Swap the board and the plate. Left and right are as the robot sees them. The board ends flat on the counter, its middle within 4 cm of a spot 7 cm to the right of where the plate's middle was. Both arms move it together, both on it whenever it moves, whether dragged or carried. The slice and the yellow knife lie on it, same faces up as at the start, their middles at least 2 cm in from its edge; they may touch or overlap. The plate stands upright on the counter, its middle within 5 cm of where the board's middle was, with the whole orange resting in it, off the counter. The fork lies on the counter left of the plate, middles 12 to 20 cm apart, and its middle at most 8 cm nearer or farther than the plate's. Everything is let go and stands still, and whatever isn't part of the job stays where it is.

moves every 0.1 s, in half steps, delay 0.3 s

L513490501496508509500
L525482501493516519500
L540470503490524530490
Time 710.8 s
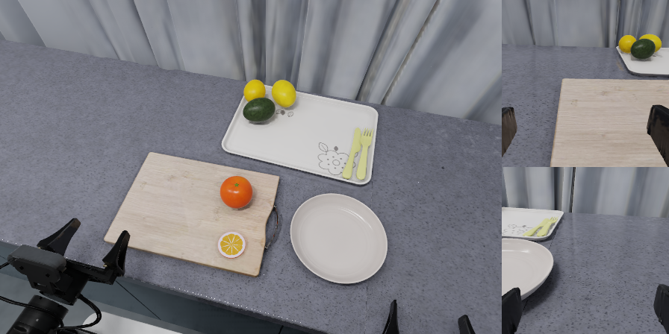C554 R576642278527510596596493474100 L433638315527506596596497473100

L547460505491528536490
L552458508492530540490
L553462510494530539494
L557464511494532539492
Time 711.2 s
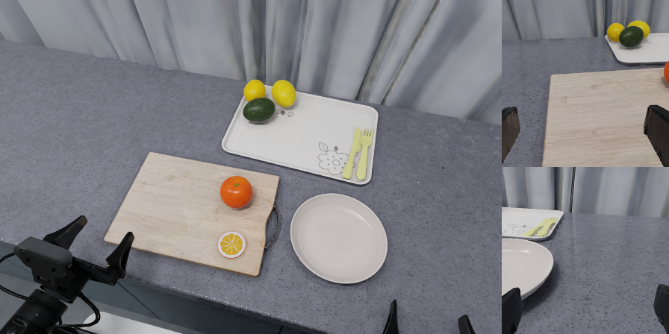C554 R576642278527510596596493474100 L438636315536516592593506463091

L559466510496532538494
L562468512498532538492
L562470512498532538495
L565474511500532537493
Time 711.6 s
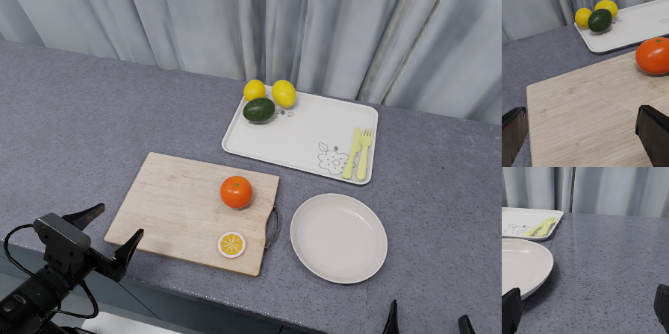C554 R576642278527509596596493474100 L447631317547529583581522446080

L567476510500534537495
L571478509502534537494
L573480508502534537500
L576482505503534534494
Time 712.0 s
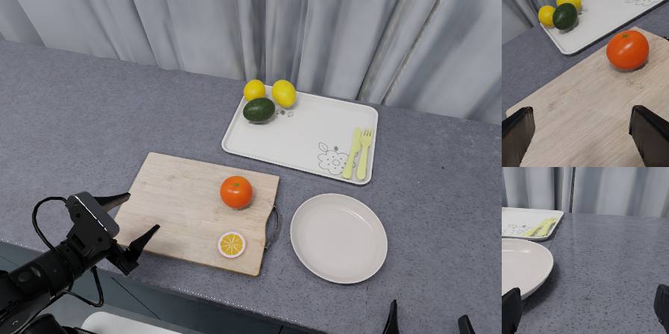C554 R576642278527509596596493474100 L458628319554541573563537432071

L576484503506534536495
L577488501506536536494
L579490499508536535500
L579492494508536535500
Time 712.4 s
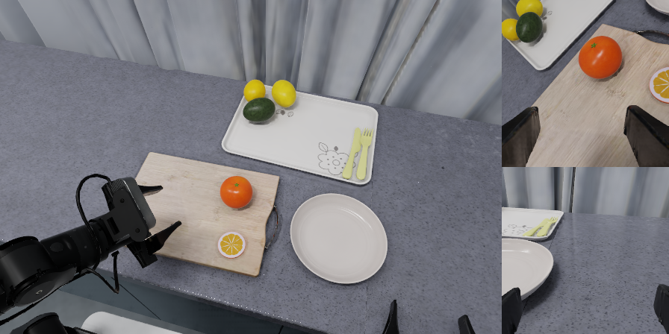C554 R576642278527509596596493474100 L471626320558553562540547422063

L582494489507534533500
L579494486509534533495
L579494484511534530495
L576496481511534530495
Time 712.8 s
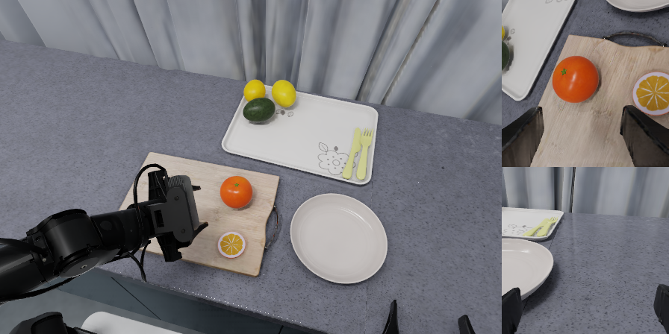C554 R576642278527509596596493474100 L485628320558564550513554417060

L573498477511534530500
L569500472512532528500
L567500471512532528500
L564500467513530525500
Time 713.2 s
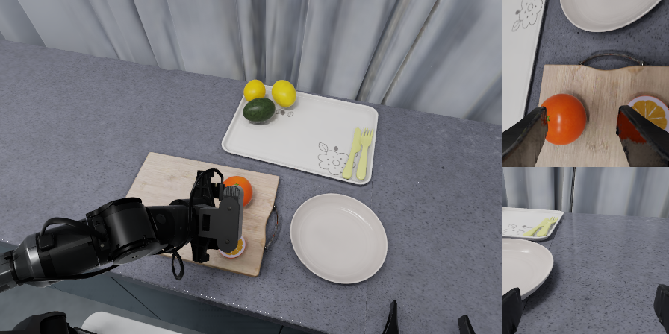C554 R576642278527509596596493474100 L500631317555573542486557419053

L561500466513530525500
L558500461513530525495
L550500463513528523495
L528490473511520516500
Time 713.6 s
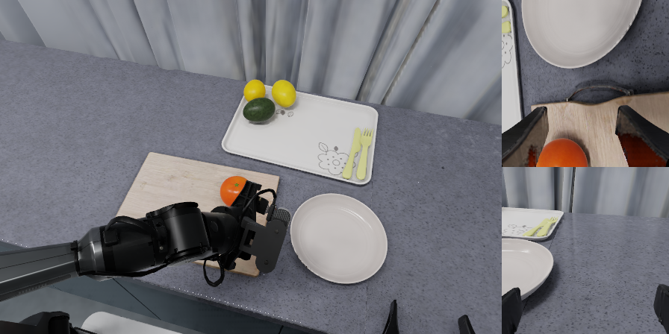C554 R576642278527509596596493474100 L514636312550579535462557427053

L519484478510516512500
L515480479510514512500
L514478477510514512500
L502474485508508506500
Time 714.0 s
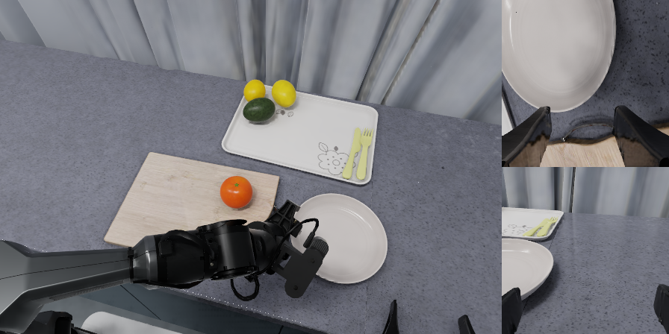C554 R576642278527509596596493474100 L523641307546583531445554436048

L497472488507506504500
L497468490507504504500
L497468490507506504500
L495466491507506504500
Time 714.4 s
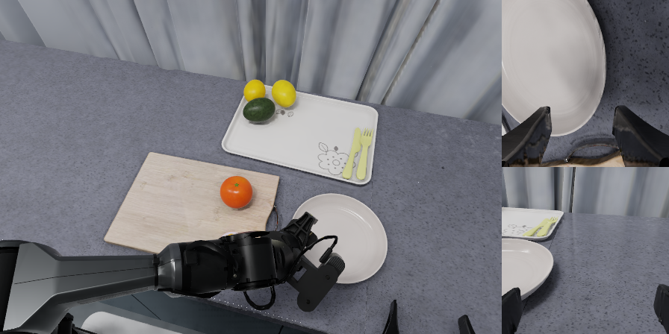C554 R576642278527509596596493474100 L528644303543585530438552441048

L490464493507504502500
L490464493507502502500
L492464492507502502500
L492464494507502502500
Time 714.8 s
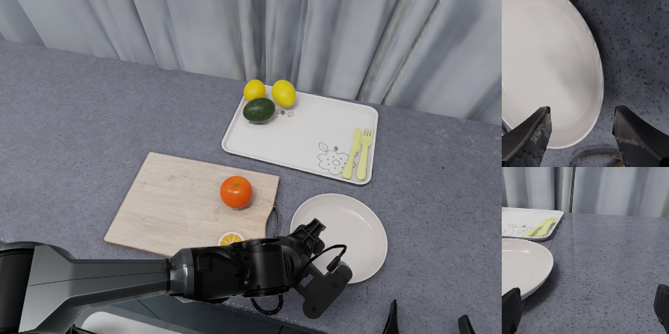C554 R576642278527509596596493474100 L530645302542586529434551445048

L487462497506502500500
L484458501
L482456501
L482456501
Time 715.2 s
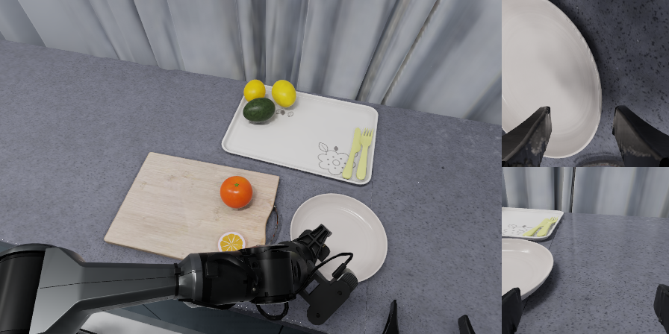C554 R576642278527509596596493474100 L532647300541586529432550447048

L482456501
L482456503
L484458502
L490466501
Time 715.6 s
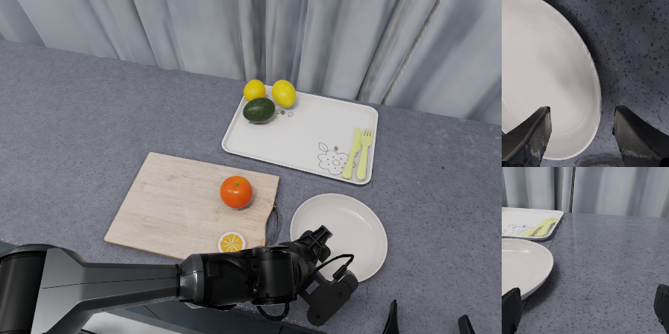C554 R576642278527509596596493474100 L531647300540587529431550447048

L494480500
L496494501
hold
hold
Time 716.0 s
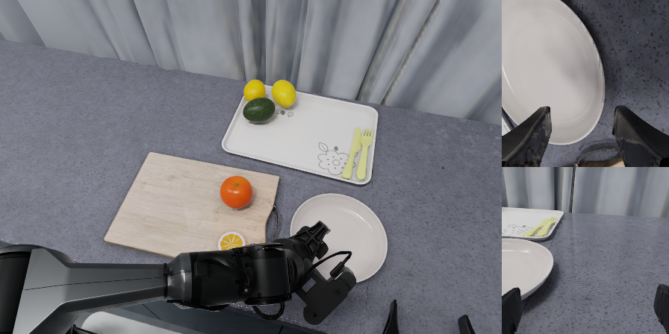C554 R576642278527509596596493474100 L530641300541586531432552448048

hold
L501520502501498502490
L501538504499498502490
L503556503498498501487
L507570504498500501491
L510574507500500500492
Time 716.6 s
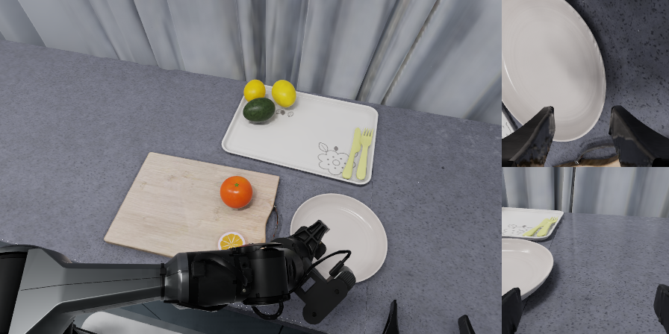C554 R576642278527509596596493474100 L529642301541585532433552447039

L513570509
L513558511
L516552512
L513542511
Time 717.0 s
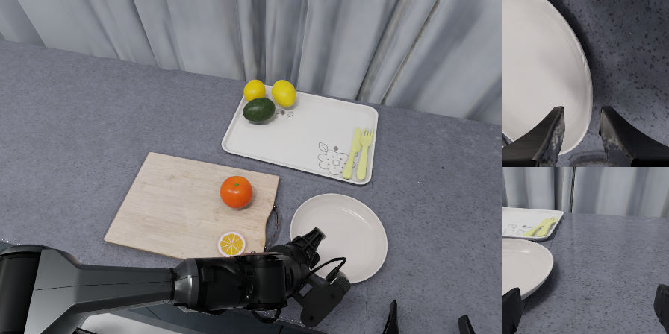C554 R576642278527510596596493474100 L530651301541585532433552448026

L510538512
L505530509
L502524508
L500520506499500502474
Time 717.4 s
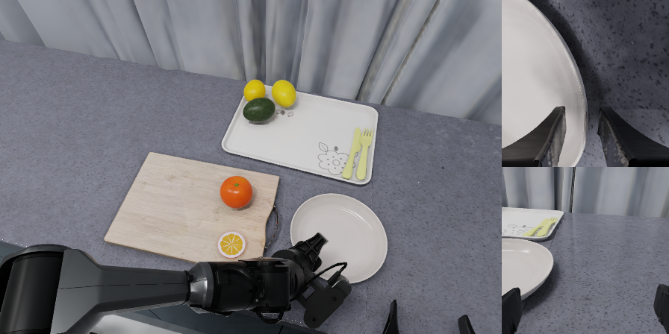C554 R576642278527510596596493474100 L532656302542585532432552448026

L498518507499500502474
L497516505499500502489
L499514504
L499514504
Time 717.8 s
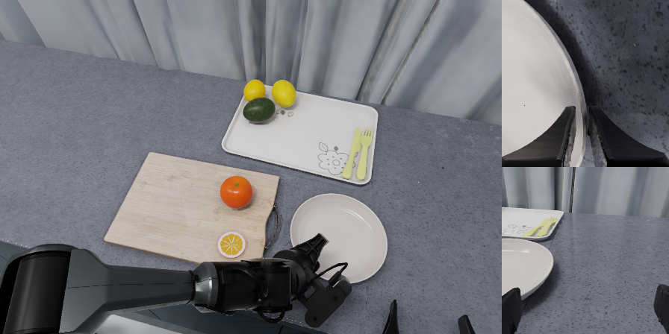C554 R576642278527510596596493474100 L533658302541585532432552448005

L499512502
L496504501
L496496499
L496476499
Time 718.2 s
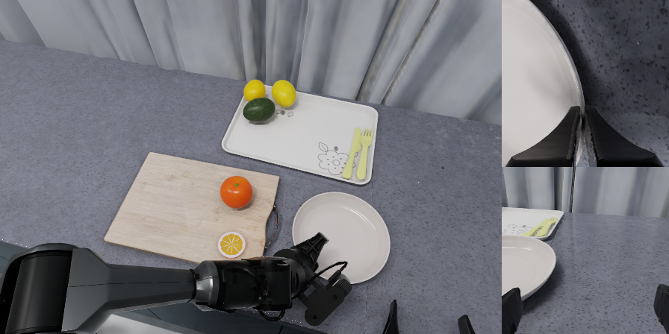C554 R576642278527510596596493474100 L533658303542585532433553448005

L494458500
L496434499
L500410500
L501420498500498494496
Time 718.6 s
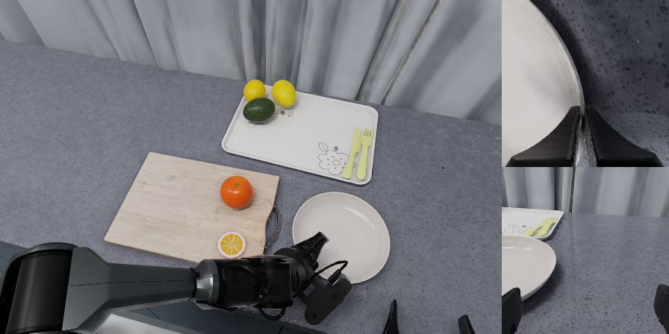C554 R576642278527510596596493474100 L532657303540586531431551448005

L501440498500498492496
L501462498500500494496
L501470498
L504470499500500494496
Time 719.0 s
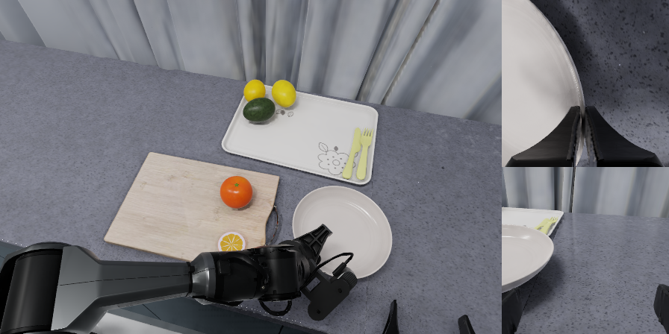C554 R576642278527510596596493474100 L532650303538587531431549448005

L504468499500500494496
L504472499500500494496
L502480499
L502492499
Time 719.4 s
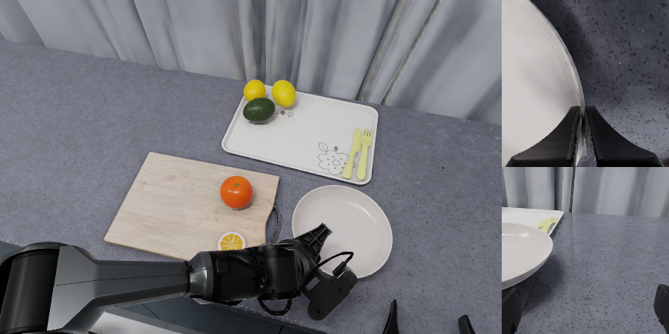C554 R576642278527510596596493474100 L532649303539587531431550447005

hold
hold
hold
L488484503500498500496
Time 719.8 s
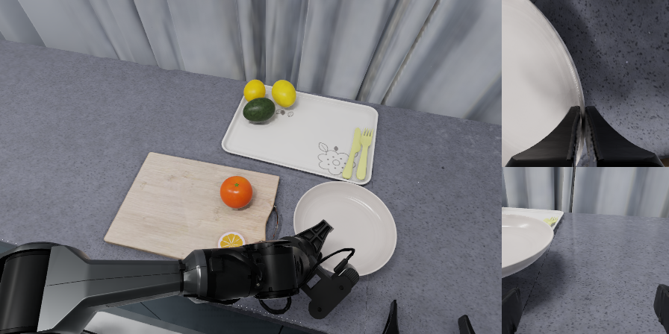C554 R576642278527510596596493474100 L532646303541586531432551448005

L479468506500496500496
L463450510500492500496
L454440513500490500496
L440448517500488500496
L431460520501484502496
L421482522501482502496
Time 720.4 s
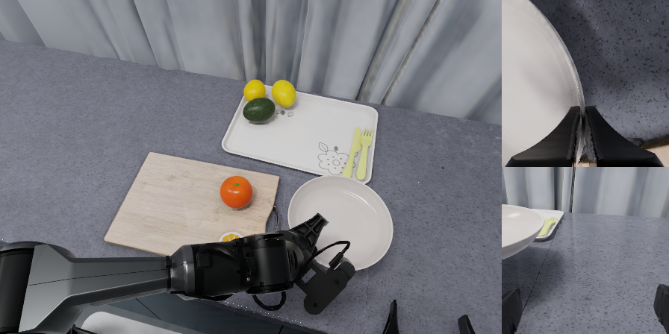C554 R576642278527510596596493474100 L528639304540586532434551445005

L415504524499480504496
L414514528500478506496
L415516530502478506496
L415518530502478506496
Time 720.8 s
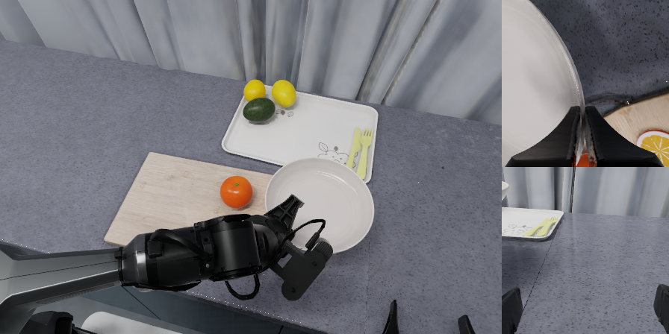C554 R576642278527510596596493474100 L516631307538585535440552439005

L414518528502478506496
L415518530502478506496
L415520530500478506496
L415522530500478508496
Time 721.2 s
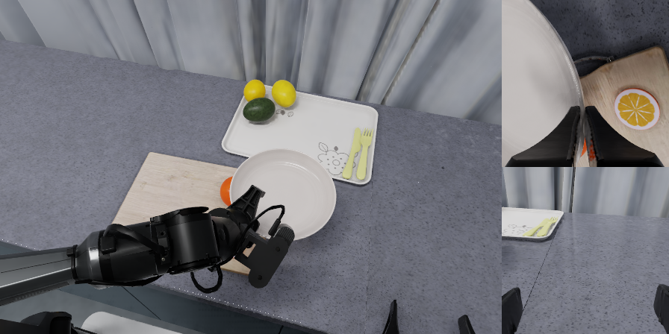C554 R576642278527510596596493474100 L502631311534585540448552432005

L414524528500478508496
L414524528500478508496
L415524530501478510496
R492496508492496508494 L415524530499478511496
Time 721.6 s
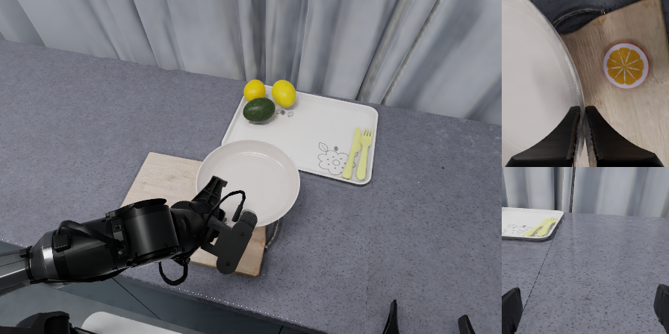C554 R576642278527510596596493474100 L488630315530585543457553427005

R483490515484490517494 L415526530499478511496
R474482526475486524489 L415526530499480511496
R470464533475486528491 L414528528497480511496
R466462543473486528488 L416528526495480512496
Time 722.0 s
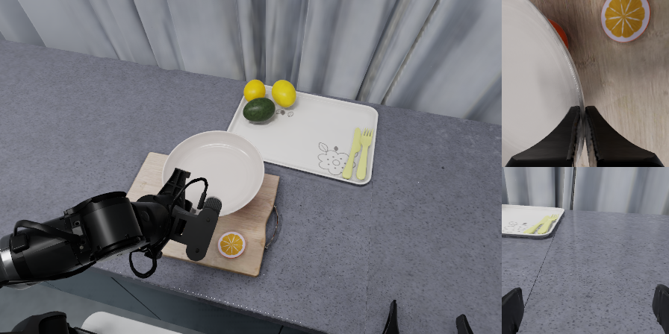C554 R575644279524516596597495476095 L473630320525584548468554422005

R464464548473488528492 L418530525495482512496
R459468555470490527488 L420532525494482510496
R457470560468490528491 L420534525493482510496
R453474563467494524489 L422536526492482508496
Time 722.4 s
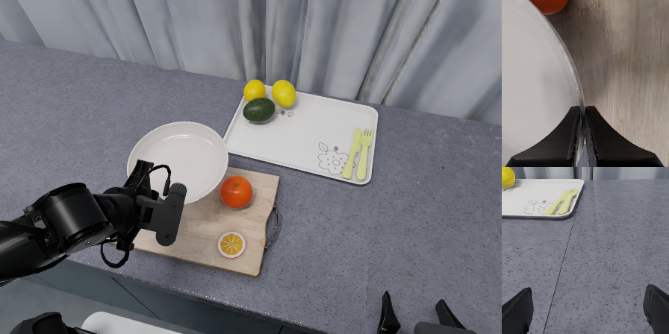C554 R570641284512536593599506485080 L459629324518584552478555419005

R451478564466494520492 L425536528494482508496
R451480564468496517490 L427540529493482506496
R451482562468496513493 L430542532495482505496
R446486559468498513491 L431544534495484504496
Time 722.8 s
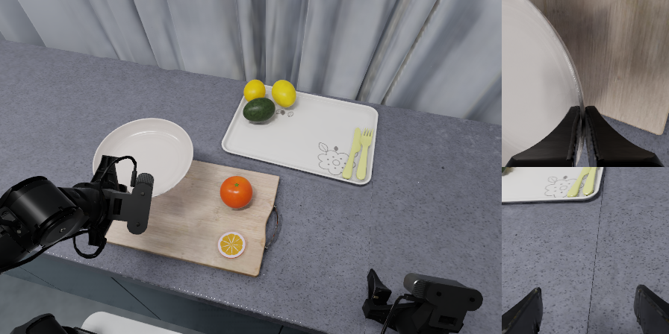C554 R561640294500556583598518488066 L443631327510585553487553417005

R443490556470498513494 L431546534494484502496
R442492552470498511492 L433548534494484502496
R441490548471498508494 L433550534494484502496
R437490543473500506492 L431552534494482500496
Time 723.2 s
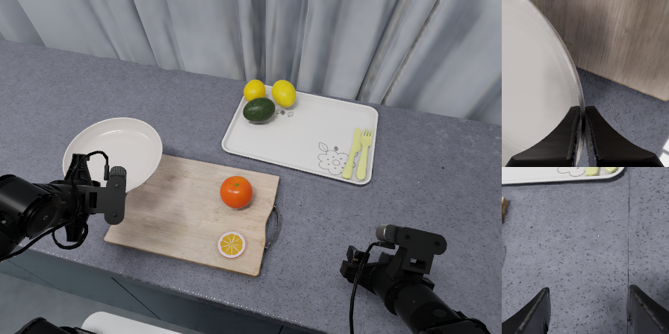C554 R552641304495572569597521485054 L429634331502584554496554416005

R438490538473500506495 L431556536492482500496
R438492532474502503493 L431558536491482498496
R437492528473500501495 L429558537493482498496
R436494522473500501493 L429558537493482496496
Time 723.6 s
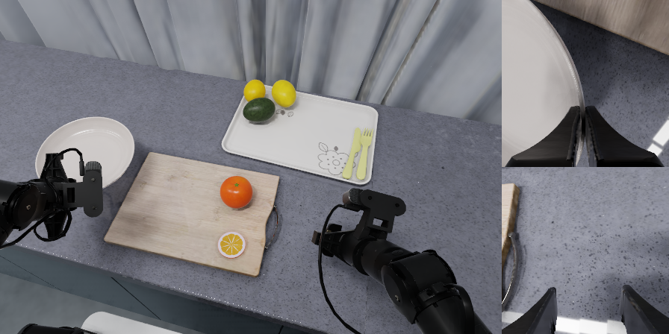C554 R541644313491583555596522483045 L416637334495584554505554416005

R440492517477500500495 L433556536495484495496
R459484503484500501500 L456550529495490495496
R468480497487502499500 L470554525496494495496
R474478495489502499500 L479560522496496495496
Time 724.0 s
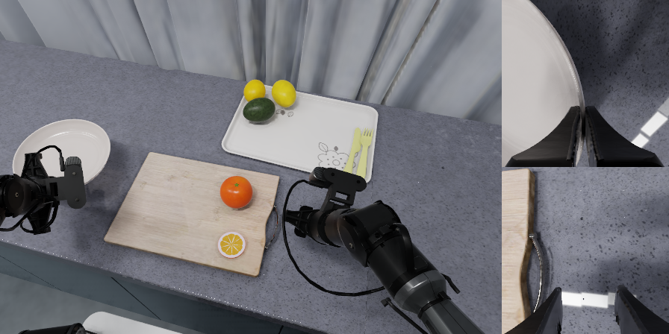C554 R530648320490591541596520479037 L403642337488585552514553417005

R476476494489502499500 L483564519496496495496
R487472489494500500500 L490554517494496493496
R490468486496500499494 L494550516496496493496
R494466485496500499494 L497548513496498493496
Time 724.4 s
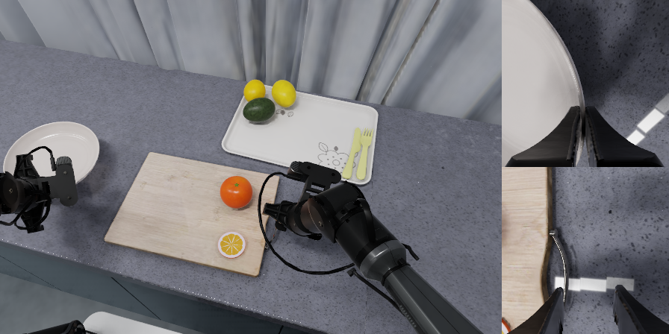C554 R523651322491594533596517478037 L398647339487584552516554417005

R492466488496500499500 L499548513496498495496
R494466485496500499500 L501548510496498495496
R498464484 L501544510496498495496
R498462484498500499500 L501544510496498495496
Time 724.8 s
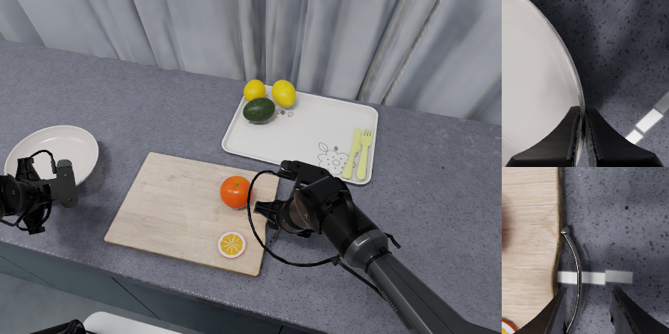C554 R520653323491595530596516477032 L397650340486585552516553417005

R498462484496500499500 L501546510496498493496
R498462484 L503546510496498493496
R503460481 L504540507496498493496
R507456479 L504534507496498495496
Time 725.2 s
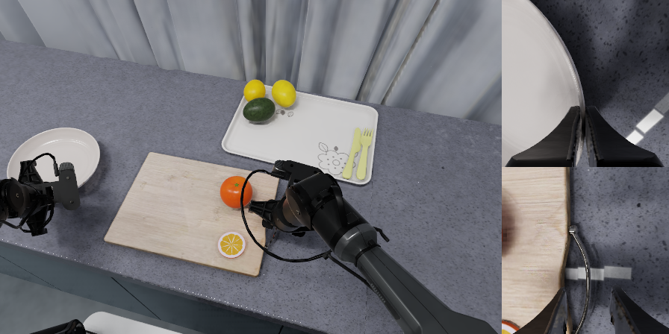C554 R518655323492596527596515477032 L396652340486584552516554417005

R509454481 L504532507496498495496
R509454481 L504530507496496495496
R509454481 L504530507496496495496
R509454481 L503524503496496495496
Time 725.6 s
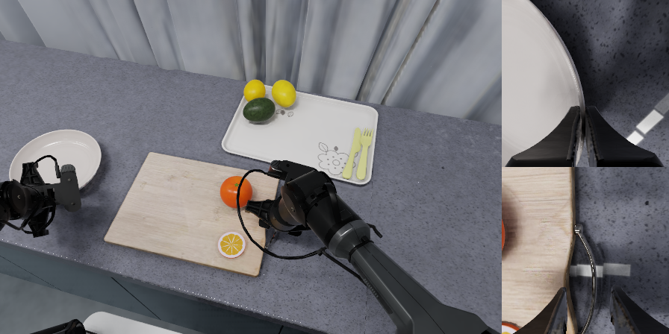C554 R517655323492596526596514477032 L396653340487584552516554417005

R510458483 L503514503
R507468488 L502506501
R504484493 L502502501
R501496498
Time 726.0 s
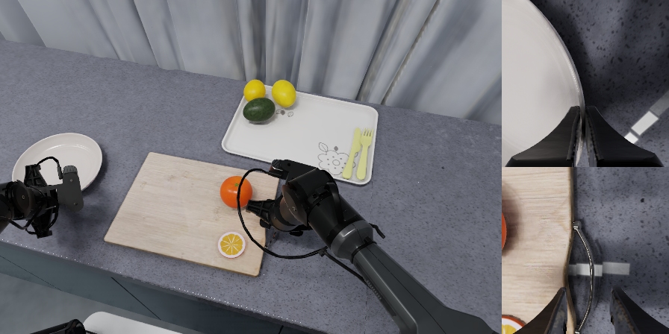C554 R517652322492596526596514477032 L396657341487586550519552416005

hold
hold
hold
hold
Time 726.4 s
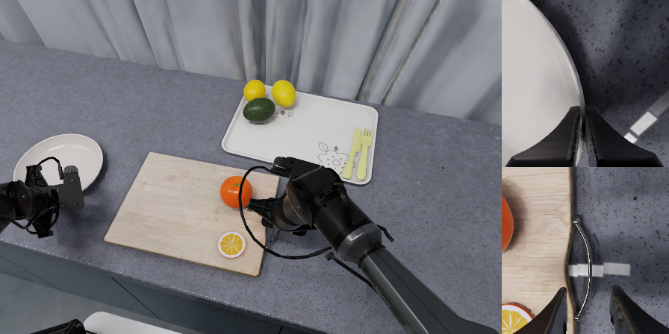C554 R518649321492596527596514477032 L396657341488586550519552416005

R499514504500500500493 L500500500500500500522
R500526508499500498493 L500500500500500500522
R499536513499500498492 L502484491500500500515
R500546515500500500495 L505470480
R500548515 L514458475498504499500
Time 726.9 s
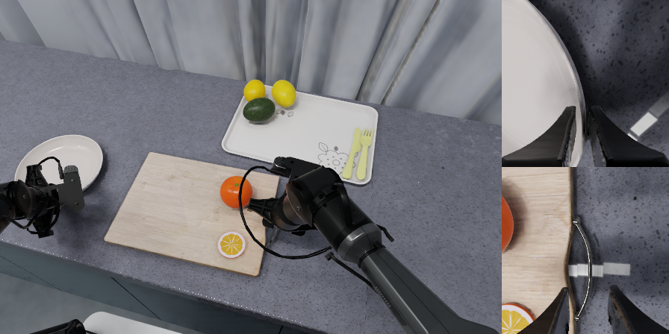C554 R518650321492596527596515477026 L396657341488585551519552417024

R502544514 L521452473496506499500
R501538512 L545468489491518496492
R501536512 L566486504486526496492
R503534512 L577498514486532494489
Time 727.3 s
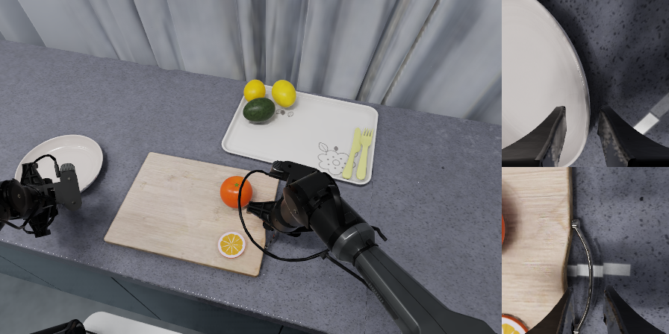C554 R517655322492596526596514477021 L398651340488585551519553417026

R503534510 L580506519484534494493
R505532509 L582512518482536495493
R505528509 L582512518482536495500
R505526509 L575520514484532494492
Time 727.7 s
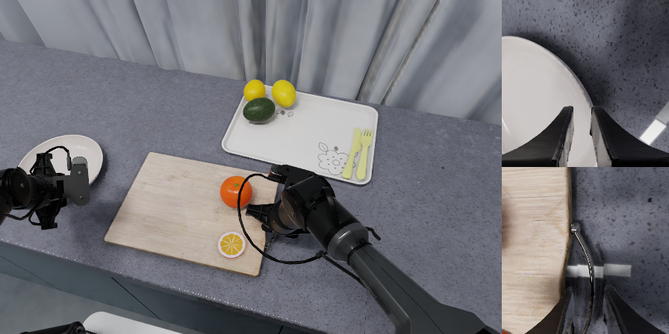C554 R517659323492596526596514477021 L409648343498587549506549413012

R505522509 L567528510486528494494
R506520507 L544524502488518495500
R506518507 L531530498491510498500
R507518504 L520532498494506500500
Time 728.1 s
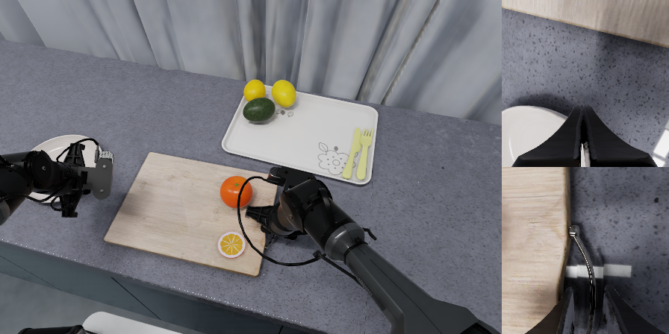C554 R516662324492596527596515477021 L422651347509590543492544411000

R507520504 L516536498496504499500
R507520504 L512536492
R507520502 L514532490
R509520502 L513526488
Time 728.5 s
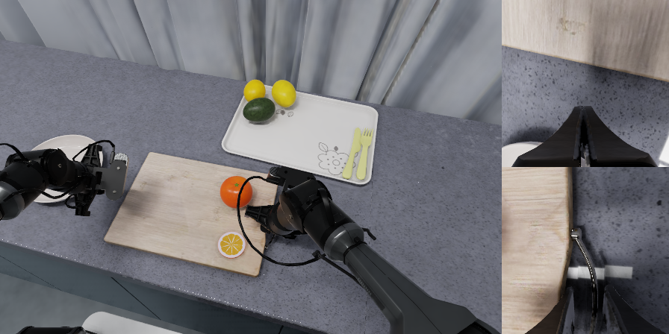C554 R516662324491596527596515477021 L426655349512590541488542410000

R509520502 L511524488
R508520500 L507520488
R508518498 L509514487
R507518496 L512512484494500500500
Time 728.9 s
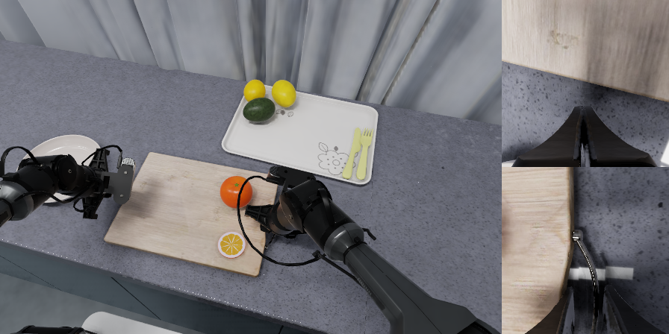C554 R516662325491595528596516477021 L428658349513590541487543410000

R507518496495500497500 L510510485494500500500
R507518494495500497479 L504510486
R507518494495500497479 L499510488
R505516495495500497492 L498510486
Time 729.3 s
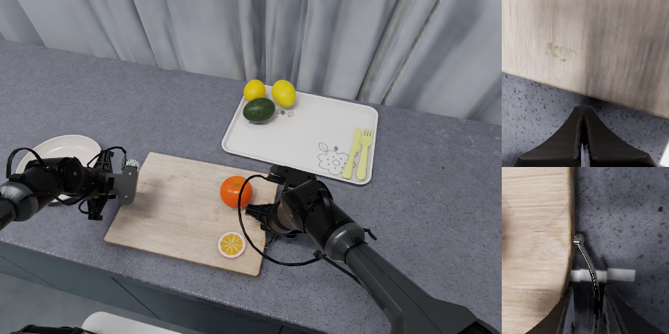C554 R516662325491595529596516477021 L430659349513590541488542410000

R500516494495502497494 L496508487
R500516494495502497494 L496508487
R502514493495502497494 L497508488
R500516494 L497506490
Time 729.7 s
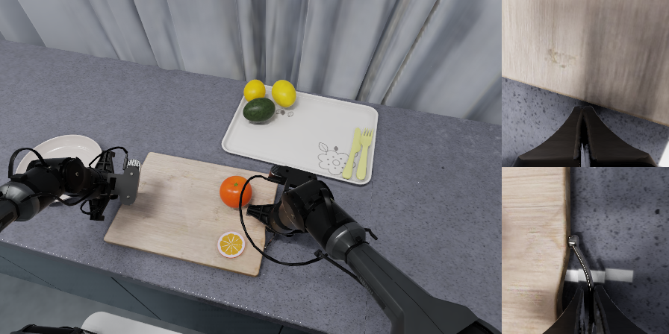C554 R517662326491595529596516478006 L431659348513590541489542410000

R500516494 L498504492
R500514494 L498502494
R502514493
R500514494
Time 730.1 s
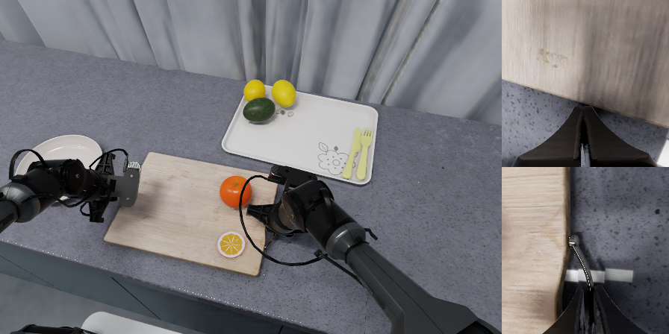C554 R517662326491595529596516478006 L430660348513591540488541410000

R500516494
R502516493
R500516494
R502498493 L510498497
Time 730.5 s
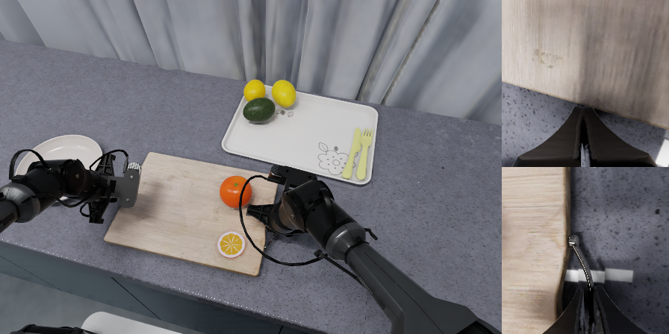C554 R517662326491595529596516478006 L430660347513591539488540409000

R502482493 L522496496
R506482492 L527496494
R511482488496500499494 L531496493
R521482486498498501494 L545496489
R532484483 L556496484
R547484476501498502494 L571498478501502496500
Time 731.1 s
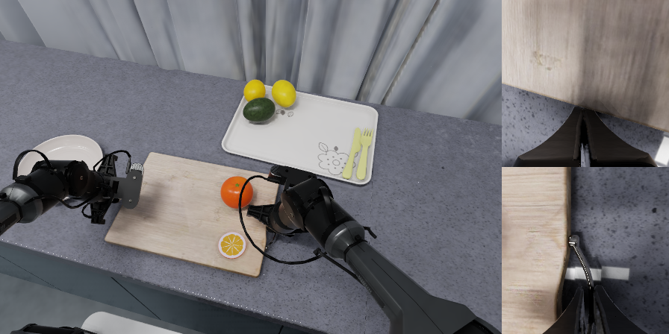C554 R518662325493596527597513479006 L432660347511592539487540409000

R556484472501496504494 L580500473
R563484472 L586500472499504496500
R563484474 L587500471
R563484474505502503495 L587500471
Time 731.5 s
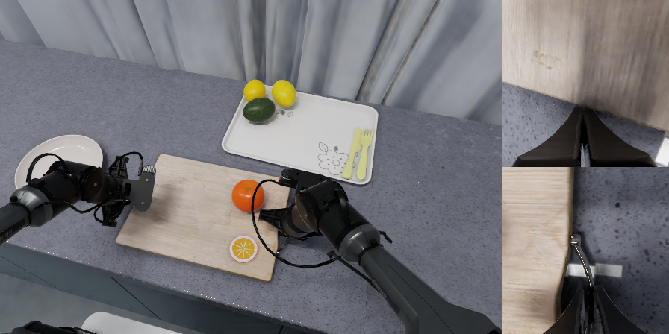C554 R527662321494597525598511481006 L440660344512591539487540409000

R563484474 L588498473
R564484476505502505495 L589498477501502496500
R565484480505502505495 L590498479
R565486480505502505495 L590498479
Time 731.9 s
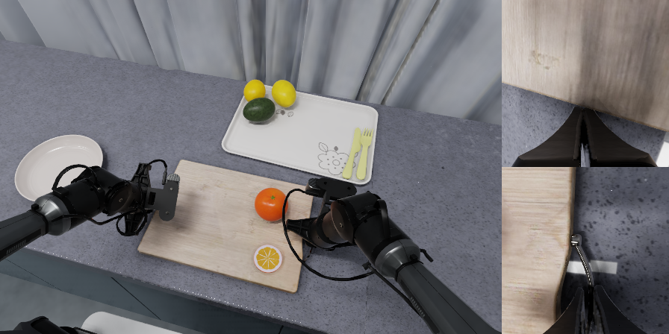C554 R539662315494597524597511480006 L453660339512592538485540409000

R565484480505500505495 L590498479
R565484481505500505495 L590496479
R565486481505500503495 L590496479501502498500
R565486481505500503495 L588494481
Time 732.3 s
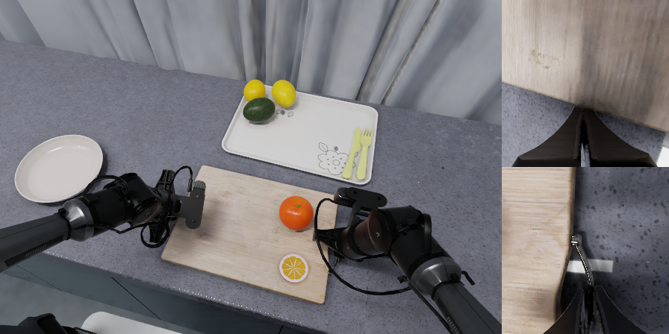C554 R552662310494597524597511479006 L466660335513592538485540409000

R565484481505502503495 L590492479
R565484480505500505495 L590490479
R565486480504500505495 L590490479503504497500
R563486480 L588490479
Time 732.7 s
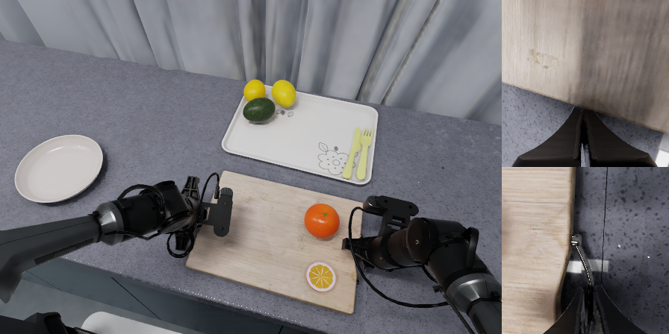C554 R565662306494597524597511479006 L479661331513592537485539409000

R561486481 L588488479
R561484481504500505495 L587488477
R561484481 L587486477
R561484481 L587484477
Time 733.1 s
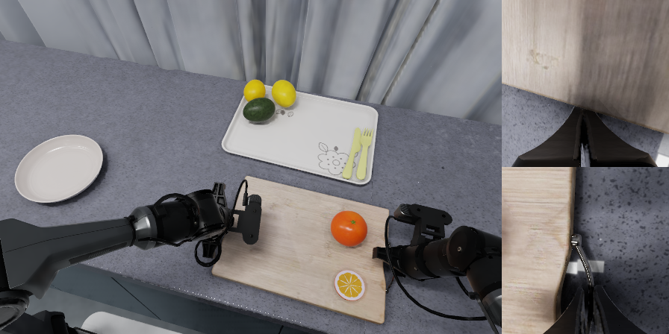C554 R578662302494597525597511478006 L493661327514592536485538409000

R560484483504500505495 L585482478
R534484495504498505495 L560484485
R529484500504498505495 L554482487503504497500
R529486500502498508495 L553482487
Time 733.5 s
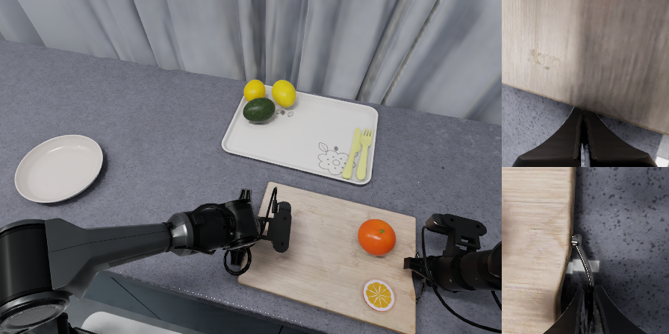C554 R591662296495597525597511477006 L506661323513592536485538409000

R527484501502498508495 L552482485505502496500
R525484501504498507495 L548480484505502495500
R518484503504498507495 L538480487
R512484505505498509495 L532480489
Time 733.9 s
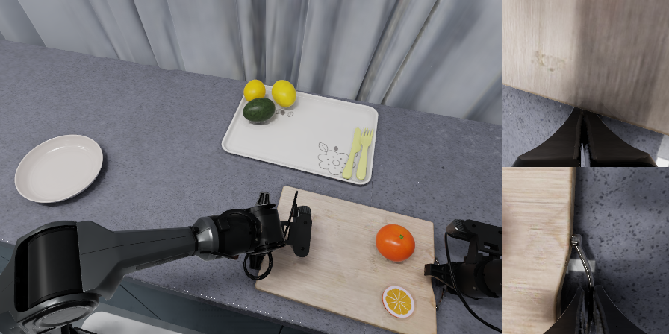C554 R599662294496597524597510477006 L513661322513592536484538409000

R504484507505500509495 L524482491
R501484510505500509495 L519482493
R499484511504500507495 L515480496
R495490512504500507495 L509482495
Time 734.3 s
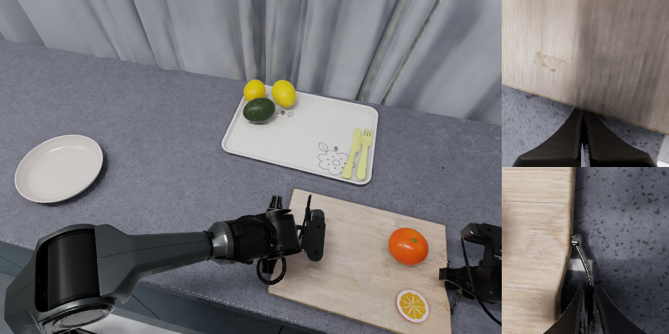C554 R603662293496597524597510478006 L518662320514592537484539409000

R493496512504500507495 L505482496
R491500513504500507495 L501482498
R491498513504500507495 L501482498
R491498513504500507495 L503482497
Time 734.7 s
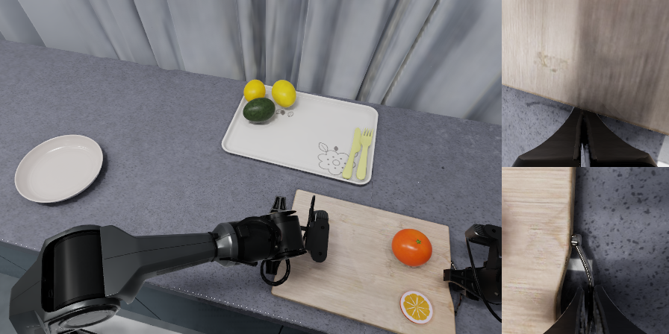C554 R604662292496597524597510478005 L519662320514592537484539409000

R491498513504500507495 L503482497
R491498513504500507495 L503482497
R491498513504500507495 L501482498
R493498510504500507495 L501484498
R493498510502500506495 L502484499
R492498508 L502486501
R493498504 L503490503
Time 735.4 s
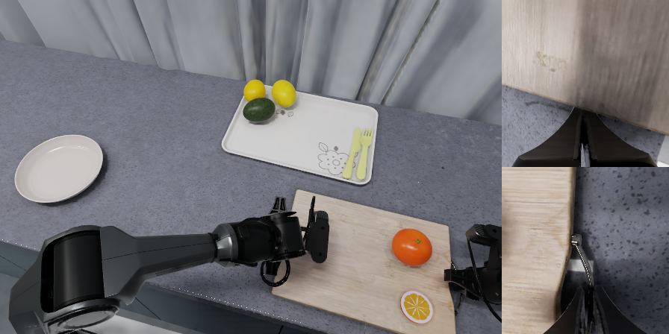C554 R604662293494597525597511478006 L519661319514592537484539409000

R494498502 L501494504
R494500500 L501496504
R494500500 L501496504
R494498500 L501498504
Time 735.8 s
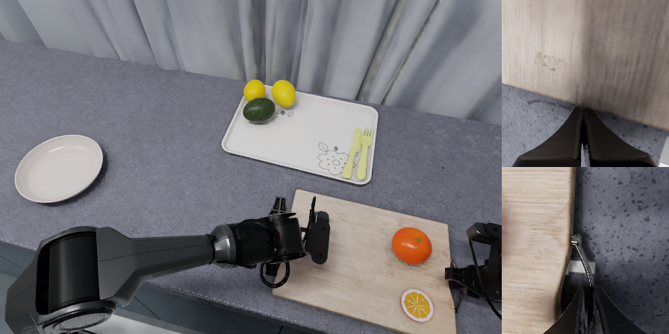C554 R604662294494596526597512479006 L519660319515592537483540410000

R494500500 L501498504
R496498501
hold
R498498501501502502514 L493498504
R498500501501502502513 L487500506
R499476498500498500509 L476482509
R507456488498494494500 L463468510
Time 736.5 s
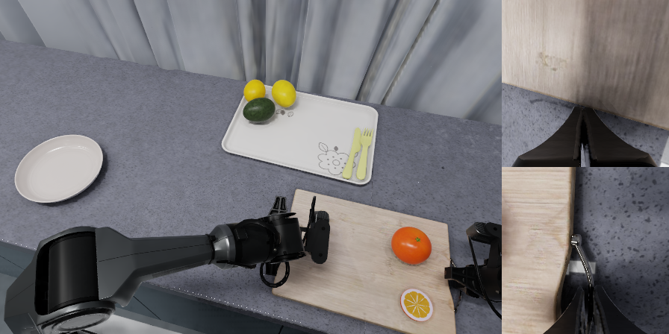C554 R604661294493596526596513477009 L519660319515591538483540410000

R504440501500494494500 L444464514500496506500
R504432513502496491500 L424466511498494509500
R506440536503498489500 L411478509499492513500
R508452550505498488500 L407484510499490513500
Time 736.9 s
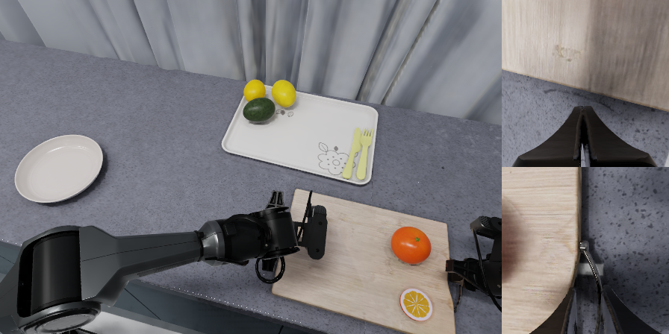C554 R603656296491595528595516475017 L517653321518590539484542411000

R509462562507500488505 L405488510499490513500
R508472566507500488505 L404488515502490514500
R505476569506502486505 L402490515502490514500
R502480572508502485500 L402492515502490514500
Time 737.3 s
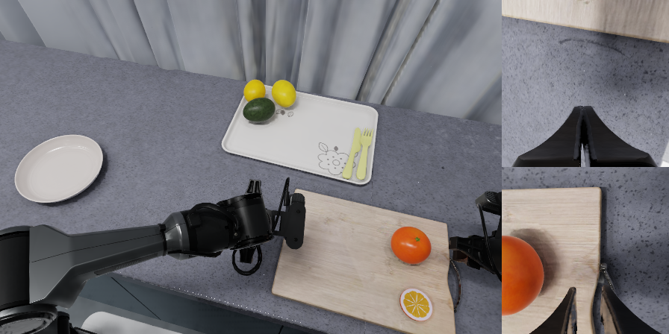C554 R601646305493594532596515475019 L504646322515590541487543410000

R498486573512502482500 L402498515500490515514
R495490576515504481500 L402504515500490515506
R491494577517504479506 L400512514500490515500
R487496579517504479506 L400518514499490513500
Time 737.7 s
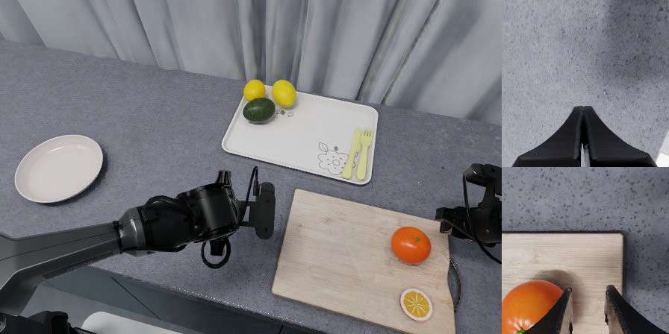C554 R598643317495594535595514474024 L490641324511589544491545411004

R487498579519504478505 L402522513499490513507
R487498580521504478500 L406524514499490511507
R487496580523504477500 L411524517499492511507
R486492583523504477500 L411524517498492509500
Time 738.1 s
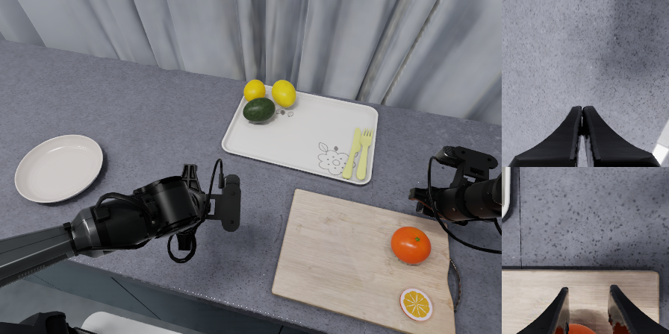C554 R590646329500592539595512472030 L475639326506589546496546411006

R487488585525502476505 L411524517498492509506
R485484585525502476505 L413526516498492509500
R485480587526502476505 L415528516498492509506
R485476587528500475500 L415528514496492507500
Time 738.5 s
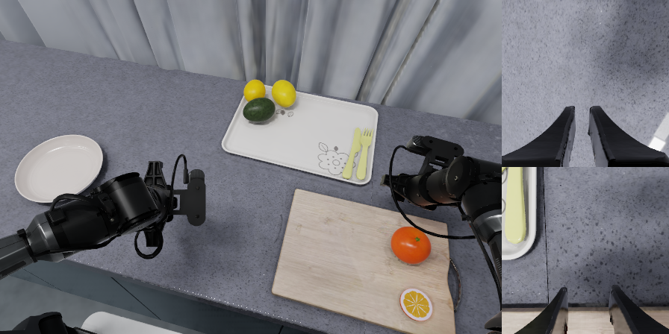C554 R583650340505590543595509469033 L460639328503588548501548412014

R487472585529500477500 L416528513496492507506
R490468582529498477500 L418528513495492505500
R493464573527498478500 L421528514493494506506
R498460567527496478500 L421528514493494506500
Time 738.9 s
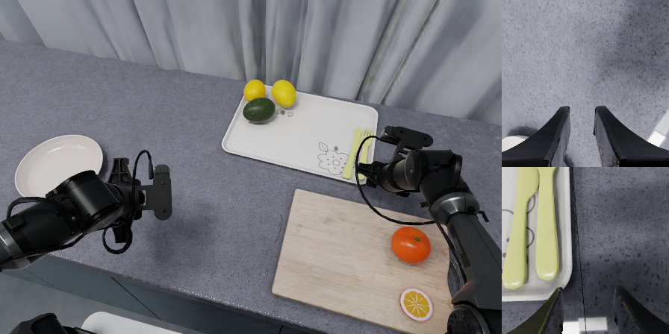C554 R576655351511588546594506466037 L445638331499586550505550414022

R506454557526496480505 L421528516493494504506
R508450550524494481505 L423530515494494502500
R515444537522492483500 L423530515494494502505
R521442529522492483500 L424528517494494502500
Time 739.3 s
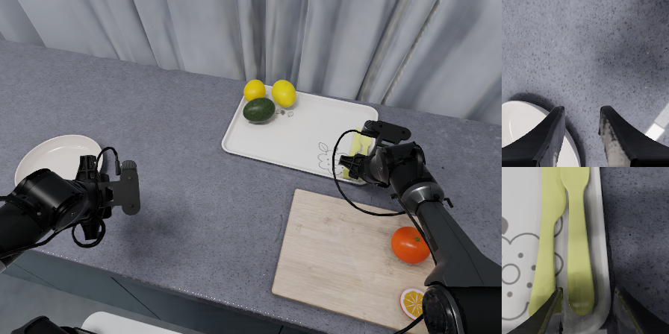C554 R570658359516586549593503464039 L430638332494586551509551415030

R524442525520492484500 L424526519496492499506
R524442525520492484500 L431526520495494497505
R524442525520490482500 L455528517495496497500
R524442525520490482500 L463528517495496495500
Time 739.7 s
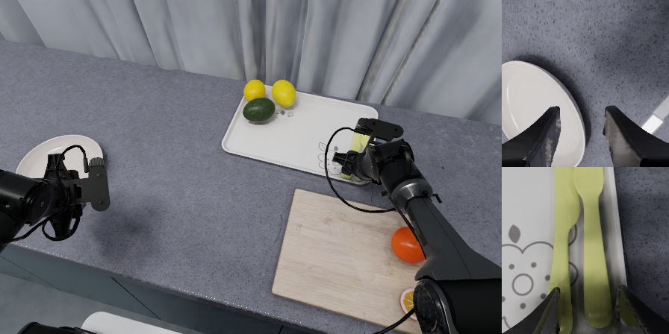C554 R569658360516585550593504463041 L415638334490585551512552416037

R520448519518492484500 L466528520496496495500
R516458514514494490500 L464530521496496493500
R512474507509498493500 L479530521496498493500
R509490502 L483530521496498493505
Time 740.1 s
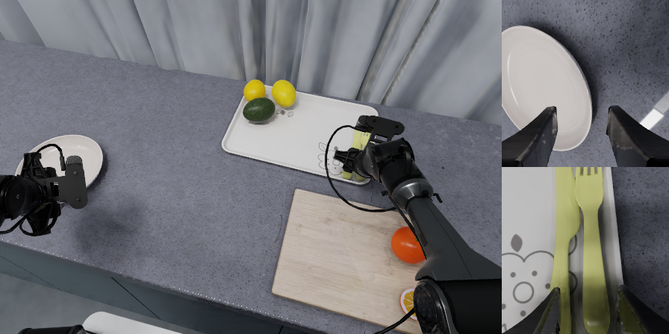C554 R571655363519582555594501466041 L406638334487585552514553417039

R506498500 L486528523496496493505
L486528523496496493500
L486528523496496493500
L490526524497498490500
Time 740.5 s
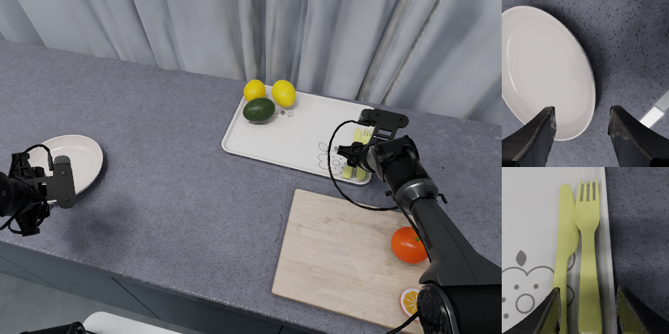C554 R572652364520579558595500468041 L402638334486584552514553417043

L490524524497496490500
L488524524498496492500
L488524524498496492500
L492524523498498492500
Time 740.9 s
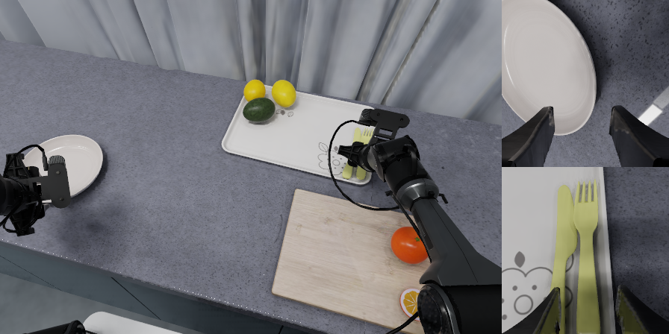C554 R572651364520579558595500468041 L399639335486585551515553417043

L498524521497498490500
L502524522497498490500
L502524522497498490500
L504524520497498490500
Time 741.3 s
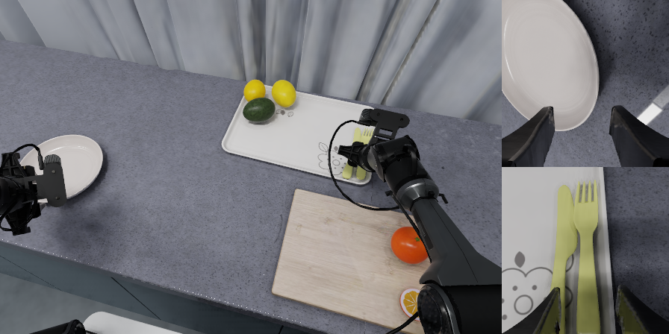C554 R572651364520579558595500468041 L397639335485585551515553417043

L504524520497498490500
L502520516498498492500
L501512510
L500504506
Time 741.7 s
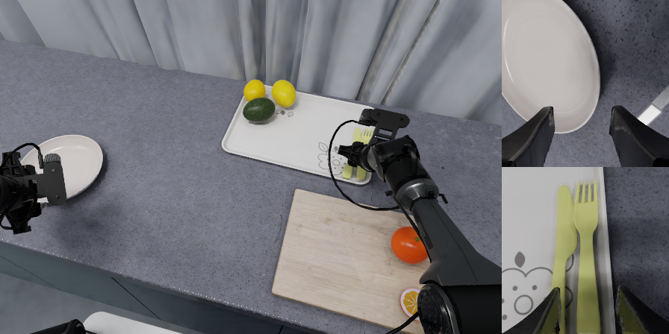C554 R572651364520579558595500467041 L398640336487586550517552416043

L501502502
hold
hold
hold
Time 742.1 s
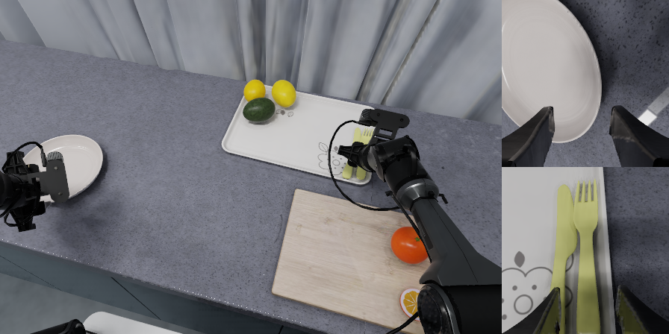C554 R572652364520579558595500467041 L398642338488586550518551416043

R503510512500500500491
R507520525500500500491
R512530536500500500486
R514536542498500501490
R511538532498500501494
R506536521
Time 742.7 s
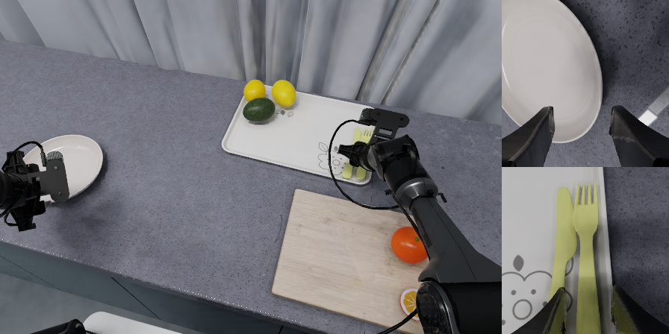C554 R573653366520579558594500467029 L398642338488586550518551416043

R502534514
R499532513
R502538506
R502542501
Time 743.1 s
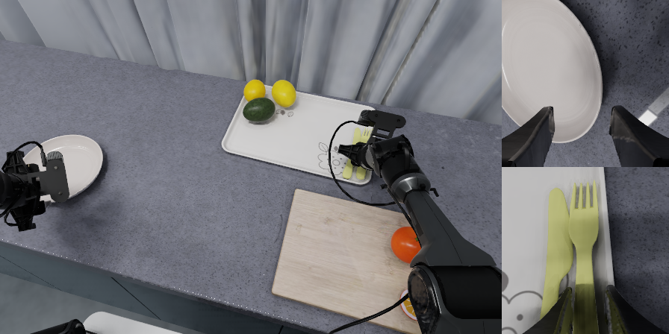C554 R575659370520579558594500467023 L398642338488586550518551416043

R503538497496502499488
R504534493494502500488
R504530491492502500493
R502530491492500500495
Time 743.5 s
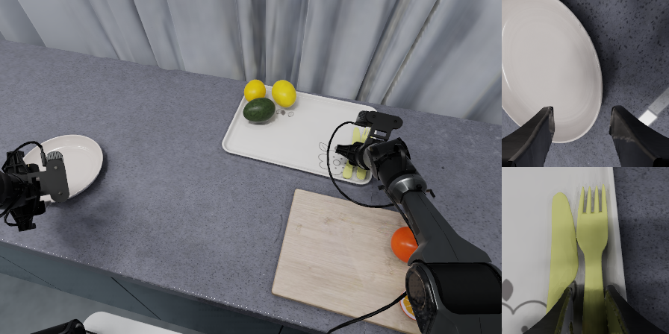C554 R574661372520577561595501468017 L398642338488586550518551416043

R502530491492500500495
R502530491492500500495
R502528491492502500484
R502526491492502500490
R502526491494502502490
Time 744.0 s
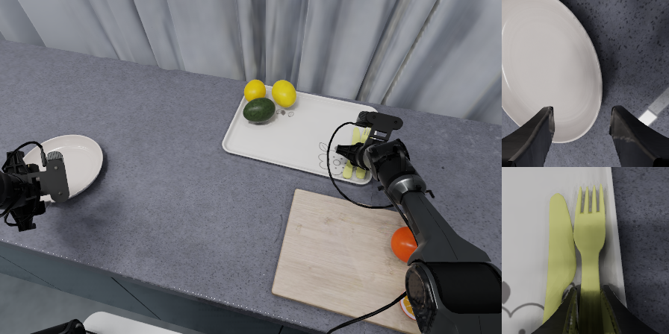C554 R575661373520577561594501467016 L398642338488586550518551416043

R502524491494500500490
R502524491494500500490
R502510491494500500490
R502494491492502500490
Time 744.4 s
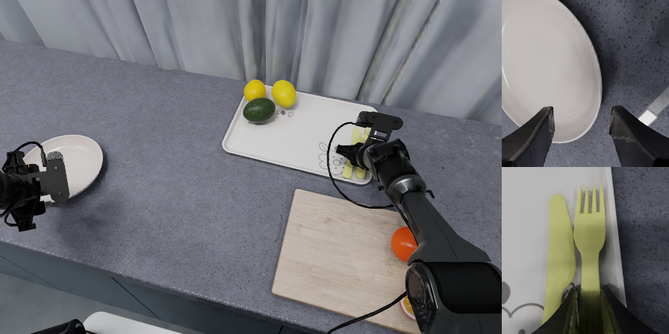C554 R575661373520577561594501467016 L398642338488586550518551416043

R501474489492502500490
R501456489494502500490
R502434491
R501412496
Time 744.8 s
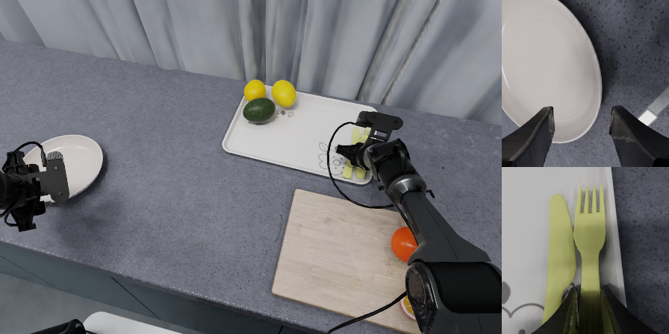C554 R575660372520578560594501467016 L398642338488586550518551416043

R500420500
R499434504508500500490
R499448504508498500490
R499450504510498499490
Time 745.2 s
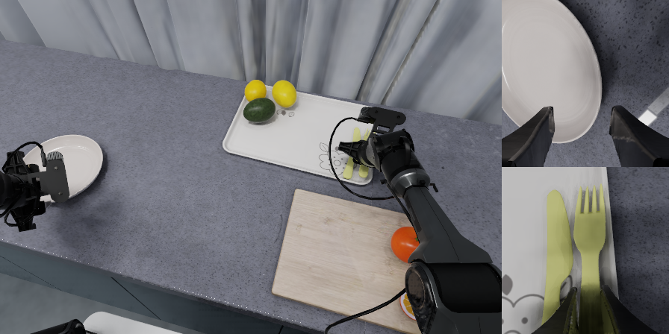C554 R575656370521581554594499466016 L398642338488586550518551416043

R500448506510498499490
R498450507510500499490
R498456507510500499490
R499470502506500500490
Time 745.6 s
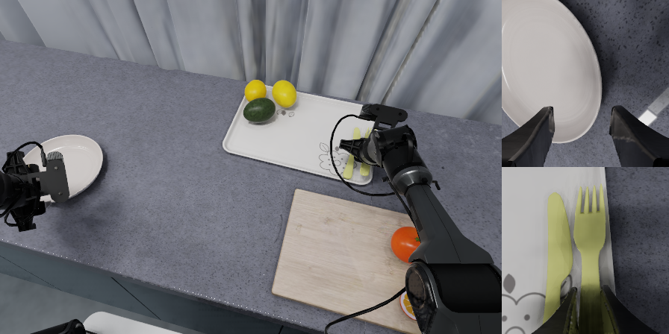C554 R575655370520582554594499466016 L398642338488586550518551416043

R499486502
R499496502
hold
hold
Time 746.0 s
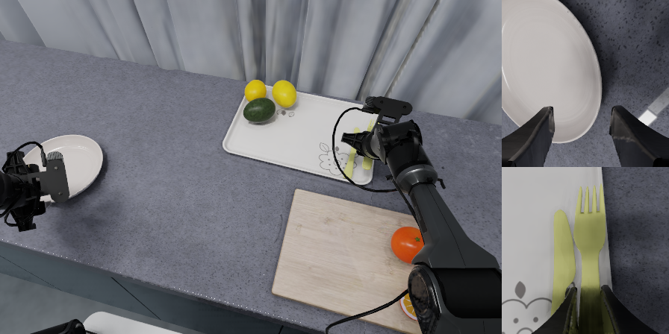C554 R575649371520579557594500466016 L398642338488586550518551416044

hold
R477504492500494500490
R454504486500488500490
R430504480500482500490
R412502481502478499490
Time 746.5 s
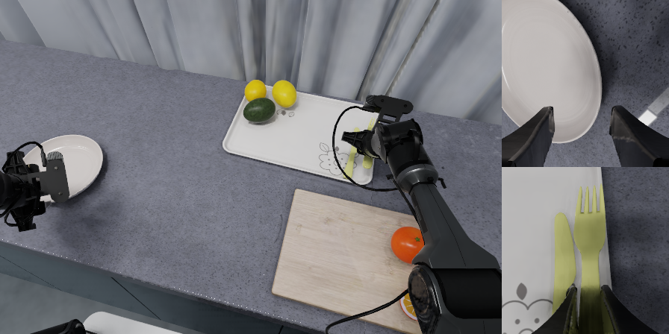C554 R575649371521579557594500466016 L398642338488586550518551416044

R405502481502478501490
R407504481502478501490
R411504479502478501490
R410506478502476499490
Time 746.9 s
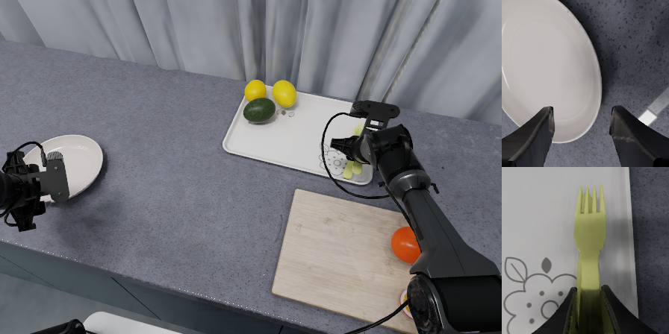C554 R564649367515580558597500475016 L398642338488586550518551416044

R410506478502476499490
R410506478502478499490
R409506478502478501490
R409508478502478501490
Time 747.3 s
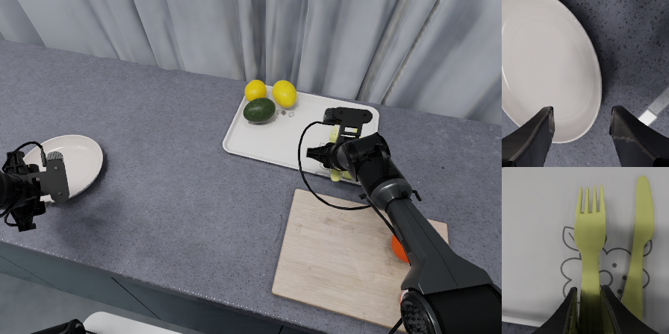C554 R549649362508580560599500487016 L398642338488586550518551416044

R410508478502478501490
R410510476501478502490
R410510476501478502490
R410510476501478502490
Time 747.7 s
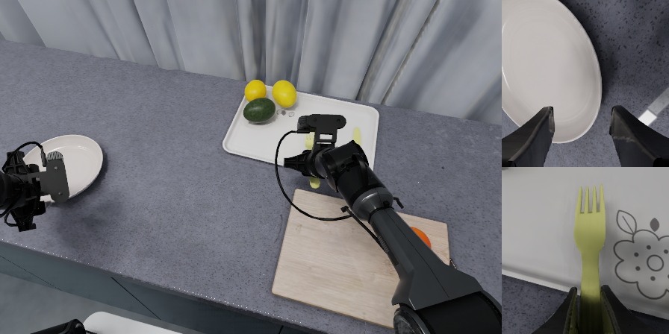C554 R535649358501579561600500499016 L398642338488586550518551416044

R410510476501478502490
R410510476500478500490
R409508474500478500490
R410508476502478501490
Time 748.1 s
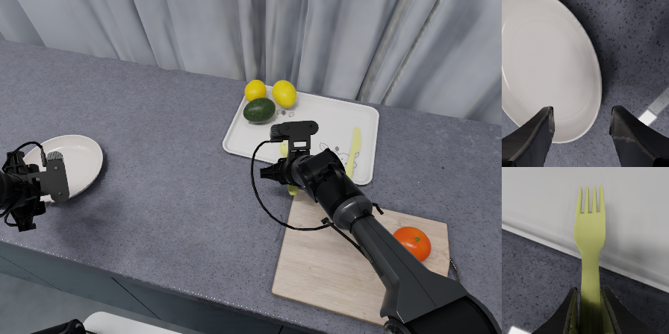C554 R521650354493580560599500511016 L398642338488586550518551416044

R408510476501478502490
R409512478501478502490
R407512479501478502490
R409514478500478500490
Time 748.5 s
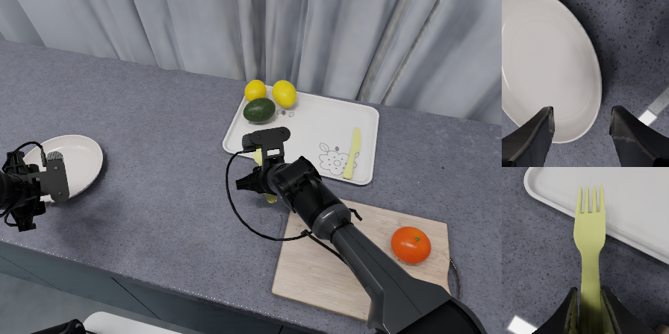C554 R508649349486579559597500523016 L398642338488586550518551416044

R410516476500478500490
R410516476498478501490
R411516473498478501490
R411516473498480499490
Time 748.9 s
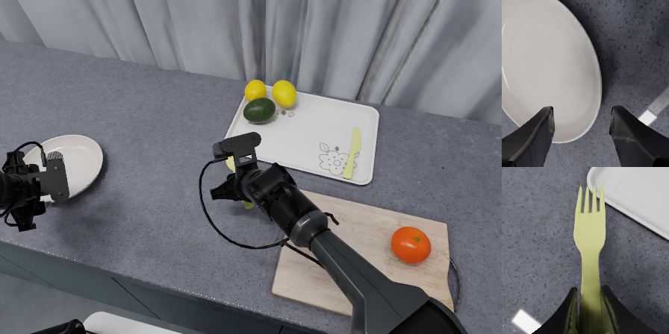C554 R493649345479578558594500535016 L398642338488586550518551416044

R411516471498480499490
R413516471498480499490
R413514471498478501490
R413512471498478501490
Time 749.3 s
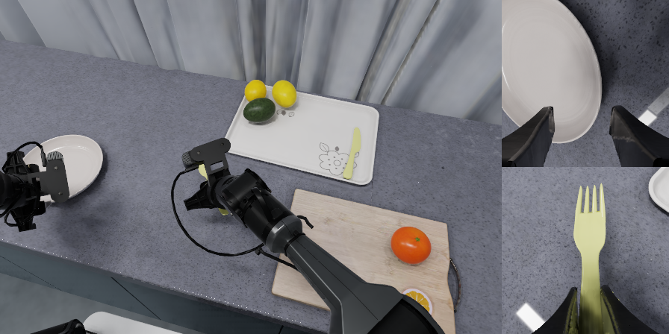C554 R479650341472578556589500545016 L398642338488586550518551416044

R413512471498478501490
R412510469498480501490
R412510469498480501490
R418510469498480501490
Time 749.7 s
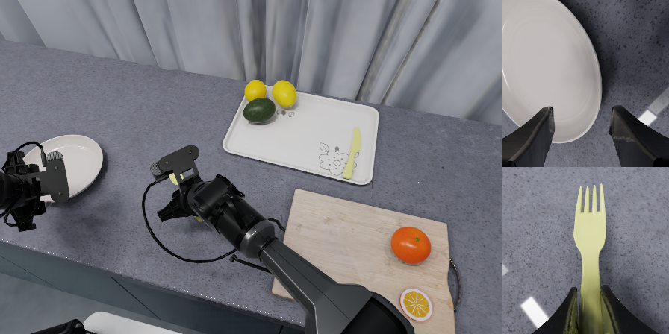C554 R465650337465578552583500556016 L398642338488586550518551416044

R442508477498486501490
R455518481498490501490
R463524486498494501490
R463528488
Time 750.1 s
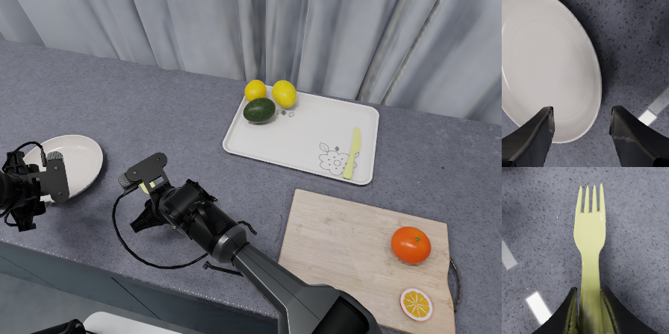C554 R452652332461579548577499564016 L398642338488586550518551416044

R472520489
R479516491
R484512496
R487512497
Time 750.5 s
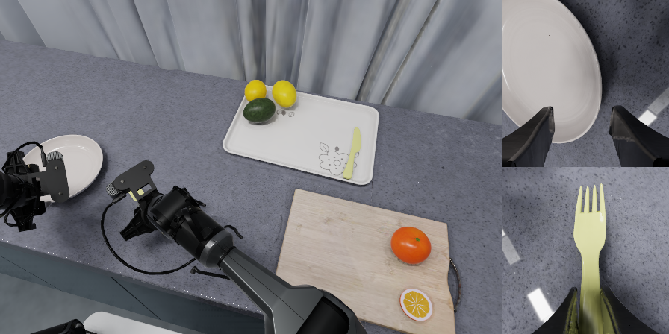C554 R448656331460580545574499567016 L398642338488586550518551416044

R485512498
R485508500
R487512499
R489516499
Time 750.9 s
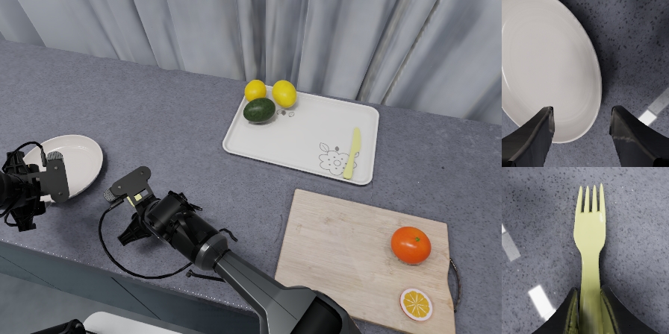C554 R447659330461580545575499567016 L398642338488586550518551416044

R492516500
R492510500
R492506500
R493502498
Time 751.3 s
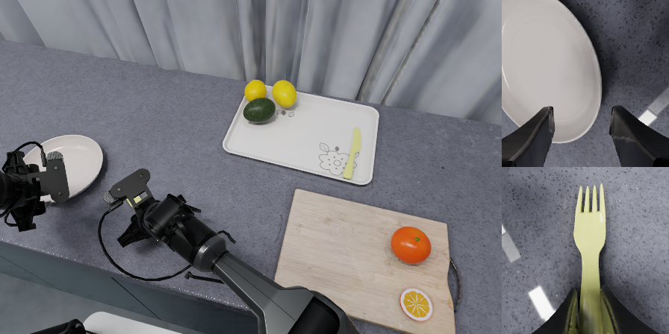C554 R446661330460580545575499567016 L398642338488586550518551416044

R493502498
R493502498
R493502498
R495502497
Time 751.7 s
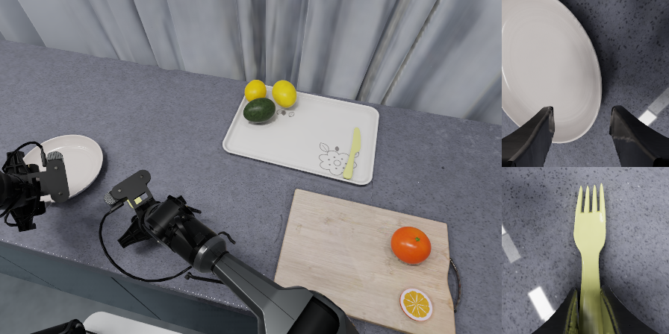C554 R446661330460580545575499567016 L398642338488586550518551416044

hold
hold
hold
hold
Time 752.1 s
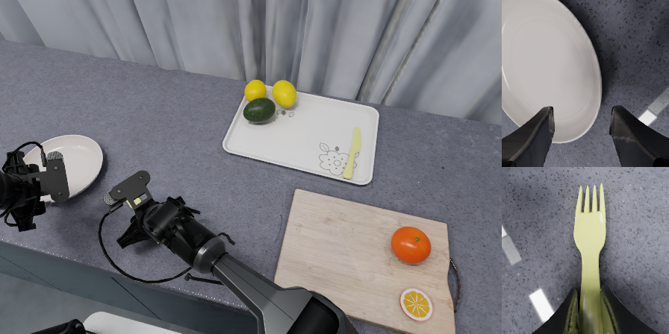C554 R445661330459579546575500566016 L398642338488586550518551416044

hold
R502500499498498501515
R502500499498498501515
R500500500498500501511
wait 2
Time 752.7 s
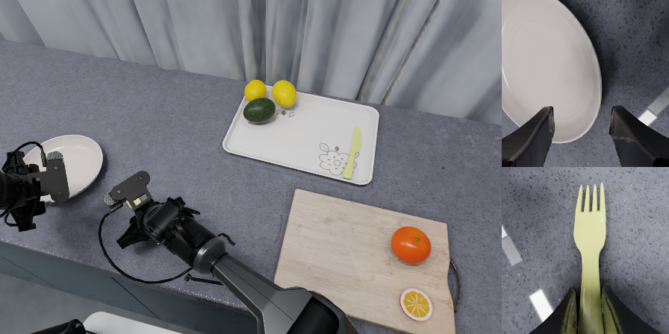C554 R445662330459579546574500567028 L398642338488586550518551416044

hold
R506474498
R509454493
R527440501502504499500
R544430510502510501500
R563440524502516501500
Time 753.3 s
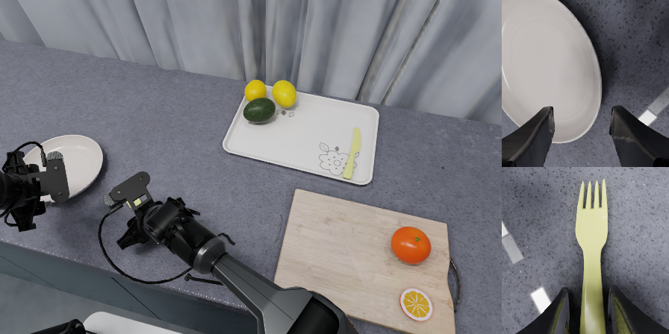C554 R446661329460580544575501566029 L398642338488586550518551416044

R580460532502522499500
R588478538499524498500
R589486537499524498500
R588486538502524499500
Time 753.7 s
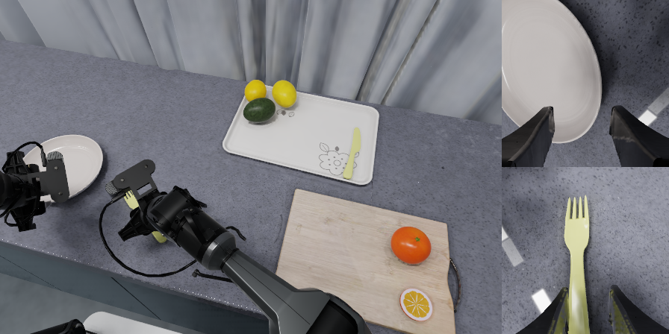C554 R453650331461579547579501562029 L398642338488586550518551416044

R588488538502524499500
R584490539502524499500
R584496539502524499500
R585502536504524499500
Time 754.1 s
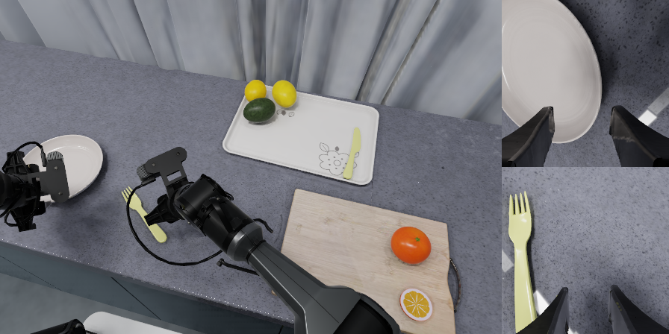C554 R467648335469581550586501551029 L398642338488586550518551416044

R585506536504522499500
R585506536504522499500
R587506536502522499500
R587508536502524499500
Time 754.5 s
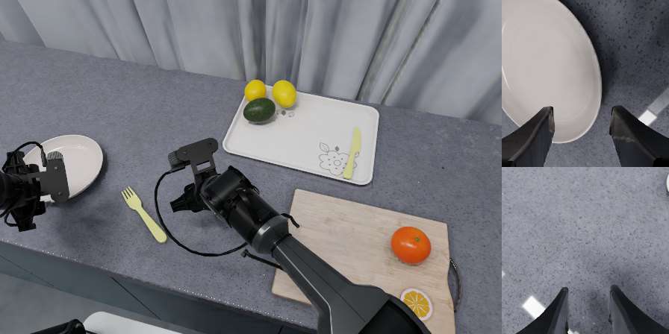C554 R481647340476581554592501539029 L398642338488586550518551416044

R587510536502524499500
R586510534503522497500
R586510534503522497500
R588510533501522498500
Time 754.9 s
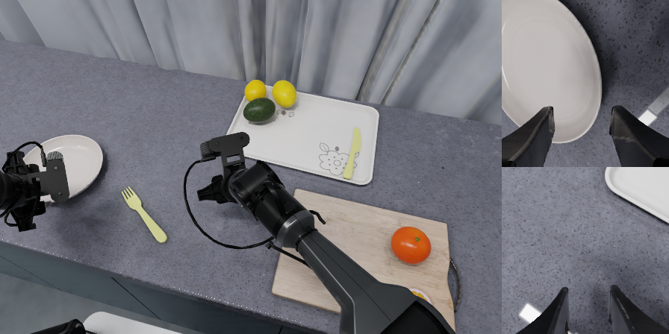C554 R495647344483581556596502526029 L398642338488586550518551416044

R588512533501522498500
R588512533501522498505
R588514533501522496505
R588514533501522496500
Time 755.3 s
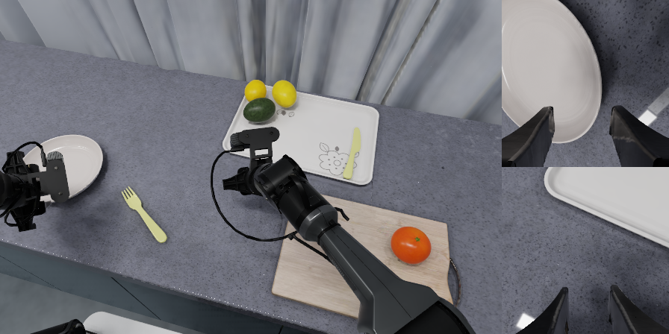C554 R509648349490581558599502514029 L398642338488586550518551416044

R590514533501522496500
R592514530501522496500
R592514530499522496500
R590516531499522496500
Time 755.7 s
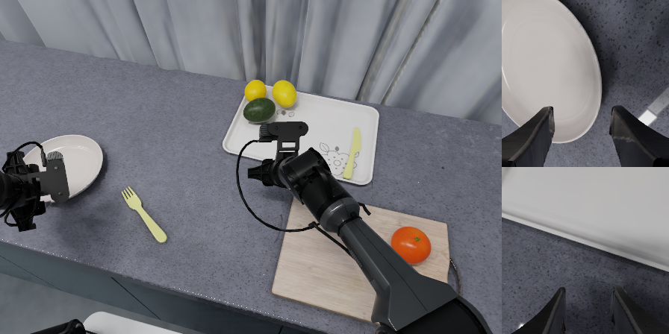C554 R522648353497581559600502501033 L398642338488586550518551416044

R590516531498522494500
R592518530498524494505
R594522530496524495505
R596524529496524495500
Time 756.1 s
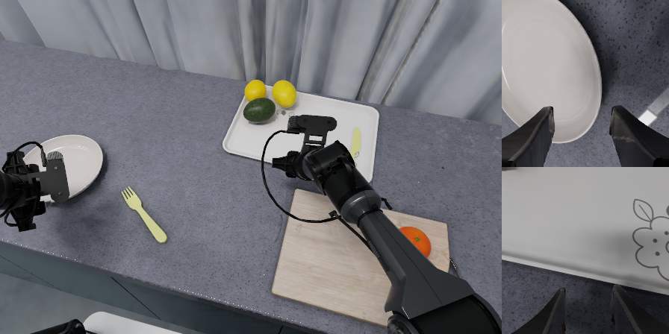C554 R536647358504580559599503488033 L398642338488586550518551416044

R591524526494522493500
R566522519494516493500
R557522517494514493500
R552522514496512495500
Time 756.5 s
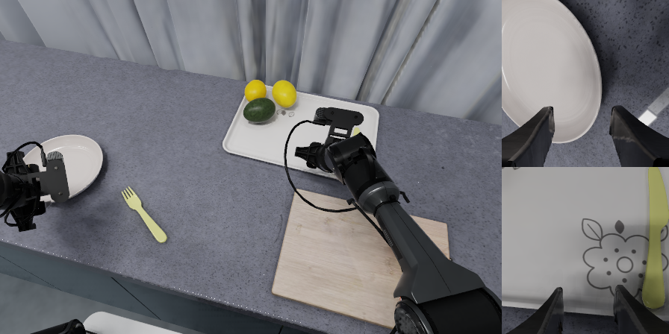C554 R550648362512580559597504476037 L398642338488586550518551416044

R552520514496512495500
R541520511496508495500
R536518511496508493500
R533518507496506493500
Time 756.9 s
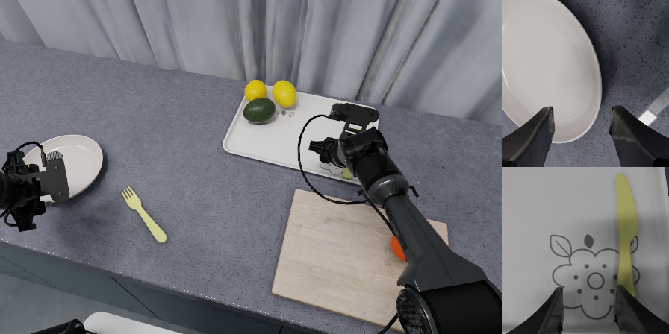C554 R557649364516581557595503469037 L398642338488586550518551416044

R533518507494506493500
R533518507494506493500
R529518506496506493500
R528518504496506495500
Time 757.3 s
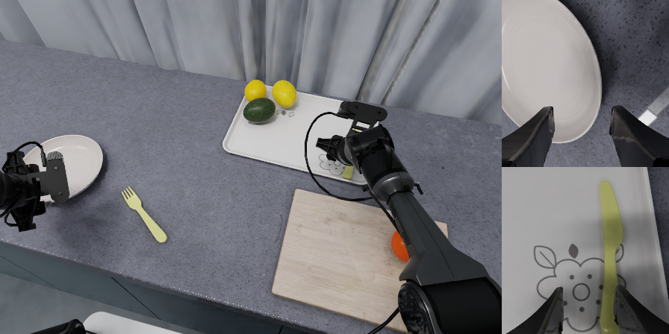C554 R560649366518581557594503466037 L398642338488586550518551416044

R528518504496506495500
R529518506496506495500
R524516506496504495500
R518516503496502495500
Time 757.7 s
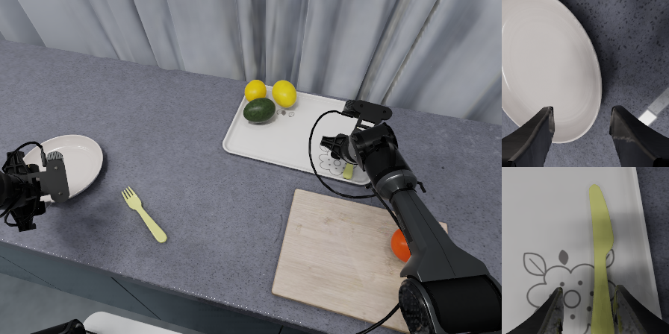C554 R563649366519581556593503464037 L398642338488586550518551416044

R515516502494502493500
R513516503494502493500
R513516501496502495500
R513518501496502495500
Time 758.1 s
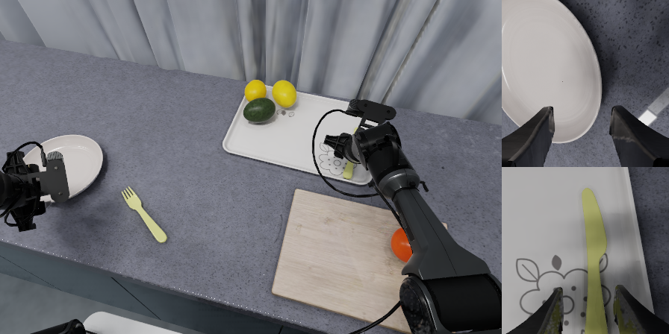C554 R564649367520581556593503463037 L398642338488586550518551416044

R511516501496500495500
R508512500
R504508499
hold
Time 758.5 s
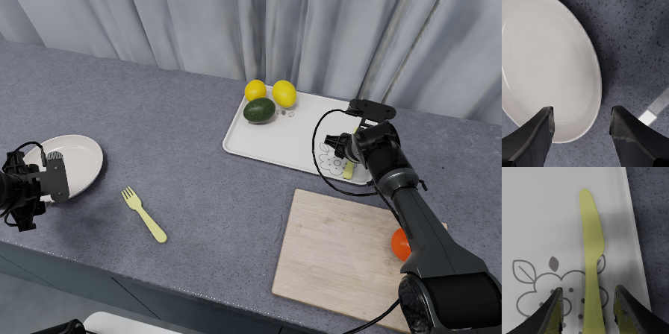C554 R565650367521581555593501462037 L398642338488586550518551416044

hold
hold
hold
hold
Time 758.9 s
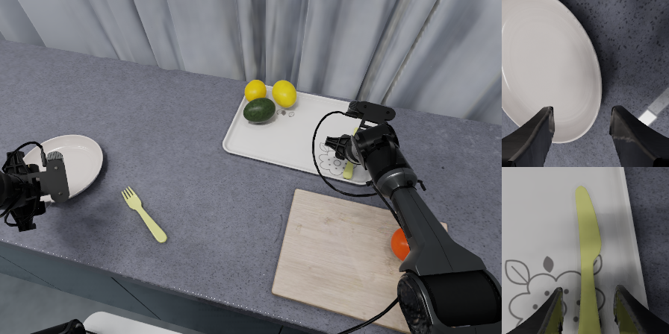C554 R566651367522581554593500462037 L398642338488586550518551416044

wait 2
R502512508 L499516502502500499494
R507524517500496500500 L497534505502500501494
R508534521500496500495 L494550508502500501489
R508538523502494499495 L493556510502500501491
R504534520 L491552513500500500492
R500530515 L492548515
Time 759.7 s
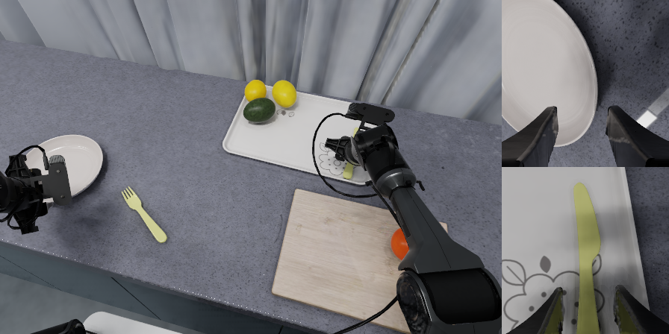C554 R567655368522582553593499463036 L398646337488586550519552416034

R499528511 L493540519
R499526511 L495536518
R498524509 L497526518
R499530504 L496520516
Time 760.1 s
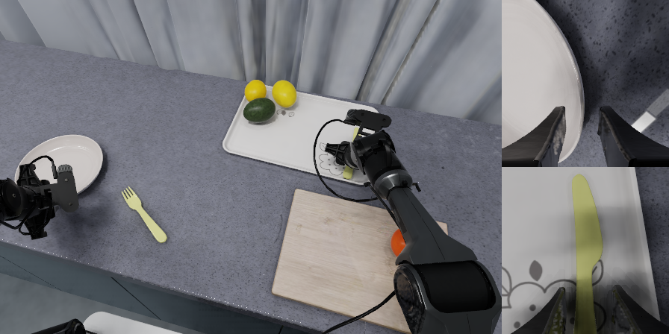C554 R568661370521582554594499465033 L396655339488586550519551416026

R500528500499502502478 L497514511
R501528496496502501478 L498510507
R500528494494502502477 L501506502502500501474
R498528494492502502483 L501502502502502501474
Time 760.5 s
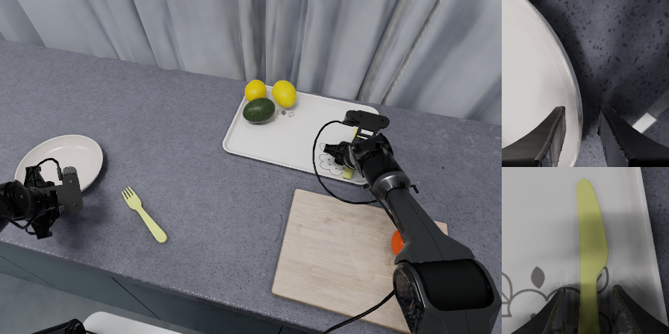C554 R568661372521579557594500465023 L396658341488586550519551416026

R498528492492500502484 L501500502502500501489
R498528492492500502484
R498526494494502502490
R498524494494502502490
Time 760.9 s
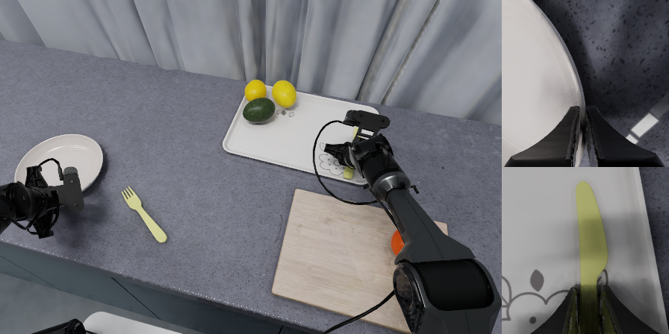C554 R568661372521579558594500465016 L395659342488585551519552417005

R498510494494502502490 L501494498
R498494492494500502490 L501486498
R500474492494500502490 L501472498
R500456492 L501456498
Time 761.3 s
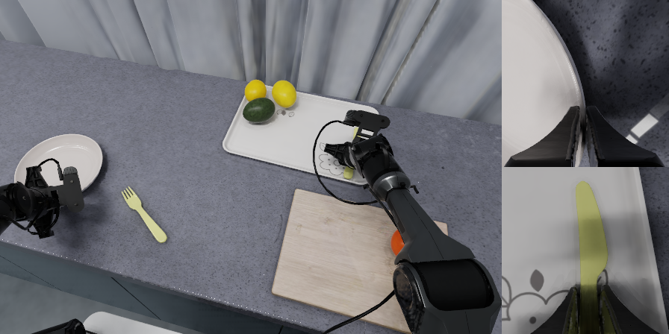C554 R568661372521579558594500465016 L395659342488585551520553417005

R500432492 L500440500
R499412496 L498428507
R499420502 L496440509
R499438504506500500490 L498458509
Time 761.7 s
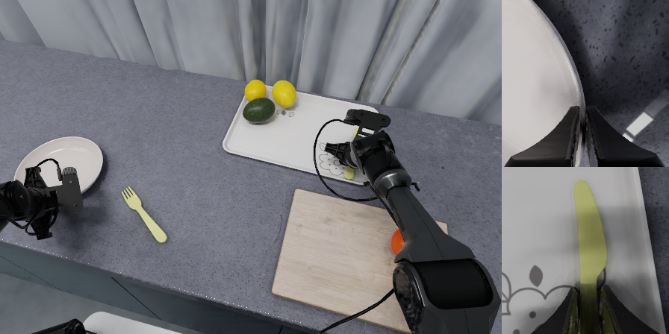C554 R568659370521582553593499464016 L396656340489587548520549415005

R499454504508500500490 L498472509
R499460504508500500490 L498476509
R499462504508498500490 L497476511505502503496
R499462504508498500490 L497476511505502503496
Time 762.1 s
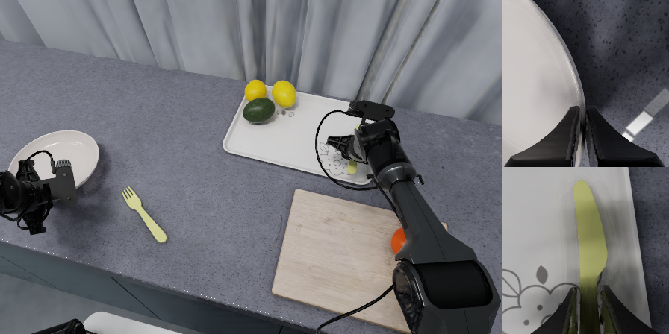C554 R568654370521583552593499464016 L396652340489587548520549415005

R499464504508498500490 L498480509
R499470502506500500490 L499488504
R499478502 L501494502
R500490500
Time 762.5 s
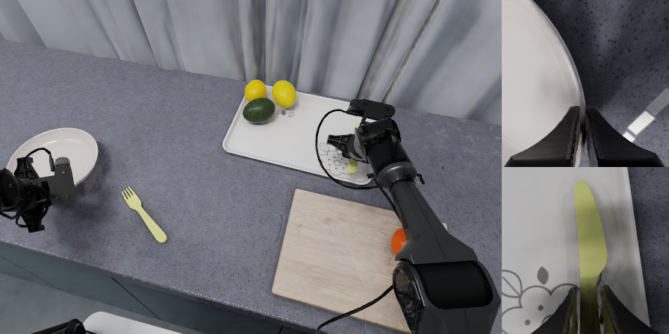C554 R568652371521582553593499464016 L396650341488586550519551416005

hold
hold
hold
hold
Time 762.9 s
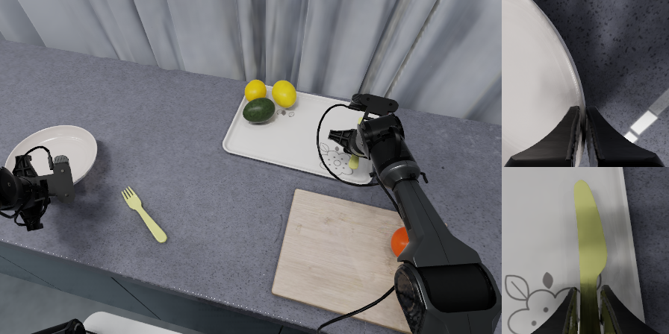C554 R568649371521581554593500464016 L396649341488586550519551416005

R493504483 L519500495500504500496
R486504465500498500490 L536500488500508500496
R477504448500496500490 L559502479499514498496
R470500446504494499490 L571510472497516497496
R467500443504492499490 L578512468497518497496
R467502441504492499490 L579512465497518497496
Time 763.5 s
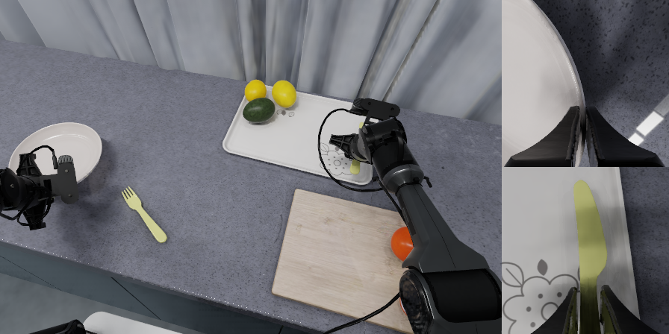C554 R568650365521583553593500464016 L401647341490585552513553416005

R467506441502492499490 L578512466498518499496
R469510440502494499490 L578512468496516499496
R469512440500494500490 L576514468496516499496
R469514440499494498490 L574514469496516499496
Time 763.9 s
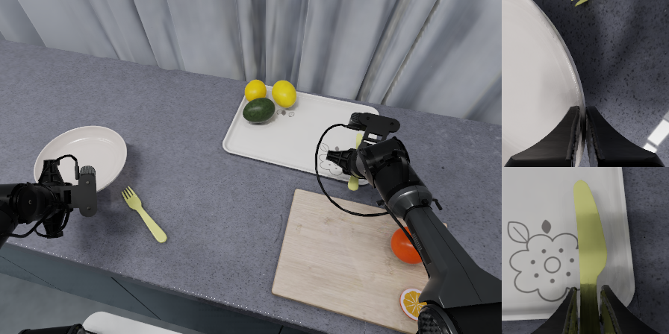C554 R563648354519582554594500467016 L415647336498585553503553415005

R467516441499494498490 L574514467494516500496
R469518440499494498490 L574514467494516502496
R469520440498492499490 L572514467494516502496
R469522440498492499490 L570514468495518504496
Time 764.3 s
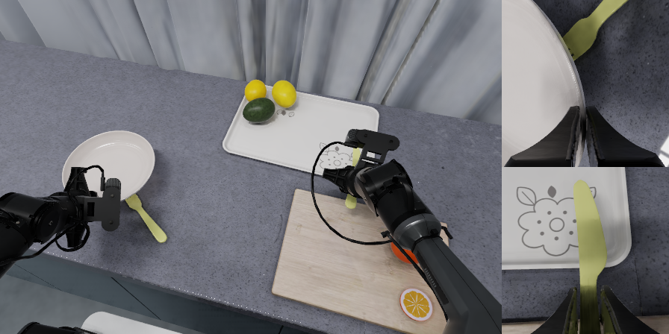C554 R559647342517581556595501469016 L429647332505585553494553416005

R468522438498492499490 L568514468495518504496
R470524438497494497490 L568514470497518505496
R470526438495494497490 L569512472497516505496
R470528440495494497490 L570510474497516505496
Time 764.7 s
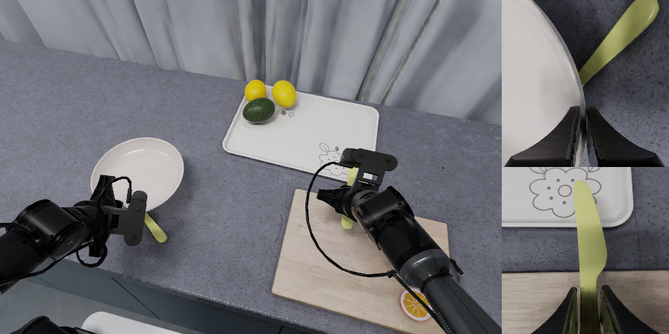C554 R554646330515581557596502472016 L443647326512585551484553417005

R473534441493494496490 L568512477496516507496
R475542441492496494490 L569512478496518509496
R483558453490498494490 L567514479498518509496
R490566463490500493490 L561516481499516511496
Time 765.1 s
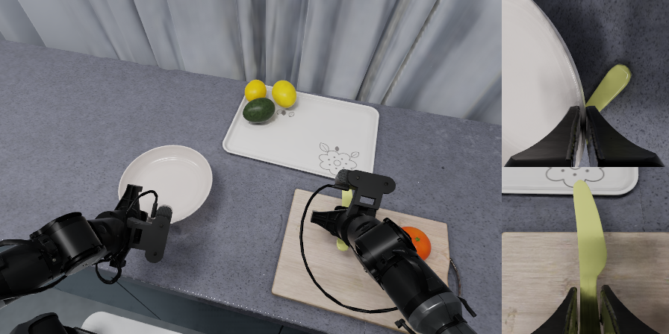C554 R549645320512579560597504476016 L457647321520585550475553419005

R496560480490500493490 L538514489501510510496
R495554491492498494490 L526526495501506510496
R495552497494498493490 L516536499501502510496
R495552497492498494490 L515542500500502508496
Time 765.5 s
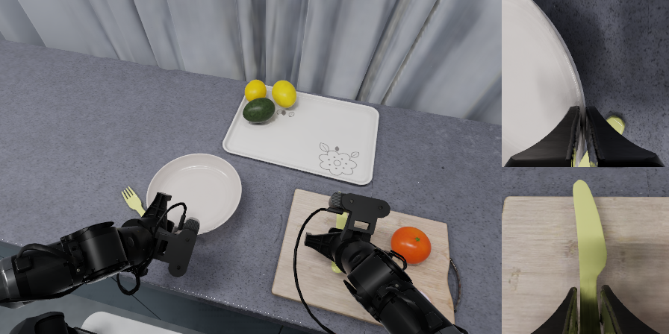C554 R547650312512580559597503476016 L468647317524585546467552421005

R498544499492498494490 L507534502502502508496
R498544499492498492490 L499534502502502508496
R498544501492498492490 L495536504503500510496
R500544500492498492490 L495536504501500510496
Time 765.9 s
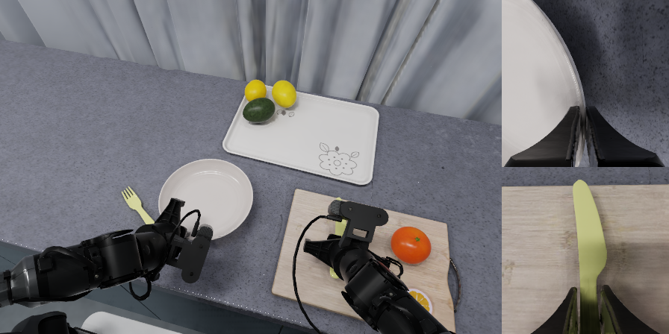C554 R546652311511580560597504475016 L472650315525585546466552422005

R500544500490496493490 L493536504501500510496
R500544500489496491490 L491530505501500510496
R500542500489498491490 L489530505501500510496
R502540499489498491490 L489532505501500510496
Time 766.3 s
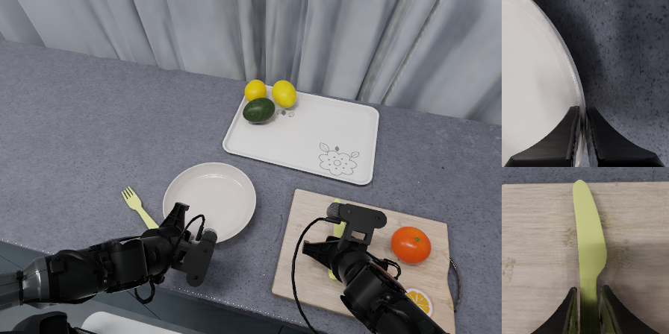C554 R546653311511579560597505476016 L473653315525585546466552422005

R502540499489498491490 L487532504503502510496
R502542499489498491490 L487526504503502510496
R502542499489498491490 L487520504501500510496
R502534499490498493490 L487518504501500510496
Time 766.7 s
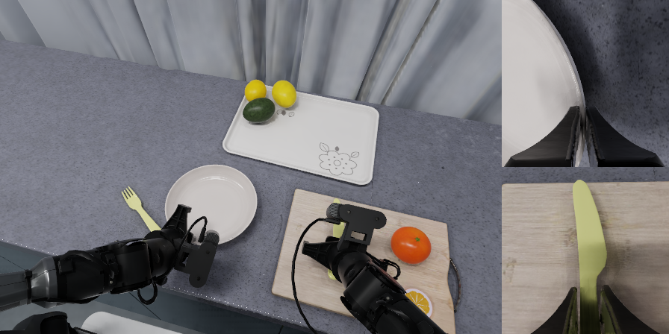C554 R546653311511579561597505476016 L474655315525585546466552422005

R500522500493500496490 L487518504501500510496
R500510500 L487516504501500510496
L488514503500500508496
L490508501
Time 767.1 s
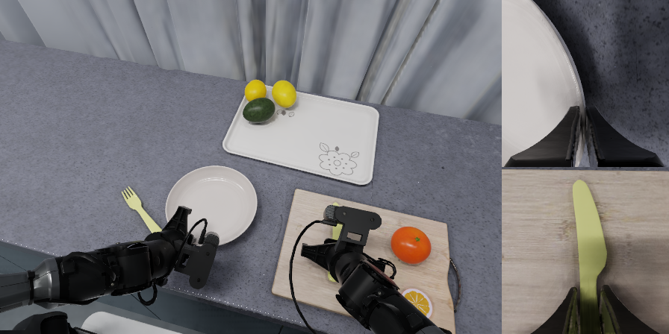C554 R546658311513581557597501476016 L474656316525585546466552422005

L492504500
L494502502
L496502501
L496502501
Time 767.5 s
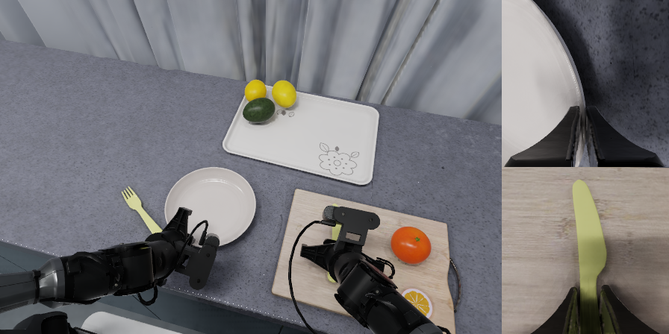C554 R546658311513581557597501476016 L473658316523586546464552422005

L496500501
L496500501
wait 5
R499500498500500500514 L500500500500500500522
R502500499500500500514 L500500500500500500522
R502500499500500500511 L500500500500500500514
hold
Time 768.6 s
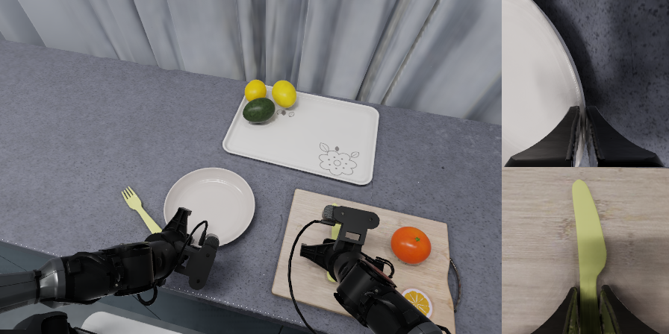C554 R546658311513581557597501476018 L472658316522586546464551422012

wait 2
R499478496 L495484491
R497456490 L493468483
R509434487502500499505 L486452479
R520420488504500499505 L483442476499496496500
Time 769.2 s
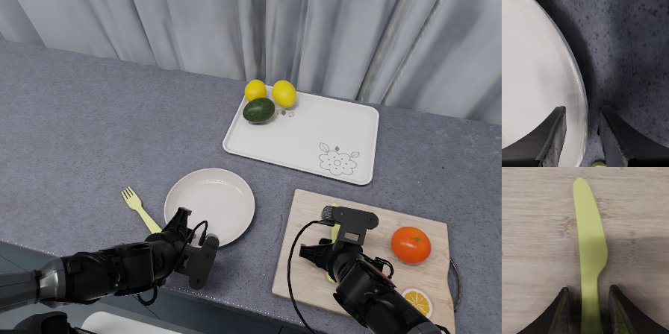C554 R546658311513582556597500477028 L472658316521586547463551422026

R535420492502498499509 L465444485499488488513
R552426494502500499507 L447448496497478482513
R563434495502500501513 L437450505498472478518
R567442494502500501510 L432454511498470478512
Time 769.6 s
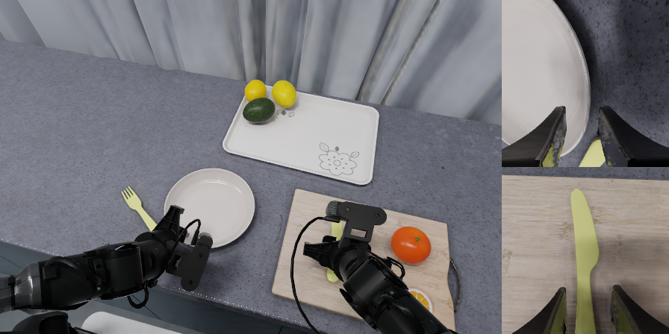C554 R548648309514582556597499477036 L469650313522585548466552422032

R574456496501500502519 L432456511497470476517
R576466495499500502515 L432456511497472476512
R578476497499500502521 L441458511498474478515
R572480498499500502515 L453460511498478480510
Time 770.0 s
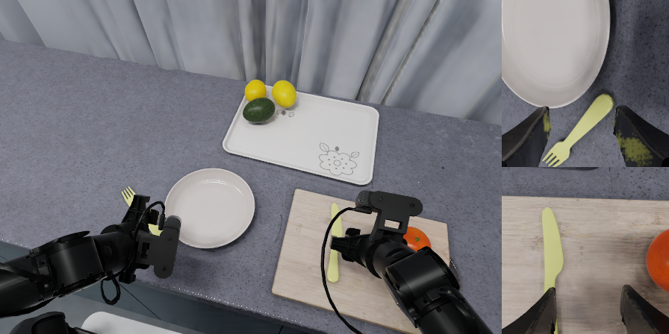C554 R559640307514583554597499476055 L457641315523582552487555418056

R549482503501498502508 L476470509499486484500
R541484505503498503513 L486474508502490485507
R539486506503500503512 L490476507502492485506
R537488506503500503506 L492476508502492485500
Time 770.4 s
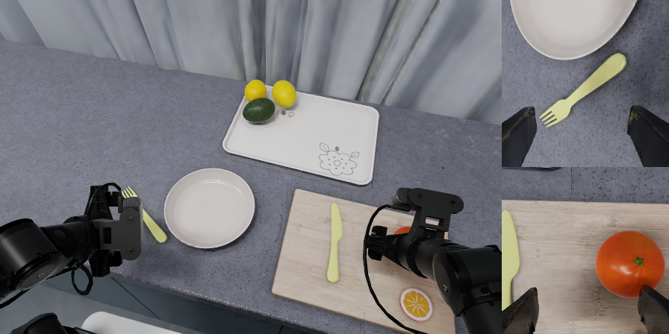C554 R572638305514586550597498476076 L446636317522581554505554416071

R523488508 L502480508501496487500
R517490510504500505508 L506482507501498489500
R518492512504502505508 L508484508503498489500
R518492512504502505505 L508484508503498489500
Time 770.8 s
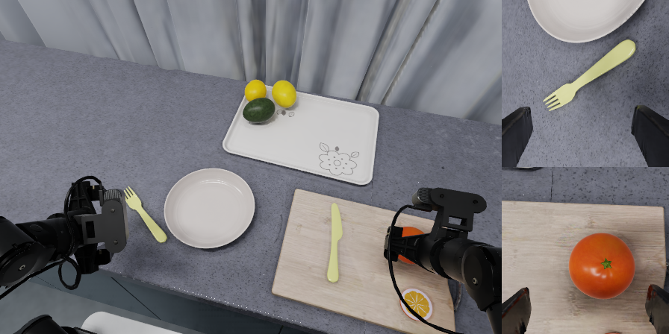C554 R578637304514586548597497477087 L442633317522581555511554416076

R516492512504502505500 L509484510503498489500
R512492513504502505500 L511484509503500489500
R510494514504502505500 L515486508504500491500
R512492513505502505500 L517488508504502491500
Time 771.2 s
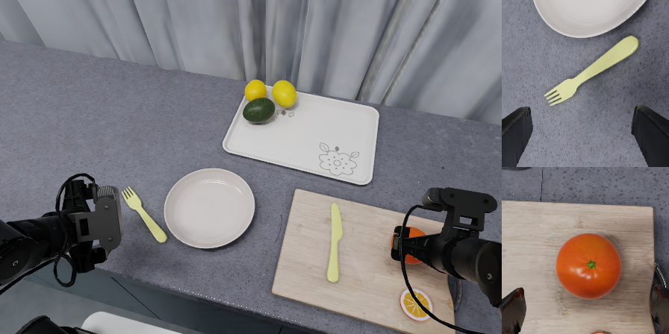C554 R581637303514587547597497477095 L440633317522581555513553416076

R512492511505502505500 L517488508504500491500
R508492512505502505500 L517488508504502491500
R502492514505502505500 L517488508504500491500
R497494513505502505500 L515490508504500493500
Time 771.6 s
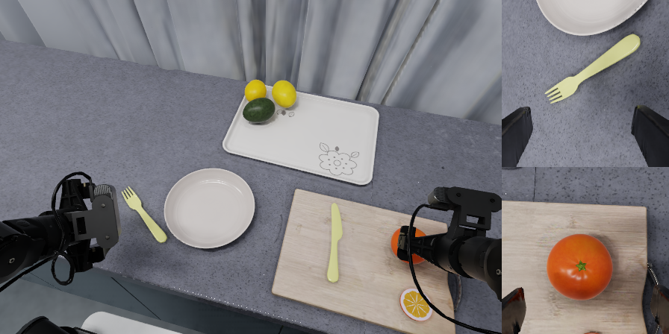C554 R583637303513588546597497477095 L440632317522580555514553416076

R497492513505502505500 L510490507505500495500
R497494513507502504500 L510492506
R498492515507502504500 L507496502
R499494513505502505500 L504498501
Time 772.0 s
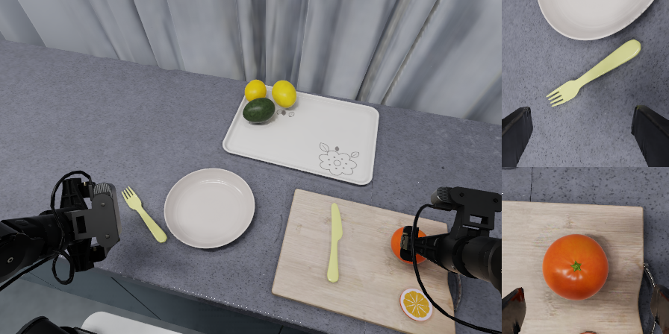C554 R584637303513588546597497477095 L441631318524579556516554417076

R501494512505502503500
R500494508
R500496506
R501498504
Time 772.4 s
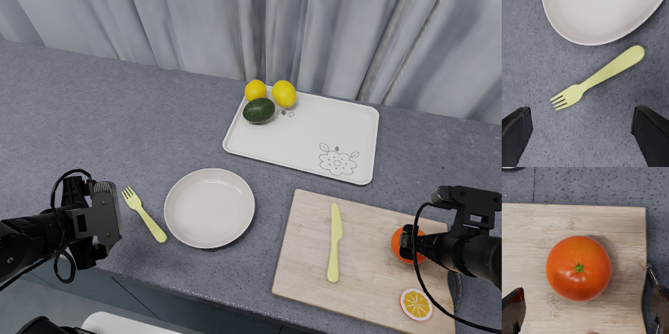C554 R583637304512588547597500476095 L442631318525578557516554418076

hold
hold
hold
hold
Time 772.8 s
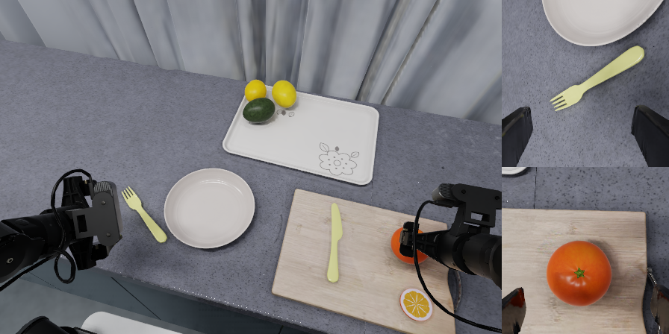C554 R584636305512587548597500476095 L442631318526578557516554418076

R498516507
R496532514502498499500
R493552521
R492564523500496500500
R491562521
R494556516
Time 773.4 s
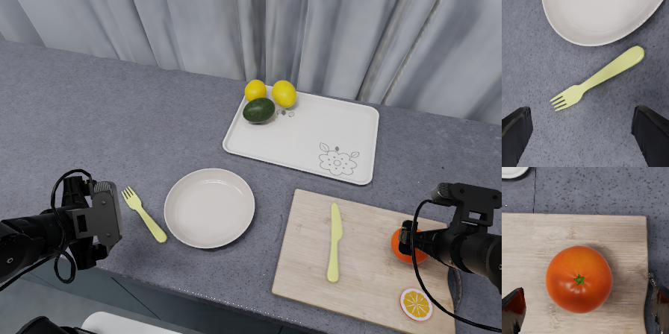C554 R584639307512586549597500476095 L442631318526578557516554418076

R495546512
R496540509
R496532507
R495526504
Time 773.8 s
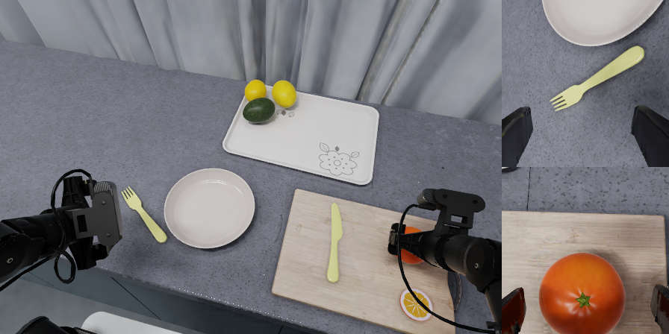C554 R584649310512586549597500476095 L442631318526578557516554418076

R494516500500496500462
R493510498498496501462
R493506496498496501475
R493504496498498501486
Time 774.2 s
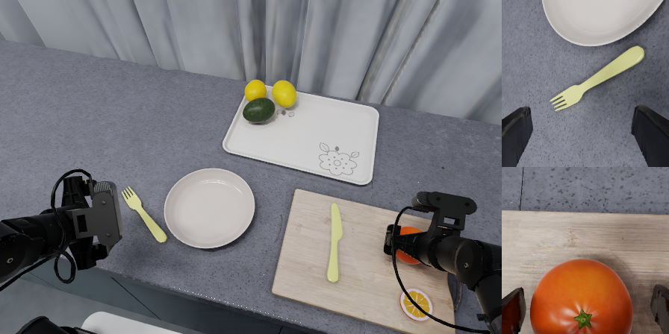C554 R584653312512586549597500476081 L442631318526578557516554418076

R493504496498498501487
R493506496498498501487
R495496495
R495488495
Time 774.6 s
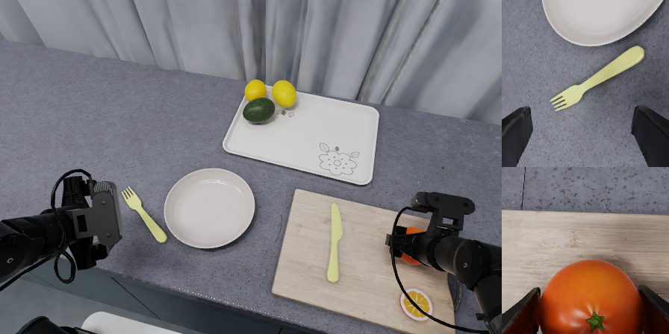C554 R584653312511586549597500477070 L442631318526578557516554418076

R496472495
R496454495
R499436496
R499426496
R498444494
R498466492
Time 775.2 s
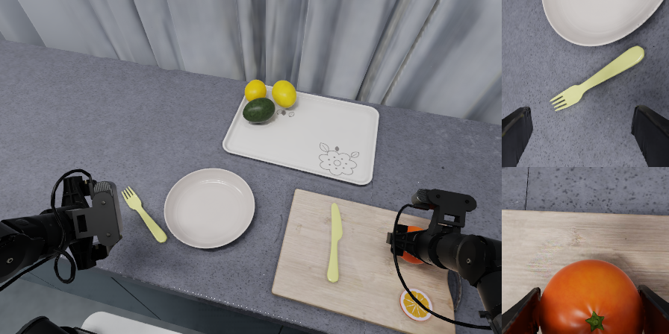C554 R584649312510587548597501478070 L442631318526578557516554418076

R498482494
R499486496
R501486496
R501486496
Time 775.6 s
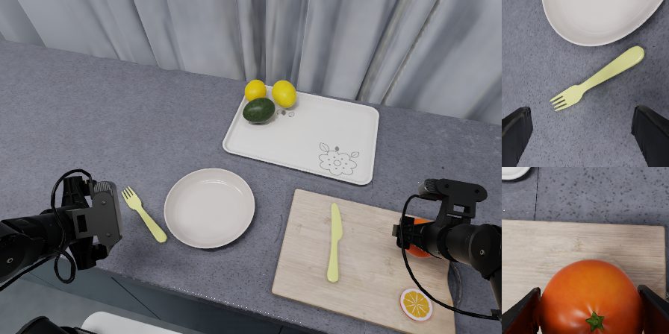C554 R583644312510587548598501478070 L442631318526578557516554418076

R501488498
R501492498
R500496500
hold
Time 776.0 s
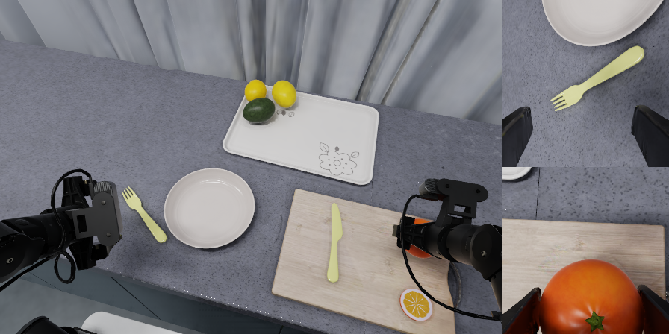C554 R583642311510587548597501478070 L442631318526578557516554418076

hold
hold
R478500504500494500490
R457500510500488500490
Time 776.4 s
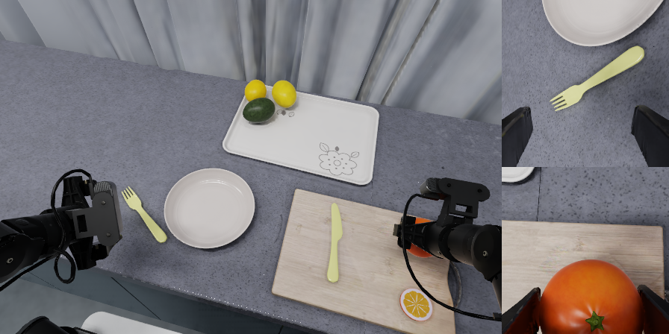C554 R583642311510587549597501478070 L442631318526578557516554418076

R436500516500484500490
R426500519500482500490
R422502520500480500490
R422504520500480500490
R423508522498480499490
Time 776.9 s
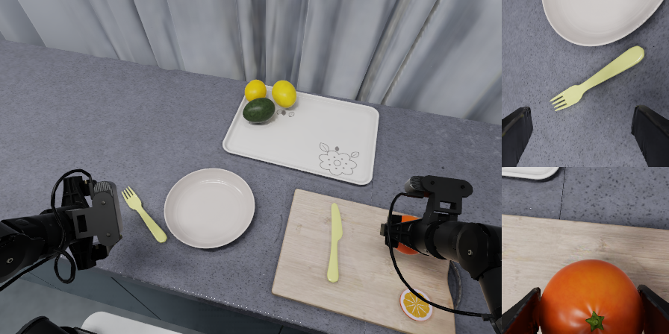C554 R574641313506586550599501486070 L442631318526578557516554418076

R422508524498480499490
R422508524500480500490
R423508522500480500490
R424506524500480500490
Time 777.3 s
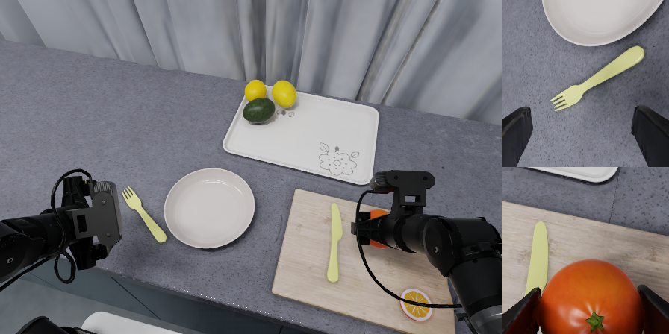C554 R560641316500586550600501498070 L442631318526578557516554418076

R422504526500480500490
R420502527502480499490
R422502524502480499490
R422502524502480499490
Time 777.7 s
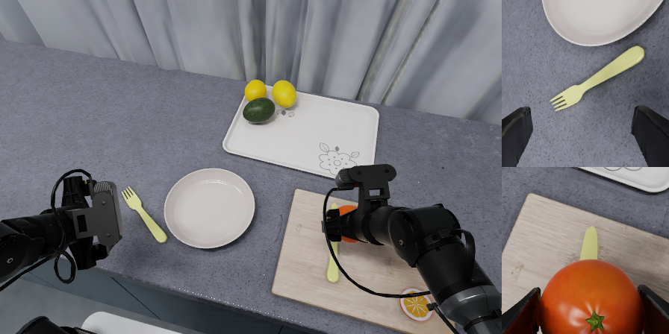C554 R547641319494587549599501511070 L442631318526578557516554418076

R422500524502480499490
R420500525502480499490
R421500522502480499490
R421500520502478499490
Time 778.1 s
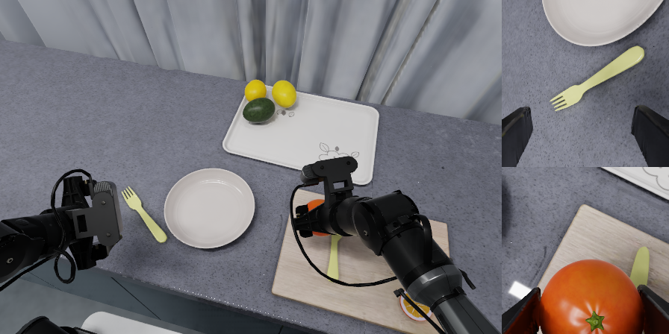C554 R533642323488587548597501523070 L442631318526578557516554418076

R422498520500478500490
R420498518500478500490
R419496517500478500490
R419494517502478499490
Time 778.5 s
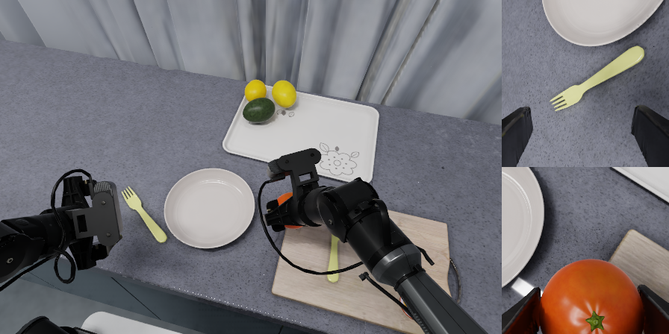C554 R519642327483587547594500534070 L442631318526578557516554418076

R419492515502478499490
R421490514502478501490
R421488514502478501490
R421486514502478501490
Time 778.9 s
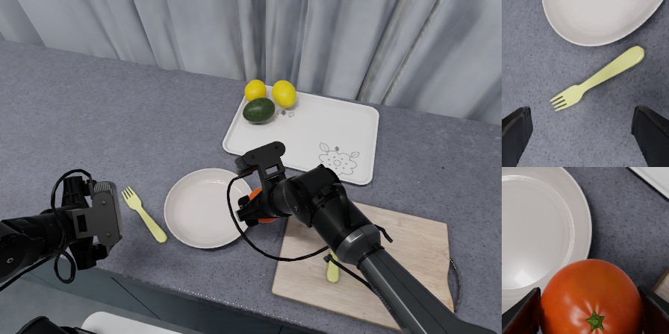C554 R506643330478587544589499545070 L442631318526578557516554418076

R421484514502478501490
R425494513502480501490
R432500511503484503490
R455498504503488503490
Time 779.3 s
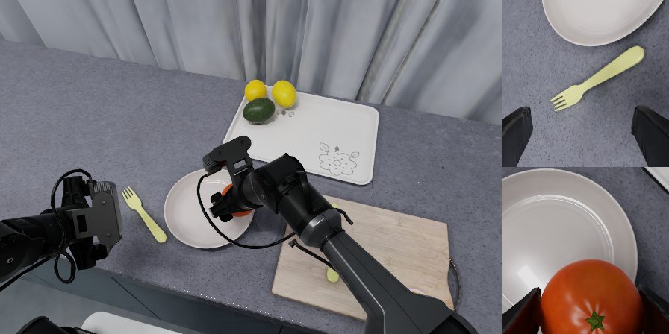C554 R492644334474587541583499556070 L442631318526578557516554418076

R469500500503494503490
R476500503504496505490
R478498502504498505490
R483488505506500507490
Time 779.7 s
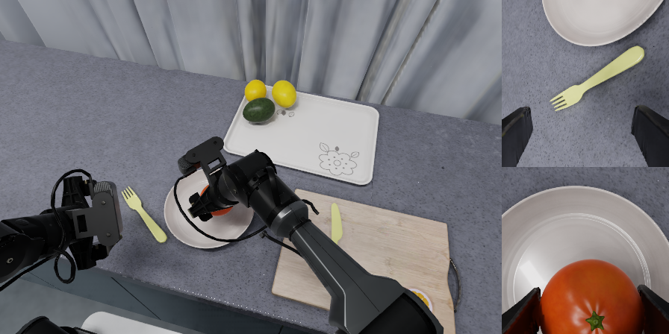C554 R483650336472588538579499561070 L442631318526578557516554418076

R487482504508500508490
R489480505508500508490
R493484504508500508490
R494486502506500507490
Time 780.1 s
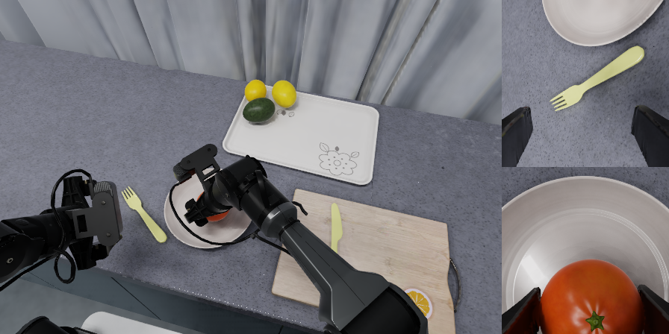C554 R481654335472589536578499562070 L442631318526578557516554418076

R496490501506500507490
R496488501506500507490
R498488499505500505490
R499488496
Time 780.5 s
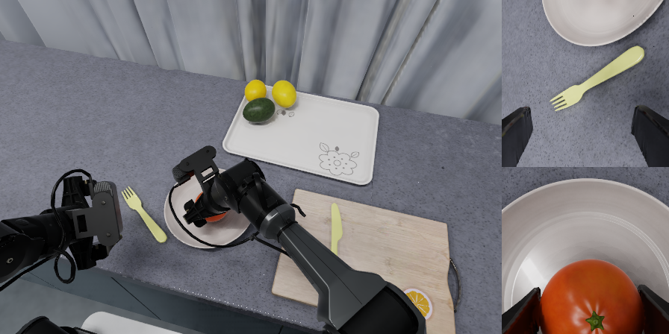C554 R480656336471588537578499562070 L442631318526578557516554418076

R500488494
R502488493
R502488493
R502488493
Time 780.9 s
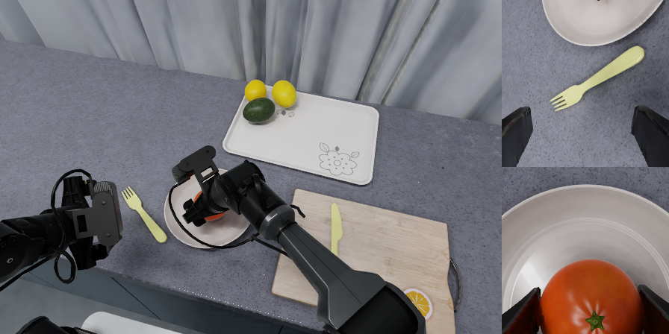C554 R479656337470587539578499562070 L442631318526578557516554418076

R502488493
R502488493
R501488496
R499490498
R500490500
R500490500
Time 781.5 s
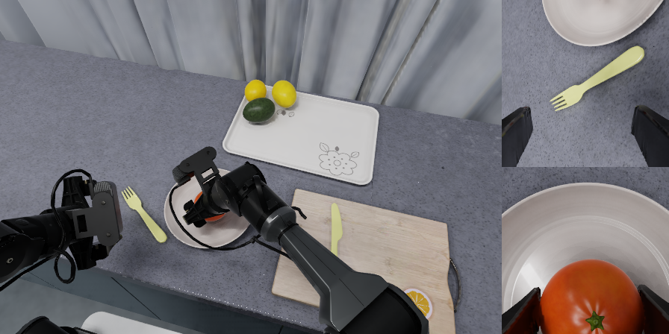C554 R480656336470587539578499562070 L442631318526578557516554418076

R500492500
R500492500
R498492501
R499494502
R499496502
R499496502
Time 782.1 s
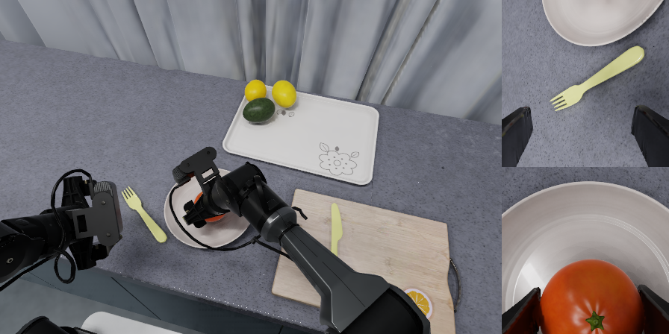C554 R480655336470587539578499562070 L442631318526578557516554418076

R499496502
R499496502
R499496502
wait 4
R500500500500500500520
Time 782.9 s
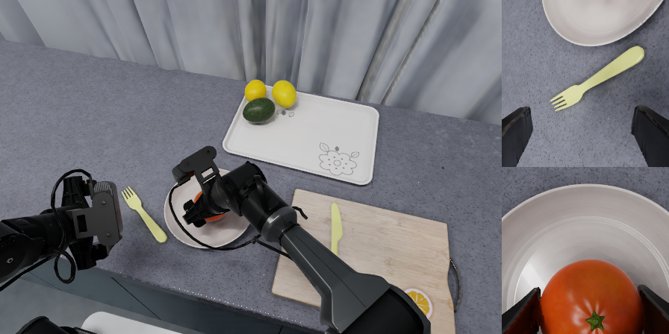C554 R480655336470587539578499562070 L442631318526578557516554418076

R500500500500500500520
R500500500500500500514
hold
hold
hold
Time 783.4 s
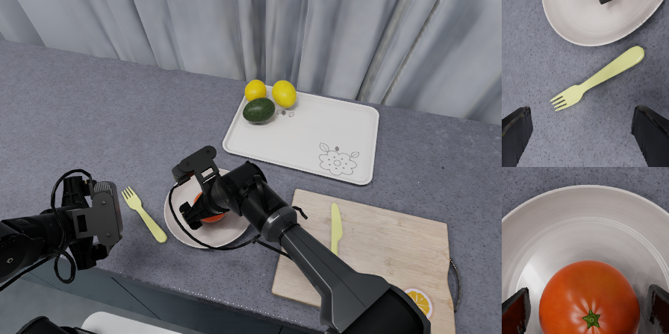C554 R480655336469587539578499562089 L442631318526578557516554418076

hold
R505480495
R507460490
R512440484
R517430481
R527434472500504500500
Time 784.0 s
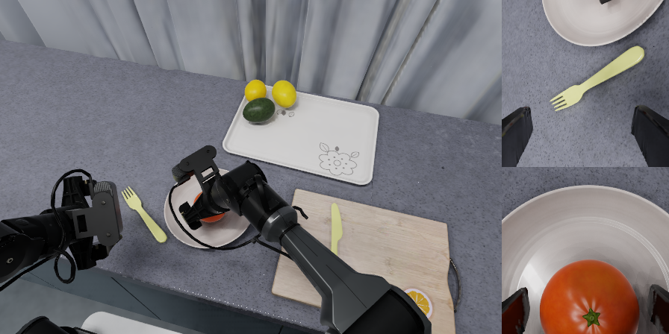C554 R480652336469587539578499562089 L442631318526578557516554418076

R536442465498508501500
R545456460498512501500
R552470456498514499500
R558480455499514496507
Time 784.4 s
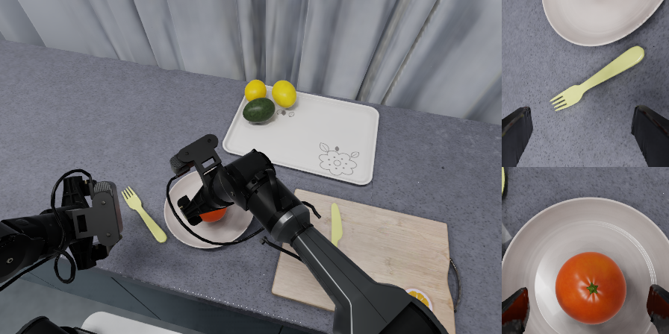C554 R482639331468585541579500562089 L442631318526578557516554418076

R555484458499514496507
R540496472499510496500
R533502478499510496500
R529508479498508494500
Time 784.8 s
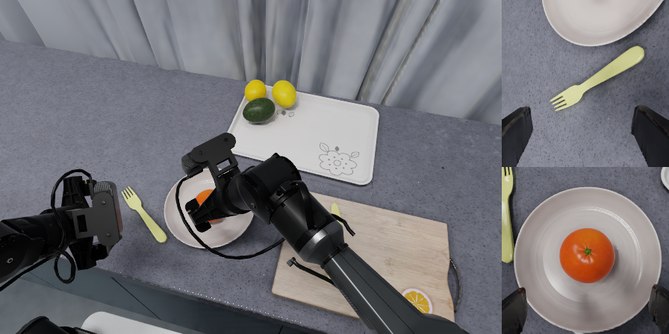C554 R490630323469585544583501556095 L442631318526578557516554418076

R526508482496508495500
R518514489496504495500
R514516492496504495500
R515520494496504493500
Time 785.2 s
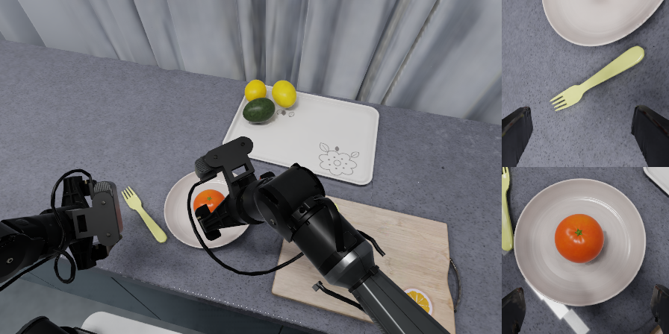C554 R495626319470584546585502552095 L442631318526578557516554418076

R515520494496504493500
R515518494498504492500
R512522497498504492500
R510522499496504493500
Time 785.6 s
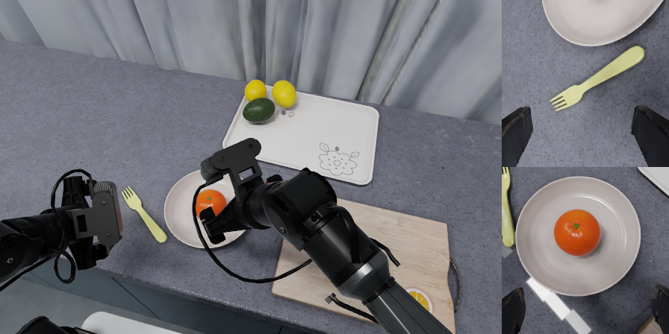C554 R497624316471584547586502550095 L442631318526578557516554418076

R512522499496504493500
R512524499496502493500
R509526502496502493500
R505528505496502493500
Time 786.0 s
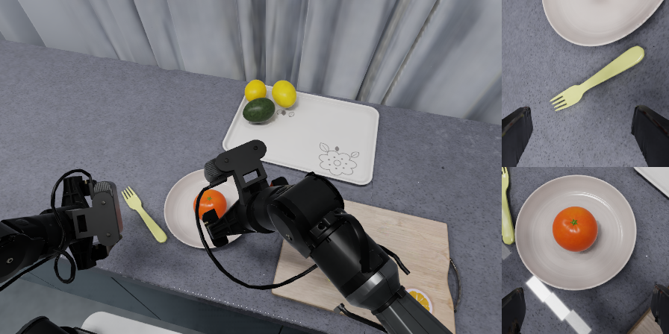C554 R498623315471583547587502549095 L442631318526578557516554418076

R504530507496502493500
R504530507496500493500
R503530510495500491500
R503526510498500492500
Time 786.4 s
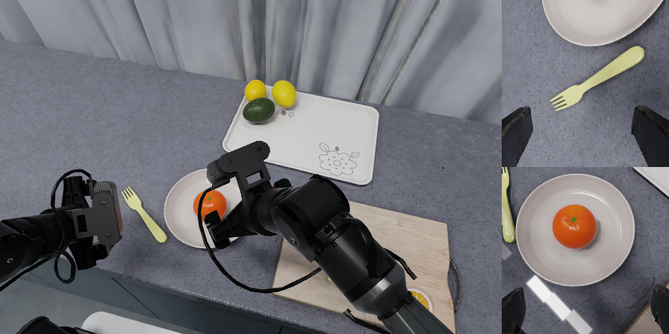C554 R499622314471583548587503548095 L442631318526578557516554418076

R502520508498500494500
R499514504
R499506502
hold
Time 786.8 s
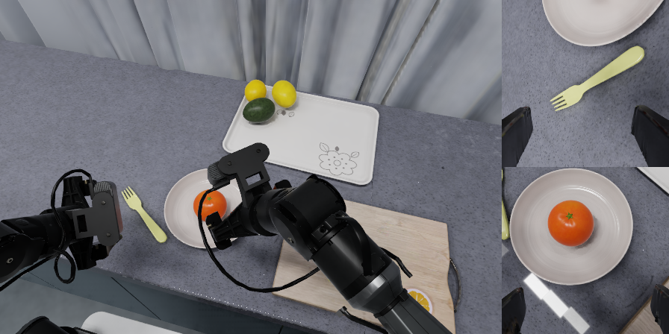C554 R500625314474584547588500548095 L442631318526578557516554418076

hold
hold
hold
hold
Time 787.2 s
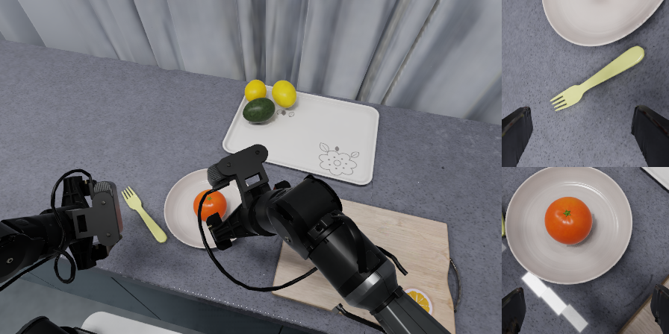C554 R500626315474585546588500548095 L442631318526578557516554418076

hold
hold
hold
hold
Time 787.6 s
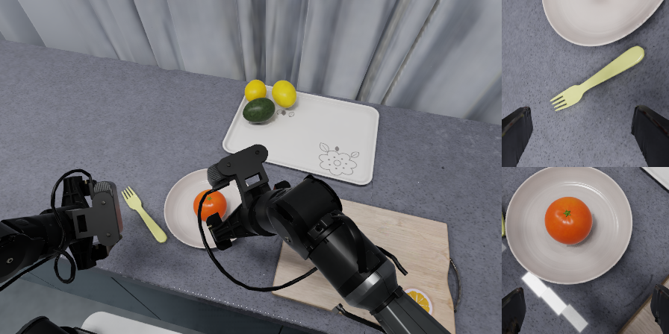C554 R500626315474585546588500548095 L442631318526578557516554418076

hold
hold
hold
hold
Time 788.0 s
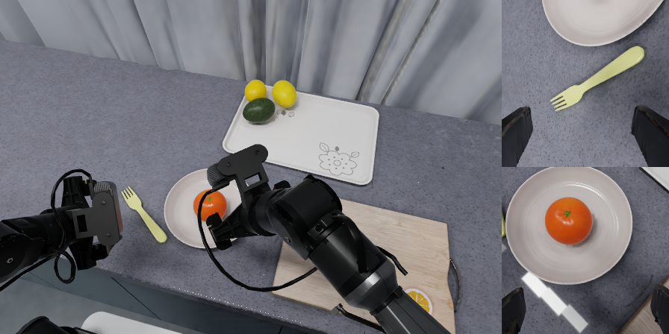C554 R500626315474585546588500548095 L442631318526578557516554418076

hold
hold
hold
hold
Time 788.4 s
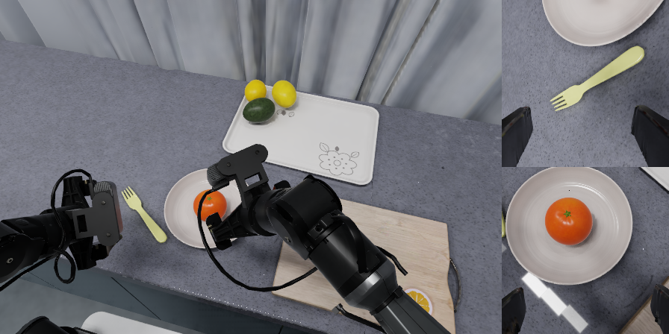C554 R500626315474585546588500548095 L442631318526578557516554418076

done
